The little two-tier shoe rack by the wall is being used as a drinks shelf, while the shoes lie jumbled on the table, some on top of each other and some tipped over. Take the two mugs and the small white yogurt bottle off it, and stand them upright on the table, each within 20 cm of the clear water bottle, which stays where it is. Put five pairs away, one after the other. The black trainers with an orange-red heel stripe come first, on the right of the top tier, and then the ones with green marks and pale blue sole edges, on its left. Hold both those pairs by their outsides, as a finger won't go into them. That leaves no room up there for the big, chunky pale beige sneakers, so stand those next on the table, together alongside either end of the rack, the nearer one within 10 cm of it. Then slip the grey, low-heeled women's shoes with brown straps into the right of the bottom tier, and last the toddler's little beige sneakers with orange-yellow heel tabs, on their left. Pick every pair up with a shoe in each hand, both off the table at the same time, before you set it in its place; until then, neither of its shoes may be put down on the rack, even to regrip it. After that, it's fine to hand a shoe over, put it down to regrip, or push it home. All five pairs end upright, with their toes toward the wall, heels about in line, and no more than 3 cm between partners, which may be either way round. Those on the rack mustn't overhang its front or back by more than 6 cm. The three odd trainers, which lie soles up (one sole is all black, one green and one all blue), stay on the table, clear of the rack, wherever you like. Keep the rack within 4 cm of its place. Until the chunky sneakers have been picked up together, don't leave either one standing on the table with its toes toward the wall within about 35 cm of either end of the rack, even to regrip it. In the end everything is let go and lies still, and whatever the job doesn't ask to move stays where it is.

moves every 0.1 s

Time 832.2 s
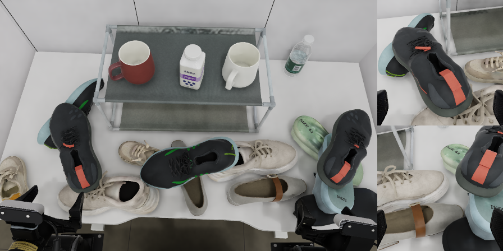C565 R576669274505553584598511487100 L425667282507550586599506488100

R499493513498498500500
R497486526497497501500
R494479537497496501500
R493474542499496500500
R492474544499496500500
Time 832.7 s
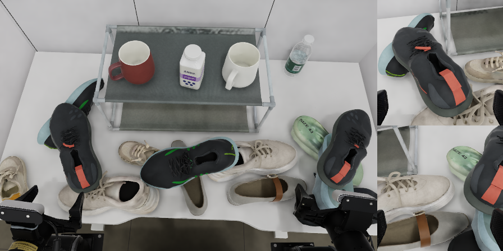C565 R574665285501560580599512490100 L425667282507550586599506488100

R494480531500497500500
R492481531500497500500
R490480534500497500500
R487478540499497499500
R490482530
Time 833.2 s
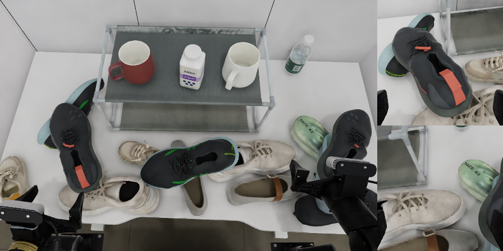C565 R571659297496563577599511495100 L425667282507550586599506488100

R489482530500499499500
R487482533500499499500
R482479539499497499500
R486484529
R485484529
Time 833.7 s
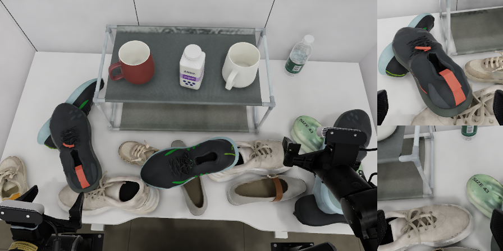C565 R566654309496566575599510497100 L425667282507550586599506488100

R481484532500498499500
R478481538499498498500
R476480539
R476482537499499497500
R476484536498500497500
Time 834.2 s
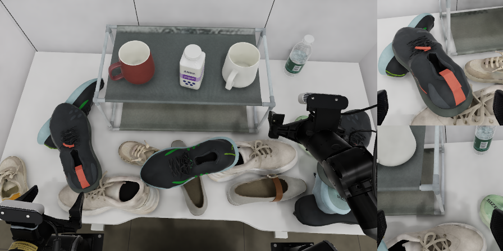C565 R558648323495568573600508499100 L425667282507550586599506488100

R475487535498500497500
R474488535498500497500
R474487534498500497500
R473488534499500496500
R473490534499501496500
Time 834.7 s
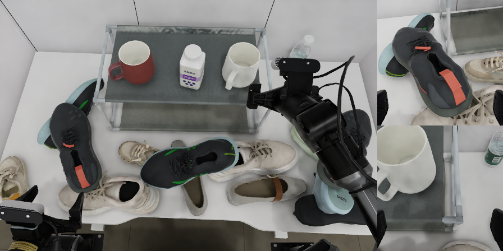C565 R547643338497570571600504500100 L425667282507550586599506488100

R475492532499501497500
R482495523
R485497518500501498500
R486498517
R487498517
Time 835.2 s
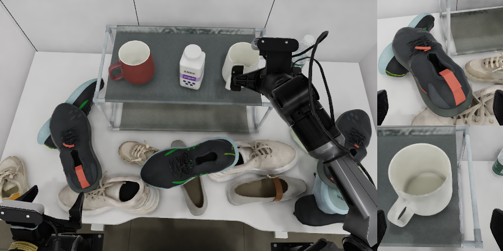C565 R539642348500571570600501499100 L425667282507550586599506488100

R489498515500501498500
R491498512
R493498510
R494499509501500498500
R494499508
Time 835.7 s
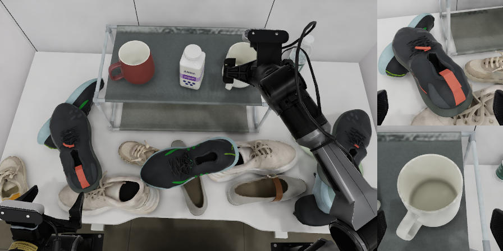C565 R536642352501571570600500499100 L425667282507550586599506488100

R494499508
R494498508
R496499506
R498499504
R499499502
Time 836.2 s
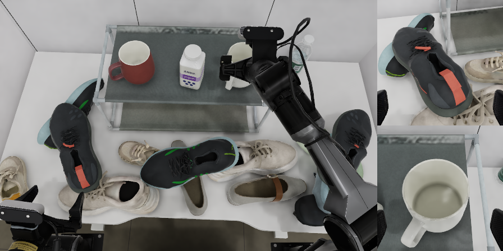C565 R534642354501571570600499499100 L425667282507550586599506488100

R499498502
R500498502
R500498502
hold
hold
hold
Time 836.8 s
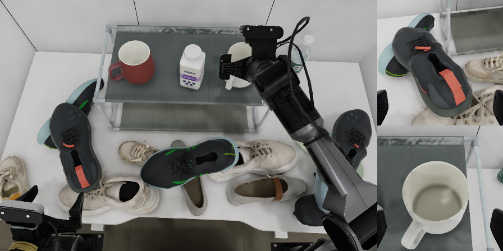C565 R534641354502571570600499499100 L425667282507550586599506488100

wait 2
R498507508
R496514516
R496519522
R496520526501499500500
R498516524
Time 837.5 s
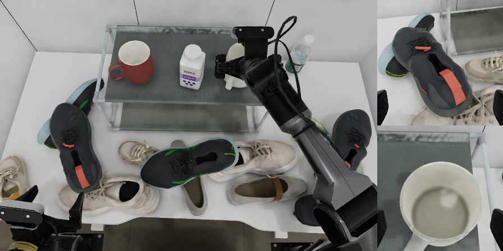C565 R533648359502572569600497500100 L425667282507550586599506488100

R499513522
R500508517
R500505513502499502500
R500501508
R499499505
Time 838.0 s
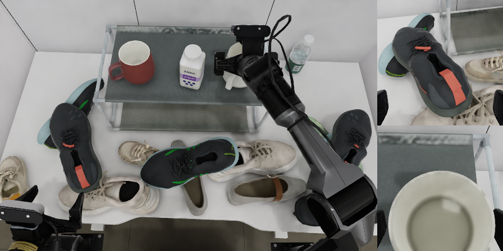C565 R533653365503572569600497500100 L425667282507550586599506488100

R500498504502499501460
R500499503502499501460
R500499503501499502460
R500499503501499501460
R500499503501500501460
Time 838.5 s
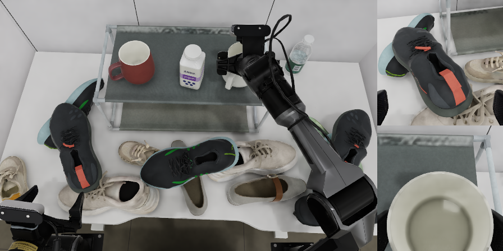C565 R533652365502572570600497500086 L425667282507550586599506488100

R500487502
R500476501
R501465500
R502456497
R503463496
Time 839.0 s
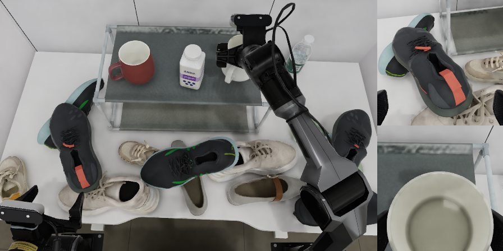C565 R532646366502573569600498500086 L425667282507550586599506488100

R503475496
R502486497
R501489498
R501488498
R501487498
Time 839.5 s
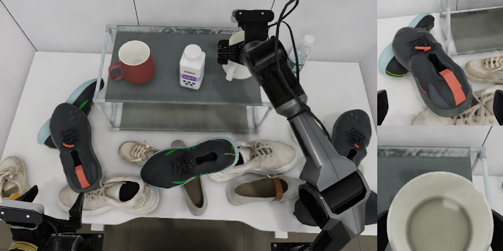C565 R532644366502573568600497500086 L425667282507550586599506488100

R501488498
R501491498
R501493498
R501494498
R501495498
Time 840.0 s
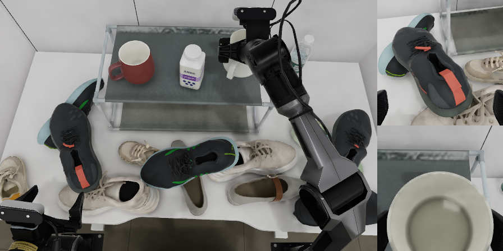C565 R533642366502572569600498500086 L425667282507550586599506488100

R501497499
hold
hold
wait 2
R515501504499499499490
R529502507
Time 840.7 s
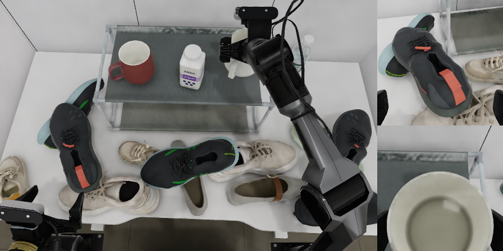C565 R535641366502572569600497500086 L425667282507550586599506488100

R540503510497499499490
R543504511497498499490
R541505511497497500490
R527504508498497500490
R527505508
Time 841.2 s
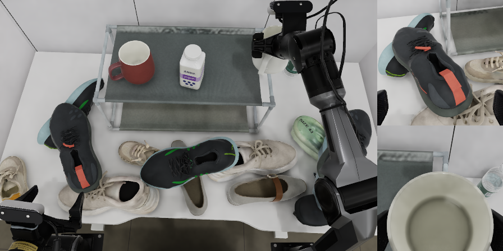C565 R553641369503575566600495501086 L425667282507550586599506488100

R531507509499498501490
R535508510498497501490
R528507509
R527509510
R529513511499498501490
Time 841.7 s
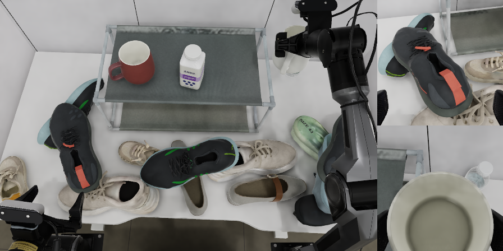C565 R567643371502576565600495503086 L425667282507550586599506488100

R533516513499497501490
R526516512
R526520514
R528524515498498502490
R532526516499498502490
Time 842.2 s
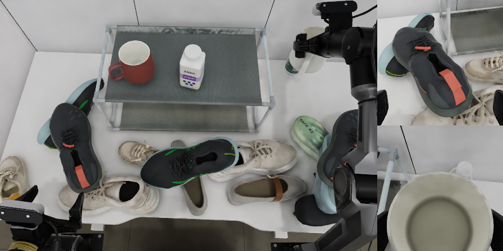C565 R580647373501577564600494506086 L425667282507550586599506488100

R525523513
R525523513500498502490
R526525515500498503490
R531528516500498503490
R524524513
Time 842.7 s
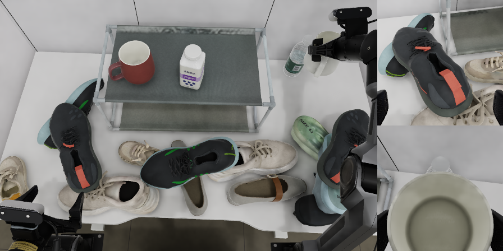C565 R592654376499577563600494508086 L425667282507550586599506488100

R524525513500499503490
R525527514501499504490
R530530516502499504490
R524526513502499504490
R522528513502499504490
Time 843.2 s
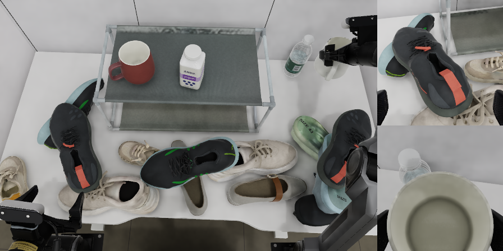C565 R604664380497577564599495510086 L425667282507550586599506488100

R522530515502498504490
R525533517503498504490
R520528514502499504490
R519527515503499503490
R518528518504499503490
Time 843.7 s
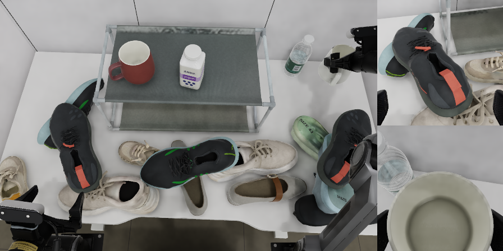C565 R613675383494577564599497513086 L425667282507550586599506488100

R520531521506498503490
R516525516505499503490
R515527515504499503490
R513527515504499503490
R512527515505499503490
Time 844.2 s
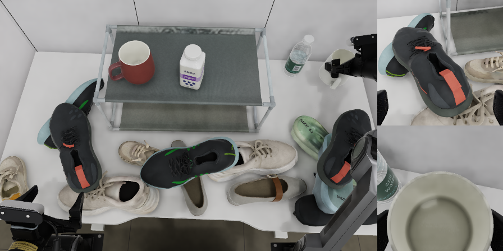C565 R620688389490574567598497518086 L425667282507550586599506488100

R511525513504499503490
R508516510504500503490
R505513507503501503490
R503511506503502503490
R502512505502502503490
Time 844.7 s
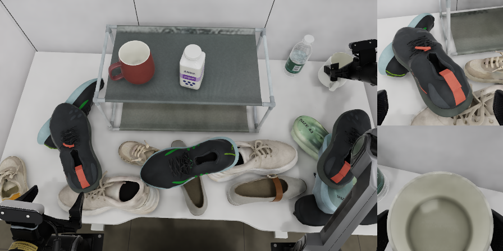C565 R622694391489572569598496520086 L425667282507550586599506488100

R502514504501502503490
R501516502500502504490
R500516502500502504490
R500516501501502504490
R501515501501502504490
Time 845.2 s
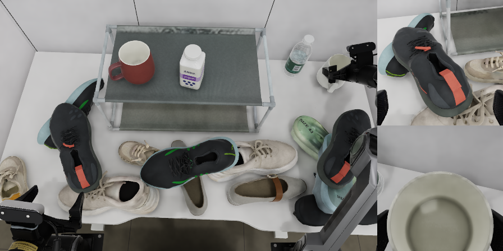C565 R622698392489572569598495520086 L425667282507550586599506488100

R501512501501502504490
R501509501500502504490
R501507501500502504490
R501506501500502504490
R501504501500502504490
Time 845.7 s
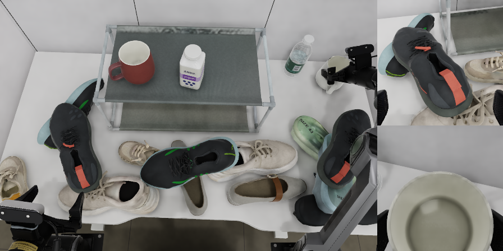C565 R623700392489571569598496520086 L425667282507550586599506488100

R501504501500502503490
R500503501500502503490
R500503500
R500503500
R499503500
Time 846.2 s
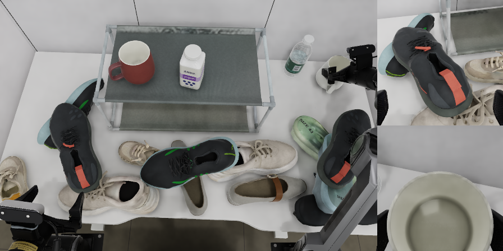C565 R623699392489571570598497519086 L425667282507550586599506488100

R499503500
R499503500
R499503499
R499503499
R499503499
R499503499500499500514
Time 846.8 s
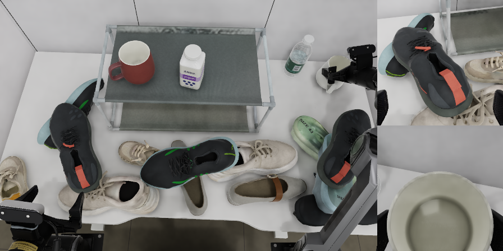C565 R623699392489570570598498518087 L425667282507550586599506488100

R499502499500499500514
R499503499500499500512
R499503498
R499504498
R500503498
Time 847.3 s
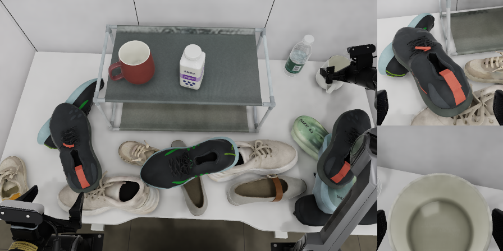C565 R623699393488570571598498518099 L425667282507550586599506488100

R500503498
R502495491
R503486483
R506472472
R507461466
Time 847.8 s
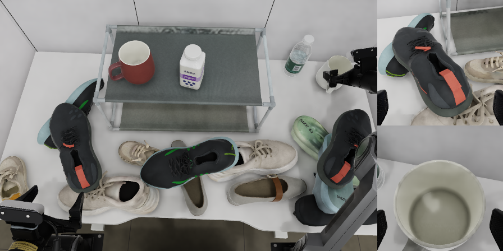C565 R624696387489571570598498518099 L425667282507550586599506488100

R500456463500498500500
R492456463500496501500
R476464474499492502495
R464472483499489502495
R457478490499488503500
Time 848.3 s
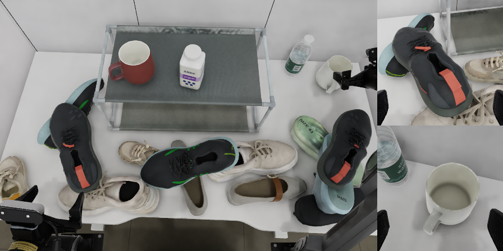C565 R620680376484570570597498523095 L425667282507550586599506488100

R464486494499490502500
R461486495499490502500
R459484495500489502500
R454482494500488503500
R462485495500490503500
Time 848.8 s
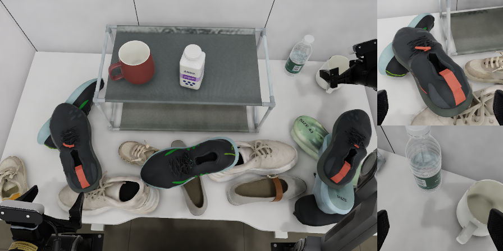C565 R606674375475569568594500535094 L425667282507550586599506488100

R461485495500490503500
R459485494500489503500
R454483493500488502500
R462485493500490502500
R461485492500490502500
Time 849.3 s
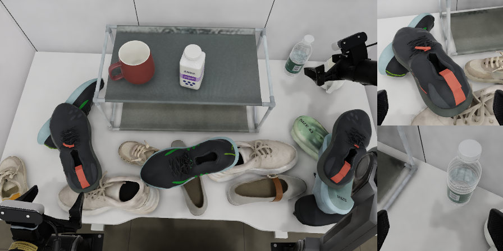C565 R592669374465568564588502547094 L425667282507550586599506488100

R459485492500489503500
R454483491500488503500
R462486492500490503500
R462484491501490503500
R460482491502490503500
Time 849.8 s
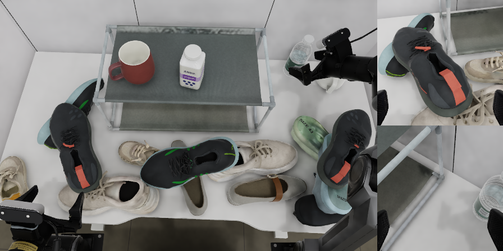C565 R578665373456567560582504557094 L425667282507550586599506488100

R455480490502488503500
R462484491501490502500
R462485490501490502500
R460482490502489502500
R455479488503488503500
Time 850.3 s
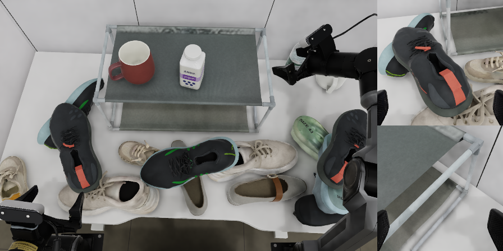C565 R564661371447564555574504567094 L425667282507550586599506488100

R463481490503490502500
R463481489503490502500
R461481488503489502500
R456479486504488503500
R464482488503490502500
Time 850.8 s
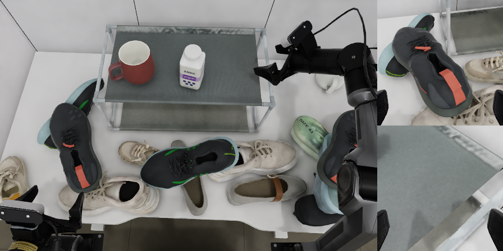C565 R549656368439561550565504576094 L425667282507550586599506488100

R464482487503490503500
R462482486503489503500
R456480484504488503500
R465482486504490502500
R464482485504490502500
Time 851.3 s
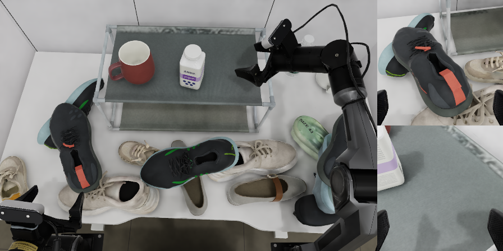C565 R535652364431558544556503583094 L425667282507550586599506488100

R462482484504489503500
R458481483504488503500
R465483485504490503500
R470486487503492503500
R474489488502493502500
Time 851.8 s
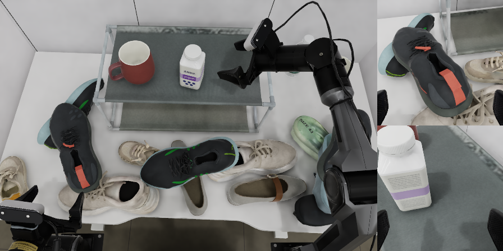C565 R522647360425554538546501589094 L425667282507550586599506488100

R475489488502493502500
R478489490502493502500
R482491491502494502500
R485493493501495502500
R486496493500495501500
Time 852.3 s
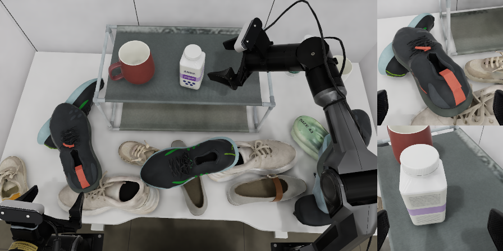C565 R516644358422552535541499591094 L425667282507550586599506488100

R486496494500496501500
R486497494500496501500
R487497494500496501500
R489497495500497501500
R492498496
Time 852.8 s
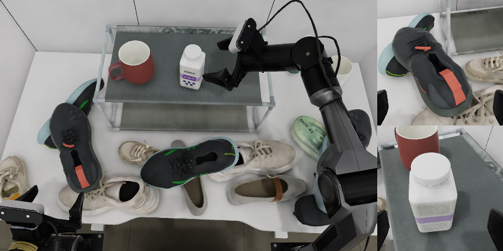C565 R513644357421551534538498592094 L425667282507550586599506488100

R494498497
R495498498
R496498498
R496498498
R496498499
R497499499
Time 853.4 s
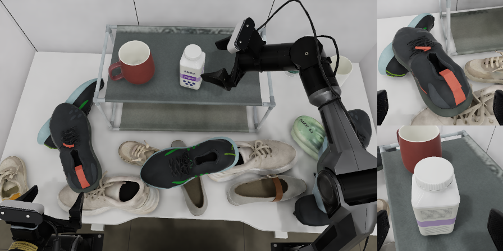C565 R512643357420550533537498593094 L425667282507550586599506488100

hold
hold
hold
hold
hold
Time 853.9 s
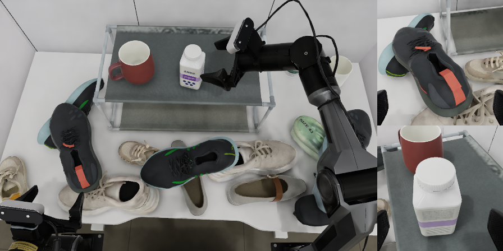C565 R511643356420551532537498593094 L425667282507550586599506488100

hold
hold
R493502501500496500500
R486505503500494500500
R480509504500494500500
R477512504499496500500
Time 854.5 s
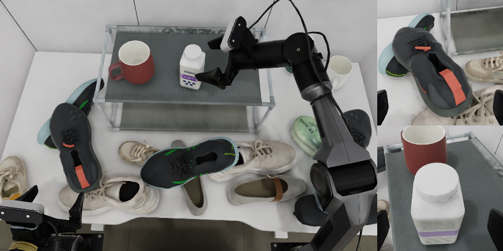C565 R507645358418550528532499595094 L425667282507550586599506488100

R479511504
R482509505
R488506507
R492504508
R497502507
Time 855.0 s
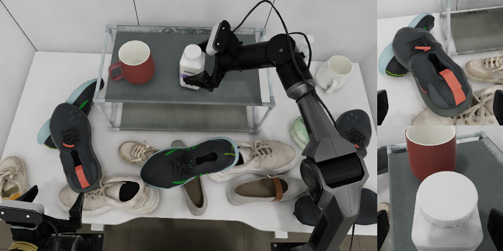C565 R500649358417551524529500596094 L425667282507550586599506488100

R500501506
R501500505502502500460
R501500505502502500460
R501500505502502500460
R501500504501502500460
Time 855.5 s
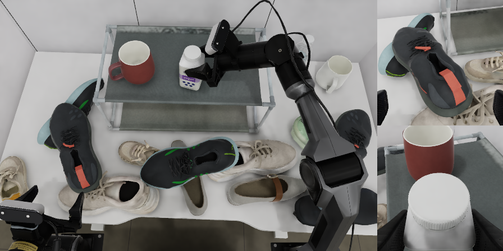C565 R500649359417550526529500596055 L425667282507550586599506488100

R501501503501501500460
R501501503501501500460
R501501503501501500460
R501489502
R501477501
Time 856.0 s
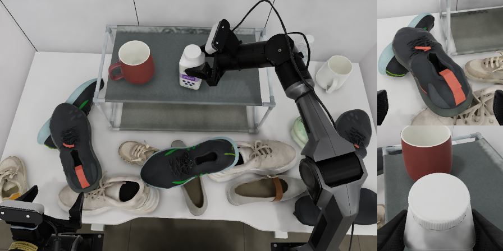C565 R500648360418551527531499595054 L425667282507550586599506488100

R501466500501501500490
R501457495502502502490
R500463492502501503490
R499474492
R499481492
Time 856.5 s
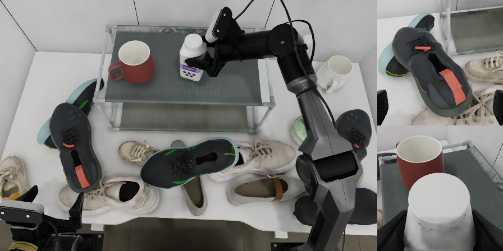C565 R500642361419551529533499594054 L425667282507550586599506488100

R500484492
R500484492
R500484492
R500485493
R500487495
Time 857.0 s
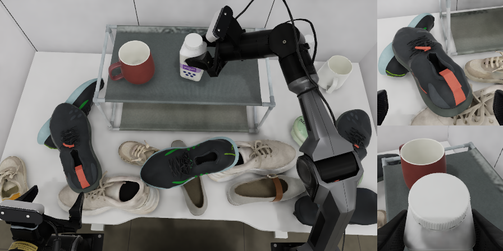C565 R500640360419550529533498594054 L425667282507550586599506488100

R500491497
R499495498
hold
hold
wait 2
R515500503500503499490
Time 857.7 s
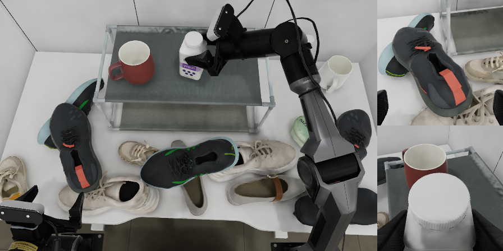C565 R500638360418549529532498595054 L425667282507550586599506488100

R529499507501505499490
R537500508501507498490
R544502512501508498490
R546503512501509498490
R547504511502509498490
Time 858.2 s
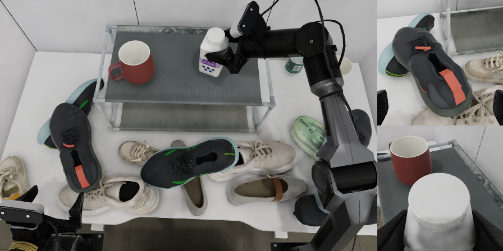C565 R514636361422550537541496591054 L425667282507550586599506488100

R537504509502507498490
R537504510502507498490
R540504511502508499490
R546504512502509499490
R537504510501507499490
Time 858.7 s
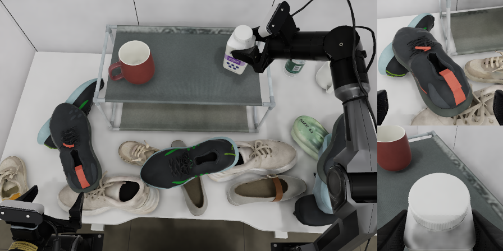C565 R530635363426550546549494587054 L425667282507550586599506488100

R537505510501507499490
R539506510501507499490
R545507510501508499490
R537508508501507499490
R537510507501506499490
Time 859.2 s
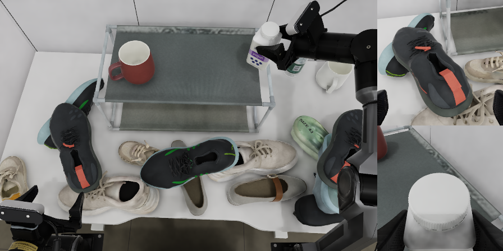C565 R545636366432549554558491581054 L425667282507550586599506488100

R539511508501506499490
R544512511501507499490
R537511509500506499490
R534518510499506499490
R534526512499506500490
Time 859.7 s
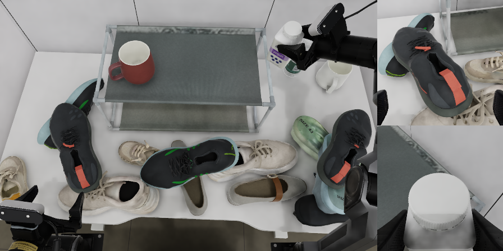C565 R559637368437548560564489576054 L425667282507550586599506488100

R538532514498507500490
R533528514498506500490
R527534516498506501490
R522540518498505501490
R520547520497505502490
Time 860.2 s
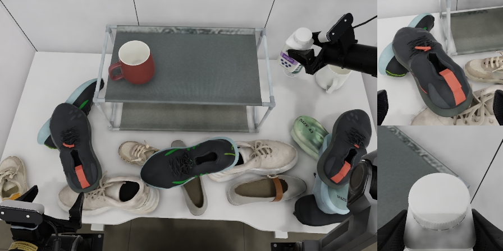C565 R568647372440548564568490572054 L425667282507550586599506488100

R518541517497504501490
R515542516497504501490
R511544515497504501490
R509549517497504501490
R508543514497503501490
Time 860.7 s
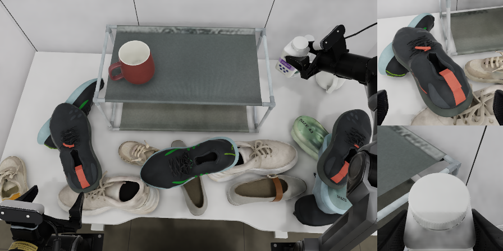C565 R572662378442548565572493569054 L425667282507550586599506488100

R506544513497503501490
R503545513497502501490
R502550515497503501490
R501543511496502501490
R500544510496502501490
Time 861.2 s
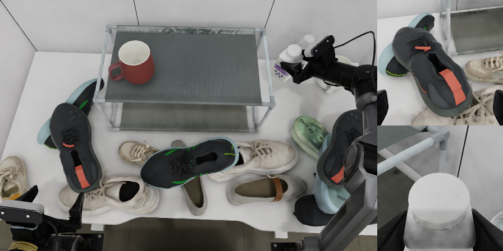C565 R574676384444549567575495566054 L425667282507550586599506488100

R499543509497501501490
R498542508497501501490
R498540506497500501490
R499530503
R499526500
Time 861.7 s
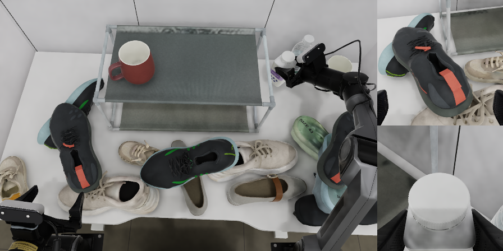C565 R574687387445549568577497564054 L425667282507550586599506488100

R499524499
R499524498
R499523498
R498522497
R498521497
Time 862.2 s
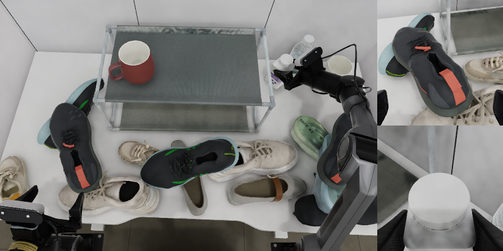C565 R574692388445549568577497564054 L425667282507550586599506488100

R498521496497499500490
R498521496
R498518496
R498515496
R498513495
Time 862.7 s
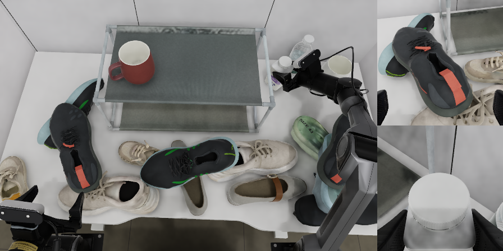C565 R574695388446549568577497564054 L425667282507550586599506488100

R498512495
R497512495
R498510496
R498506497
R498506497
R498506497
R498506498
R498505498
R499505498
R499505498
R499504498
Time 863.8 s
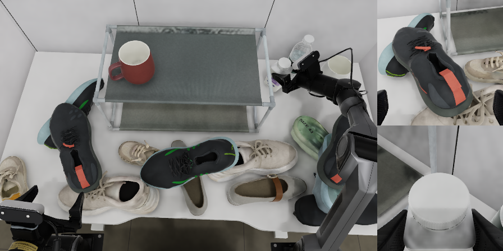C565 R574696388445550567577497564054 L425667282507550586599506488100

R499504498
R500504499
R500504499
R500504499
R500503499
R500503499
R500503499
R500503499
R500503499
R500503499
R500502499
R500502499
R500502499
R500502500
R500502500
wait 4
R500502500500500500520
R500501500500500500520
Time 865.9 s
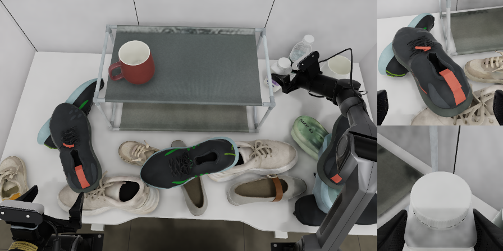C565 R573698387444551566576499565064 L425667282507550586599506488100

R500501500500500500517
R501489503
R502481505505501500500
R502481505505501500500
R502483505504501500500
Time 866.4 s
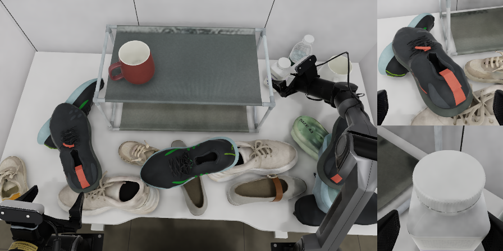C565 R573700386444552565576500565073 L425667282507550586599506488100

R509482497503501500500
R515482488
R521481479
R527483472
R524488475
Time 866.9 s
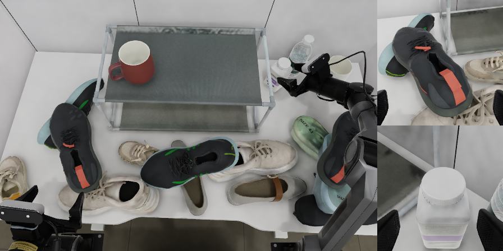C565 R578690381444549567576498565073 L425667282507550586599506488100

R518480473499499500500
R512470471499497501500
R497456472499494502526
R484448476499492504526
R469448481498490505513
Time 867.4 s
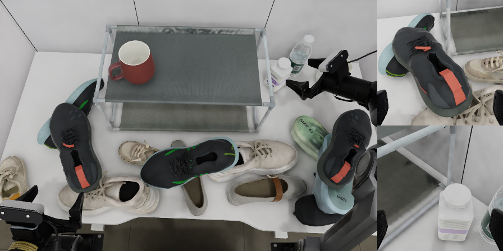C565 R578673372439546564572499570098 L425667282507550586599506488100

R461448485499489505500
R457460489499490504500
R457471492500491503500
R460478494500493503500
R473487497499495502500
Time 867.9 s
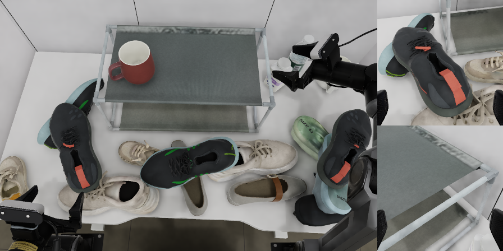C565 R562658369428542556562501579099 L425667282507550586599506488100

R472489497499495502500
R467489498500495502500
R461488498501494502500
R470491499501495502500
R471491501501496502500
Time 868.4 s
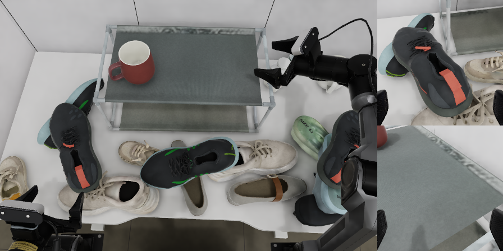C565 R549654368423540549554502584099 L425667282507550586599506488100

R467492502501496503500
R462492502501496503500
R470496503500497502500
R471499504499498502500
R468501505499498502500
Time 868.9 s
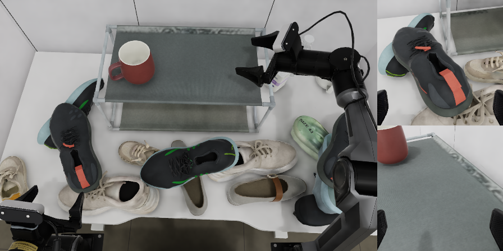C565 R533649366417537542545501589099 L425667282507550586599506488100

R463501506500497503500
R470502506500498502500
R470501505500498503500
R467501505499498503500
R461500504500497503500
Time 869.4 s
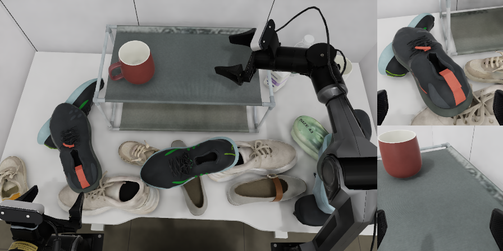C565 R519648366413534536538500592099 L425667282507550586599506488100

R470502504
R470502503499499502500
R467502503499499502500
R461501503500498502500
R469503503
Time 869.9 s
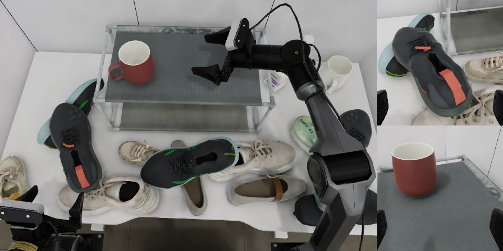C565 R505646364410532531532500595099 L425667282507550586599506488100

R469503502500499502500
R466503502500499502500
R462503501500498503500
R469503501
R475504502499500502500
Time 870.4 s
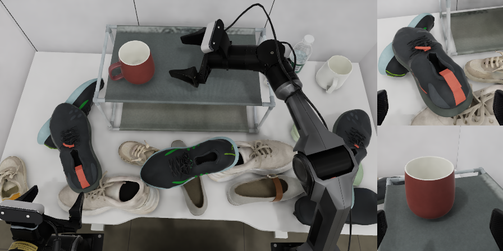C565 R490646362407529525525498597099 L425667282507550586599506488100

R479504503499501502500
R480504503499501502500
R482504503499501501500
R485504504499501501500
R488505505
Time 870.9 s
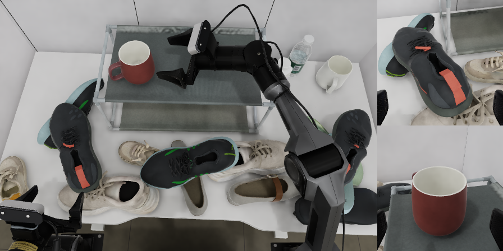C565 R483645360406527522523498597099 L425667282507550586599506488100

R490506506
R490506506499502500500
R490506506
R491506505500501500500
R494507506
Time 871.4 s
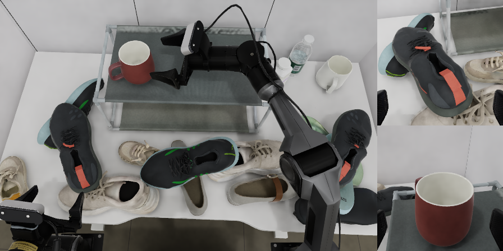C565 R479645360406526521521498598099 L425667282507550586599506488100

R497507507
R498507507
R499507507
R499507507
R499507507
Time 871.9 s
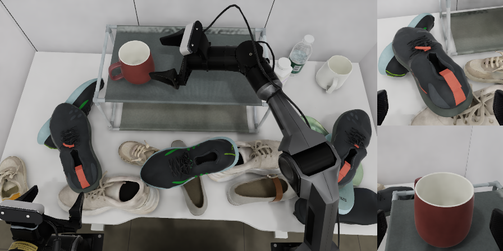C565 R478645360406526521522498598099 L425667282507550586599506488100

R499506506
R500504504
R500501502
hold
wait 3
R492502501
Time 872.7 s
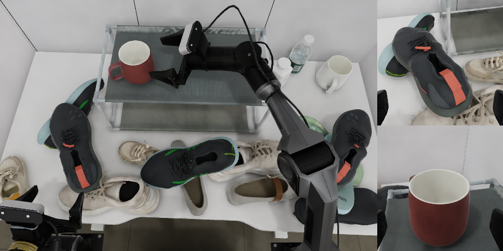C565 R478646362406526523523498597099 L425667282507550586599506488100

R483504503499499500500
R476506504
R473508505
R475508504
R477507504
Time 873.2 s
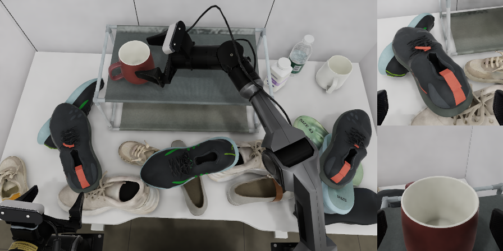C565 R468649364406527521522499598099 L425667282507550586599506488100

R481505504
R484504504
R488503503
R492502502
R496501501
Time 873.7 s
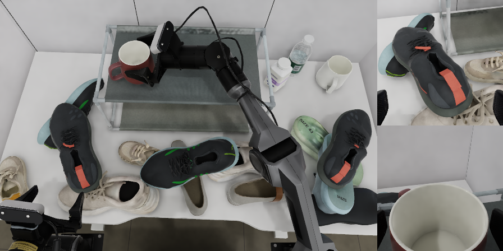C565 R462651365406527522523499597099 L425667282507550586599506488100

hold
R500500500500500501460
R500500499500499500460
R500500499500500500460
R501500499500500500460
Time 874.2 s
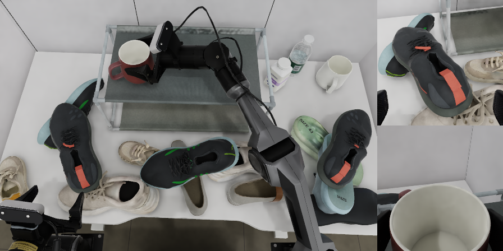C565 R462651366406527522523499597086 L425667282507550586599506488100

R501500499500500500460
R501488499500500501490
R501477499501501501490
R501466498502503503490
R502456497503505505490
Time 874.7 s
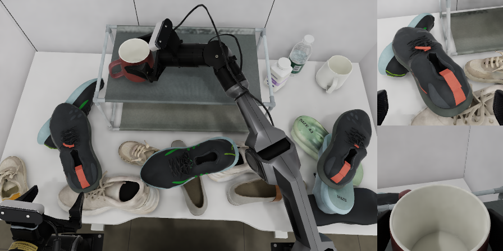C565 R462650367407528524525500597086 L425667282507550586599506488100

R502459495503503506490
R501465495503502506490
R501474496502501505490
R501481497502501504490
R501482497502500503490
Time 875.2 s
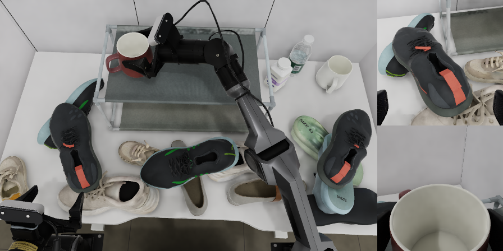C565 R462645366407526526527499596086 L425667282507550586599506488100

R501482497503500503490
R501482497502500503490
R501487498
R500494499
hold
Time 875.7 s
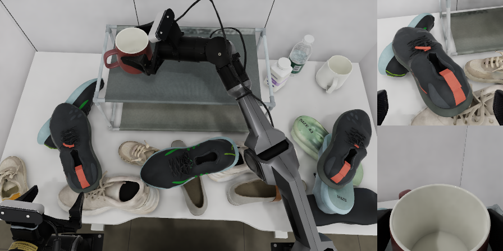C565 R462640365406522527527498596086 L425667282507550586599506488100

hold
R500502501
hold
hold
hold
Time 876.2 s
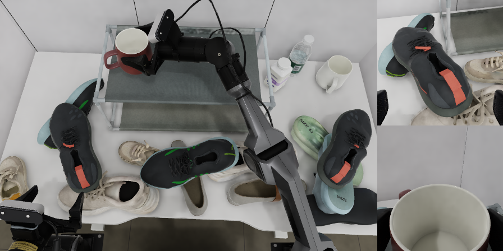C565 R462640366406523527527498596086 L425667282507550586599506488100

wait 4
R511496509500505499490
R523492517499510498490
R535489521499515497490
R544485524500518498490
R548482526503519499490
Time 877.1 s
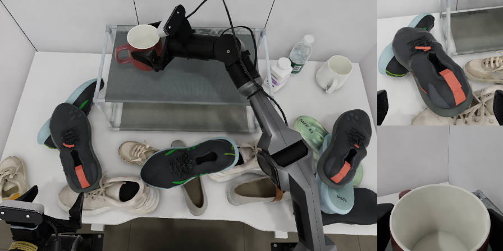C565 R471639369411528537539501592086 L425667282507550586599506488100

R535486519503514499490
R535490515503513499490
R539493512502515499490
R545494512502517499490
R534492510502513499490
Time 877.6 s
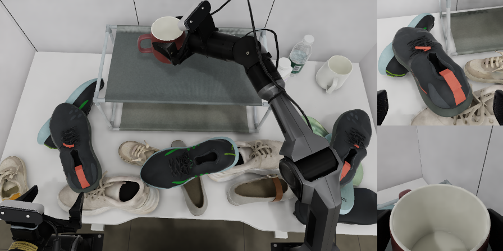C565 R485637373420530553555499584086 L425667282507550586599506488100

R537492510503513499490
R541494507503515499490
R548496506502517499490
R538496506502513499490
R540496505503513499490
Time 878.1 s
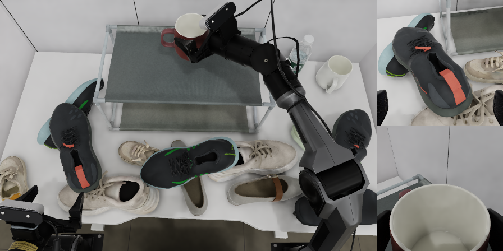C565 R500636374431530566568497573086 L425667282507550586599506488100

R543497502503514499490
R548498500503517499490
R539497502503514500490
R540497501504514500490
R543499499503514500490
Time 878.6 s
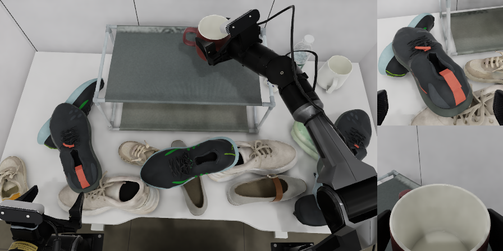C565 R514636373443529577580496560086 L425667282507550586599506488100

R550500498503516499490
R540498499503513499490
R540498498503513499490
R543500497503514499490
R549502496503516499490
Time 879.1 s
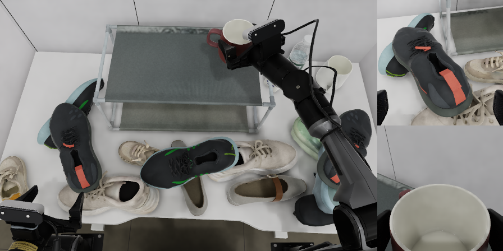C565 R529636371457528586589495546086 L425667282507550586599506488100

R540500498503513499490
R541501497504513499490
R543502496503514499490
R549504495503516498490
R540503497503513499490
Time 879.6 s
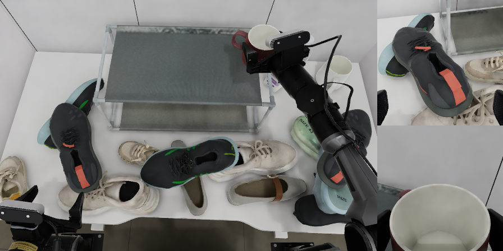C565 R544638368473526593595495530086 L425667282507550586599506488100

R540505496503514498490
R543507495502515498490
R548510495502517499490
R539507497502514499490
R538510497502514498490
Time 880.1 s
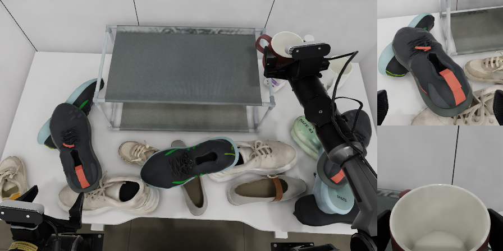C565 R557641366488525596599495514086 L425667282507550586599506488100

R540513497501515498490
R545517496500517498490
R535512497500513498490
R534515498500513498490
R535519499500514498490
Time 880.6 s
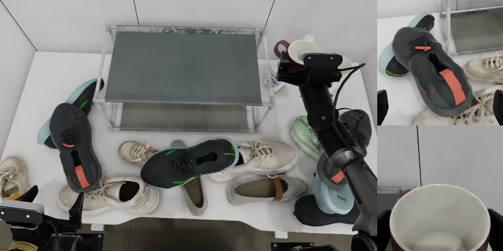C565 R571647365506526596600496495086 L425667282507550586599506488100

R540525499499517498490
R531520500499513497490
R530526502498513497490
R531531503498513498490
R535537503498515499490
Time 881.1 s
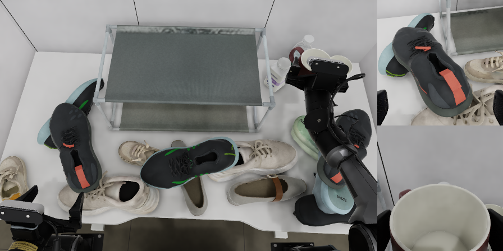C565 R582656365523528593597497477086 L425667282507550586599506488100

R528530502498512498490
R526530504499512498490
R526532505499512497490
R529537506499514498490
R523530504499511497490
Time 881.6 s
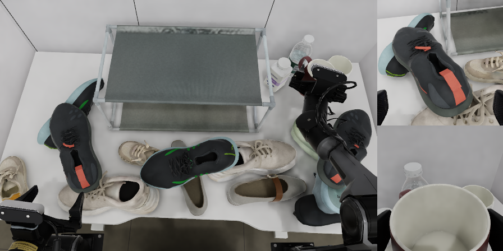C565 R591670367538530587592498461086 L425667282507550586599506488100

R522530507500511497490
R522531510501512497490
R523535513502513498490
R518524511502510497490
R517522513504510498490
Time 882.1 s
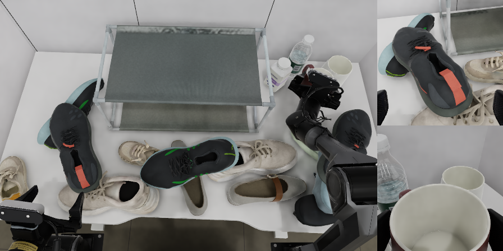C565 R598684371550532581585498448086 L425667282507550586599506488100

R516521515505510497490
R515521516505511497490
R512520514504509497490
R509511508503506497490
R506508505503504497490
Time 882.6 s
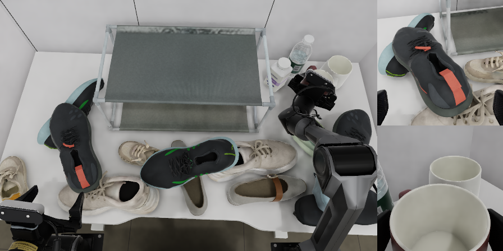C565 R603693376559529575578500438086 L425667282507550586599506488100

R504508503502502497490
R503508503502502496490
R502508502501501496490
R502506502502500496490
R501504502502500496490
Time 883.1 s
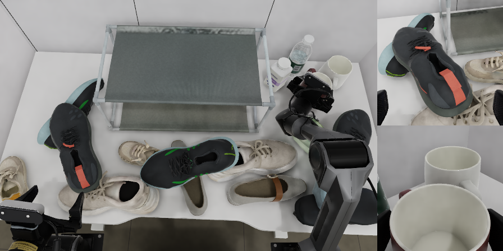C565 R604698376562529573576501436086 L425667282507550586599506488100

R501504503502500496490
R501504503502500496490
R500503502501499496490
R499503501500499497490
R499503500499499497490
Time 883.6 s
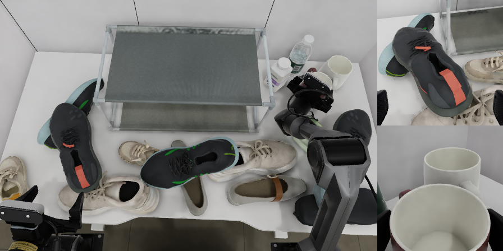C565 R604698377563527573576501435086 L425667282507550586599506488100

R499503500499499497490
R499503500499499497490
R499503500499499497490
R499503500499499497490
R500503500
R500503500
R500503500
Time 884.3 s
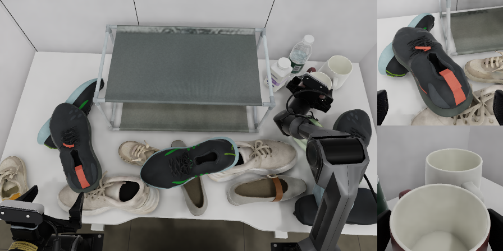C565 R604698377563525574576499435086 L425667282507550586599506488100

R500502499
R500502499
R500502499
R500502499
hold
R500502499
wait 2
R500502499500500500514
R500502499500500500514
R500501499500500500512
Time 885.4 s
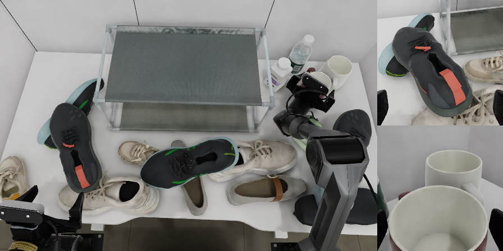C565 R604698377563524574576499435098 L425667282507550586599506488100

R500502499
R500503500
R500503500
R500502500
R496493495 L491502512497496498500
R492484490 L482504524495491496500
R491480489 L480505527495490496500
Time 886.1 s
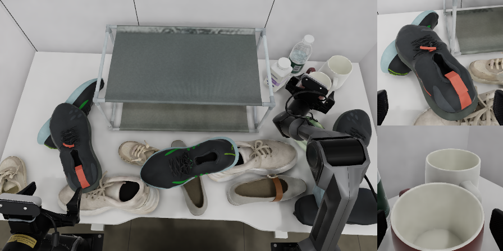C565 R603697375563525574576499435099 L422667286505553584600504492100

R489471486 L482505530495489497500
R488466482500500501500 L485506532495488497500
R489468483 L488506529495489497500
R500467484499496505500 L492506528496489498500
R510467484497492509500 L495506528496488499500
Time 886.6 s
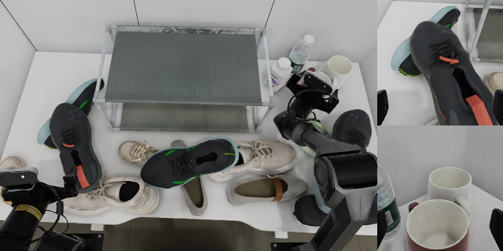C565 R600684369561526575578501437099 L418669297494560580600500507100

R513471486497490510500 L497506526497489499500
R520476483496489511500 L501507523496488499500
R513486488497492507500 L502503517499490500500
R516488483496490509500 L501502519499486501500
R516489483496491509500 L499501518500486501500
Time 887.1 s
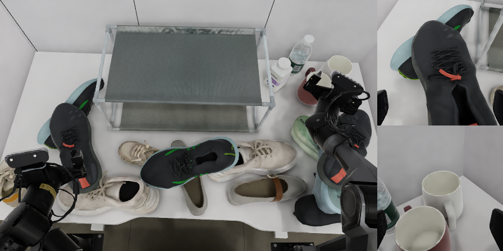C565 R607676363548536580584509446099 L419672305484564576598499521100

R516489474494491512500 L505504520499484502500
R514491467493492513500 L510505520500483502500
R513493462491492513500 L512506520500482503500
R509495459490494513500 L506503513501487502500
R505496457489495512500 L501500507501493502500
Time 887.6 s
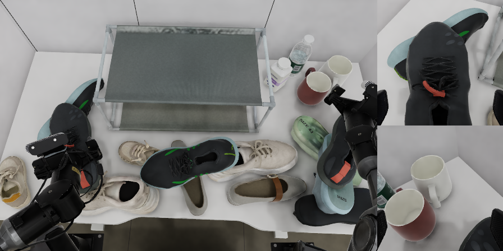C565 R613673349533551579586519452099 L423675312470564570592500539100

R502496455488496511500 L498498503501497502500
R500497466490498508500 L498498501500498502500
R498496465489499507500 L498498501500498503500
R496494462489500508500 L498499501500498503500
R495492456488501508500 L498499501
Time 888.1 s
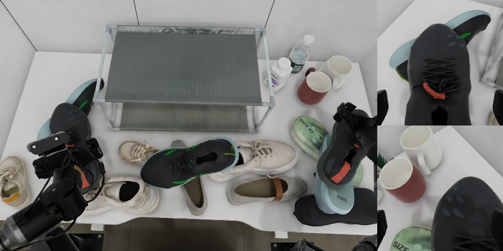C565 R612673333524567570584522450099 L423674313468564570591502541100

R496491466491501506500
R493490466491501505500
R491491463490502505500
R489491459489502506500
R490492467491502505500
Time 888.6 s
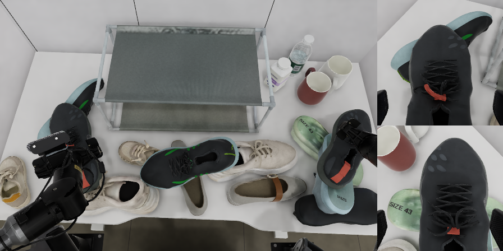C565 R608672318519579559581522445099 L423674313467563570591502541100

R490493471493502504500
R490494475494502503500
R491494477495502503500
R492495480495501503500
R493496483496501502500
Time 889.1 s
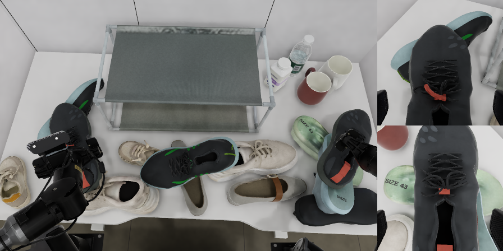C565 R605671309516584551579520442099 L423674313467563570591502541100

R494495486497501502500
R496495489
R496495490498501501500
R496495490498500501500
R495496489498500502500
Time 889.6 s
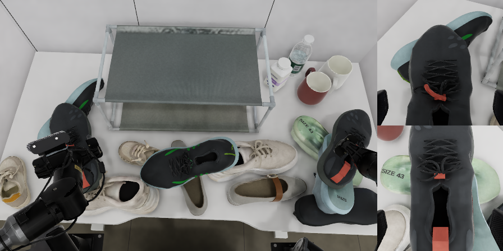C565 R603671305515586548578519440099 L423674313467563570591502541100

R496495491
R497495495
R497495497
R497495498
R497495499
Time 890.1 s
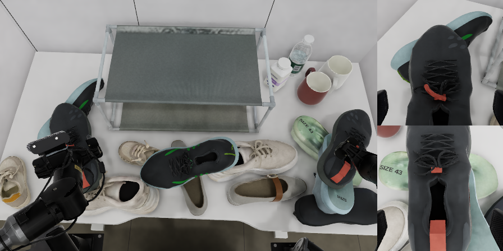C565 R603671303515587547577519439099 L423674313467563570591502541100

R498496499
R498496499
R499496500
R499497501
R500498501
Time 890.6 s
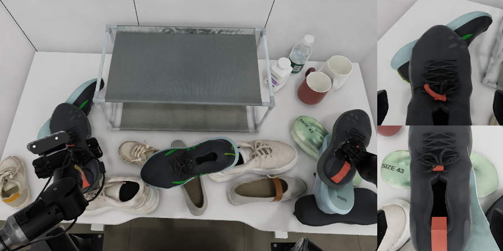C565 R602670303514587547578520440099 L423674313467563570591502541100

hold
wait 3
R502508506498500498500 L500513498501501502500
R503516511496499496500 L501525496502502504500
R505525516496500496500 L500533495502502504500
R508533518497500497500 L501535495
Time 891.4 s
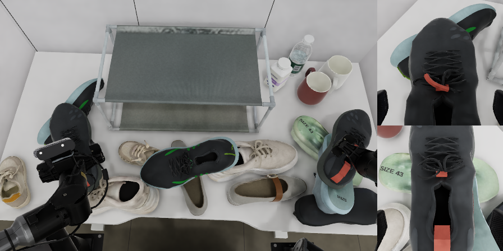C565 R602671305517587547579517441099 L423680312465561571591505541100

R508536517 L502530496
R507534516 L502527496
R505528514 L502521497
R504524512 L501517498
R503520509 L501511498
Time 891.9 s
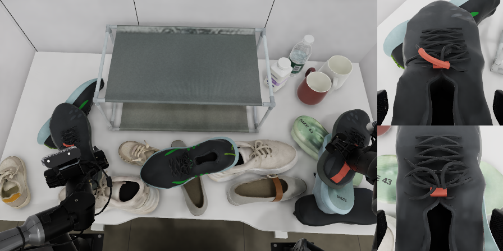C565 R605684311517588545578515440099 L423689311465560572591505540100

R502516507 L501507498
R501512504 L500505498
R500509502 L500505498
R500508501500500500460 L500505498498501500460
R500508500499500500460 L500505498498501500460
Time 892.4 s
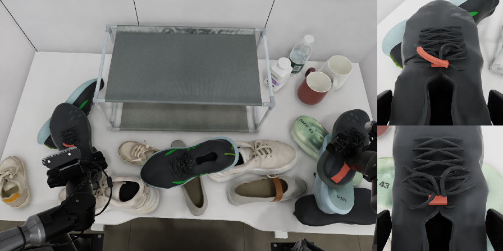C565 R606685312518588545579515440089 L423689311465559572591504540089

R499508500499500500460 L500505498498501500460
R499508500499500500460 L500505498498501500460
R499507500499500500460 L500504498499501500460
R499495499 L500492499
R498483499 L500480499
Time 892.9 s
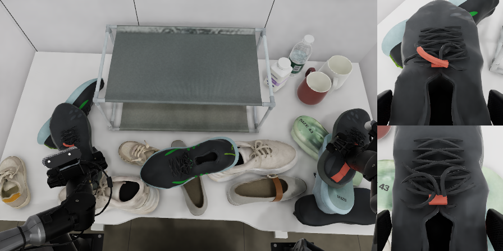C565 R606685313519587546579515440090 L423689311465559572591504540089

R498472498 L500470499498501500490
R499462499 L499461499499501498490
R501467501 L496466501
R502475503504501498490 L494475501503498500490
R502482503504501498490 L494484501503497500490
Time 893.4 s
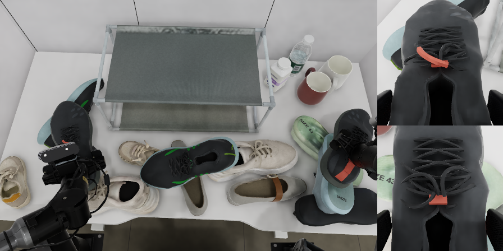C565 R605680312515590541578514439090 L424683310469564570593507535089

R503484503504500498490 L495486502503497500490
R503484503504500497490 L496485503504497499490
R503484504504500497490 L496485503504497499490
R502486503504500498490 L496488502503498499490
R501491502 L497493501
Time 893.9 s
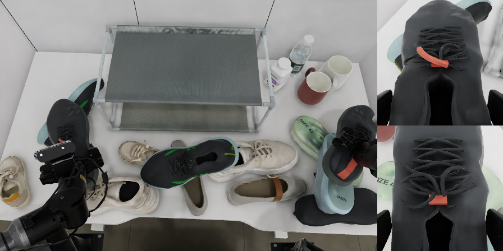C565 R606676312517589543579514440090 L424680310468563571593505538089

R500496500 L499496501
L500498501
hold
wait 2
R491494511501496500490
R482488521501492500490
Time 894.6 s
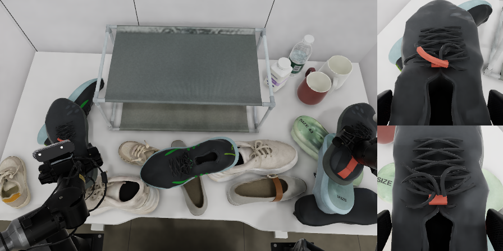C565 R604674314516588545580515442090 L423679310468562571592505538089

R475484529501490499490
R473485530500489499490
R473487529499490499490
R483494519498493500490
R482493519499493499490
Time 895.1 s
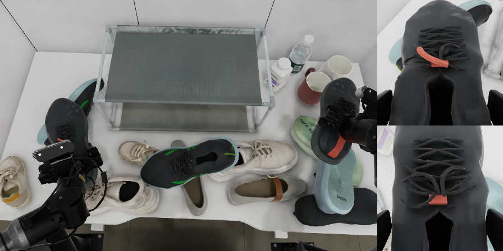C565 R594667325510586549588515454090 L423679310468562571592505538089

R478491520499492499490
R472487525499491498490
R470485526500491497490
R469486525500491497490
R470486524500491497490
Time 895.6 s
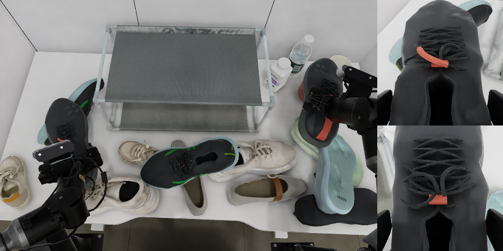C565 R583660336506586551593513467090 L423679310468562571592505538089

R469487523500491497490
R467487522500491496490
R467488522500491495490
R466490522501492495490
R465492522501493495490
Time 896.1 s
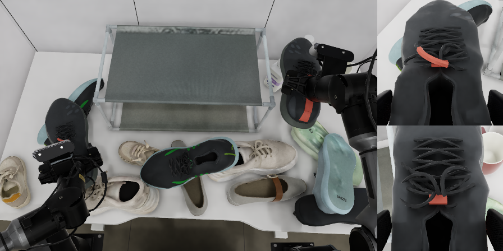C565 R569653345503584554598509480090 L423679310468562571592505538089

R465494522501493495490
R464497522501493495490
R464500523501493495490
R464502523501494495490
R466508522501495495490
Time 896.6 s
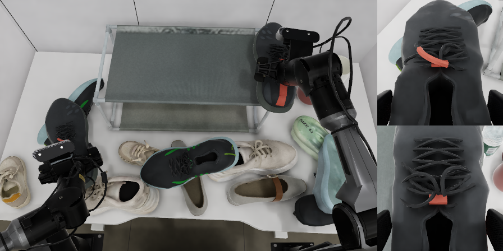C565 R553651355501583556599504491090 L423679310468562571592505538089

R470512519501496495490
R475513517501496495490
R479511515502497496490
R486507511502498497490
R492508509503499498490
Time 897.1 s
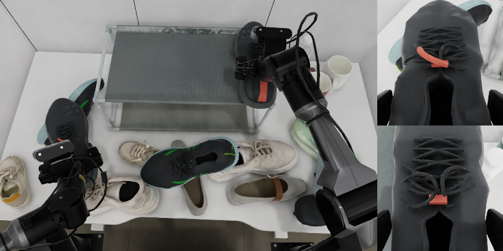C565 R544656359503583555600500495090 L423679310468562571592505538089

R495509508503499499490
R496511508
R497513506
R497513505
R497513505
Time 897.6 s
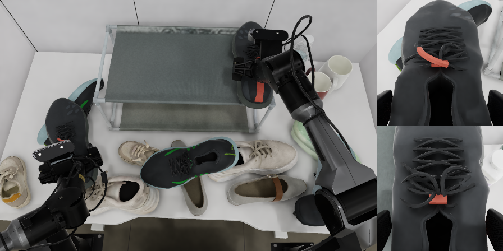C565 R543658361502582557600500496090 L423679310468562571592505538089

R497513505
R497512505
R498510504
R498507504
R499506503
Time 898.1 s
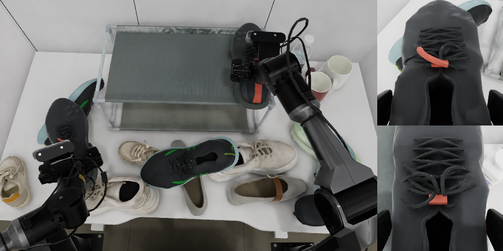C565 R542660361502582557600500496089 L423679310468562571592505538089

R499506503
R499506503
R499506503
R500506502
R500505501
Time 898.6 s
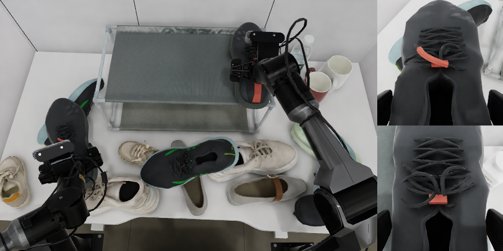C565 R542661362503581558600500496089 L423679310468562571592505538089

R500505501
R500504500
R500504500
R500504500
R500504500
R500503499
R501503499
R500503499
R501503499
R501503499
R501503499
R501503499
R500502499
R500502499
R500502499
R501502499
R501502499
R500502499
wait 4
R501502500499500499514
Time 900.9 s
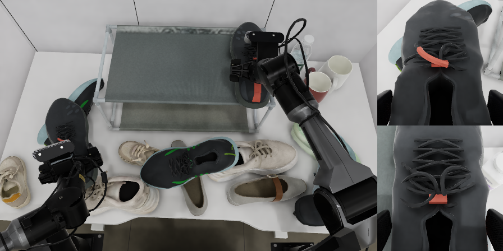C565 R542661362503581558600499497090 L423679310468562571592505538089

R500502500499500499511
R500501500500500499509
R500495500
R501491500
R501491500
R501482493 L500481504502502499490
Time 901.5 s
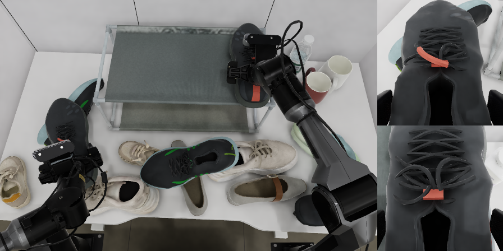C565 R542664362504583556600499496099 L423679310468562571592505538089

R501472485 L500463508504503498490
R501460476 L506446515505505497490
R500452470503499501500 L511439518504506497490
R508451466505499502500 L524446525502507498490
R516454464507498503500 L536455530500507499490
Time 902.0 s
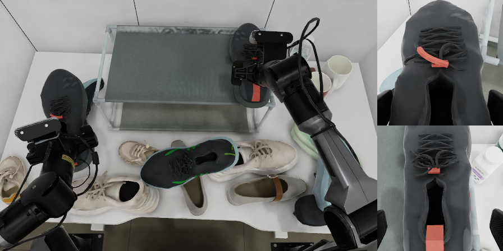C565 R543648351503580559600500496099 L428655318477557579595496531089

R527469469506499502500 L541474530497506500490
R533484473504499501500 L542487528496506500490
R536494477503500501500 L541494525496506501490
R527496485 L532497518497505500490
R526496485504501501500 L533497518498505500490
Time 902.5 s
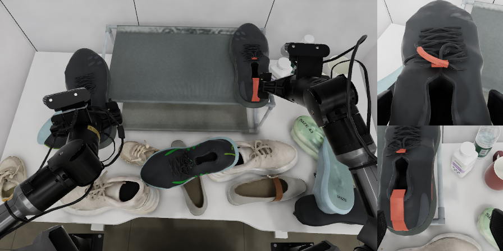C565 R555643340503578562600500496099 L443649328480560578596498526089

R528496483505501501500 L537498520498505500490
R533497479505502501500 L542498523498506500490
R525496485505501501500 L534500518498505499490
R512496493504500501500 L535500517498506499490
R503496500503499501500 L539500519499506499490
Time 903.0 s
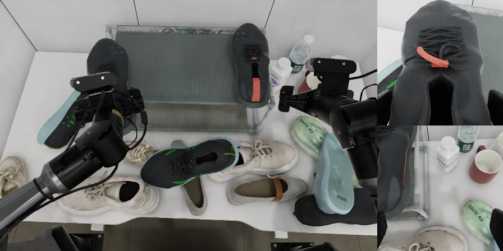C565 R565643333504576565600500493099 L455648336483561577598499522089

R500496502502499501500 L544499521499507499490
R499496502 L537500517499506499490
R499496502 L537501516499507499490
R499496502502499502500 L540501517499507499490
R499496502 L545501519499508499490
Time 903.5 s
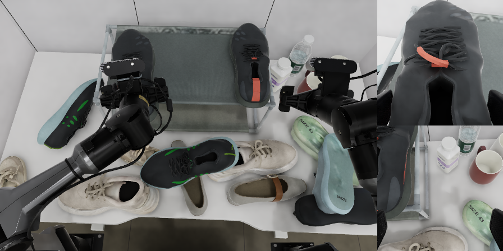C565 R565642333503576565600501494099 L469647343487562578599500516089

R499497501 L538501515499507498490
R500498501 L538502514499507498490
L541502515499507498490
L546502517500508498490
L538503512499507498490
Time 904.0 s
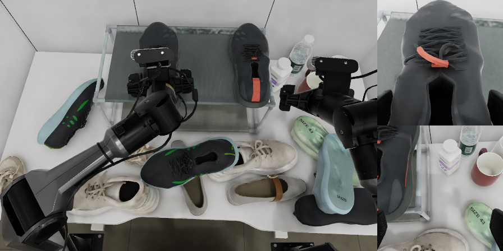C565 R565642333503575566600501494099 L483648350493563578600500510089

L539504512500507498490
L541503514500507498490
L546503516501508498490
L538504511500507498490
L538507510500506498490
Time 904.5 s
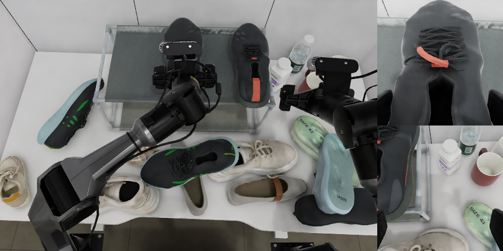C565 R565642333502575566600502494099 L497650356498563578600500503089

L538508510500506498490
L537508510501505498490
L532509508500505499490
L524506505500504499490
L517507502
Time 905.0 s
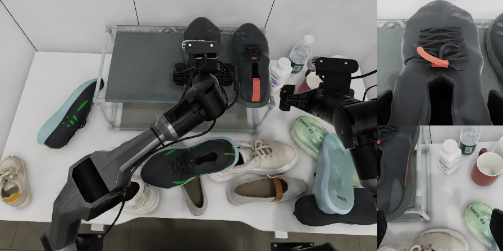C565 R565642333502575566600502494099 L508655360501562578600500499089

L512509499499501499490
L511509499
L510508499
L509507498499501499490
L509506498
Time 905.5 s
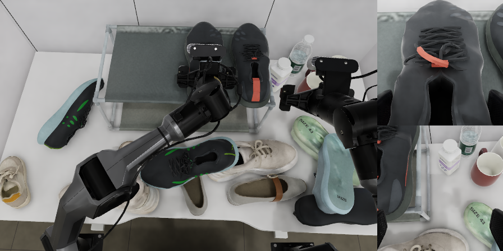C565 R565642333502575566600502494099 L510659361500563577600502499089

L509506499
L509506499500500498490
L508503499
L507500498
L506498498
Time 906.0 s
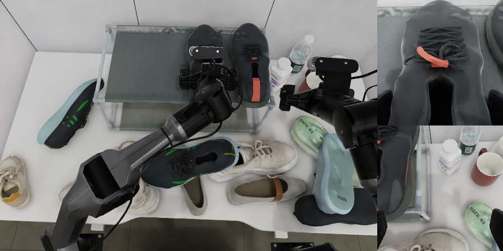C565 R565642333502575566600502494099 L511661361499564577600502499089

L506498498
L506498498
L506498497
L505498498
L504498499
L502498500
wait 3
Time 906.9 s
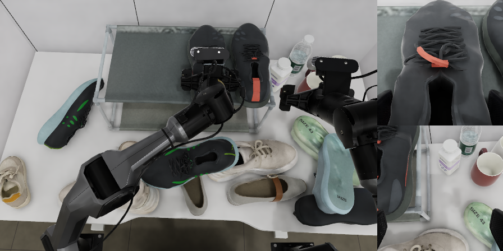C565 R565642333502575566600502494099 L512661360500564577600501499089

L501499500500501500514
L500499500500501500512
L500499500500500500510
L498504499
L498507498
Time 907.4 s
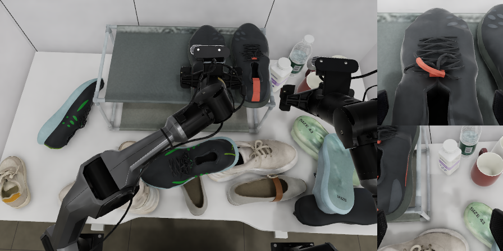C565 R565642333502575566600502494099 L513659361502562578600499498099

L498507498498500502500
R495502498501495498500 L498500490
R490503496501491497500 L499493481499501500500
R485506493501485496500 L499482471501502499500
R481508491501482495500 L500475466502503497500
R482508492500484496500 L499478471502502497500
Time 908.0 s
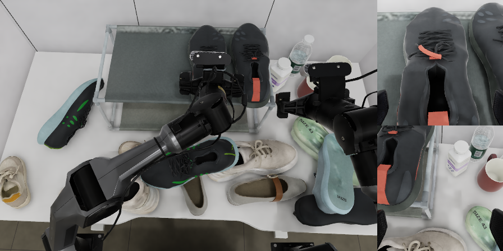C565 R562643332497574567600498507099 L513654353505562579600498494099

R481508492500483496500 L497478472502503497500
R481509491501482496500 L495478470502503497500
R482508492501484496500 L495482474501503498500
R482508492501484496500 L482487483498504500500
R482508491500484496500 L468495491495506503500
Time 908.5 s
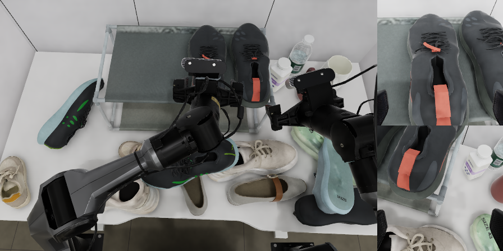C565 R556645329486574566595492530099 L510644342513560579599495488099

R482508491500483496500 L461499495493507505500
R482508491500483497500 L459503500492508505500
R482508491501484497500 L459506502492508505500
R482508490501484497500 L459510503491508505500
R487506493500488497500 L472508502493507504500
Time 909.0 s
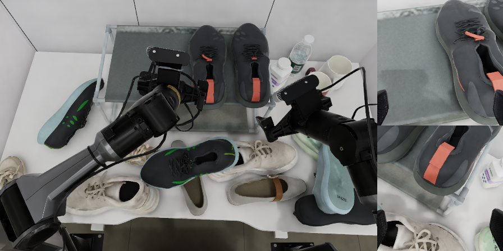C565 R550648326475574563586487550099 L491645343514569571598500480099

R487506492500488497500 L472509501494507504500
R486507491500487497500 L469510500495507504500
R484509490500485497500 L462512499494508504500
R487508491500488498500 L472509500496506503500
R487508491500487498500 L473510498496506503500
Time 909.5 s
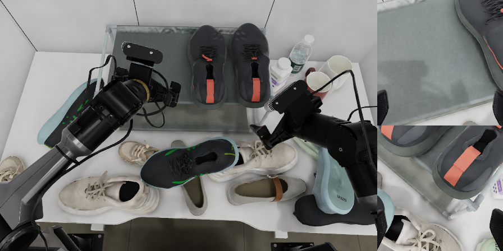C565 R545649324468574559576483563099 L477648343515575565596505472099

R486508490500486497500 L470512497496506503500
R484509490500484497500 L464514496495508504500
R488508491499488498500 L472510498497506503500
R488510490498488498500 L474512497498506502500
R487512489498487497500 L471515496498506502500
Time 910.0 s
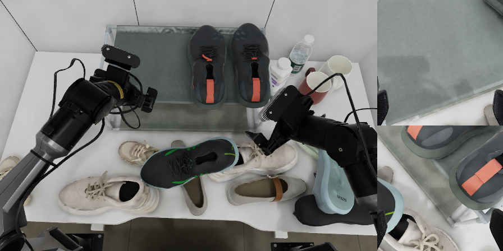C565 R542650322461573556565479573099 L465652342515578560593509465099

R486514488498484496500 L465518496498507503500
R488513489497487497500 L475513497498505502500
R488514489497487497500 L475514497499505502500
R487516488497486497500 L473516496499505502500
R486518487497484496500 L466520495499505503500
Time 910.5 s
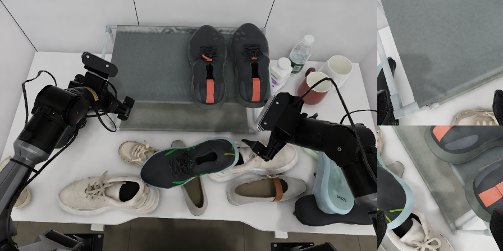C565 R538652319454573550549474583099 L450659340515581556590512458099

R488516489496487497500 L475515497499504502500
R488516488496487497500 L476516497499504502500
R487517487496486497500 L473518497500503503500
R486518486497484496500 L467522495500504503500
R488516488496487497500 L475517497500503502500
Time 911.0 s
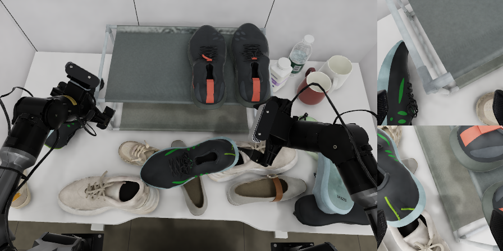C565 R534655316449574543534471590099 L437667339513583554587517453099

R489516488496486497500 L476517498500503502500
R488516487496485497500 L473519498500502502500
R487517485497483497500 L468524497500502503500
R490516487497487498500 L476518498
R490515487497486497500 L476519498500501502500
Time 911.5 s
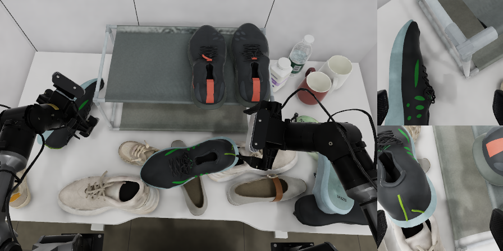C565 R531657314445575536517468593099 L425674337511584553584521450099

R489516486496485497500 L472521498500501503500
R488517485496483497500 L468526498500501503500
R490514486496487498500 L475522499
R491513486497487498500 L477522500499501502500
R491513487496488497500 L478522500
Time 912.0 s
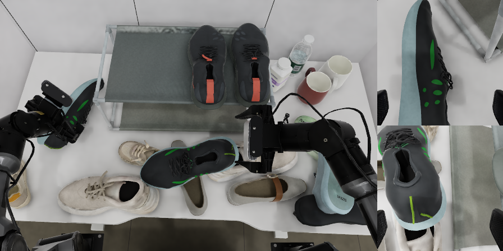C565 R528660312442576528501466594099 L414681336508584553582525448099

R491514487496488497500 L479523500499500501500
R492513488496489498500 L481521499
R493511489496490498500 L485518500499499501500
R494510489496492499500 L487515500
R495509489495493499500 L490512500
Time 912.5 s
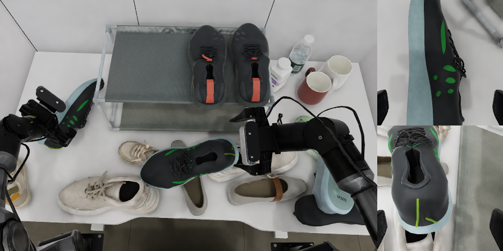C565 R527662310441577523491465593099 L408687336506585553580528447099

R494510489496492498500 L494509500
R493512487496490498500 L498508500
R492512487496488498500 L499507500
R492513486496487497500 L499507500
R492512486496488498500 L499506501
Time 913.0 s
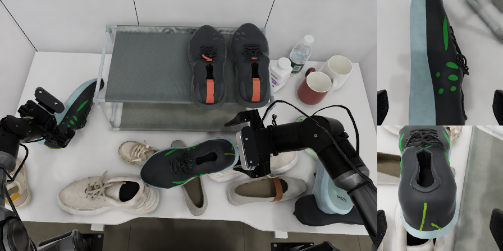C565 R525664308441579517480465591099 L407688336506585553580528447099

R494509488496491498500 L499506501
R496507491495494499500 L500505500
R497506492495496499500 L500503500
R497505493495497499500
R497504493496498500500
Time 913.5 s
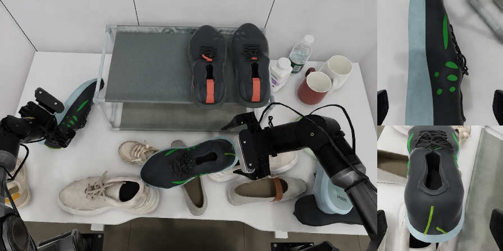C565 R524665307441579514475466591099 L407689336506585552581526448099

R497503495497498500500
R498502497
R499502498
hold
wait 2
R490500496500499501500 L499507505501501501500
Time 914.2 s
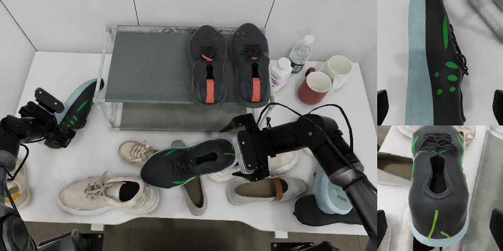C565 R523666306440580510473468591099 L406689336506585553581526448099

R479500492500498502500 L498514511502502501500
R475512496 L498521515
R476524503500500502500 L499524517
R482531509 L500523517
R486532511 L502521516
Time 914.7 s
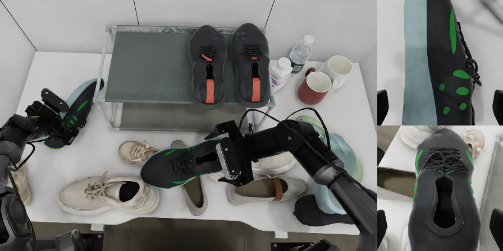C565 R514673304439579506470470590099 L405698342506584553581527448099

R490527510 L502517514
R492523509 L503515511
R494517508 L503510509
R496513507 L503507507
R498508505 L503503504
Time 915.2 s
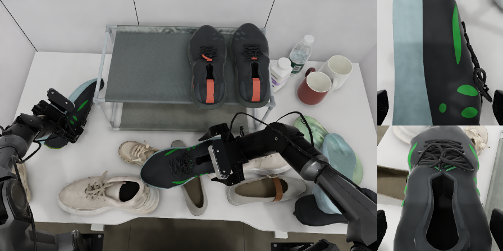C565 R511681306438578506470469590099 L406704345506584554581528448099

R500505504 L502500503
R501503503501502500460 L502499502501501500460
R501502503501502500460 L502499502500501500460
R501502503501502500460 L502499501500501500460
R501503502501501500460 L502499501500501500460
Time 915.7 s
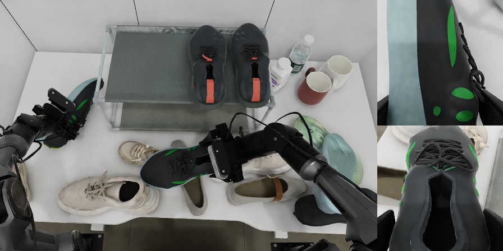C565 R511681306438578507470469590081 L406704346506584554581528448072

R501502502501501500460 L502499501500501500460
R501502502501501500460 L502499501500501500460
R501492502 L502487501
R501481502 L502475502
R501471502 L502465501
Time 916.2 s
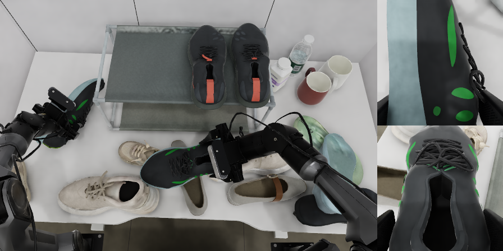C565 R511681307439579507471469590081 L406703345507586551580526446072

R501461501 L500456501
R500461500 L498463503504499501490
R499465499 L497474503504499501490
R499471498 L498484503504499501490
R499473498 L498486503504498501490
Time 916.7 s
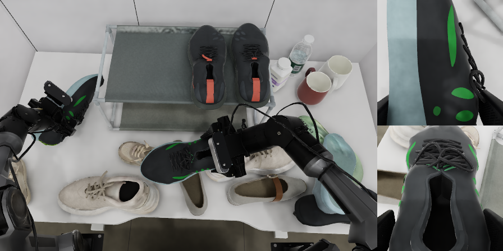C565 R512673308440580507471470591081 L407696345508586550580525445072

R499474498 L497486504504498501490
R499473498502500502490 L497486504504498501490
R499474498502500502490 L498488504504499501490
R499477498502499502490 L498492503503499500490
R499480498502499503490 L499496502
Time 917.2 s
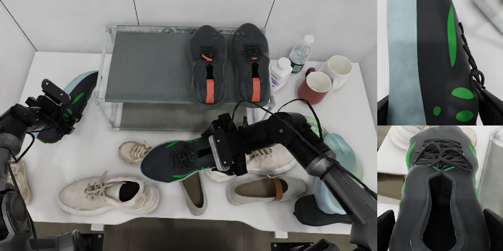C565 R512670307441580507471471591081 L407693345507585553580527446072

R499482498502499503490 L499498502
R499483498503499503490 L499498501
R498483499503499503490
R498483499503499503490
R498485499502499502490
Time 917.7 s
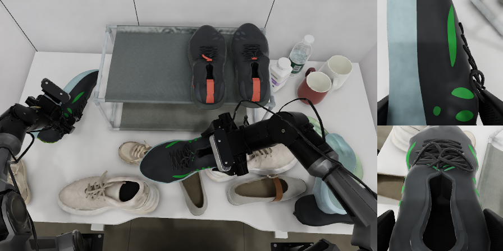C565 R512668307440579507471469591081 L407693346507584553580527447072

R499490499
R499495499
hold
hold
hold
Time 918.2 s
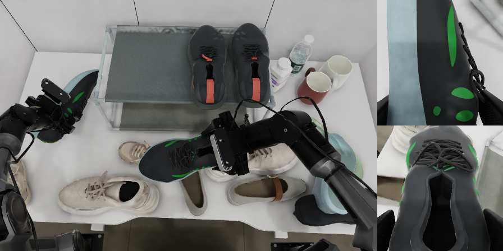C565 R512666307439579508470468590081 L407693346507584553580527447072

R496490504499506501490 L500485503504499503490
R493481507498511501490 L501470506507497506490
R490470511498518502490 L503451508513495509490
R489465514498522502490 L507439509516495510490
R489464517498525502490 L516435506518498510490
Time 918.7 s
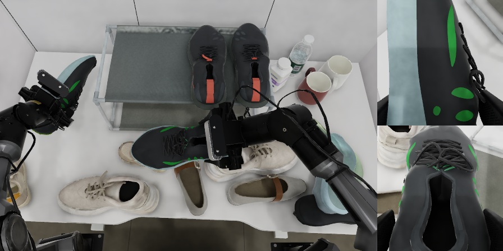C565 R508656310440578517489471595081 L408677348498576565579541454072

R490464520498526503490 L523435504518500510490
R491472521498524503490 L527446500515503509490
R492481521499521502490 L528456497513504508490
R493487520499519502490 L528463496511505507490
R495493517500513501490 L519476497508503505490
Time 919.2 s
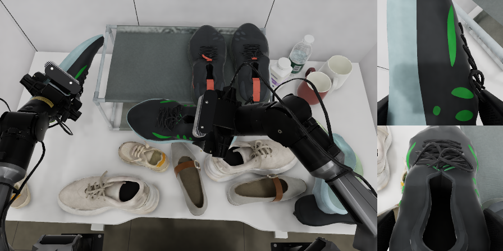C565 R505645315444576532519474595081 L419657347494562578571557460072

R493490521500515502490 L509487499504501503490
R490487526501519503490 L502495501
R487485531500524504490 L500498501
R487486533501526504490 L500499501
R487489535501526505490 L500499502
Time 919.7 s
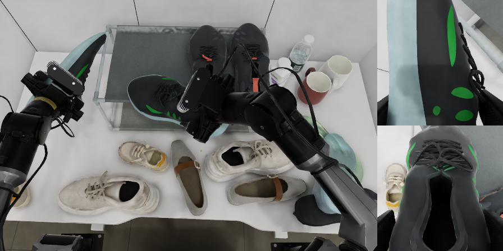C565 R500639324451575545546478586081 L421656346493560579571559461072

R486492534502526505490 L500499502
R486495535502526505490 L500499502
R485496534503526505490
R484497533504526506490
R483498532505525507490
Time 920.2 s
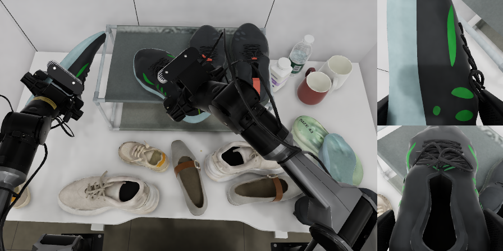C565 R494639335465573559575484564081 L421655346493560580570560461072

R483499531506525508490
R483501531507524508490
R484504531508524509490
R485506531508524509490
R486510532509524509490
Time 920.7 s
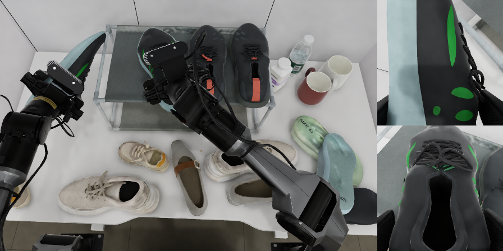C565 R487643345480566572594492534081 L421655346493560580570560461072

R488512532509524508490
R491515530509523507490
R494516526509520505490
R496513521508516504490
R498510515507511501490
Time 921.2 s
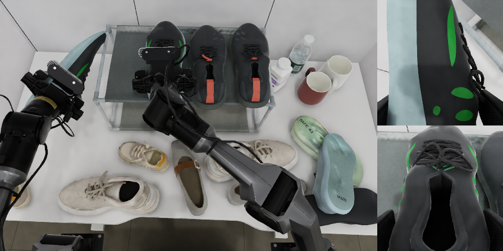C565 R483652354496561579600501504081 L421655347493560580570560461072

R500507511507506499490
R501505508506503498490
R501504507506502497490
R499504507505501497490
R500505507505501497490
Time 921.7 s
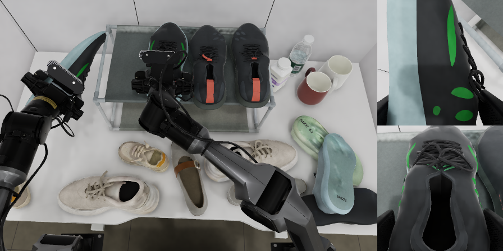C565 R483655355500560580600502499081 L421655347493560580570560461072

R500508508505501497490
R501509508505501496490
R501507507504501496490
R501506506503500496490
R501506506503500496490
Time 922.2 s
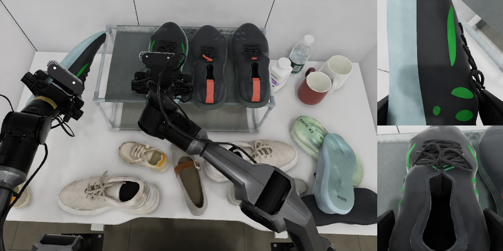C565 R483656356500559581600503497081 L421655347493560580570560461072

R502506506503500496490
R501506506503500496490
R501506506503500495490
R501505505502500496490
R501505504501500497490
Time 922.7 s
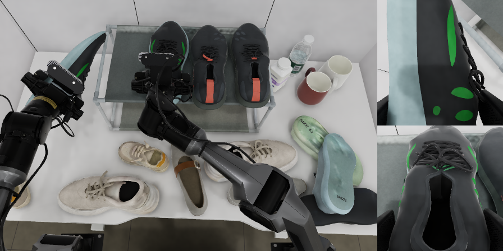C565 R483657357502557582600501497081 L421655347493560580570560461072

R501504502
R500503501
R500503500
R500503500
R500503500
R499502500
R499502500
R499502499
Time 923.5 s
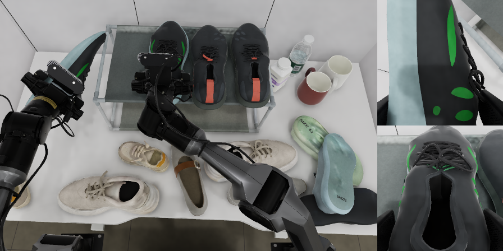C565 R483657357502556583600499498081 L421655347493560580570560461072

R500502499
hold
hold
R500501500500500500519
R500501500500500500519
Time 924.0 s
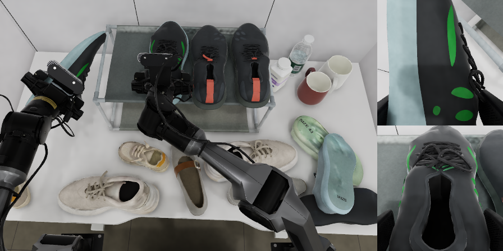C565 R483657357502556583600499498090 L421655347493560580570560461072

R500501500500500500515
hold
R500497500
R500497500
R500497500
R500491490
R501485481
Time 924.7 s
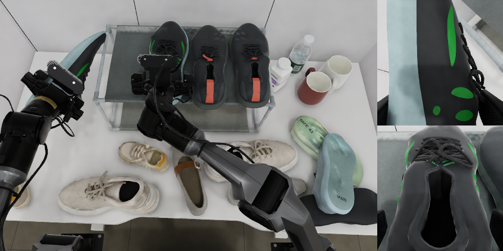C565 R483658356502557582600498498099 L421655347493560580570560461072

R502477471501499502500
R503471463502498503500
R504475468502498502500
R505475469502498503500
R506474468503498503500
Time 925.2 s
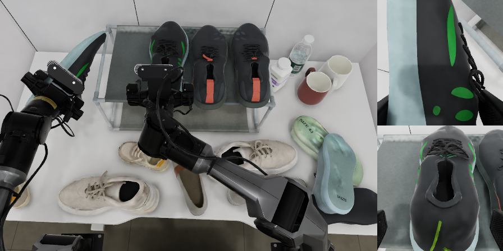C565 R482649344496555583600502503099 L421655347493560580570560461072

R506477472502498503500
R510471476500499508500
R515466480498499513500
R513473486498500511500
R513473492496500515500
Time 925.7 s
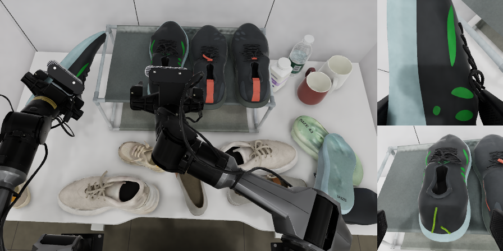C565 R485638336488554583599515505099 L421655347493560580570560461072

R513472496494500518500
R516469497493500522500 L515488500504504502490
R520465500493501523500 L530476501507509504490
R518467499494501521500 L538468500510510504490
R515472499495501518500 L536463499511510503490
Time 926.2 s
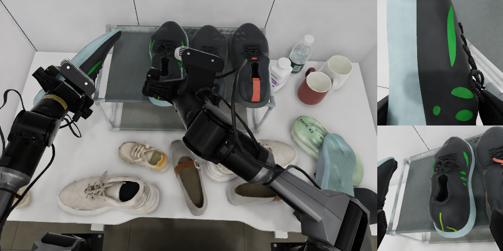C565 R492628335474556579591541501099 L430650347499555584564565458072

R512473498496501517500 L533463498511509503490
R509478499497501513500 L524472497508506502490
R510477498498501513500 L524474497508506503490
R511475498498501514500 L526473496508506503490
R513473498497501516500 L530469496509507504490
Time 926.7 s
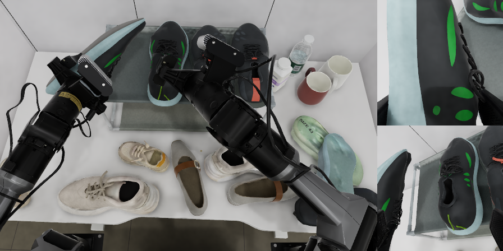C565 R496621334467555577583556496099 L443639347508544589555573459072

R511477498498500513500 L522475497507505502490
R511476497498500513500 L522477497507505503490
R511475497498500514500 L525478498507506504490
R513473497498501516500 L531476498508507504490
R510476497499501513500 L523482499506504503490
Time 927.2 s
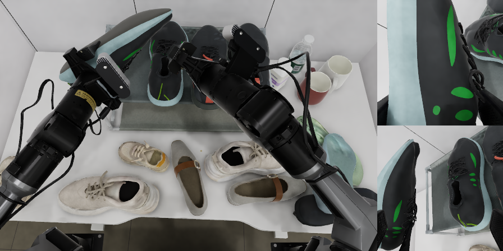C565 R500615334459553575573568492099 L455629346517534593548579462072

R511476497499501513500 L523483499507504503490
R512476497498501514500 L525482499508504504490
R514473496498501516500 L530478499509505505490
R511476496499501513500 L523482500507503504490
R511476495499501513500 L522482499507503503490
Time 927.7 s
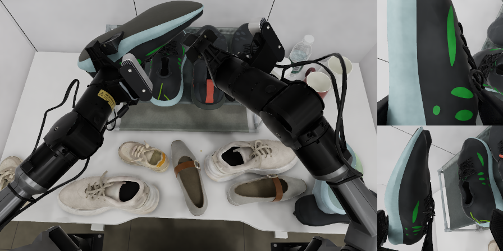C565 R505608333453547574560579487099 L469620346526522594540586468072

R512476496498501514500 L524482499508503504490
R514474495498501516500 L528480498509504504490
R511476495499501513500 L522483499508502503490
R510477495500500512500 L518486499507501503490
R508481496500500510500 L514487499506500502490
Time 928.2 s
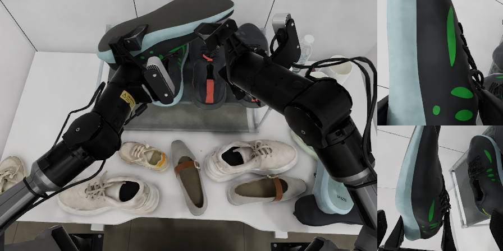C565 R509602332447542574546587483099 L482613344534513593534591475072

R508481496500500509500 L512488498506500502490
R507483496500501508500 L509490499505499501490
R506484497501501507500 L506492500504499501490
R506485497501500507500 L503493500503498501490
R506485497502500506500 L502494500502498501490
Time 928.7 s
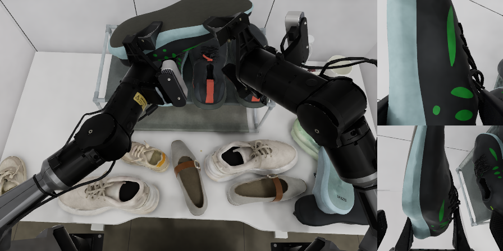C565 R511599332445539574538590481099 L488610343537508592532593480072

R505487496501500505500 L501494500502498500490
R504488496501500504500 L500494500502498500490
R504489497501500505500 L500494501503497501490
R504489497501500504500 L499495501502497500490
R504489497502500503500 L497496501501497500490
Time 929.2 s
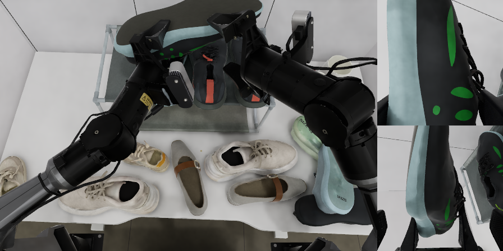C565 R512598331444537574535592480099 L491608343539505592530594482072

R502492498 L494498501500496500490
R502492498 L492498502500496500490
R502492498 L492499502500496500490
R502492498 L492500502500496500490
R502493498 L493500502500496500490
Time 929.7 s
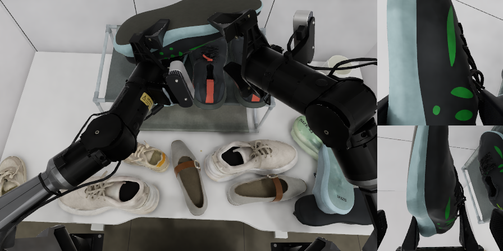C565 R512597331444536574534592481099 L490608343538505592531594482072

R502494499 L495499501
R501496499 L497499500
R500498499
hold
hold
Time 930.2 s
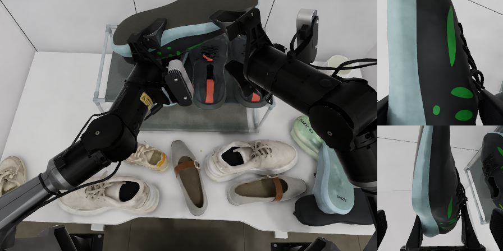C565 R513595331443535575533593482099 L490608343536505593531594483072

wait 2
R492504507500502500500
R486508513501505499500
R481511521501505499500
R479515525501504499500
R480514524
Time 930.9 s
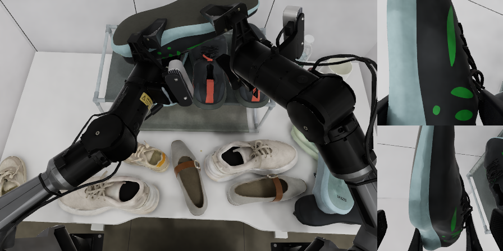C565 R508597336447533578532593482099 L490608343536505593531594483072

R486510516
R489508513
R490507512
R490508513
R490509512
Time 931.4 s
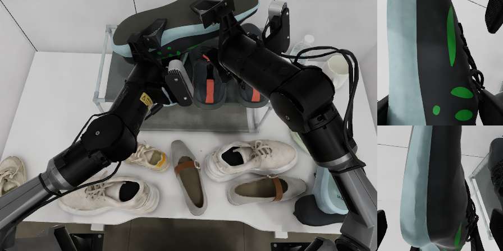C565 R505599341447533578532593483099 L490608343536505593531594483072

R491509511
R492508510
R492508510
R493507510
R495507508499500499460
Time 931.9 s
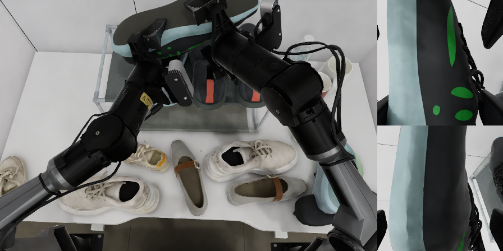C565 R502600343447533578532593483092 L490608343536505593531594483072

R496506506499500499460
R498506505499501499460
R498505504499501499460
R498504504500501499460 L501502500
R498504504500501499460 L501502500
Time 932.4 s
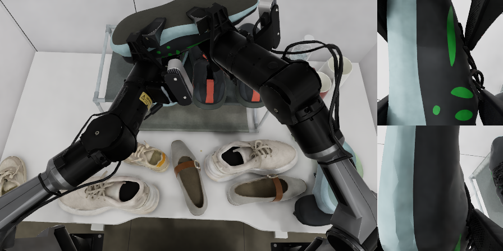C565 R502601344447533578532593482060 L489607343535505593531593483072

R499504504499501499460
R499504504
R499504503 L502502499
R500504502 L502501499
R500503501 L503501499
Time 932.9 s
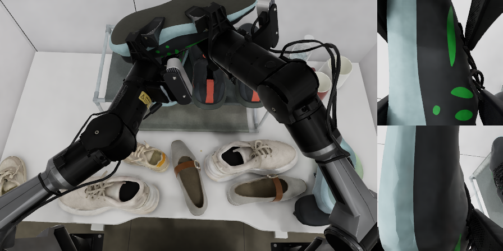C565 R501601344447533578532593482060 L489607344535505594532593484072

R501503501 L503501499
R500503501 L502501499
R500503501 L502501499
R500503501 L502501499
R500502501 L502500499
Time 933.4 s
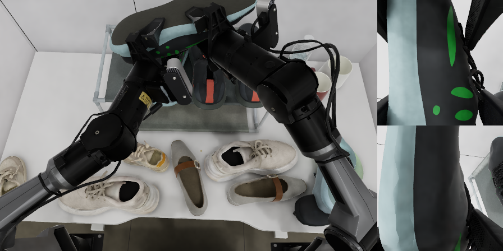C565 R501601344447534578533593482060 L489608344535505594532593483072

L502499499
L502499499
L502500499
L502499499
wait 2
L502500499500501500524
L501499499500501500524
L501499499500501500520
R502491496502499502490 L493504505499497499500
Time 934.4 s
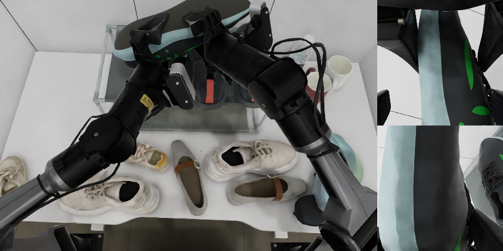C565 R501607347450539577536591478060 L492606342540503592530594484095

R503481492504498504490 L491505507498496499500
R503482492504498504490 L492505506498496499500
R503484493504499503490 L493505505498497500500
R502487495503499503490 L492505493498497500500
R500492498502499502490 L490504481
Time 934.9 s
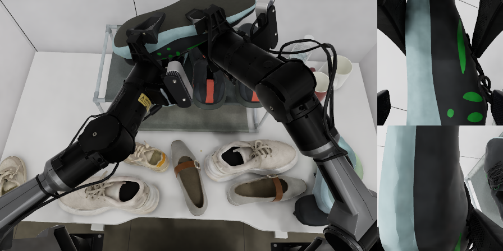C565 R502603345448535578534592481060 L489606341537504593531594483096

R498497500 L488503469
L487501461
L488501466
L487504466500500503500
L487507464500501505500
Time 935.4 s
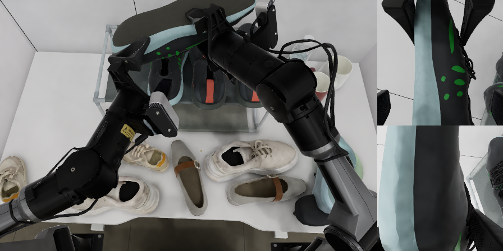C565 R501602345448535578533592481060 L484606327538505593531593483096

L488508468501501505500
R499505497496499503490 L488516471502503512500
R497510494492499505490 L489525472503504518500
R498510494492499505490 L493522479503504516500
R497515490488498507490 L493526480503505518500
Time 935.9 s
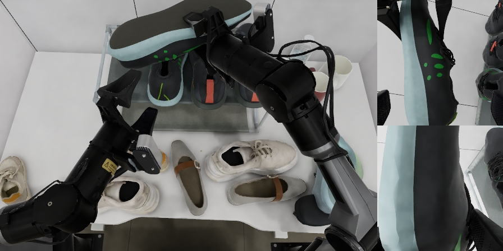C565 R500605344445537575530593476060 L479613315541508591516597484096

R497520486483497509490 L492529479504506520500
R498516488486498508490 L494523484503505516500
R496519486484498509490 L493527484503506517500
R496522484482498510490 L492531482504508518500
R498517487485499508490 L494527485503506515500
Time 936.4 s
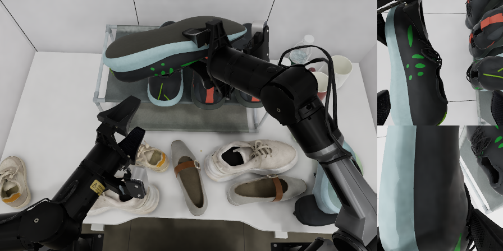C565 R499612339438543566519589459060 L475623308547512587493599490096

R497518485483499509490 L493529485503507517500
R497519484481499510490 L492533484504508519500
R498516486484499508490 L493528487503506516500
R497518484483499508490 L492531487504507516500
R498521481481499508490 L491535486505508517500
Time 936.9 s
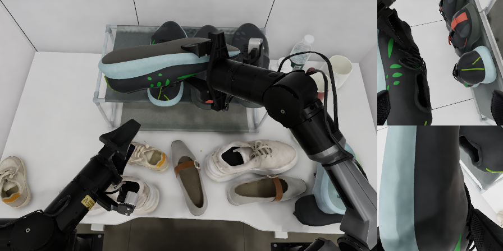C565 R497617334432547557508582443060 L471633303552518583473596497096

R499518484484499506490 L493529489504507515500
R498519483482499507490 L492532489504507516500
R498521480480499508490 L490535488505508518500
R499519481482499506490 L492532490504507516500
R498520479480499507490 L495520495503504510500
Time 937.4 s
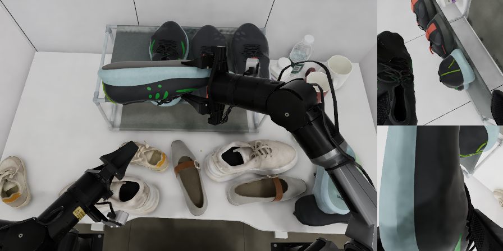C565 R496624329427549547500569427060 L466645299557523579456589506096

R497522477478499508490 L499509498501502505500
R496526475475499509490 L500504499501501503500
R494528475473499510490 L501504499
R491532476472499509490 L501503499
R489534478472499509490 L501503499
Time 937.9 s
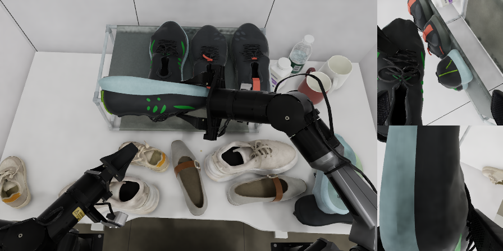C565 R495632323421550535491547412060 L466646299557523579454589507096

R486537479473497507490 L501503499
R485536481476497505490 L501503499
R485534484479496504490 L501502499
R487531484482496502490
R488526483485495501490
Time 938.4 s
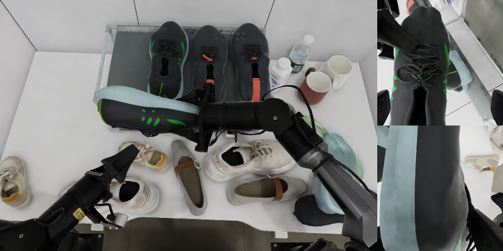C565 R490644318416551520489520403060 L466646298557523579453588508096

R490521483487495500490
R491518483489495500490
R491517483489495500490
R492516482490494500490
R492516483490494500490
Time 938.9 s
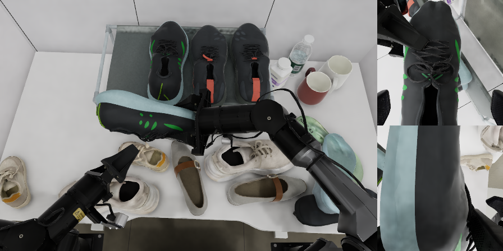C565 R488648317416551516489513401060 L466646298557524579453588508096

R492516482490494500490
R492516481490494500490
R494513482491494499490
R495510483493494499490
R496509485493495499490
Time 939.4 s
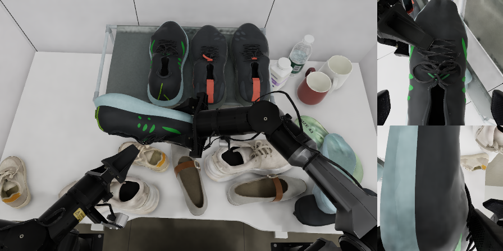C565 R487651316415551514490509401060 L466646298557524579453588508096

R496508485494495499490
R496508485494495499490
R496508485493495499490
R497507487494496500490
R498505491496497500490
R499502495
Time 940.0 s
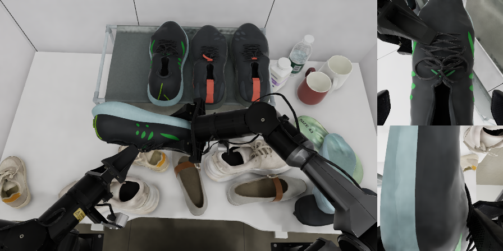C565 R486652312415552507494504400060 L466646298557524579453588508096

hold
hold
hold
L500500506499500501500
L500501511498500502500
L505501517498501502500
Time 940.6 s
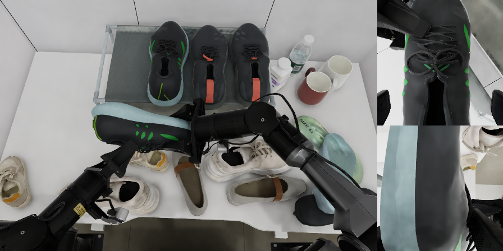C565 R486652312415552507494504400060 L465647301554526580451587505096

L510499517499503501500
L511497515500504500500
L510496513500504499500
L509495511500503498500
L508495509501503498500
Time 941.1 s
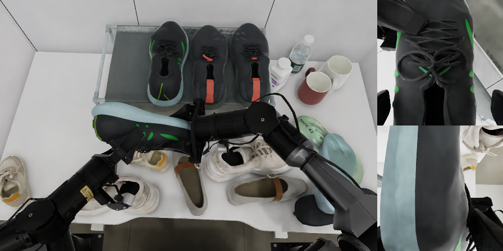C565 R486653312415552507494504400060 L467648308554527580449586505096

L507495508501502498500
L505495508
L505496508
L504496508
L504495506
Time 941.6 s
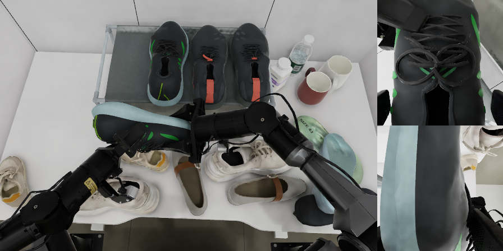C565 R486653312415552507494503400060 L469648311554527579449586506096

L503495503501502498460
L503495501501501498460
L501497501500500499460
L501498500500500499460
L500498501500500499460
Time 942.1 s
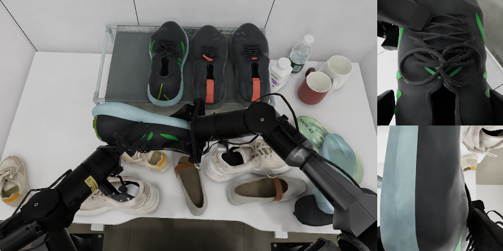C565 R486653312415552507494503400060 L469648312555526579450586507086

L500497501
L501498500
L501498500
L501498500
L501498500
L501498500
L501498500
L500498500
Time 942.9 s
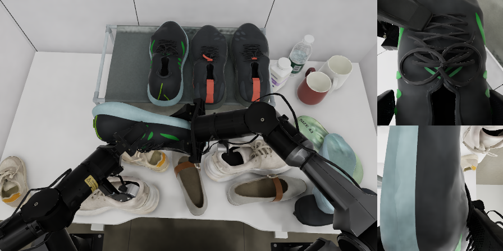C565 R486653312415552507494503400060 L469648312556526579450586507086

hold
hold
hold
hold
R500500500500500500524
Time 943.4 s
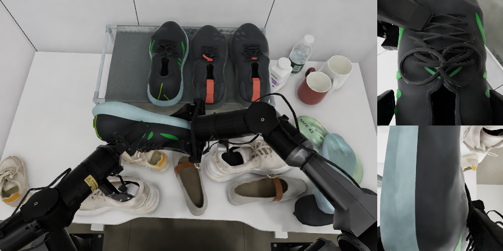C565 R486653312415552507493504400062 L469648312556526579450586507086

R500500500500500500524
R500500500500500500520
R501507501 L500498499
R501509502 L500498499
R501509502
R501509501
R513502501
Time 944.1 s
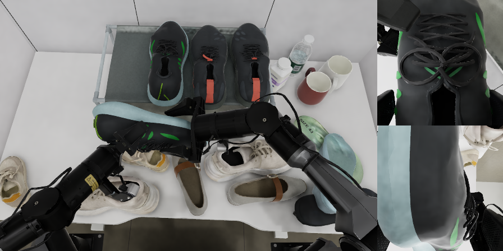C565 R486650312414550508494505400083 L469648312555527579450587506086

R524495500
R534486498
R539479497
R534481496
R536484496503499497500
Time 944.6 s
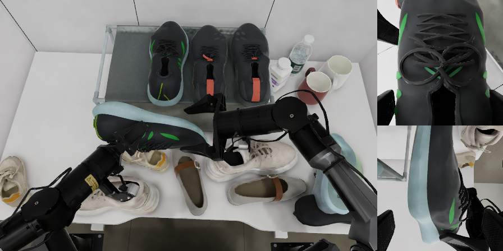C565 R498645311415551507494504400083 L469648312555527579450587506086

R539485497506499496500
R534487497507499496500
R532495499512498493516 L498494503498497496490
R530504500517497490516 L496487507496494492490
R532509502520496487508 L493477511494491486490
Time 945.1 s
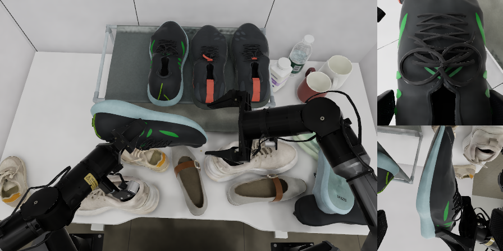C565 R511643311419558513497518402099 L469646313554526580454589503086

R534513503521495485500 L491470514493488482490
R535513503521495484500 L490469515491487480490
R535513503521495484500 L489470516491486479490
R536511503521494484500 L488472517490486479490
R536510503520494484500 L488473517490486479490
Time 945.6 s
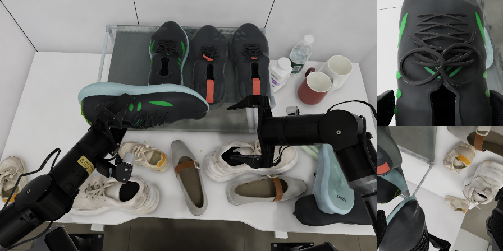C565 R524648311432569525512544411099 L465635320545524586479596484086

R535509503520494483500 L489476518490486479490
R534508503520495483500 L490479518490486480490
R534507504520495483500 L490482519490486480490
R534505507521495483500 L490485519490486480490
R534503509521495483500 L491488519489486480490
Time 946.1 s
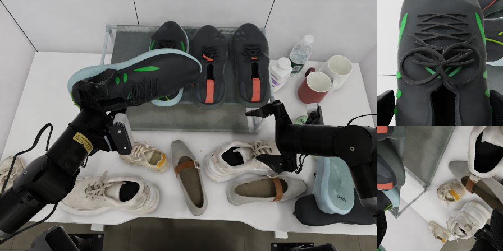C565 R537651311446575537532559426099 L462628328532528591509594468086

R533502509522495482500 L492491520489486480490
R533501509521496482500 L492494520489486481490
R533500510521496482500 L492497521489485481490
R532500510521496482500 L492500520489485482490
R531500509521495481500 L493503520489485482490
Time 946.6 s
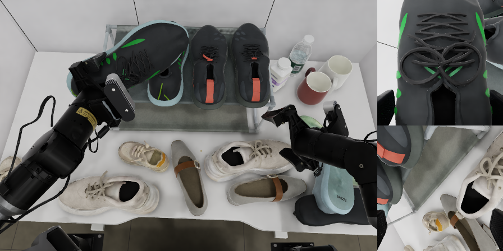C565 R548652313459576551550565443099 L459628336521536591535584459086

R522499507515497487500 L493505520489485482490
R513497505509499492500 L493506519489485482490
R507497504505500497500 L493507518489485482490
R505497503503501498500 L493508518489485482490
R504497503503501499500 L494508517489485482490
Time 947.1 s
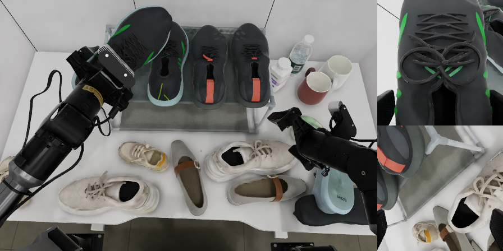C565 R553652313465574557559565452099 L456633345508551586564563457086

R503497503503501499500 L495509516490485482490
R503498503 L496509514490485482490
R502499502 L497510514490484482490
L498510513490484482490
L498511513490484482490
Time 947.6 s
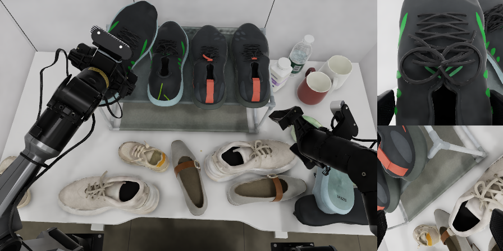C565 R553652314466573559560565453099 L454639352501564577585539466086

L499512513490485482490
L500513513490485483490
L502515513490485483490
L504516513490485483490
L506519513490485483490
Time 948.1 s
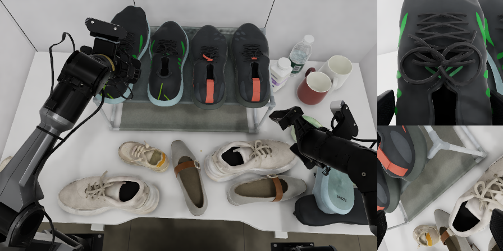C565 R553652314466573559560565453099 L454647358499576565597515483086

L506519512491486484490
L505514509494490488490
L504511505497494492490
L503508503500498495490
L503506502501499496490
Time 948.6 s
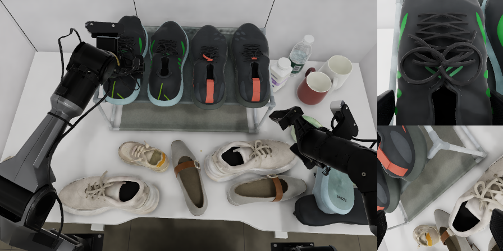C565 R553652314466573559560565453099 L455655360500582557600503496086

L503506502501500497490
L504505503502500497490
L504505503502501497490
L504505503502501498490
L503505503502501498490
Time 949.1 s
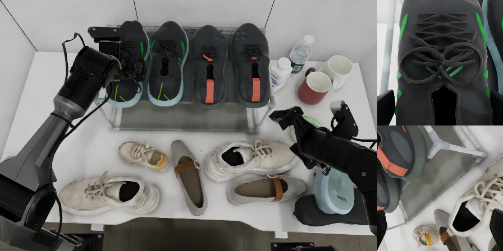C565 R553652314466573559560565453099 L456659360501583556600501497086

L503502503
L502500502
L502499501
L502499501
hold
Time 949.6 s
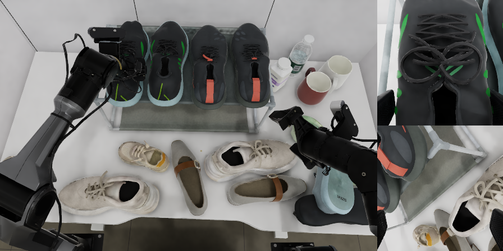C565 R553652314466573559560565453099 L456659361501582557600500498086

hold
hold
hold
hold
hold
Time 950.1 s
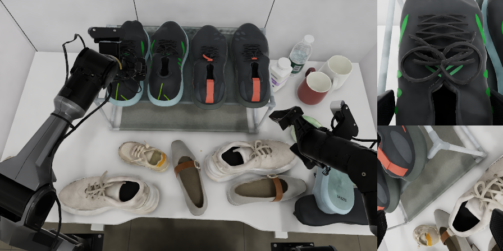C565 R553652314466573559560565453099 L456659362502582557600500498086

hold
L500499499500500500515
L500499499500500500515
L500500499500500500513
L500502499
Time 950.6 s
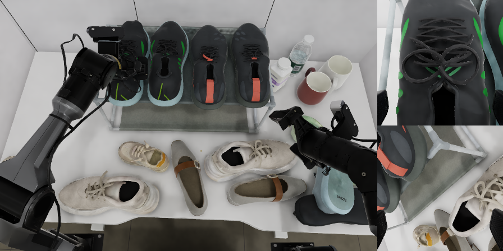C565 R553652314466573559560565453099 L456658362503581559600499497099

L500504499
L500504499
R501507501495502502500 L500493491
R501514502491504503500 L500482483
R501522502486506505500 L500471475500500500500
R501528501482506506500 L499463472502501499500
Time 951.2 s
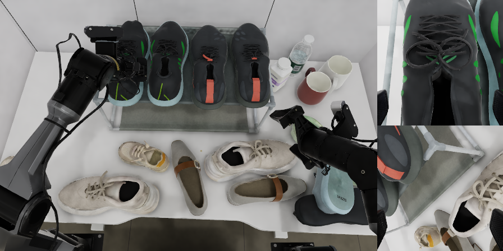C565 R554654315466575557556564448099 L456652357503581559600499497099

R500528500483505506500 L499467476503501499500
R499530500481506507500 L498471473503498496500
R499531500479507507500 L499475468503496493500
R499524499483506506500 L498483474502496494500
R498525498482506506500 L498503476497491491500
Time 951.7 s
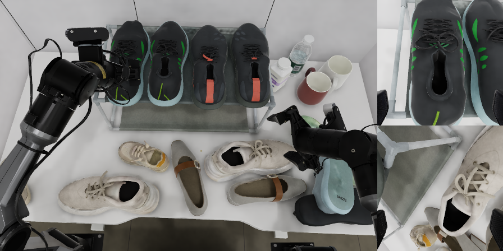C565 R554664316465584542546555430099 L456641346508577563600491498099

R498527498481507507500 L498520477492487489500
R498532498478508509500 L500530474488483486500
R498534498476509509500 L502531472488482485500
R497534497475509509500 L503530470488481485500
R496534497475509509500 L502529469487481485500
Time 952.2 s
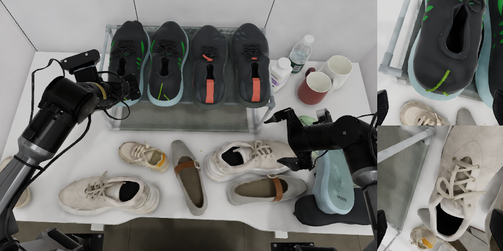C565 R555676317460588525533539414099 L455651336509584553594476522099

R495533497476509509500 L501528469487480486500
R494532497476509509500 L500528469487480487500
R493531497476510509500 L499529468487479488500
R493531497476510509500 L498529468487479488500
R494520497483507507500 L497528468487478489500
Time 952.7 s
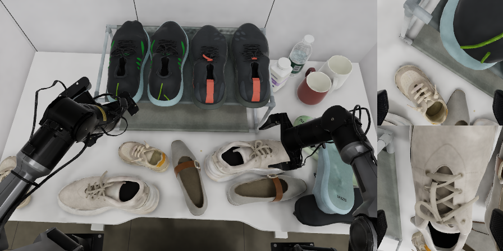C565 R553689317453588505519516403099 L455662324510590542579467552099

R496509497489504505500 L496528469487478490500
R497502497494502503500 L496527469487478491500
R497500497495501503500 L496527468487478491500
R498500497496501502500 L496527466487478492500
R498499497496500502500 L496526466487477492500
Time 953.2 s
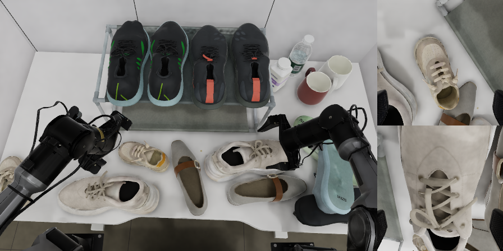C565 R552691317451587502516511402099 L453672312511595530555469577099

R498499498497500502500 L495526465487477493500
L495525465487477493500
L495524467488478494500
L496521471489481496500
L497517475490484497500
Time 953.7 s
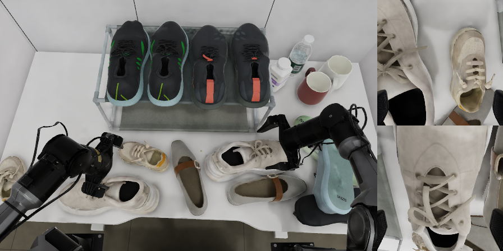C565 R552690317449586500516509402099 L450681300512597519528478594099

L498511483493490498500
L498509485494491499500
L498509486494492499500
L498509486494492499500
L498509487494493500500
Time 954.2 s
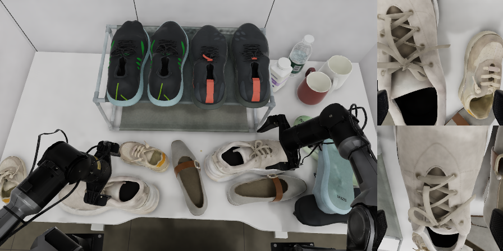C565 R552690317449586500516509402099 L450684296512598515516483597099

L498508488495494500500
L498508488495494500500
L498507488495494500500
L498507489495495500500
L499505492496496500500
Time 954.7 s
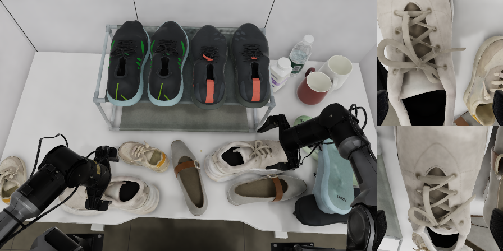C565 R552690317449586500516509402099 L449686293512599512509487599099

L499503494497498500500
L499502496
L498502496
L498502496
L498503496
L498502497
L499501498
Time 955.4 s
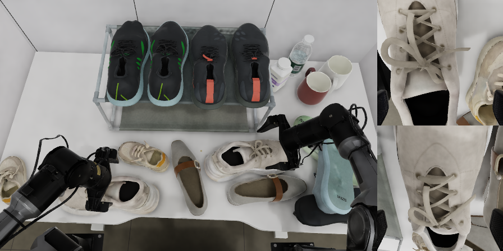C565 R552690317449586500516509402099 L449687292513599511509488599099

L499501498
hold
hold
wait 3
R497508502499497501500 L500508499496501503500
R493516504497494502500 L499517497491501505500
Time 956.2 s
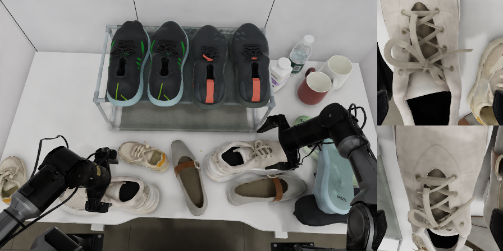C565 R552692317449586498517508402099 L449687292512599509508490599099

R488523502495492503500 L498526494486501508500
R484525499493492503500 L497531493483502509500
R482524497495494503500 L497530493484502509500
R482522497497495502500 L498528493485502508500
R485519498 L498523494489502506500
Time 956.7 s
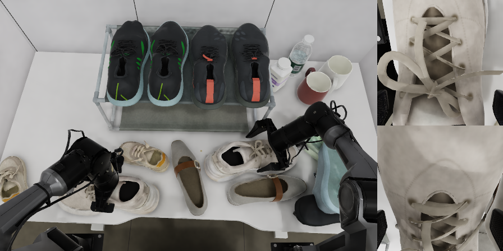C565 R546701317446583487524501403099 L448699289499599488509512599099

R488518497 L498520495492502505500
R491515497 L499516497496502502500
R493512497 L501513500
R495508498 L500509500
R497505498 L500506500
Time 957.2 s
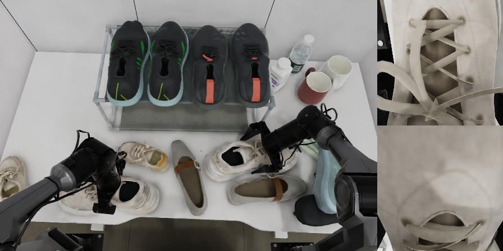C565 R544705316445583487524501403099 L448703288496599484509516598100

R498504498500500499460 L500504500499501501460
R498504498500500499460 L501503500499501501460
R499504498501500499460 L500503499498501501460
R499504498501500499460 L500503499498502501460
R498504498500500500460 L500503499499501501460
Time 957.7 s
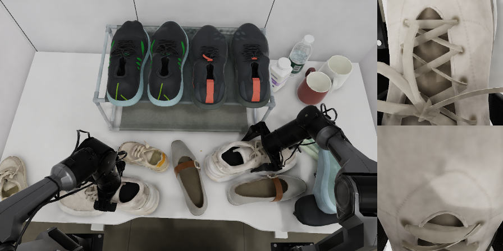C565 R544705316445583487525501403088 L448703288496599484509516598088

R498503497500499500460 L500502499
R498487498501500500490 L500490500504501498490
R498471498502501499490 L501477501508500495490
R498456498505503499490 L501468501513500492490
R499445499509505499490 L501463502517499490490
R499456500507503500490 L502472502513500492490
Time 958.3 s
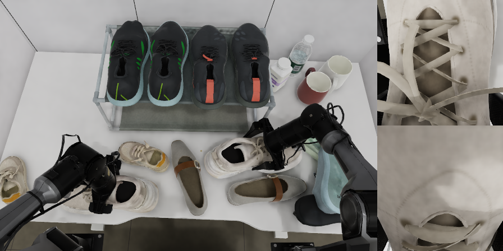C565 R543695316447585493520505402088 L448696288503600495510505599088

R499472500505501500490 L502483502508500495490
R500484500 L501490502504500498490
R500487500 L501492502504499498490
R500487501 L501492502504499498490
R499487501 L501492503504500498490
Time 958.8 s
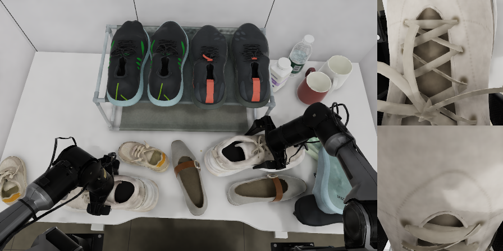C565 R543692316448585495520507402088 L448694288505600498510502599088

R499490501 L501494503503499499490
R500494501 L501495503
R500497501 L501496503
L501497503
L501499502
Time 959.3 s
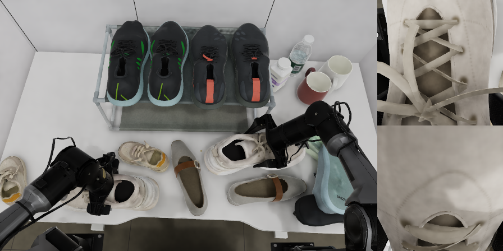C565 R543690316447585496521508402088 L448693288506600499509500600088

L500499501
hold
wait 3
R494488495503501500490 L494496510503506501490
R488475490506502499490 L489492519506512503490
R478471486507501500490 L483492524507517504490
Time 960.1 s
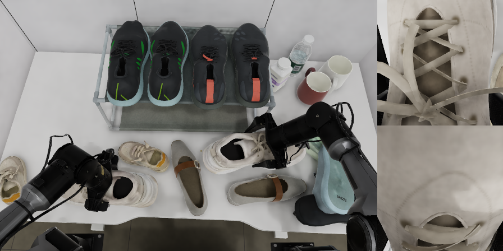C565 R541685315448585500520512403088 L447691292506600504516496599088

R470474485506500500490 L480494523506518505490
R466478486505499501490 L480496521504517506490
R476485493504500501490 L486499515502512505490
R473489499505499501490 L485500516501512505490
R466492503505498502490 L482501517500513505490
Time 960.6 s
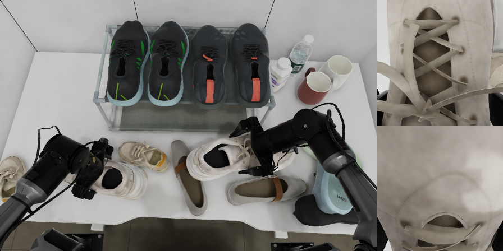C565 R529677309447585501524516404088 L440689299501600509534491594088

R458493504506498503490 L478501520500516506490
R467495505505499503490 L483501516500513505490
R467499506504499503490 L483501517500513505490
R462499507504499503490 L480501520500514505490
R455499507504498503490 L477501523499516506490
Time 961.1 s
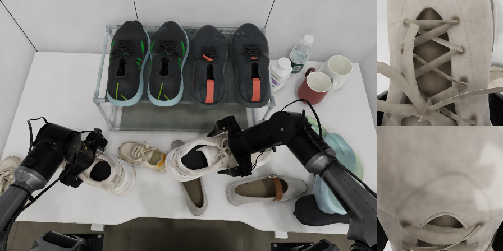C565 R514675308445583502528521406088 L433689306496600509551494586088

R465499507504499503490 L482502518499513505490
R465500507504499503490 L482502519499513504490
R461500507505499503490 L480501522499514504490
R454499507506498504490 L476500526499516504490
R464499507505499503490 L482501521500513504490
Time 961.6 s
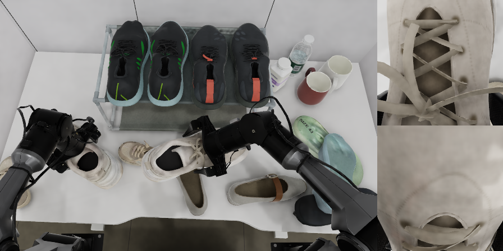C565 R499675308442582502532524408088 L425688313492599508566499576088

R465499507505499503490 L481501522500513504490
R461499507506499503490 L479501525500514504490
R454499507507498504490 L476501529500516504490
R464499507506500504490 L481501523500513503490
R479499508505501503490 L480501527500515503490
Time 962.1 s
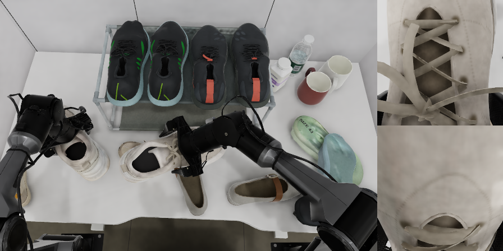C565 R486675308440580502535528411088 L418688322490599508578503563088

R490499508504502502490 L477501532500517503490
R494499509504502502490 L478501531500517503490
R494498509504502502490 L479502534500519504490
R494498508504501502490 L480503538500520504490
R495498508503501502490 L483503534500517504490
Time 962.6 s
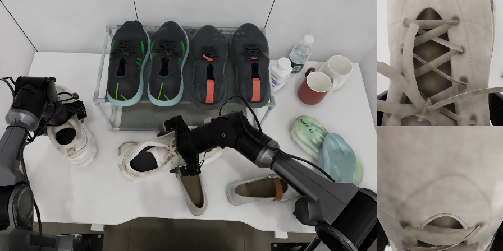C565 R485675309440580504534530411088 L411688334488599508590507543088

R496499507503501502490 L486504536500518503490
R497499505 L488505540500520503490
R499499502 L490504535500517503490
R499500500 L495506535500518502490
L498508537500518502490
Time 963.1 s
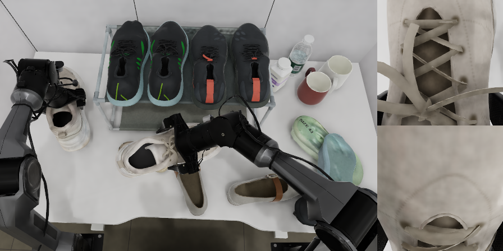C565 R484675310439579506533532411088 L408690349487599511597510521088

L500508534501517502490
L503511535501517501490
L505513534501516500490
L506513533501515500490
L507511528501513500490
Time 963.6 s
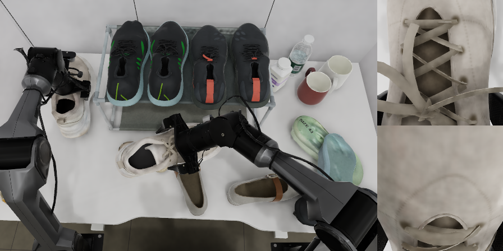C565 R484675310439579506534533412088 L408696361488599513599512500088

L505512519500509500490
L504512513500506500490
L503512508500504499490
L502510507500503499490
L502508508501503499490
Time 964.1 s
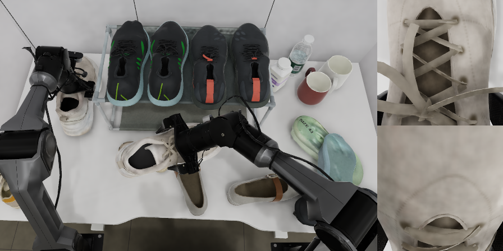C565 R484675310439579506534533412088 L409701364489599510599512493088

L502507509502503499490
L502508508502502499490
L502508509502502500490
L502507509502502500490
L502506508502502499490
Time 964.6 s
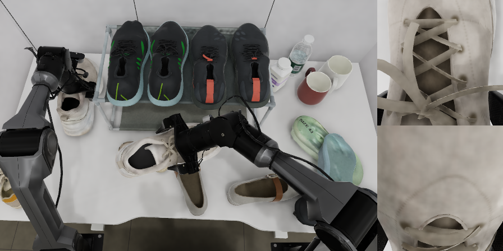C565 R484675310439579506534533412088 L410702365489599509599512492088

L502505507502502499490
L502504507503502499490
L502504507
L502504507
L501504506
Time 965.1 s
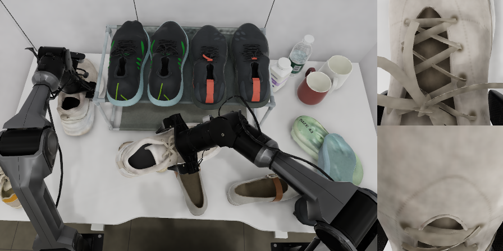C565 R484675310439579506534532412088 L410703365489599510599512491088

L501503505
L501502504
L501502503
L501502503
L501502503
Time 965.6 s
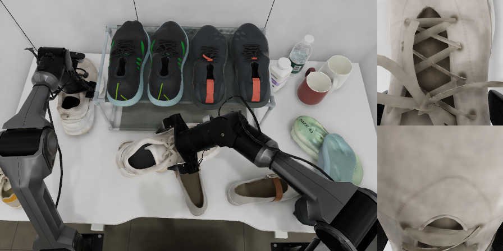C565 R484675310439579506534532412088 L410703366490599511599511491088

L501502503
L501502501
L501502499
L501502499
L500502499
L500502499
L501502499
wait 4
L500501499499500500514
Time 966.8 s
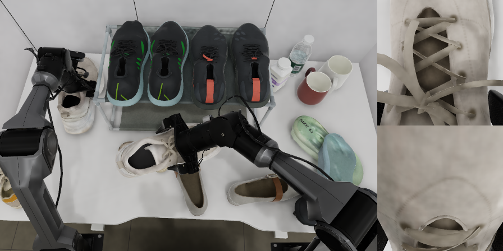C565 R484675310439579506534532412088 L410703367490599513599511491088

L500501499499500500513
L500501499499500500511
L498497495
L497495494
L497495494
R486502501502498499490 L499485489
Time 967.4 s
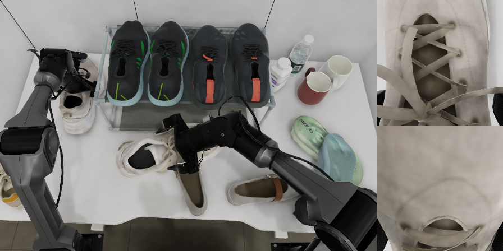C565 R483675310439579506534532412088 L411704367491599513599510490099

R471504502504495499490 L500474485500499501500
R464504503506494499490 L500470484
R461504505508495499490 L501467482503500501500
R460504506510495499490 L502466480504500501500
R463504507509496500490 L502468480505500501500
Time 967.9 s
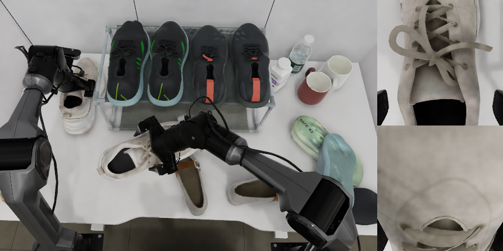C565 R470679311441580505542536417088 L411693362491598516599511490099

R477501506507497500490 L502466479506501501500
R490497506504499501490 L502465478506502502500
R497494505503500501490 L501469480506502502500
R499493505 L503470477506505503500
R499493505 L504471472505507504500
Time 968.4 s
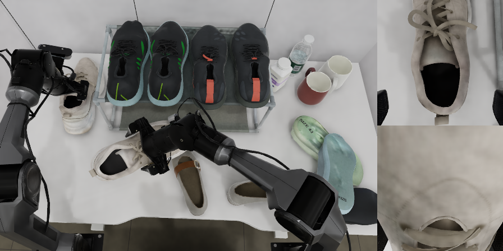C565 R464681311441581507544539419088 L412678353490596526599513489099

R500494505 L505469470506509504500
R500495504 L503477478505507504500
R500496503 L509480477505508504500
R500497502 L515481474505509504500
R500497502 L520479471507510504500
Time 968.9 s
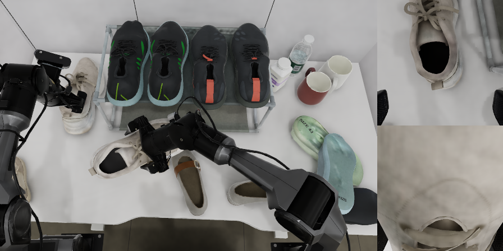C565 R464680312441580508544541420088 L416668341490594534596518479099

L515482479506508503500
L517485480506509503500
L521486478507510504500
L526485474508512504500
L520487481507509503500
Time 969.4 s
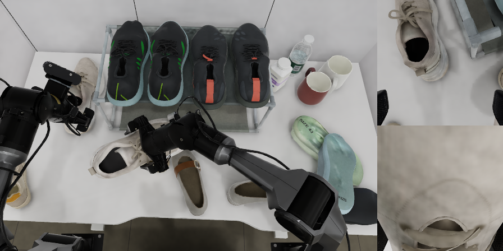C565 R464679312441580508544541420088 L425661330492590543591524466099

L521488481507510502500
L523488478507511502500
L527487475508513502500
L528489473508515501500
L528492471507516501500
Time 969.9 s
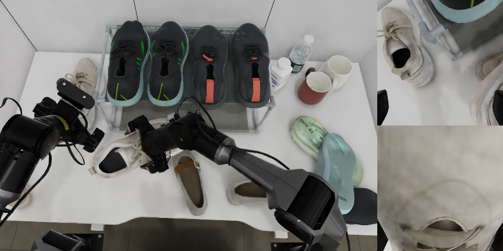C565 R464679312441580508544541420088 L435656320500585552582530451099

L523495475506514501500
L523499475505515502500
L524503473504516502500
L519504477503513502500
L517509477503513502500
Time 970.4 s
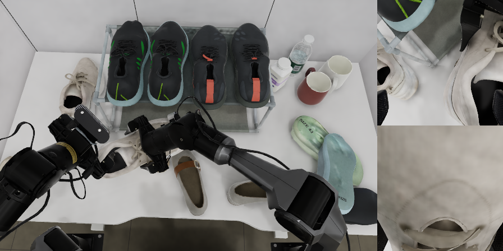C565 R464679312441580508544541420088 L445656308512582556568535435099

L515512477502514503500
L514513478502514503500
L508509487502508502500
L504509490502506502500
L502510491502505502500
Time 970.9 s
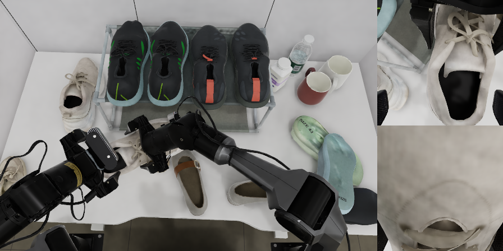C565 R464679312441580508544541420088 L450660301518581556555539426099

L502511490501506502500
L502510492501505502500
L502508494501504501500
L502507495502503501500
L501506495502503501500
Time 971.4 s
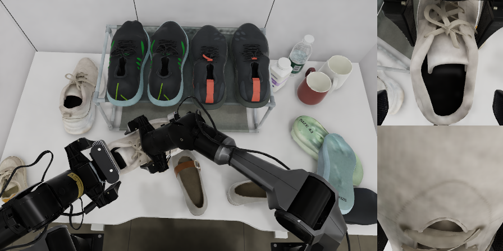C565 R464679312441580508544541420088 L451664297521581555547541422099

L501506495502503501500
L501506496
L500504498
L499502500
L498501500
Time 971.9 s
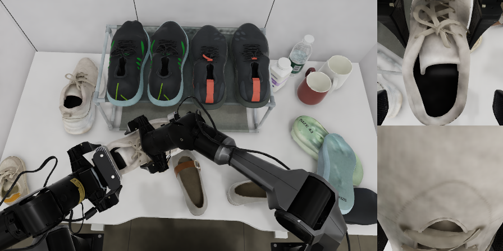C565 R464679312441580508544541420088 L452665296522580555545542421099

L498501500
L498501501
L497501501
L498501501
hold
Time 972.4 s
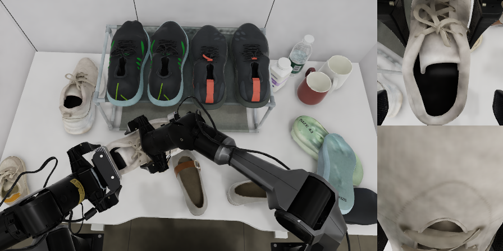C565 R464679312441580508544541420088 L451665296522580556545542421099

hold
hold
hold
L500507507
L501515513501499500500
L504519516
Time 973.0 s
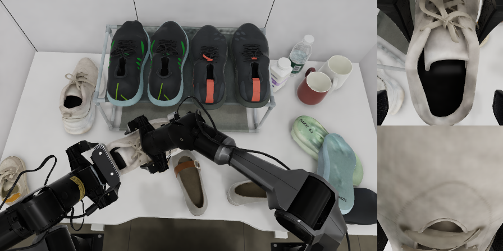C565 R464679312441580508544541420088 L450668298519580557548543423099

L508518516
L509516514
L509512509
L508510507
L507509507
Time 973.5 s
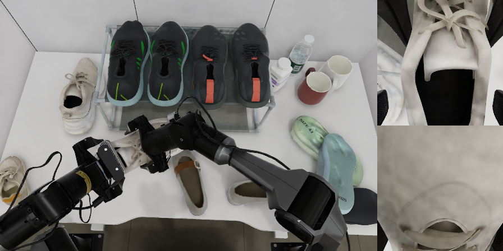C565 R464679312441580508544541420088 L451673302520579558548544424099

L507510507
L507509507
L507509507
L507509506
L507509506
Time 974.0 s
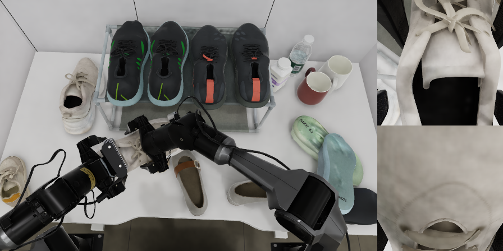C565 R464679312441580508544541420088 L452676305520579558548544424099

L507506504500501500460
L506504503500501500460
R501502498 L504502502500501500460
R500502497 L503502502500500500460
R500502497 L503502502500500500460
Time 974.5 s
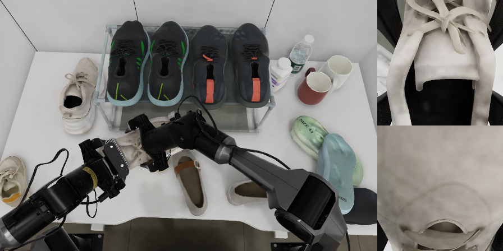C565 R464679313440580509543542420088 L452677305521579558547544423084

R500502498 L503502502500500500460
R500502497 L503501502
R500501497 L502501501
R500501496
R499501496
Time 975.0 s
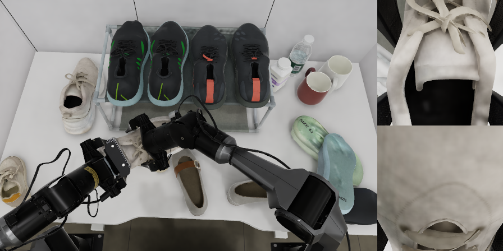C565 R465679313441580510543542420088 L453677306520579558548544424083

R499500497
R499500497
R499500497
R499500497
R499500497
R499500497
R499500497
R499500498
R499500498
R499500498
R499500498
R499500498
R499500498
hold
R499500498500500500514
R500500498500500500512
R500500498500500500510
R504505507 L501496501
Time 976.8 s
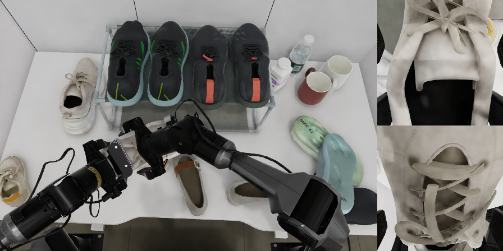C565 R462676309438578507544542421099 L452680305518581555546543422083

R507510514500503497500 L502492502502500497490
R507510514500503497500 L502492502502500497490
R513501510500502497500 L501492502502500497490
R517491505 L502493502501500497490
R525476500 L502495501
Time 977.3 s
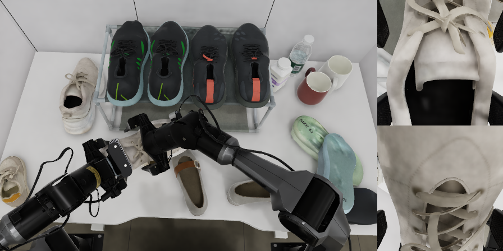C565 R466676311440580508544541420099 L453679305519581556546543422083

R531463497 L501497501
R535457495
R536457495
R524472496
R513485498
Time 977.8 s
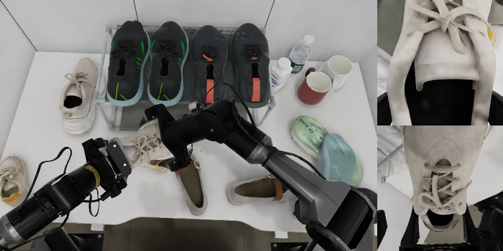C565 R477661310440580508543541420099 L453679305520580556546543422083

R505496500
R502499501
R502498501
R501498500
R501498500
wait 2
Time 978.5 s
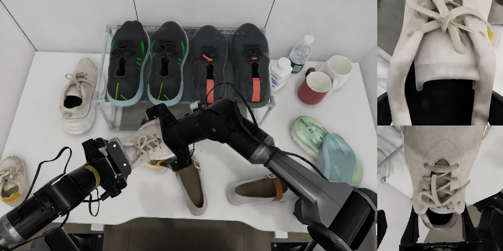C565 R478660309440580508544541420099 L453679306520580556546543422083

hold
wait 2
R514499504504498498500
R529498508508497496500
R540499510512495493500
R545502510512494491500
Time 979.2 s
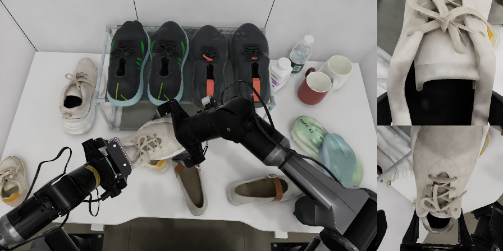C565 R487657312443581514547546425099 L453679306520580556546543422083

R545504509512494491500
R534505506509495493500
R533504505509495493500 L500493494500500499490
R536504505510495492500 L499485488500501498490
R543503507511494491500 L498481483499501497490
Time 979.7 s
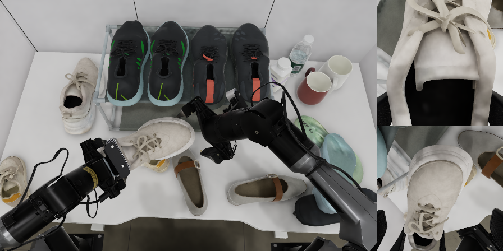C565 R502656314449583523556552435099 L453675304523579557547543422083

R533504505509495493500 L497486486498500498490
R533503505509495493500 L495481486497500497490
R536503505510495492500 L494473485497501496490
R542502507512495491500 L494464484498501494490
R532503504509496492500 L495474487499501496490
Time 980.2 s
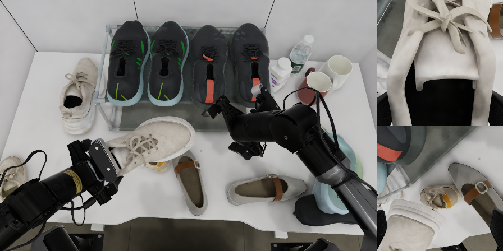C565 R518655316456584532564555446099 L453663299530577556548538421083

R531503504509496492500 L493474496500498496490
R533503504510496491500 L490471504501495496490
R539502505512496490500 L488464509502493495490
R530502505509496492500 L492473507502495496490
R529501506510496492500 L490477511502493497490
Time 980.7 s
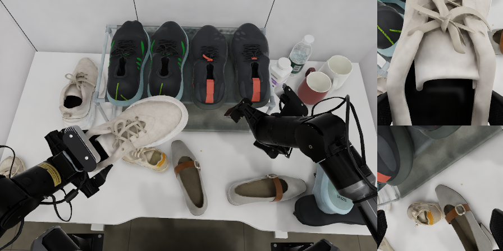C565 R531654317463583541572554456099 L449649301532572562557537427083

R532500506511497491500 L486478516502490497490
R537499507513497490500 L483474520503488496490
R540497508515497489500 L480475524504486496490
R541496509516497488500 L478479526504485496490
R535496508514497489500 L481484524504486496490
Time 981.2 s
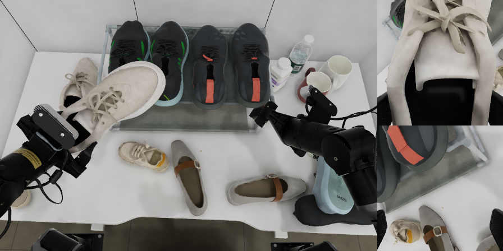C565 R547652318473580554580550467099 L440638309522565572573538443083

R535495508515497488500 L479488527504486496490
R536495508515498487500 L476491530503484495490
R531496507514498488500 L478493527503486496490
R519498506509498492500 L476498528501486496490
R508500505505499496500 L474503530500486496490
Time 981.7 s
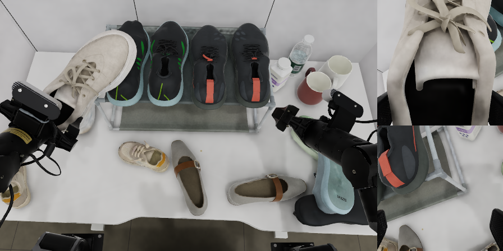C565 R559649319482574565587543475099 L430636320509563577585536461083

R502502504 L470506532500485496490
R500502503 L469509532499486497490
R500503503 L469512531498488497490
R500502503 L469514530497489497490
R500502503 L478511523497492498490
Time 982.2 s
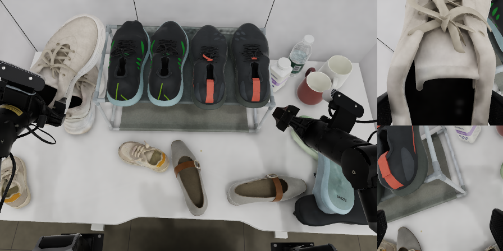C565 R559650320483573566587543476099 L417640331496566575592533477083

R500501502 L478513522497493498490
L475516523496492498490
L470520525495491498490
L477516520496493498490
L477518519496494498490
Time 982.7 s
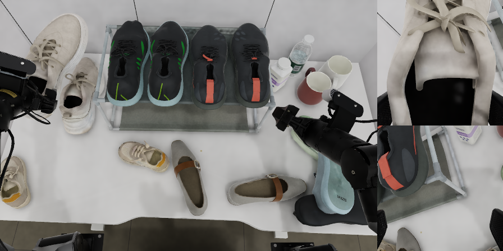C565 R559650320483572567588542477099 L407647339489571569594530484083

L475520519495494497490
L472524522494493497490
L479519517495495498490
L480521516495495497490
L477523517495495496490
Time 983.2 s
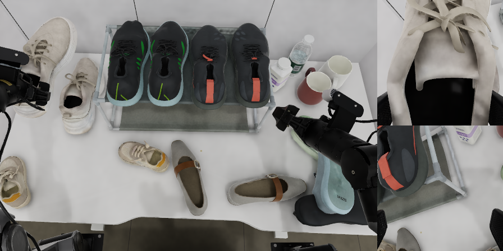C565 R559650320483572567588542477099 L398655346485577562596527490083

L473528519494494496490
L480523515495495497490
L482525514494496496490
L481527515494496495490
L478533516493495494490
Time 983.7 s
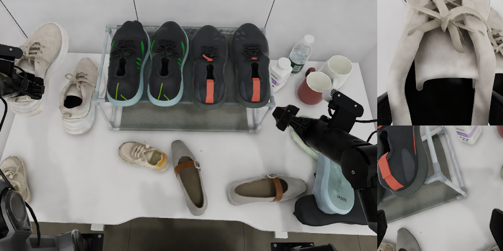C565 R559650320483572567588542477099 L388665353484583554597522494083

L484528510494496495490
L488531508493497494490
L489534508493497493490
L487539509492496491490
L491533505493497492490
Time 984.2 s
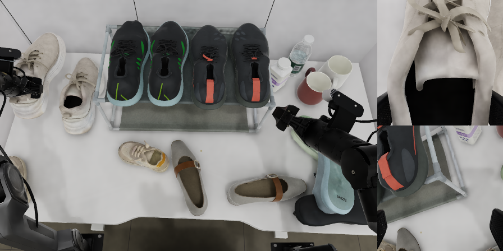C565 R559650320483572567588542477099 L382679358487588546599515498083

L494535501493498492490
L497534498494498492490
L497535497494498492490
L498532497495498492490
L500523498496499494490
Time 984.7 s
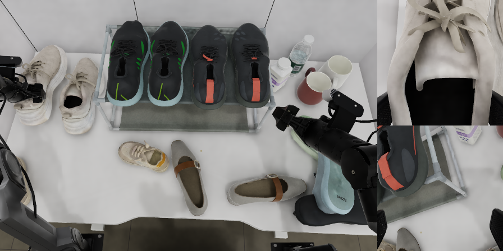C565 R559650320483572567588542477099 L379690358493592539600507501083

L502520497497500496490
L503519497498500497490
L503518497498500497490
L503518497498499497490
L504517496498500497490
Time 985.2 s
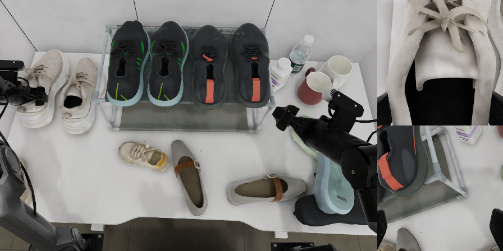C565 R559650320483572567588542477099 L378695358494592538600506501083

L504516496498500497490
L504516496498500497490
L503516496498499497490
L503513495498500497490
L504510495498500497490
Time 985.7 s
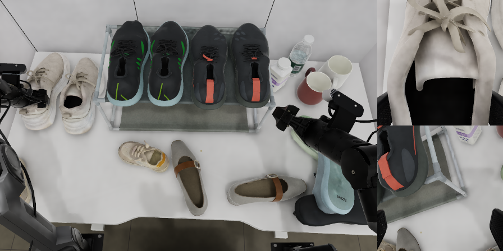C565 R559650320483572567588542477099 L378698358495592538600505502083

L504508496498500497490
L505507496498500497490
L505507496498500497490
L504506496498500498490
L504506496
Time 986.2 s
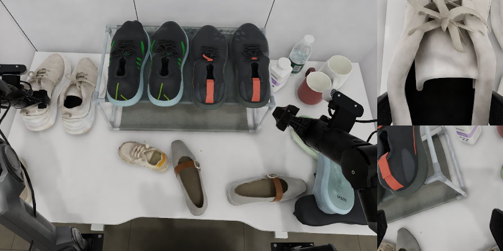C565 R559650320483572567588542477099 L378699358496593538600504502083

L503505497
L502503498
L502501499
hold
hold
L501500499500500499518
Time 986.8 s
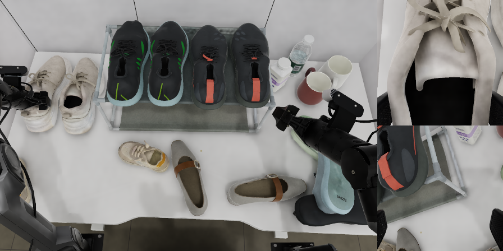C565 R559650320483572567588542477099 L379700357496593537600503502084

L501500499500500499518
L501500499500500500514
hold
L500502498
L500502498
R502508497496503501500 L500492494
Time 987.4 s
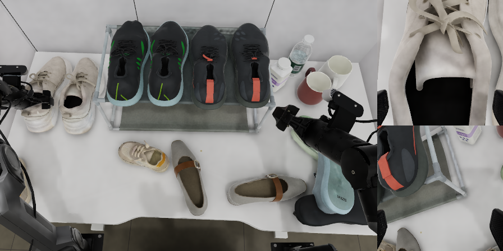C565 R559650320483573567587542476099 L379699358497593538600503502099

R504515493492506502500 L501481490
R506525488488511504500 L502470485
R507531484485514505500 L503463481
R506526486487512504500 L502471485
R505526485487512503500 L504471484
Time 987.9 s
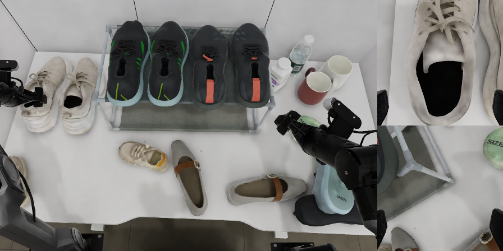C565 R562659316488581558580542458099 L380687353496592539600504501099

R504528484485513503500 L507469482
R503523486488510503500 L506475484
R502522486488510503500 L513475484501498500500
R501522485488510502500 L519476482503497500500
R502523485487512502500 L523476480503496501500
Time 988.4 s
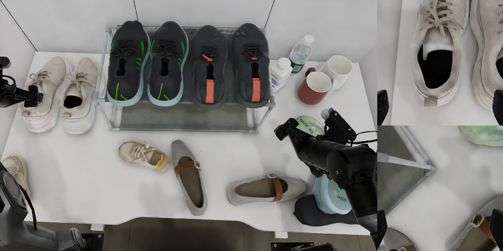C565 R563668311492588547570538440099 L383675347494591542600505503099

R502525484487513502500 L528477479504497501500
R501525483487513502500 L530479477505497501500
R500524483487512502500 L529481477505497501500
R499524483487512502500 L527481478507497501500
R499524483486513502500 L527481477509497501500
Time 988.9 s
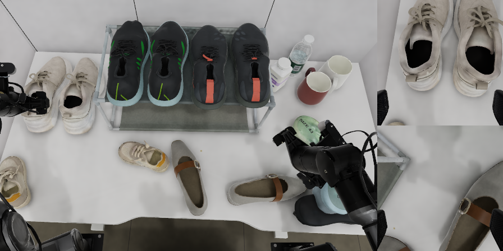C565 R563676307495594535559531425099 L394665338491587548600507506099

R499523484487513501500 L526481478509497501500
R498526481485515501500 L517489486506498501500
R497530479483517501500 L508496494503498500500
R496530478483517501500 L501502499
R496527479485516501500 L500503500
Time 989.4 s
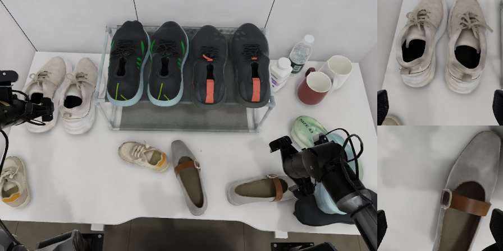C565 R562688301498599516539516409099 L400660333489583555599507509099

R496522481487514501500 L500502500
R496514486491509501500 L500502500
R496511487492507500500
R496510488493506500500
R497511488492507500500
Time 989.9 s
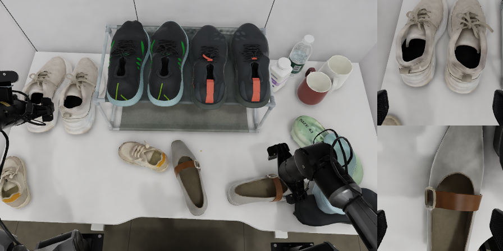C565 R561693297499600507528507404099 L400660333489583555599507510099

R497510488493507500500
R497509489493506500500
R497509489494505500500
R497508490494505501500
R497507491495505501500
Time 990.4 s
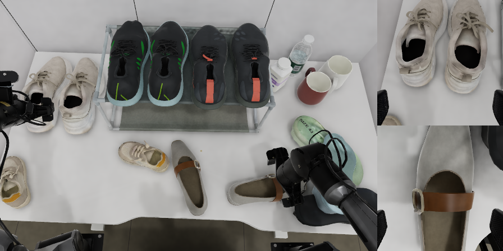C565 R560697295499600501521501402099 L400660333489583555599507510099

R497504493496503500500
R498502495497502500500
R498501496
R499501496
R499500496
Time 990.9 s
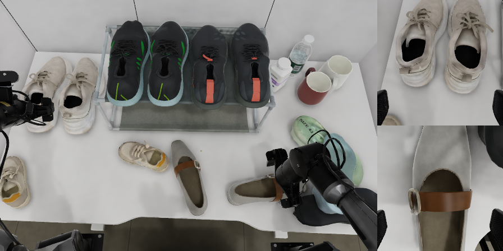C565 R560697294498600499519499402099 L400660333489583555599507510099

R499500496
R499500497
R500500497
R500500498
hold
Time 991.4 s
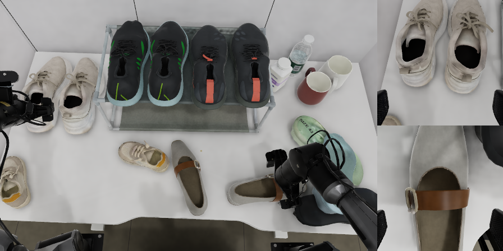C565 R560697293498600498519498402099 L400660333489583555599507510099

hold
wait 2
R498507500
R497515500500498501500
R497522500
R496526503502498501500
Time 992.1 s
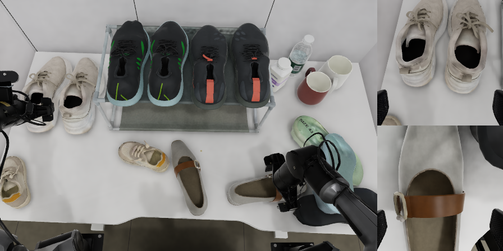C565 R559701292499600494519495402099 L400660333489583555599507510099

R497524505503499501500
R497521505503499501500
R498515505503499501500
R498511504
R498506504
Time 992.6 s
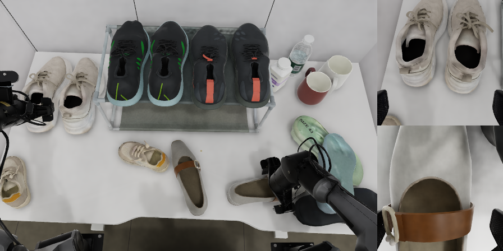C565 R559709292498600495520495402099 L400660333489583555599507510099

R499503504
R499502504502499501460
R499501504502499501460
R499501503502499501460
R500501502501499500460
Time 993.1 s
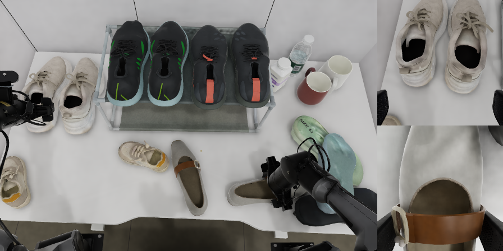C565 R558710293498600497520497402073 L400660333489583555599507510099

R500501501501499500460
R500501501500500500460
R500489500
R500476501
R500461502501500500490
R499448503503500501490
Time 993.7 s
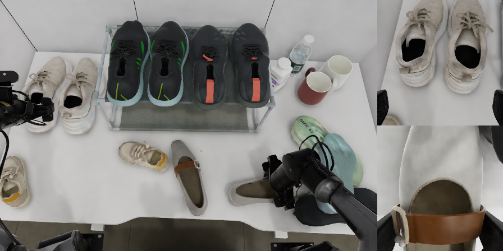C565 R559704292498600496521496402073 L400660333489583555599507510099

R499442503509500503490
R499441503514501505490
R499442503519501507490
R499443503523501508490
R499460503517501506490
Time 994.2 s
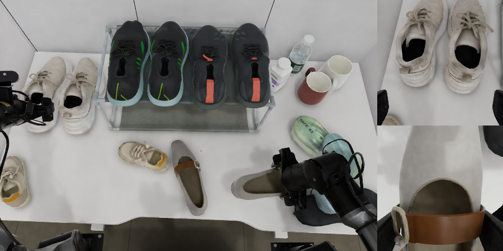C565 R558684293492598515521517404073 L400660333489583555599507510099

R499475503510501503490
R500486503505502501490
R500488503504502501490
R500488504504502501490
R500488504504501501490
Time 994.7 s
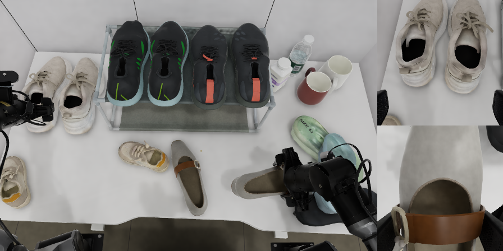C565 R558681293490598520520521404073 L400660333489583555599507510099

R500490503503501501490
R500494502
R500497501
hold
hold
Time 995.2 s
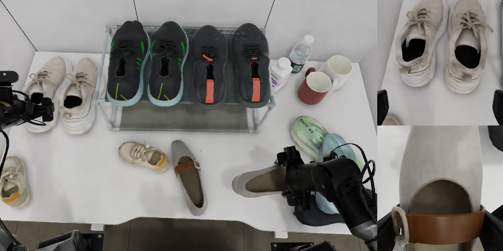C565 R558679293490597521519523404073 L400660333489583555599507510099

hold
L514500496500504501500
L529500492501508503500
L539499488502511504500
L540497486504512504500
L540496485504512504500
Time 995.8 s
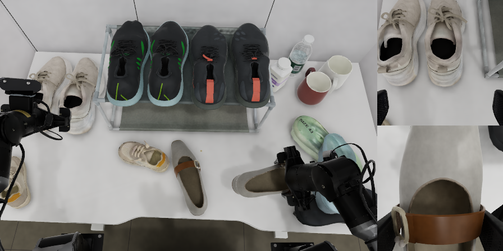C565 R558679293490597521519523404073 L413661328494582557599511496099

L529496489504509503500
L529497489504509503500
L533497488504511503500
L538498485504513503500
L527497489503509502500
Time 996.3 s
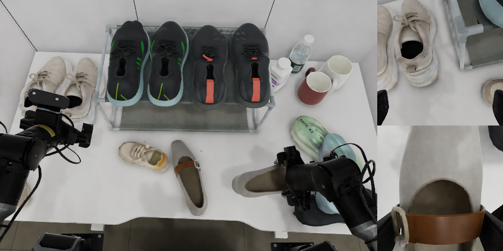C565 R558679293490597521519523404073 L427661322500579561597516479099

L527497488503509502500
L531498486504511503500
L537499483504513503500
R491501504501497502490 L537499481504514503500
R482501509501494503490 L536500481503514503500
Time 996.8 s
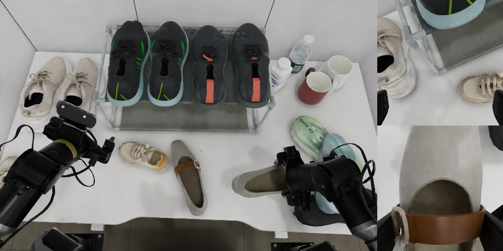C565 R558679294490597521520523405073 L443661316510576565590521461099

R475501513501492505490 L534500481503513503500
R465502518501489506490 L533501481503513504500
R459503520501487507490 L533501480503513504500
R455503521502487508490 L534501480504513504500
R468502515502491506490 L520501487502507503500
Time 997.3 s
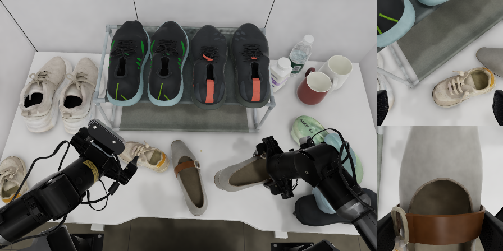C565 R545680300480596520531526409073 L458660307523572565578526444099

R468503513502491506490 L521502487503507503500
R465503513502490506490 L525503485503508504500
R458503516502489507490 L532504481504511504500
R467502513502492506490 L523504487503508504500
R466502512503492506490 L523505487503507504500
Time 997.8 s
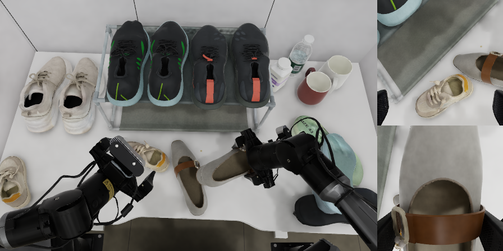C565 R533681306471594519540530414073 L470660300531569565569531434099

R463503511503491506490 L526505484504509504500
R459504512503490507490 L530505481505510504500
R466503511503493506490 L523504485504508504500
R470502509503494505490 L519504487504506504500
R473502507503495505490 L516504489504505503500
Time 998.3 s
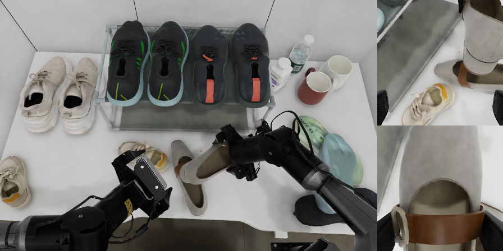C565 R521682309463591519547536420073 L481663292538568563557537426099

R474502507503495505490 L515503490504504503500
R477502506502496504490 L512503493503503502500
R481501505502496504490 L509503494503502502500
R484501504502497503490 L507502496502501502500
R486501504502497503490 L506502497502501502500
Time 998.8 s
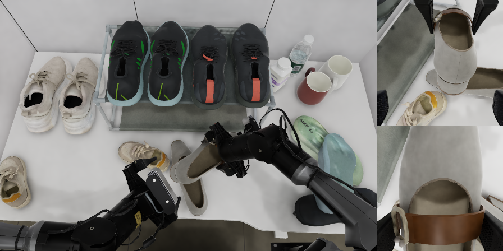C565 R514683311460590518550539423073 L486663288541566563552540424099

R486501504501498503490 L506501497502501502500
R487500504501498503490 L506500497
R487500504501498503490 L506500497502501501500
R489500504502499502490 L504499499
R491500503 L502498501
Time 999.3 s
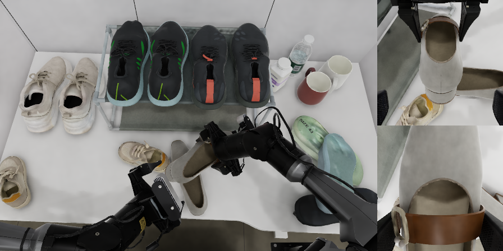C565 R511683312457589518552540425073 L488664286542566562549542423099

R494500502 L501498502
R496501503 L501498502
R496501503 L501498502
R497501503 L500498501
R497501502
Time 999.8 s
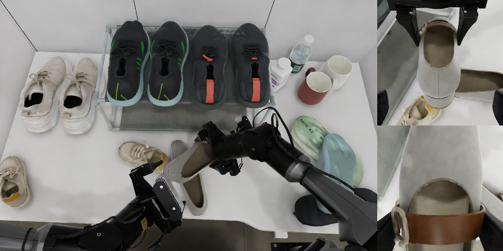C565 R510683312457588519552541425073 L489664286543565563549542423099

R498500501
hold
hold
hold
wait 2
L504508510
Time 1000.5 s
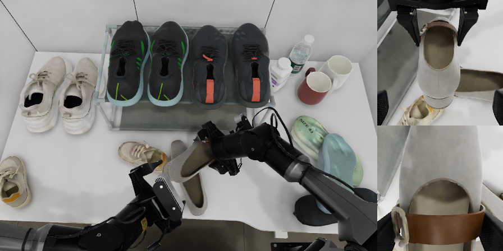C565 R509683312457588519552542425073 L489664287542565563549542424099

L508516519501501499500
L512522524
L514522521
L513520517
L509513510
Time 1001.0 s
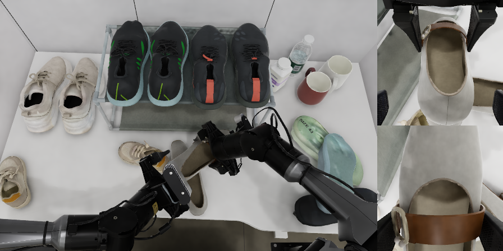C565 R509683312457588519552542425073 L492670295541564564550543425099

L507512507
L506511507
L506511507
L505510507
L504510506
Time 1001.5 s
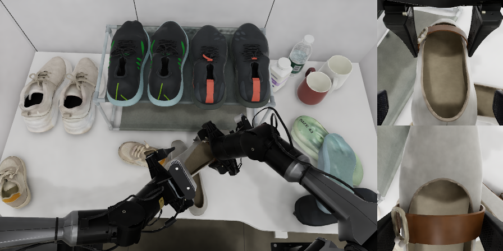C565 R509683312457588519552542425073 L495674298542564564550543425099

L504510505
L504510505
L503509504
L502507502500501499460
L500505501500501499460
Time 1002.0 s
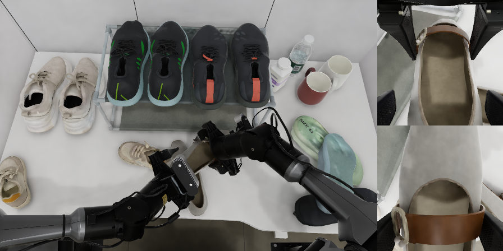C565 R509683313456588519551542425073 L497676300543564564550543425075

L500504500499500500460
L499503500499500500460
R501502499 L499503500499500500460
R501501499 L499503500499500500460
R501501499 L499503500499500500460
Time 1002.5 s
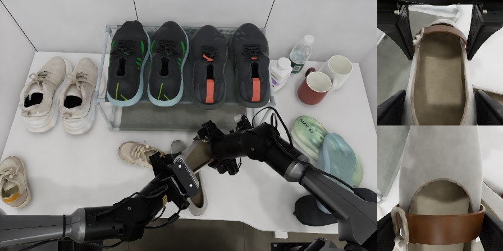C565 R509683313456588520551542425073 L497676300543563564550543424063

R501501499 L499502499
L499502499
hold
hold
R501500499500499500524
R501500499500499500524
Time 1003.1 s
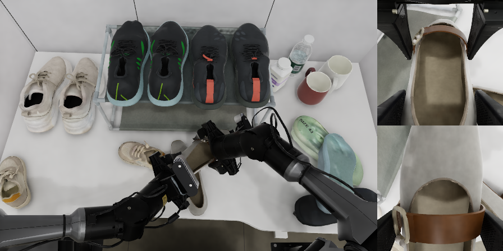C565 R509683313456588519551542425084 L496677300542564564550542424063

R501500499500499500520
L503495501
L504493502
L504493501
L503493501
R508488496 L503494501
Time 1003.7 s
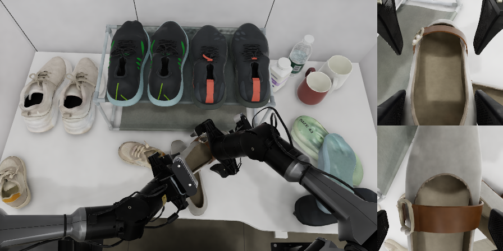C565 R509682312456588520552543426096 L496678300542565564550542424063

R514475493 L502496501
R513478495 L501497500
R516475494500500498500
R519473493501499497500
R518474494501498497500
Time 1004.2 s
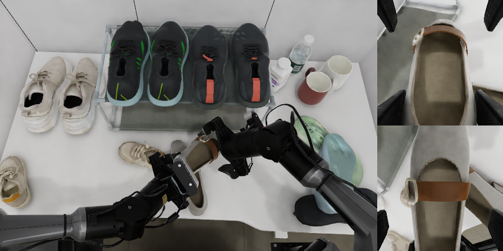C565 R514671309456588518553542426096 L496677300542564564550542424063

R512492492503493492500
R505510489505489486500
R502512494512477486500 L487501507501496499490
R501509497516467487500 L474502514501492499490
R502508499517460488500 L462505519501489498490
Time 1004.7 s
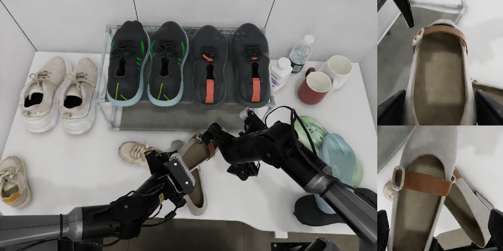C565 R516671306463591519575541448096 L493677302541563566553543426063

R502507500518458488500 L455507520500486498490
R502507500517459489500 L456508518500486498490
R502507500517459489500 L456508515500486498490
R501506500517458489500 L455508514501486497490
R501506500517459489500 L455508513501487497490
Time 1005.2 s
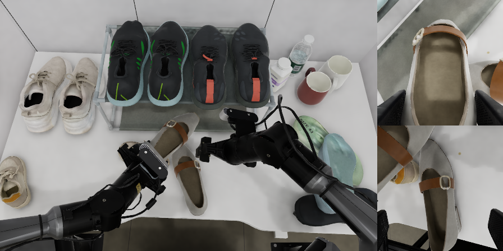C565 R516671306464591520593536508096 L476679310530561573566542438063

R502506500517459489500 L454509511501486498490
R502506500517459489500 L453511508501486498490
R502506500517460489500 L454512506501486498490
R502506500520453488500 L469509504500491498490
R502506501523447486500 L483505502500495499490
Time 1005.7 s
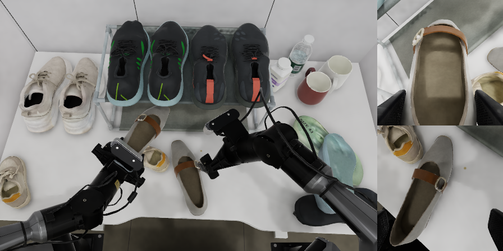C565 R516671305464591520573515567096 L461682314520559578576541450063

R502506501525441485500 L493503500
R502506501526440485500 L497503499
R502505501526439485500 L496504499
R501505501526439485500 L496504499
R501505501526439485500 L497503499
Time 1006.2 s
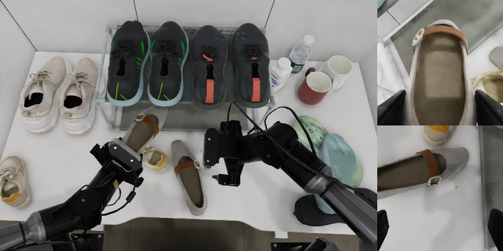C565 R516671305463591520497477597096 L460682314520559578576541450063

R501505501526440485500 L498502500
R501505502523446487500
R501505502521451488500
R498508499516464489500
R494512496512475489500
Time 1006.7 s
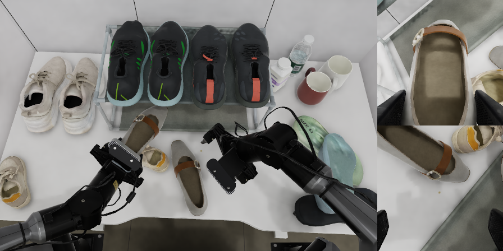C565 R517672305464591521433459562096 L460682314520559578577540450063

R491516493511481488500
R490519492512482487500
R489521492513481487500
R488521493513481487500
R488521492513481487500
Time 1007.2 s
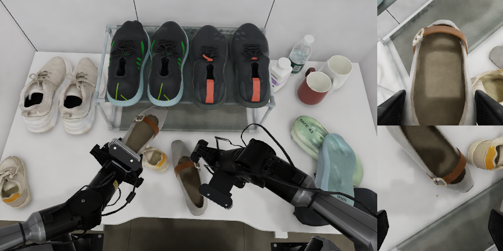C565 R513677300473593527413465536096 L460682314520559578577540450063

R488521492513480487500
R488521491512480487500
R488521490512480488500
R488521489512480488500
R489521489513479488500
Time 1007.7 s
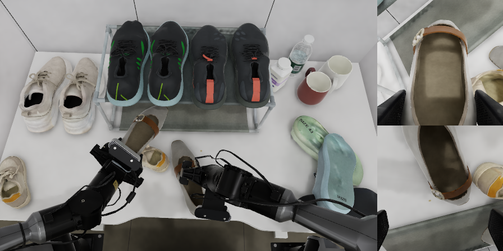C565 R508683296481592535403477505096 L460682314520559578577540450063

R492516494509486491500
R493515495508487492500
R493514494507488493500
R493515493507487493500
R495512495505490494500
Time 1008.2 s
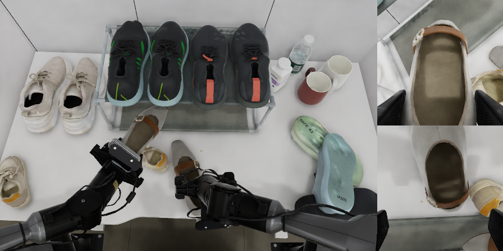C565 R506687293483590541402488486096 L460682314520559578577540450063

R495511496505492495500
R495511496505492495500
R495512495505491494500
R495513495505490494500
R496512495505491495500
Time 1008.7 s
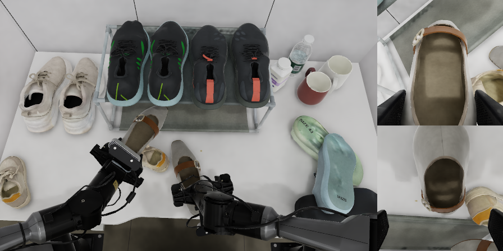C565 R505689291484588544403495476096 L460682314520559578577540450063

R497510496504493496500
R497508498502496498500
R498507499
R498507499
R498507500
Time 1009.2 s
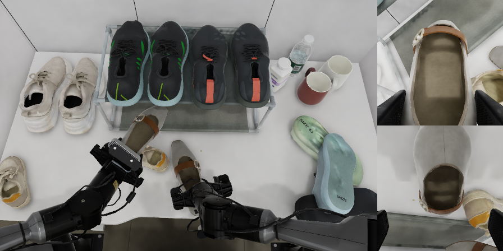C565 R504690291484588546404497472096 L460682314520559578577540450063

R498507500
R499505500
R500503500
hold
hold
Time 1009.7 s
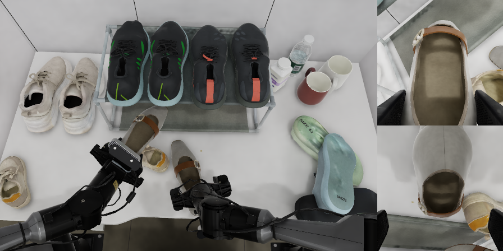C565 R504691291484588546404498471096 L460682314520559578577540450063

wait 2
R499509499501499499500
R497518498
R498526497501499498500
R498528496
R499526496
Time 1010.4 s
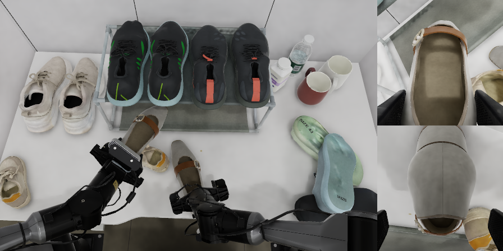C565 R504700290486588546405501470096 L460682314520559578577540450063

R500524496
R500520496
R500517497
R500512498
R500509499
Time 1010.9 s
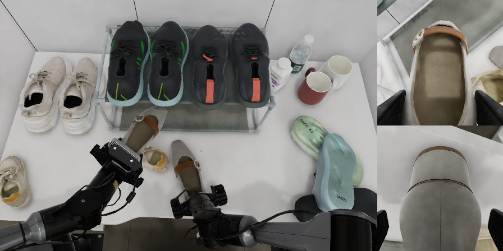C565 R504707288486587546405501469096 L460682314520559578577540450063

R500505499
R501504499
R501504499500500500460
R501504499499500500460
R501504499499500499460
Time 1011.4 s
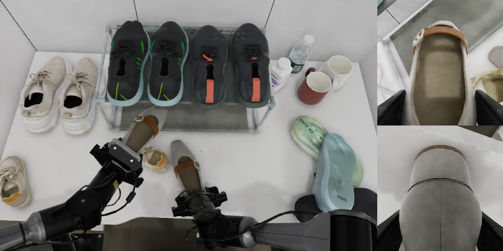C565 R504707289485587548405501470063 L460682314520559578577540450063

R501504499499500499460
R501504499499500500460
R501504499499500500460
R500494499
R500483499
R500466499
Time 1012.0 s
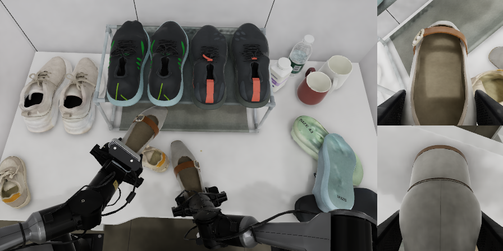C565 R504707288485587547405501469063 L460682314520559578577540450063

R500451500
R499438502
R500432503
R501448503
R502466502
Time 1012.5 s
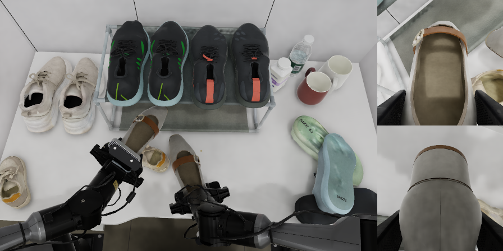C565 R503691288486588545405501469063 L460682314520559578577540450063

R501479502
R500482502
R500482502502500502490
R499482503502500502490
R499485502502500502490
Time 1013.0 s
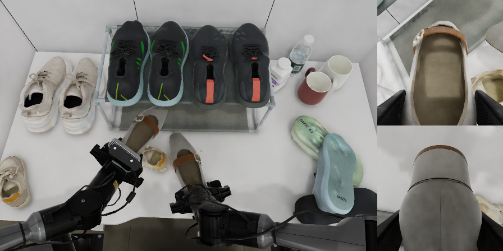C565 R504688288486588546405501469063 L460682314520559578577540450063

R500490501
R500495501
R500498501
hold
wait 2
R501501516501503500490
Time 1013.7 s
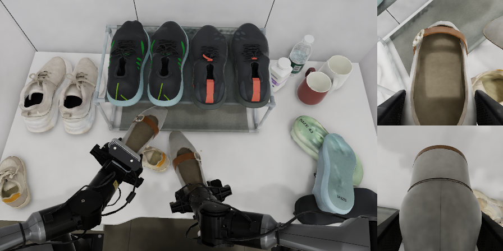C565 R504686288485588546405500469063 L460682314520559578577540450063

R502503530501506500490
R502505542501508500490
R502509546501508499490
R500511546501508500490
R499509532501505500490
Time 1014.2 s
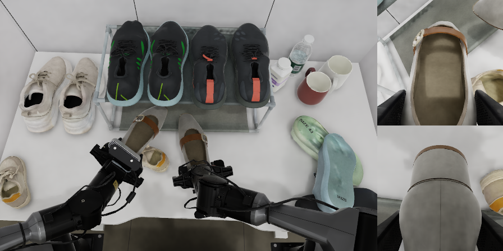C565 R506687302492587548402502480063 L460682314520559578577540450063

R499509532501505500490
R500510536501505500490
R500512543501506501490
R500510533501504501490
R500511533501504501490
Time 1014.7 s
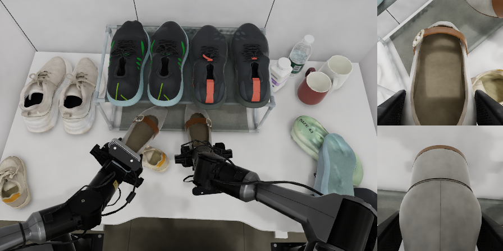C565 R508691316497587550401503489063 L460682314520559578577540450063

R501513536500505501490
R502514542500506501490
R502511532500504501490
R502514531500503502490
R501516531500503502490
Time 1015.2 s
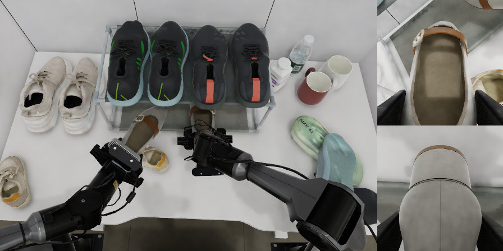C565 R510695329500587550400503496063 L460682314520559578577540450063

R501517533500504503490
R501515529500504502490
R500510520500502502490
R499510516
R498511514500501502490
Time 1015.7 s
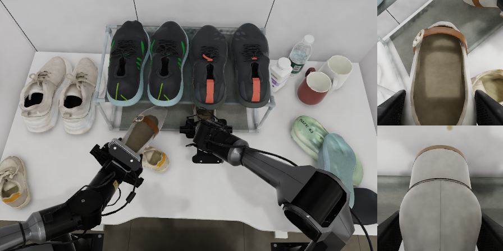C565 R512699338502587550400502500063 L460682314520559578577540450063

R498512513
R498511512
R498509511
R499508511
R499508510
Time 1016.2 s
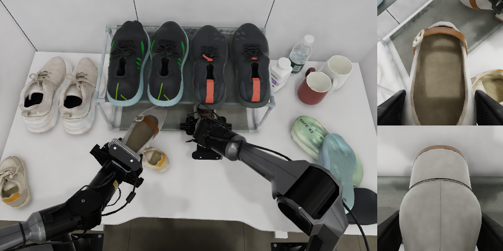C565 R512702342502587550400502501063 L460682314520559578577540450063

R499508511501500502490
R498507508
R498505506
R498503505
R498502504
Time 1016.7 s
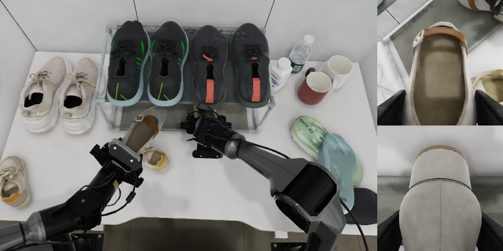C565 R512703343502587550400502501063 L460682314520559578577540450063

R498502504
R499502503
R499502502
hold
hold
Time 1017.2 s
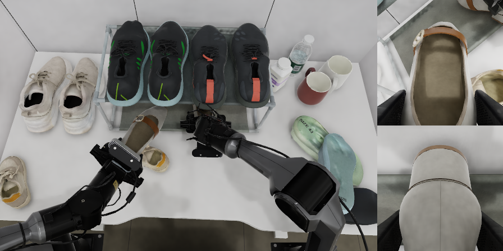C565 R512704344501586551400500501063 L460682314520559578577540450063

hold
R500501500500501500520
R500501500500500500520
R500501500500500500517
R502504498
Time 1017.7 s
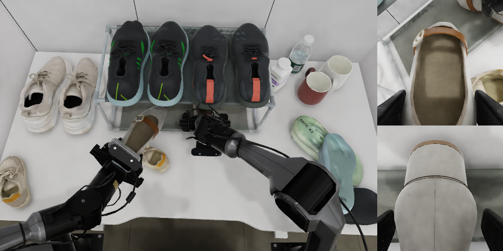C565 R511703345499585552400499500082 L460682314520559578577540450063

R503504497
R503504497
R503504497
R503494492
R503484486
R503471479
R502462475
R501465476
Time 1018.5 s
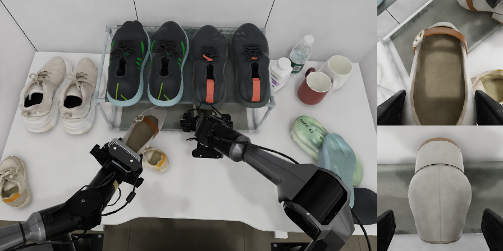C565 R512695340500585552400499502082 L460682314520559578577540450063

R501465475
R501463474
R500464477499500500500
R507465476498505504500
R515466475497510508500
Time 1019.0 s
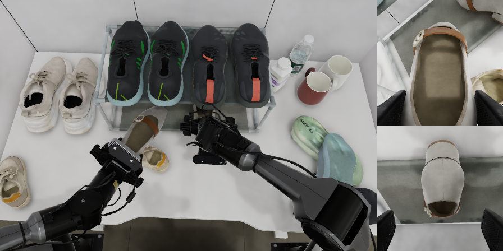C565 R513682332501586551400498505082 L460682314520559578577540450063

R514473479498510507500
R519481480497513509517
R523486479496516511517
R527487479495520513509
R529485481495522514500
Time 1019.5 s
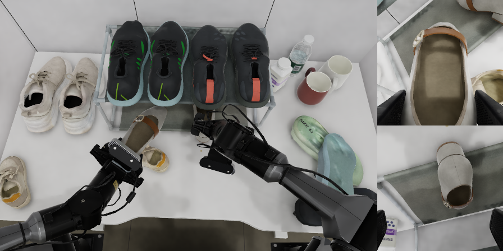C565 R520674325498587549405484525099 L460682314520559578577540450063

R530486484496522514500
R529487486497522514500
R527488488498522514500
R526488490498522515500
R523489493498520514500 L506492489499502497490
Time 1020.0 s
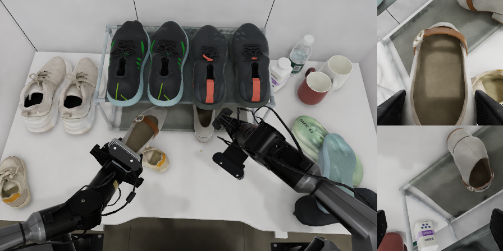C565 R531669321496587549421467552099 L460682313520559578577540450063

R520490494498519513500 L513484478498504495490
R516492495498515510500 L514480475498505494490
R515493495499514510500 L514478471497505492490
R515493495499514509500 L514479468496506491490
R515493496499514510500 L515480464496507489490
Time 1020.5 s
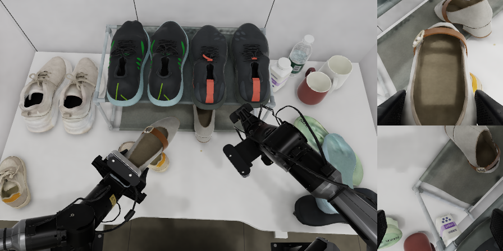C565 R538666320495587550439458567099 L466676301533560573575530441063

R510494496500510507500 L511485474497505492490
R511495496500511508500 L518486481496505491490
R512494497500512509500 L528486486496506490490
R514493498500514510500 L536485485495508488490
R512492498501514510500 L543487494495506489490
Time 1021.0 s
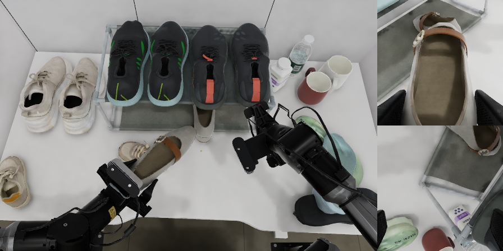C565 R543664319495586551456452576099 L475670294546558567573517434063

R512493498501514510500 L547489502494505491490
R512493498501514510500 L548491509494503492490
R508495499501510509500 L536492508495502494490
R507495499501510509500 L535494510496499495490
R508494500502511509500 L537494514496496495490
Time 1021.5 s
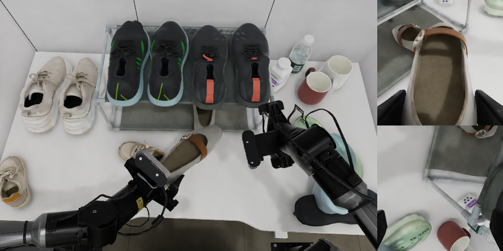C565 R548663319496585552475448582099 L490669297550560563574508433063

R510493500502512510500 L542495517495494494490
R508494500502510509500 L534495514497496495490
R507494500502510509500 L534498514498494495490
R507495500502511509500 L536501516498492496490
R509494500502513510500 L540504519498489496490
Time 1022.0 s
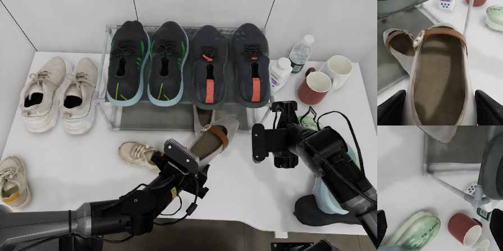C565 R552662319497584554493446584099 L506670303547561564580501440063

R507495500502510509500 L530502515499491498490
R507494500502510509500 L526506517501489498490
R508495501503511509500 L526511519502488499490
R510494501503512510500 L530515522502486499490
R507495501503509508500 L523511516501489499490
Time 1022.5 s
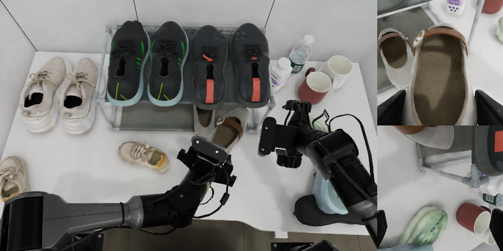C565 R557661319498582557512444582099 L518676310537561570589500454063

R507494500503510509500 L520511518502489499490
R507494500503511510500 L520514522504488499490
R509494501503513510500 L522518526505486499490
R507495501503510508500 L515513522504489499490
R507495500503510508500 L511513524504488499490
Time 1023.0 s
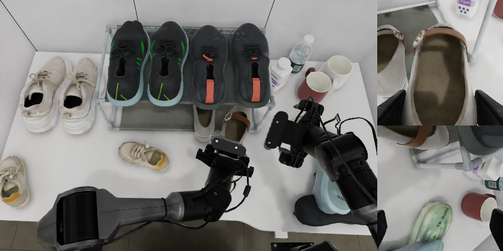C565 R561660319499581559529444578099 L528685317527559576594500467063

R508495500503511509500 L511513529505486499490
R510494500504512510500 L512517534506484499490
R507495500503509509500 L507513526505487499490
R507495500503510509500 L503512528505487500490
R508495500503511509500 L501511530505486500490
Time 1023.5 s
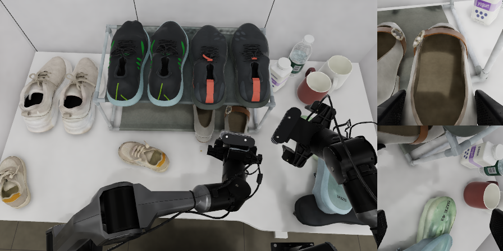C565 R565659319501580560546446571099 L533694328514555582599500483063

R508494500504511509500 L500511532506485500490
R507494500504510508500 L498510528505487500490
R506495501504509507500 L496507523504490500490
R505495500503508507500 L496503518504493500490
R505495500503507506500 L495501515503494500490
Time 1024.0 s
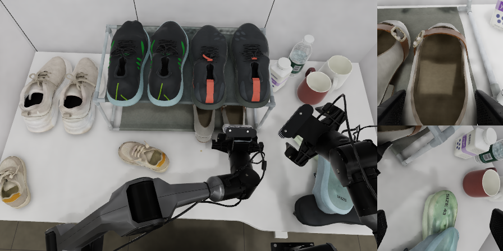C565 R569659319503578562559448562099 L534702337503552585600500496063

R504495500503505506500 L495499512503495500490
R502496500503504505500 L495498511503496501490
R501496500503504504500 L496498510503496501490
R501496500503504504500 L495499510502496501490
R502495500503504504500 L495500509502496501490
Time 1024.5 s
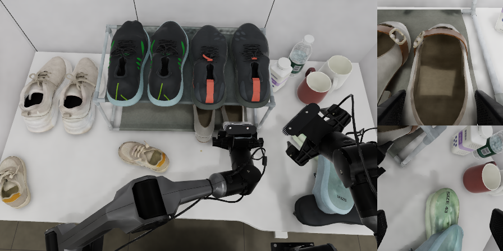C565 R570659319504578563565451558099 L535703341501551586600499499063

R503495501503503503500 L495501508502497501490
R501496501503502503500 L494501506501497502490
R499496501502501502500 L494501504501497502490
R498496500502500502500 L494501503
R498496500 L494501503
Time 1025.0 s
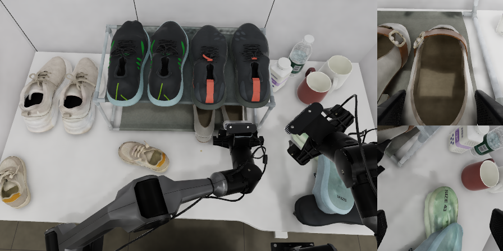C565 R571658319504578563567451556099 L535703342501550587600499500063

R498496500 L494500503
R498496500 L494500503
R499497500 L495500502
L496501501
L496500500
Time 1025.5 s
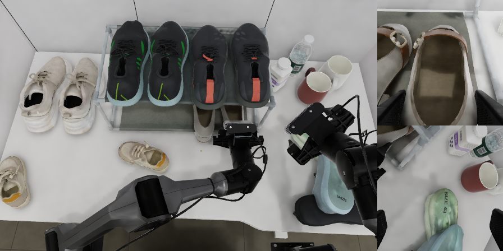C565 R571657319503577564568451555099 L535703342499549587600499501063

L497500500
L498500500
hold
hold
hold
L500500500500501500520
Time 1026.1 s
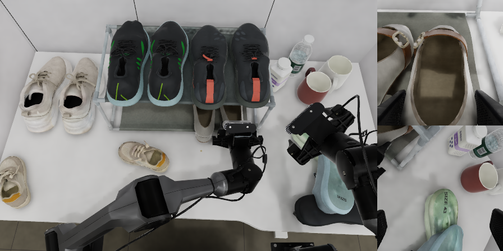C565 R571657319503577564568451555099 L534703342498549587600500502064

L500500500500501500520
L500501500500501500516
hold
L503499498
L504499497
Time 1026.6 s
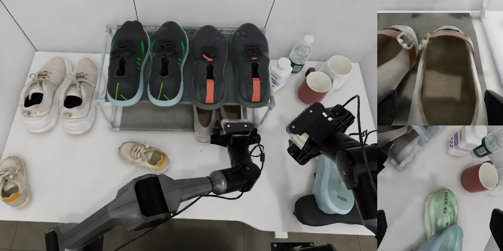C565 R571657319503577564568451555099 L532703343497549587600502503082

L504499498
L505494488
L506489478
L505483468
L503480462499500498500
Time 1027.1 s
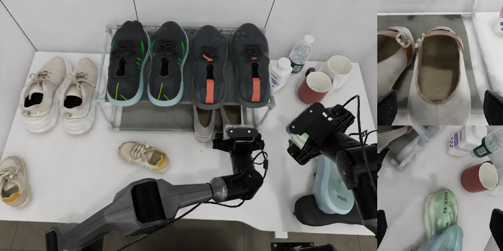C565 R571657319503577564568451555099 L534699336500548588600501499082

L500484466
L496484467497501498500
L493484465497502497500
L492486470497502497500
R489507500498498503500 L481489479495501496500
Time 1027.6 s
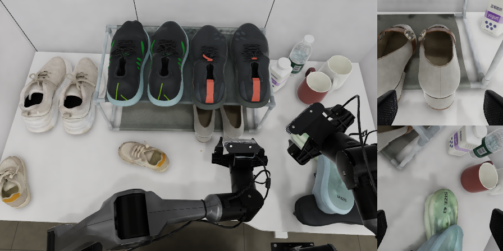C565 R571657319503577564568451555099 L533691323505550586600498495082

R477513500496495505500 L468494487492500497500
R468518499495493507500 L459496492490500497500
R475516500495494505500 L471498496493500497500
R472518500495494506500 L470500499493499497517
R466521500494492507500 L467501499492499497517
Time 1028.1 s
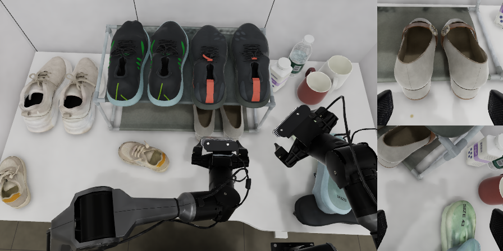C565 R563661319494579561567458561099 L521688321507557582600496494090

R459524500493491508500 L460501499491499497508
R466520500494493507500 L468501500492499497500
R465520499494493506500 L467501500493500498500
R463521499494492506500 L465501498492500498500
R458523498493491507500 L460501497491500498500
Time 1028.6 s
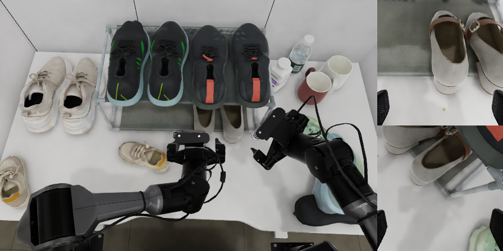C565 R547670319478581554563470571099 L504686321508565575600492496098

R466519498494493505500 L469502498493500498500
R465519497495492505500 L468502498493500499500
R463520496495491505500 L466501497493500499500
R458522494495490506500 L460500497492500499500
R466518495495493504500 L469501497493500499500
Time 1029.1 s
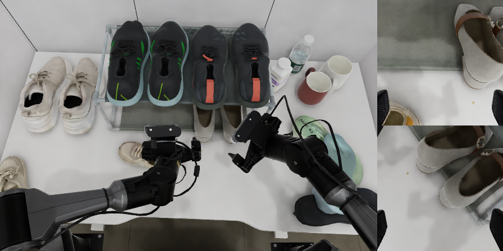C565 R533676318465582546557480579099 L488684321509571570599490498098

R465518494496493504500 L469501496493500499500
R463518493496493504500 L466501495493500498500
R458520491495492505500 L462501495492500498500
R466517492496493503500 L470501496493499498500
R466517492496493503500 L470502495494500499500
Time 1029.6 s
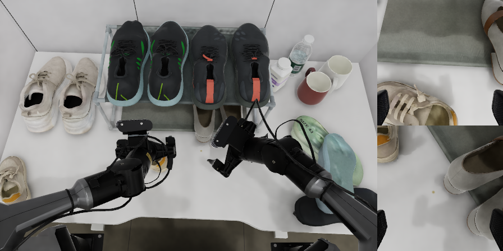C565 R519682316456581539551487585099 L473683320508577564599489501098

R463518491496493503500 L467502494494500498500
R458519491496493504500 L463501493494500498500
R465514493497494503500 L471501494495500498500
R464512494498495503500 L471502493495499499500
R461513494498495503500 L469502492495499499500
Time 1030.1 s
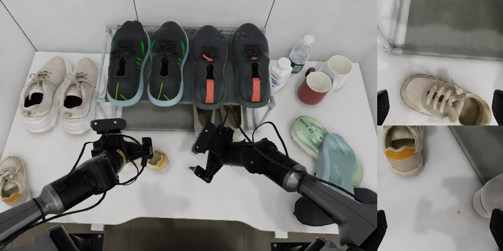C565 R506689313450581531545493589099 L459683318508581559599488503098

R457516493498494504500 L464503490494499498500
R465514495498495503500 L472502492495500498500
R465514494499495502500 L473503491496500498500
R462515494499495502500 L471504490496499498500
R458518492499495502500 L465504488496498499500
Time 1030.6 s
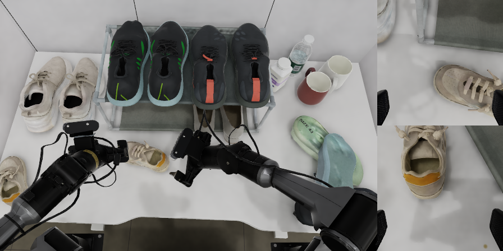C565 R492696312446580526539497592099 L443683314507584554599488507098

R466514493499496502500 L474503491497499499500
R479508496 L474504489498498499500
R489503498 L470506486497497499500
R493500499 L464507483497496500500
R494500499 L476505488497498500500
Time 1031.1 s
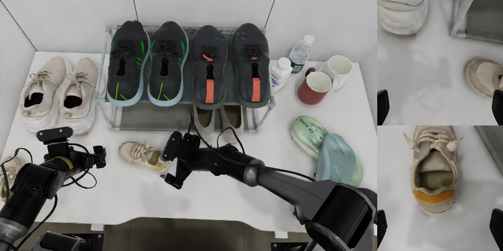C565 R486699311444579525538498592099 L429685310503586552599489512098

R495501498 L477505486497497500500
R495501498 L473505484497495500500
R496501498 L466507480497494500500
R497500499 L478506486498497500500
L479506486498497500500
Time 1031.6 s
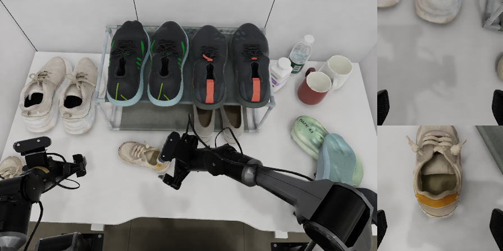C565 R485699311444579524537498593099 L417687303498587549598492519098

L476506484498495501500
L469507480497493502500
L468508478497493502500
L468509477497493501500
L470508478498493501500
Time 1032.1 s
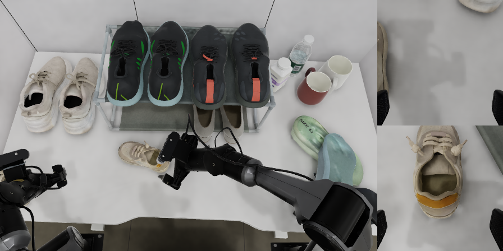C565 R485699310444579524537498593099 L402689295488589545595497531098

L470509479499494501500
L469510479500494501500
L470510480501494501500
L478509486501496500500
L482509489501496499500
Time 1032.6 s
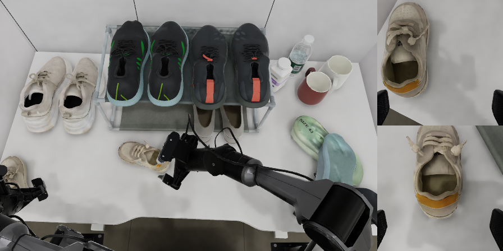C565 R484699310444579524537498593099 L390692286480588542592502539098

L484510491502496499500
L484510491502496499500
L484509492502497500500
L485507494502497500500
L487506496502497500500
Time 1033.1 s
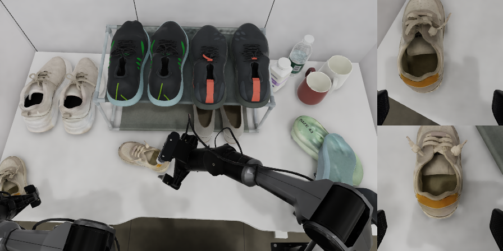C565 R484699310444579524537498593099 L385695282478588542591502542098

L489505497502496500500
L490504497502496500500
L490504497502497500500
L490505497502497499500
L492504498502497499500
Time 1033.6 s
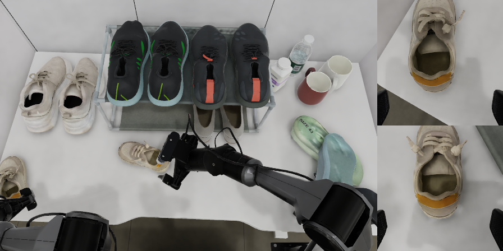C565 R484699310444579524537498593099 L382697280476588542590503544098

L494503499502497499500
L496502501502498499500
L496502501502498499500
L496502501502498499500
L497502501502498499500
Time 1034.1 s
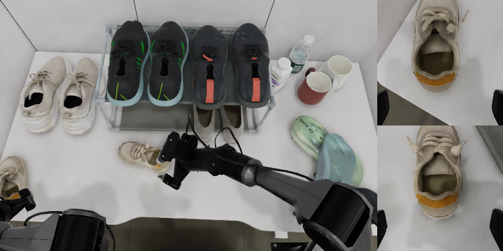C565 R484699310444579524537498593099 L381697280476587542589503545098

L497502501
L498501501
hold
hold
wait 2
R496507501501499500500 L495510504499501499500
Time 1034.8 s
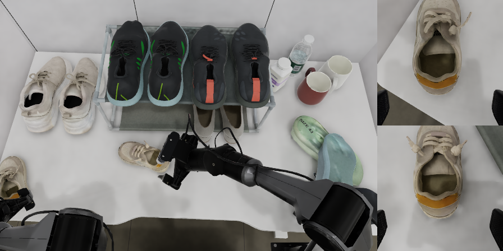C565 R484699310444579524537498593099 L380698280476587543589502546098

R491513503502498500500 L490520507499502498500
R486519506502498500500 L488526510
R483521508 L490528512
R483519509 L492524512
R485516508 L494521510
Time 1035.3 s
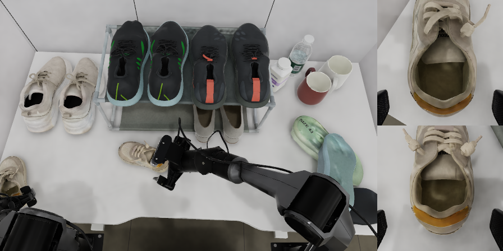C565 R479708312444580522534497594099 L377708284479588542589499546098

R488511507 L495515508
R491507506 L497511506
R495503505 L499506504
R498500504 L501503503
R499498504502501501460 L501501502499501500460
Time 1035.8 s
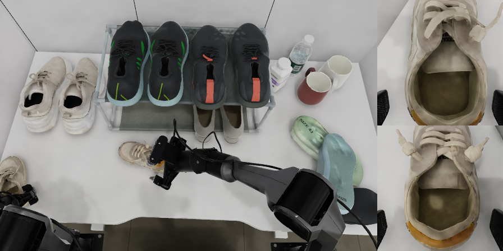C565 R477711313444580523534497594092 L375712286478588542589500546091

R499498503502501501460 L502500502499501500460
R499498503502501501460 L502500501500501500460
R500499503501501500460 L501500500500501500460
R500499502501500500460 L501500500500501500460
R500499501501500500460 L501500501500501500460
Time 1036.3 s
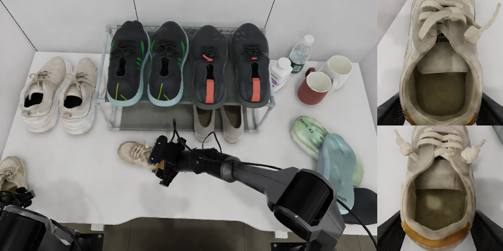C565 R477711313444579524534496594060 L375712286478588542589500545061

R500499502501500500460 L501500500500501500460
R500487501 L504489498
R499475501 L508477496
R500465500 L512469494
R500457500 L511464493
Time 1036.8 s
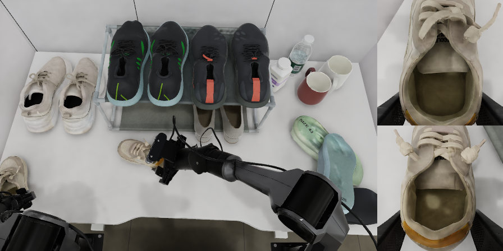C565 R477706314445580524535495594060 L379707284479589541590501544061

R500467499 L507474495
R500480499 L502484498
R500490499 L499491500
R500492499 L496492501
R500491499 L495492501
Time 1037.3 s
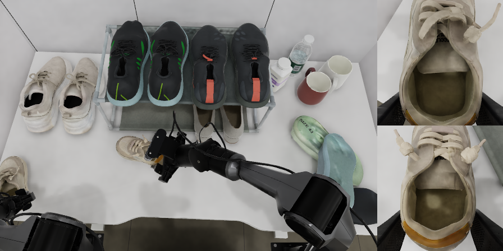C565 R477701314445580524535496594060 L381703283481589541590499543061

R499491499 L495492501
R499492500 L497494501
R499495500 L499497500
R500497500
hold
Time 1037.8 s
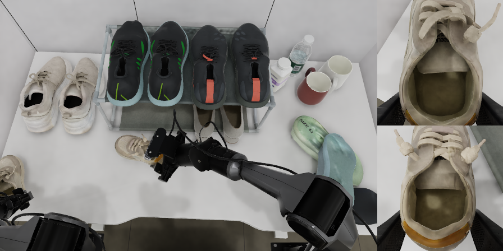C565 R477699314444579524534496594060 L380702283479588542590500544061

hold
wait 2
R500498503498504500490 L513498508498504499490
R499496505496508500490 L526496516496508498490
R499495506496509500490 L529496517496509497490
R499496506496510500490 L533496515496509497490
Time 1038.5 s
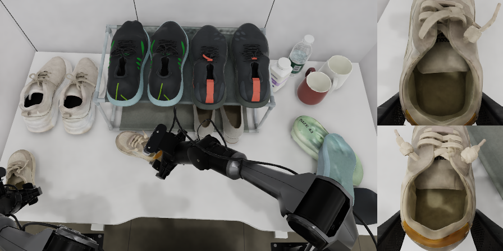C565 R477697315446580526542498591060 L387700287484590540593500536061

R500497506495512499490 L536495515496510497490
R499496507494514499490 L539494516496511498490
R500498506495511499490 L530496511497508498490
R500500504496512498490 L530495509497507498490
R500503503496512497490 L533493510498508498490
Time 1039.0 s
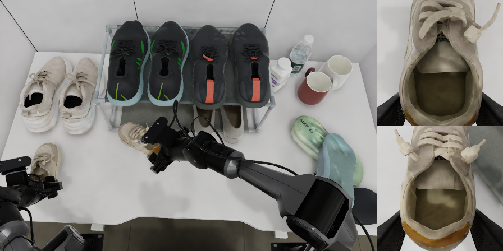C565 R476694317450581530555503584060 L401698292492592538597499523061

R500503503495514497490 L539492511498510497490
R500504503496511497490 L530494508499507498490
R501505503497512498490 L530493507499506497490
R501505502498513497490 L533490507500507497490
R501504503497515497490 L538488508500509496490
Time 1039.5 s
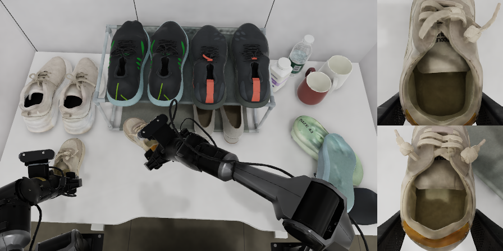C565 R476692318459584536571505571060 L417695294502594535599494509061

R501505502498511497490 L528491506500506497490
R503505503499512498490 L528492507500505498490
R504506504500513498490 L533491509501506498490
R504506505499516497490 L539490510501506497490
R503506504500511497490 L527493508501504498490
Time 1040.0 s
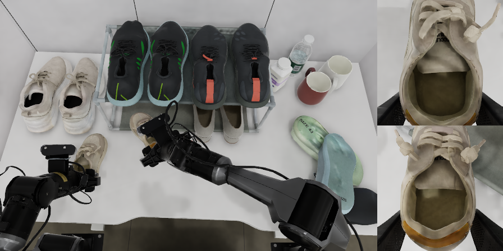C565 R477692320468585542583504556060 L432690296510593536599489499061

R504507506501514497490 L512497506
R506508508502518497490 L502501504
R508511512503524498490 L500501503
R509514514504525498490 L500501503
R509519517506525499490 L500501503
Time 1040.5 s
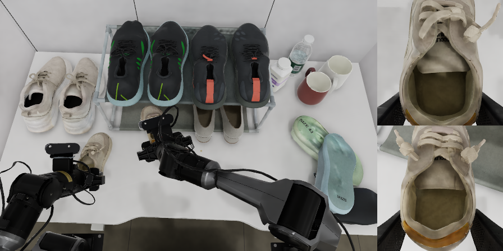C565 R479693323482583552595502531060 L433690296511593535599489498061

R508523520506525499490 L500501503
R507526525507523499490 L500500503
R506526527506519498490 L500500503
R506524526505515498490 L500499503
R507519520504511497490 L500499502
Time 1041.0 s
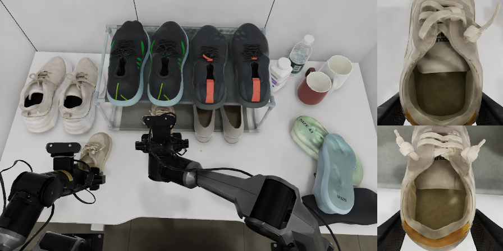C565 R479701331495579562600502505060 L433690297511593535599489498061

R507515518503507497490
R508513518502505497490
R508512518502503497490
R507511516501503497490
R506510514501502497490
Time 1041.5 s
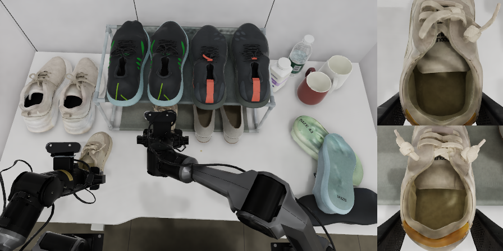C565 R480704336499577563600501500060 L433690297511593535599489498061

R505510513501501497490
R505510512501501497490
R505511512501501497490
R505509510
R505507508
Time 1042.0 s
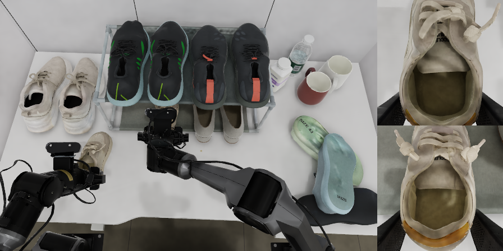C565 R481706339500577564600501498060 L433690297511593535599489498061

R505506506
R505506505
R505506504
R505506504
R504506504
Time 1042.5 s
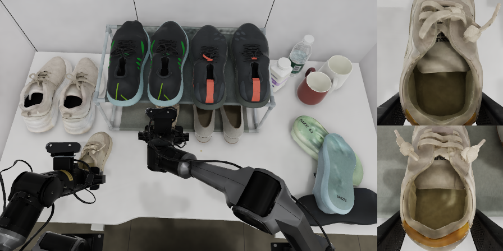C565 R481707340501577564600500498060 L433690297511593535599489498061

R503504502
R501502501
hold
hold
R500500500500500500520
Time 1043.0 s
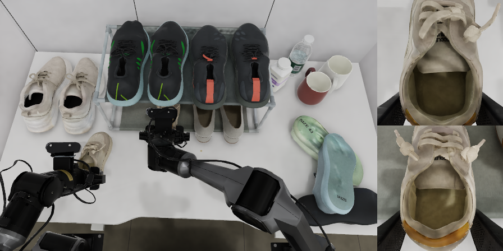C565 R482707340502577564600499498061 L433690297511593535599489498061

R500500500500500500520
R500500500500500500517
hold
hold
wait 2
R500499486
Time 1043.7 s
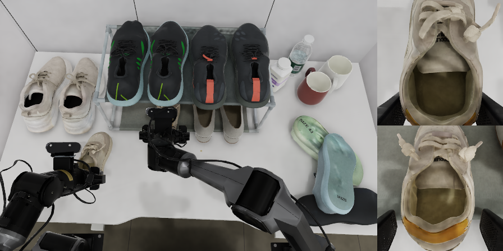C565 R482707340502576565600499498079 L433690297511593535599489498061

R500497474
R502495462 L510501506
R503493455 L520502511501502501490
R505493460 L522502513
R517489471499501499500 L525504519503500501490
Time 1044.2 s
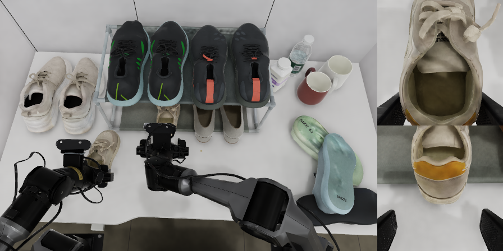C565 R481705327500577564600500499079 L439691300511593536599491495061

R529484480498502499500 L529506524504500501490
R536481484498502499500 L532507526504500502490
R540480491497503500520 L529509529505499502490
R542482496497503500520 L525511530505497503490
R544483501497503500510 L523512531505497503490
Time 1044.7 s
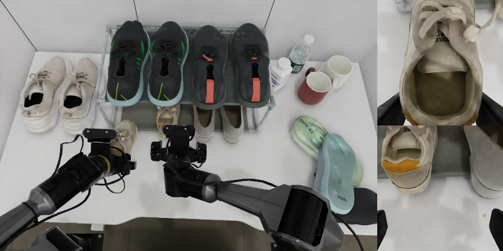C565 R494696323501578563600502497098 L450695310506592539600495495061

R534488501 L517509524504497502490
R533488500 L515510525504497502490
R535487500497500500500 L514513528505497502490
R539485501497501500500 L515515532506497502490
R530488500 L512512525505498502490
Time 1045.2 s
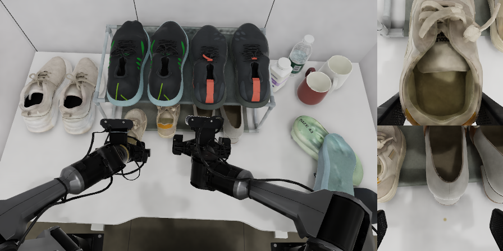C565 R509688324502579561600502494099 L457701321502589545600499498061

R531489500 L510511524504499501490
R534488500498500500500 L508513525503499501490
R540485500497501500500 L508515529504499501490
R531489499 L505512523503498500490
R531489499498501500500 L502510521
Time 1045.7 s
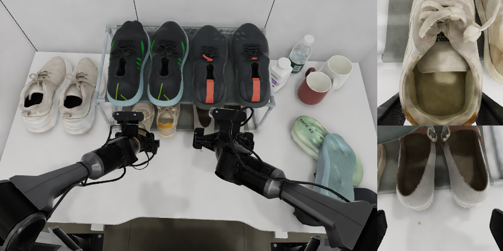C565 R522681325502580560600503492099 L461707331501587549600500498061

R535489499 L500509520
R540486499498502500500 L499510522
R532490498 L498508517501499501490
R532491498 L498504509
R536490498499501499500 L498503503
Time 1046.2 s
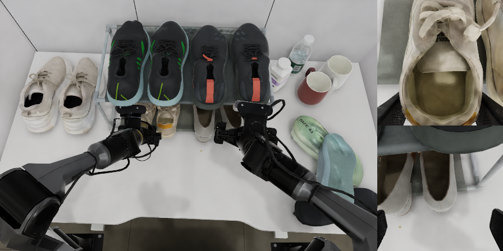C565 R535675325503580560599505490099 L462709337501586550600500498061

R541488499499502499500 L498503501
R532491498 L497503500
R532492497 L497503500
R535491497498501499500 L498503500
R539489497499502499500 L498503499
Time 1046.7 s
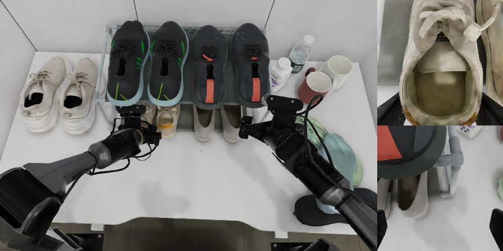C565 R550668326504580560599505487099 L462709338501586551600499499061

R531492497 L498502499
R527493496 L498502499
R524495496499501499500 L498503499
R521495496 L498503499
R517495496 L498502499
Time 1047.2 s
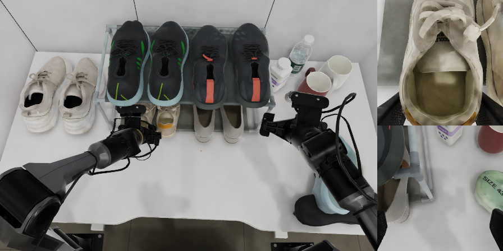C565 R561664325506579561599504485099 L462709338501586551600499499061

R514497497 L498502499
R511497497499500500500 L498502499
R509496498 L498502499
R508496498500501501500 L498502499
R507495498 L499502499
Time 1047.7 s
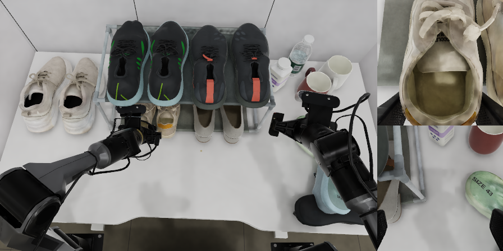C565 R566663325507579560599504484099 L462709338501586551600499499061

R507496498 L499502499
R505496498 L499502499
R502498498 L499501499
R500499498 L499501499
L499502499
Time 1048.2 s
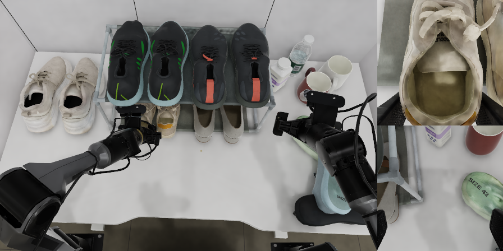C565 R567662325507579560599504484099 L462709338501586551600499499061

L499501499
hold
hold
hold
hold
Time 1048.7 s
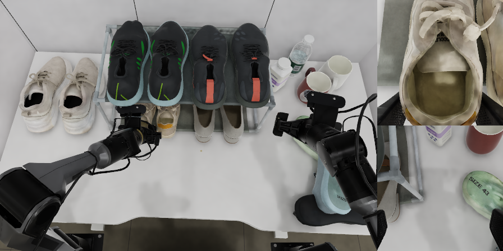C565 R567662324506580560599505484099 L462709338501586551600499499061

hold
L499501500500500500520
L500501500500500500520
L500501500500500500517
L502495500
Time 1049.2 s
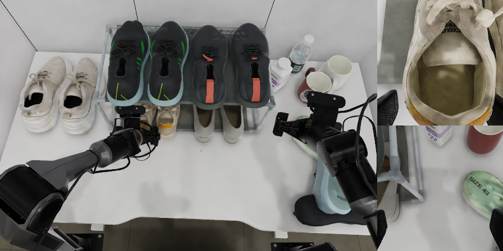C565 R567662324506580560599505484099 L461711338499587549600501500080

L503493501
L502494501
L502494501
L503491490
L503489478
L502487467
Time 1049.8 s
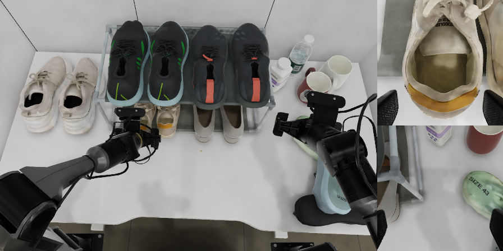C565 R567662324506580560599505484099 L462708333501586550600499499080

L500486462
L499490471
L498482472502499498500
L496474470504499495500
L492462473508498490520
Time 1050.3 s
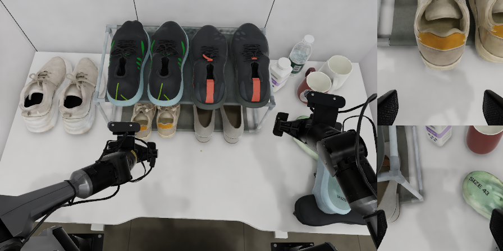C565 R567662324506580560599505484099 L461699321505584554600496498085

L489455480511498487520
L487453485513498486509
L487453487514499485500
L492470491509499490500
L496487495504499495500
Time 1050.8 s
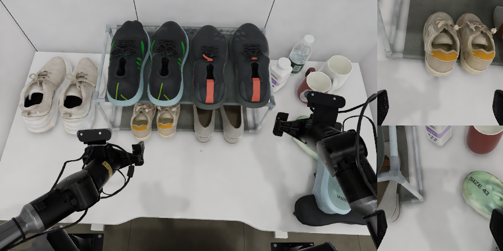C565 R567662324506580560599505484099 L456682316518572568598478497099

L499498498
hold
hold
hold
hold
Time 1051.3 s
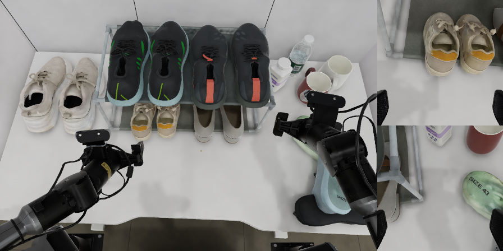C565 R567662324506580560599505484099 L456682315518571568597478498099

hold
hold
hold
hold
hold
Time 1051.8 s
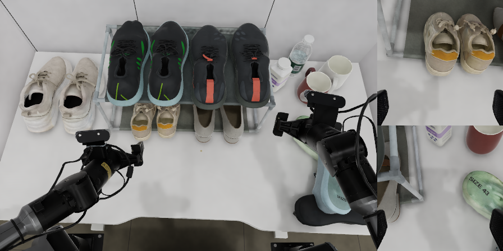C565 R567662324506580560599505484099 L456682315518572568597478498099

hold
hold
hold
hold
hold
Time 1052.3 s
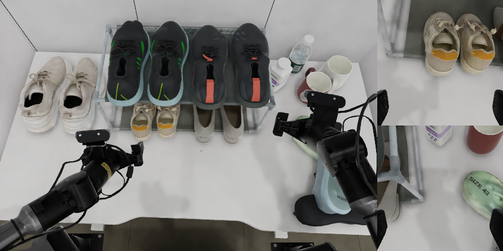C565 R567662324506580560599505484099 L456682315518572568597477498099

done
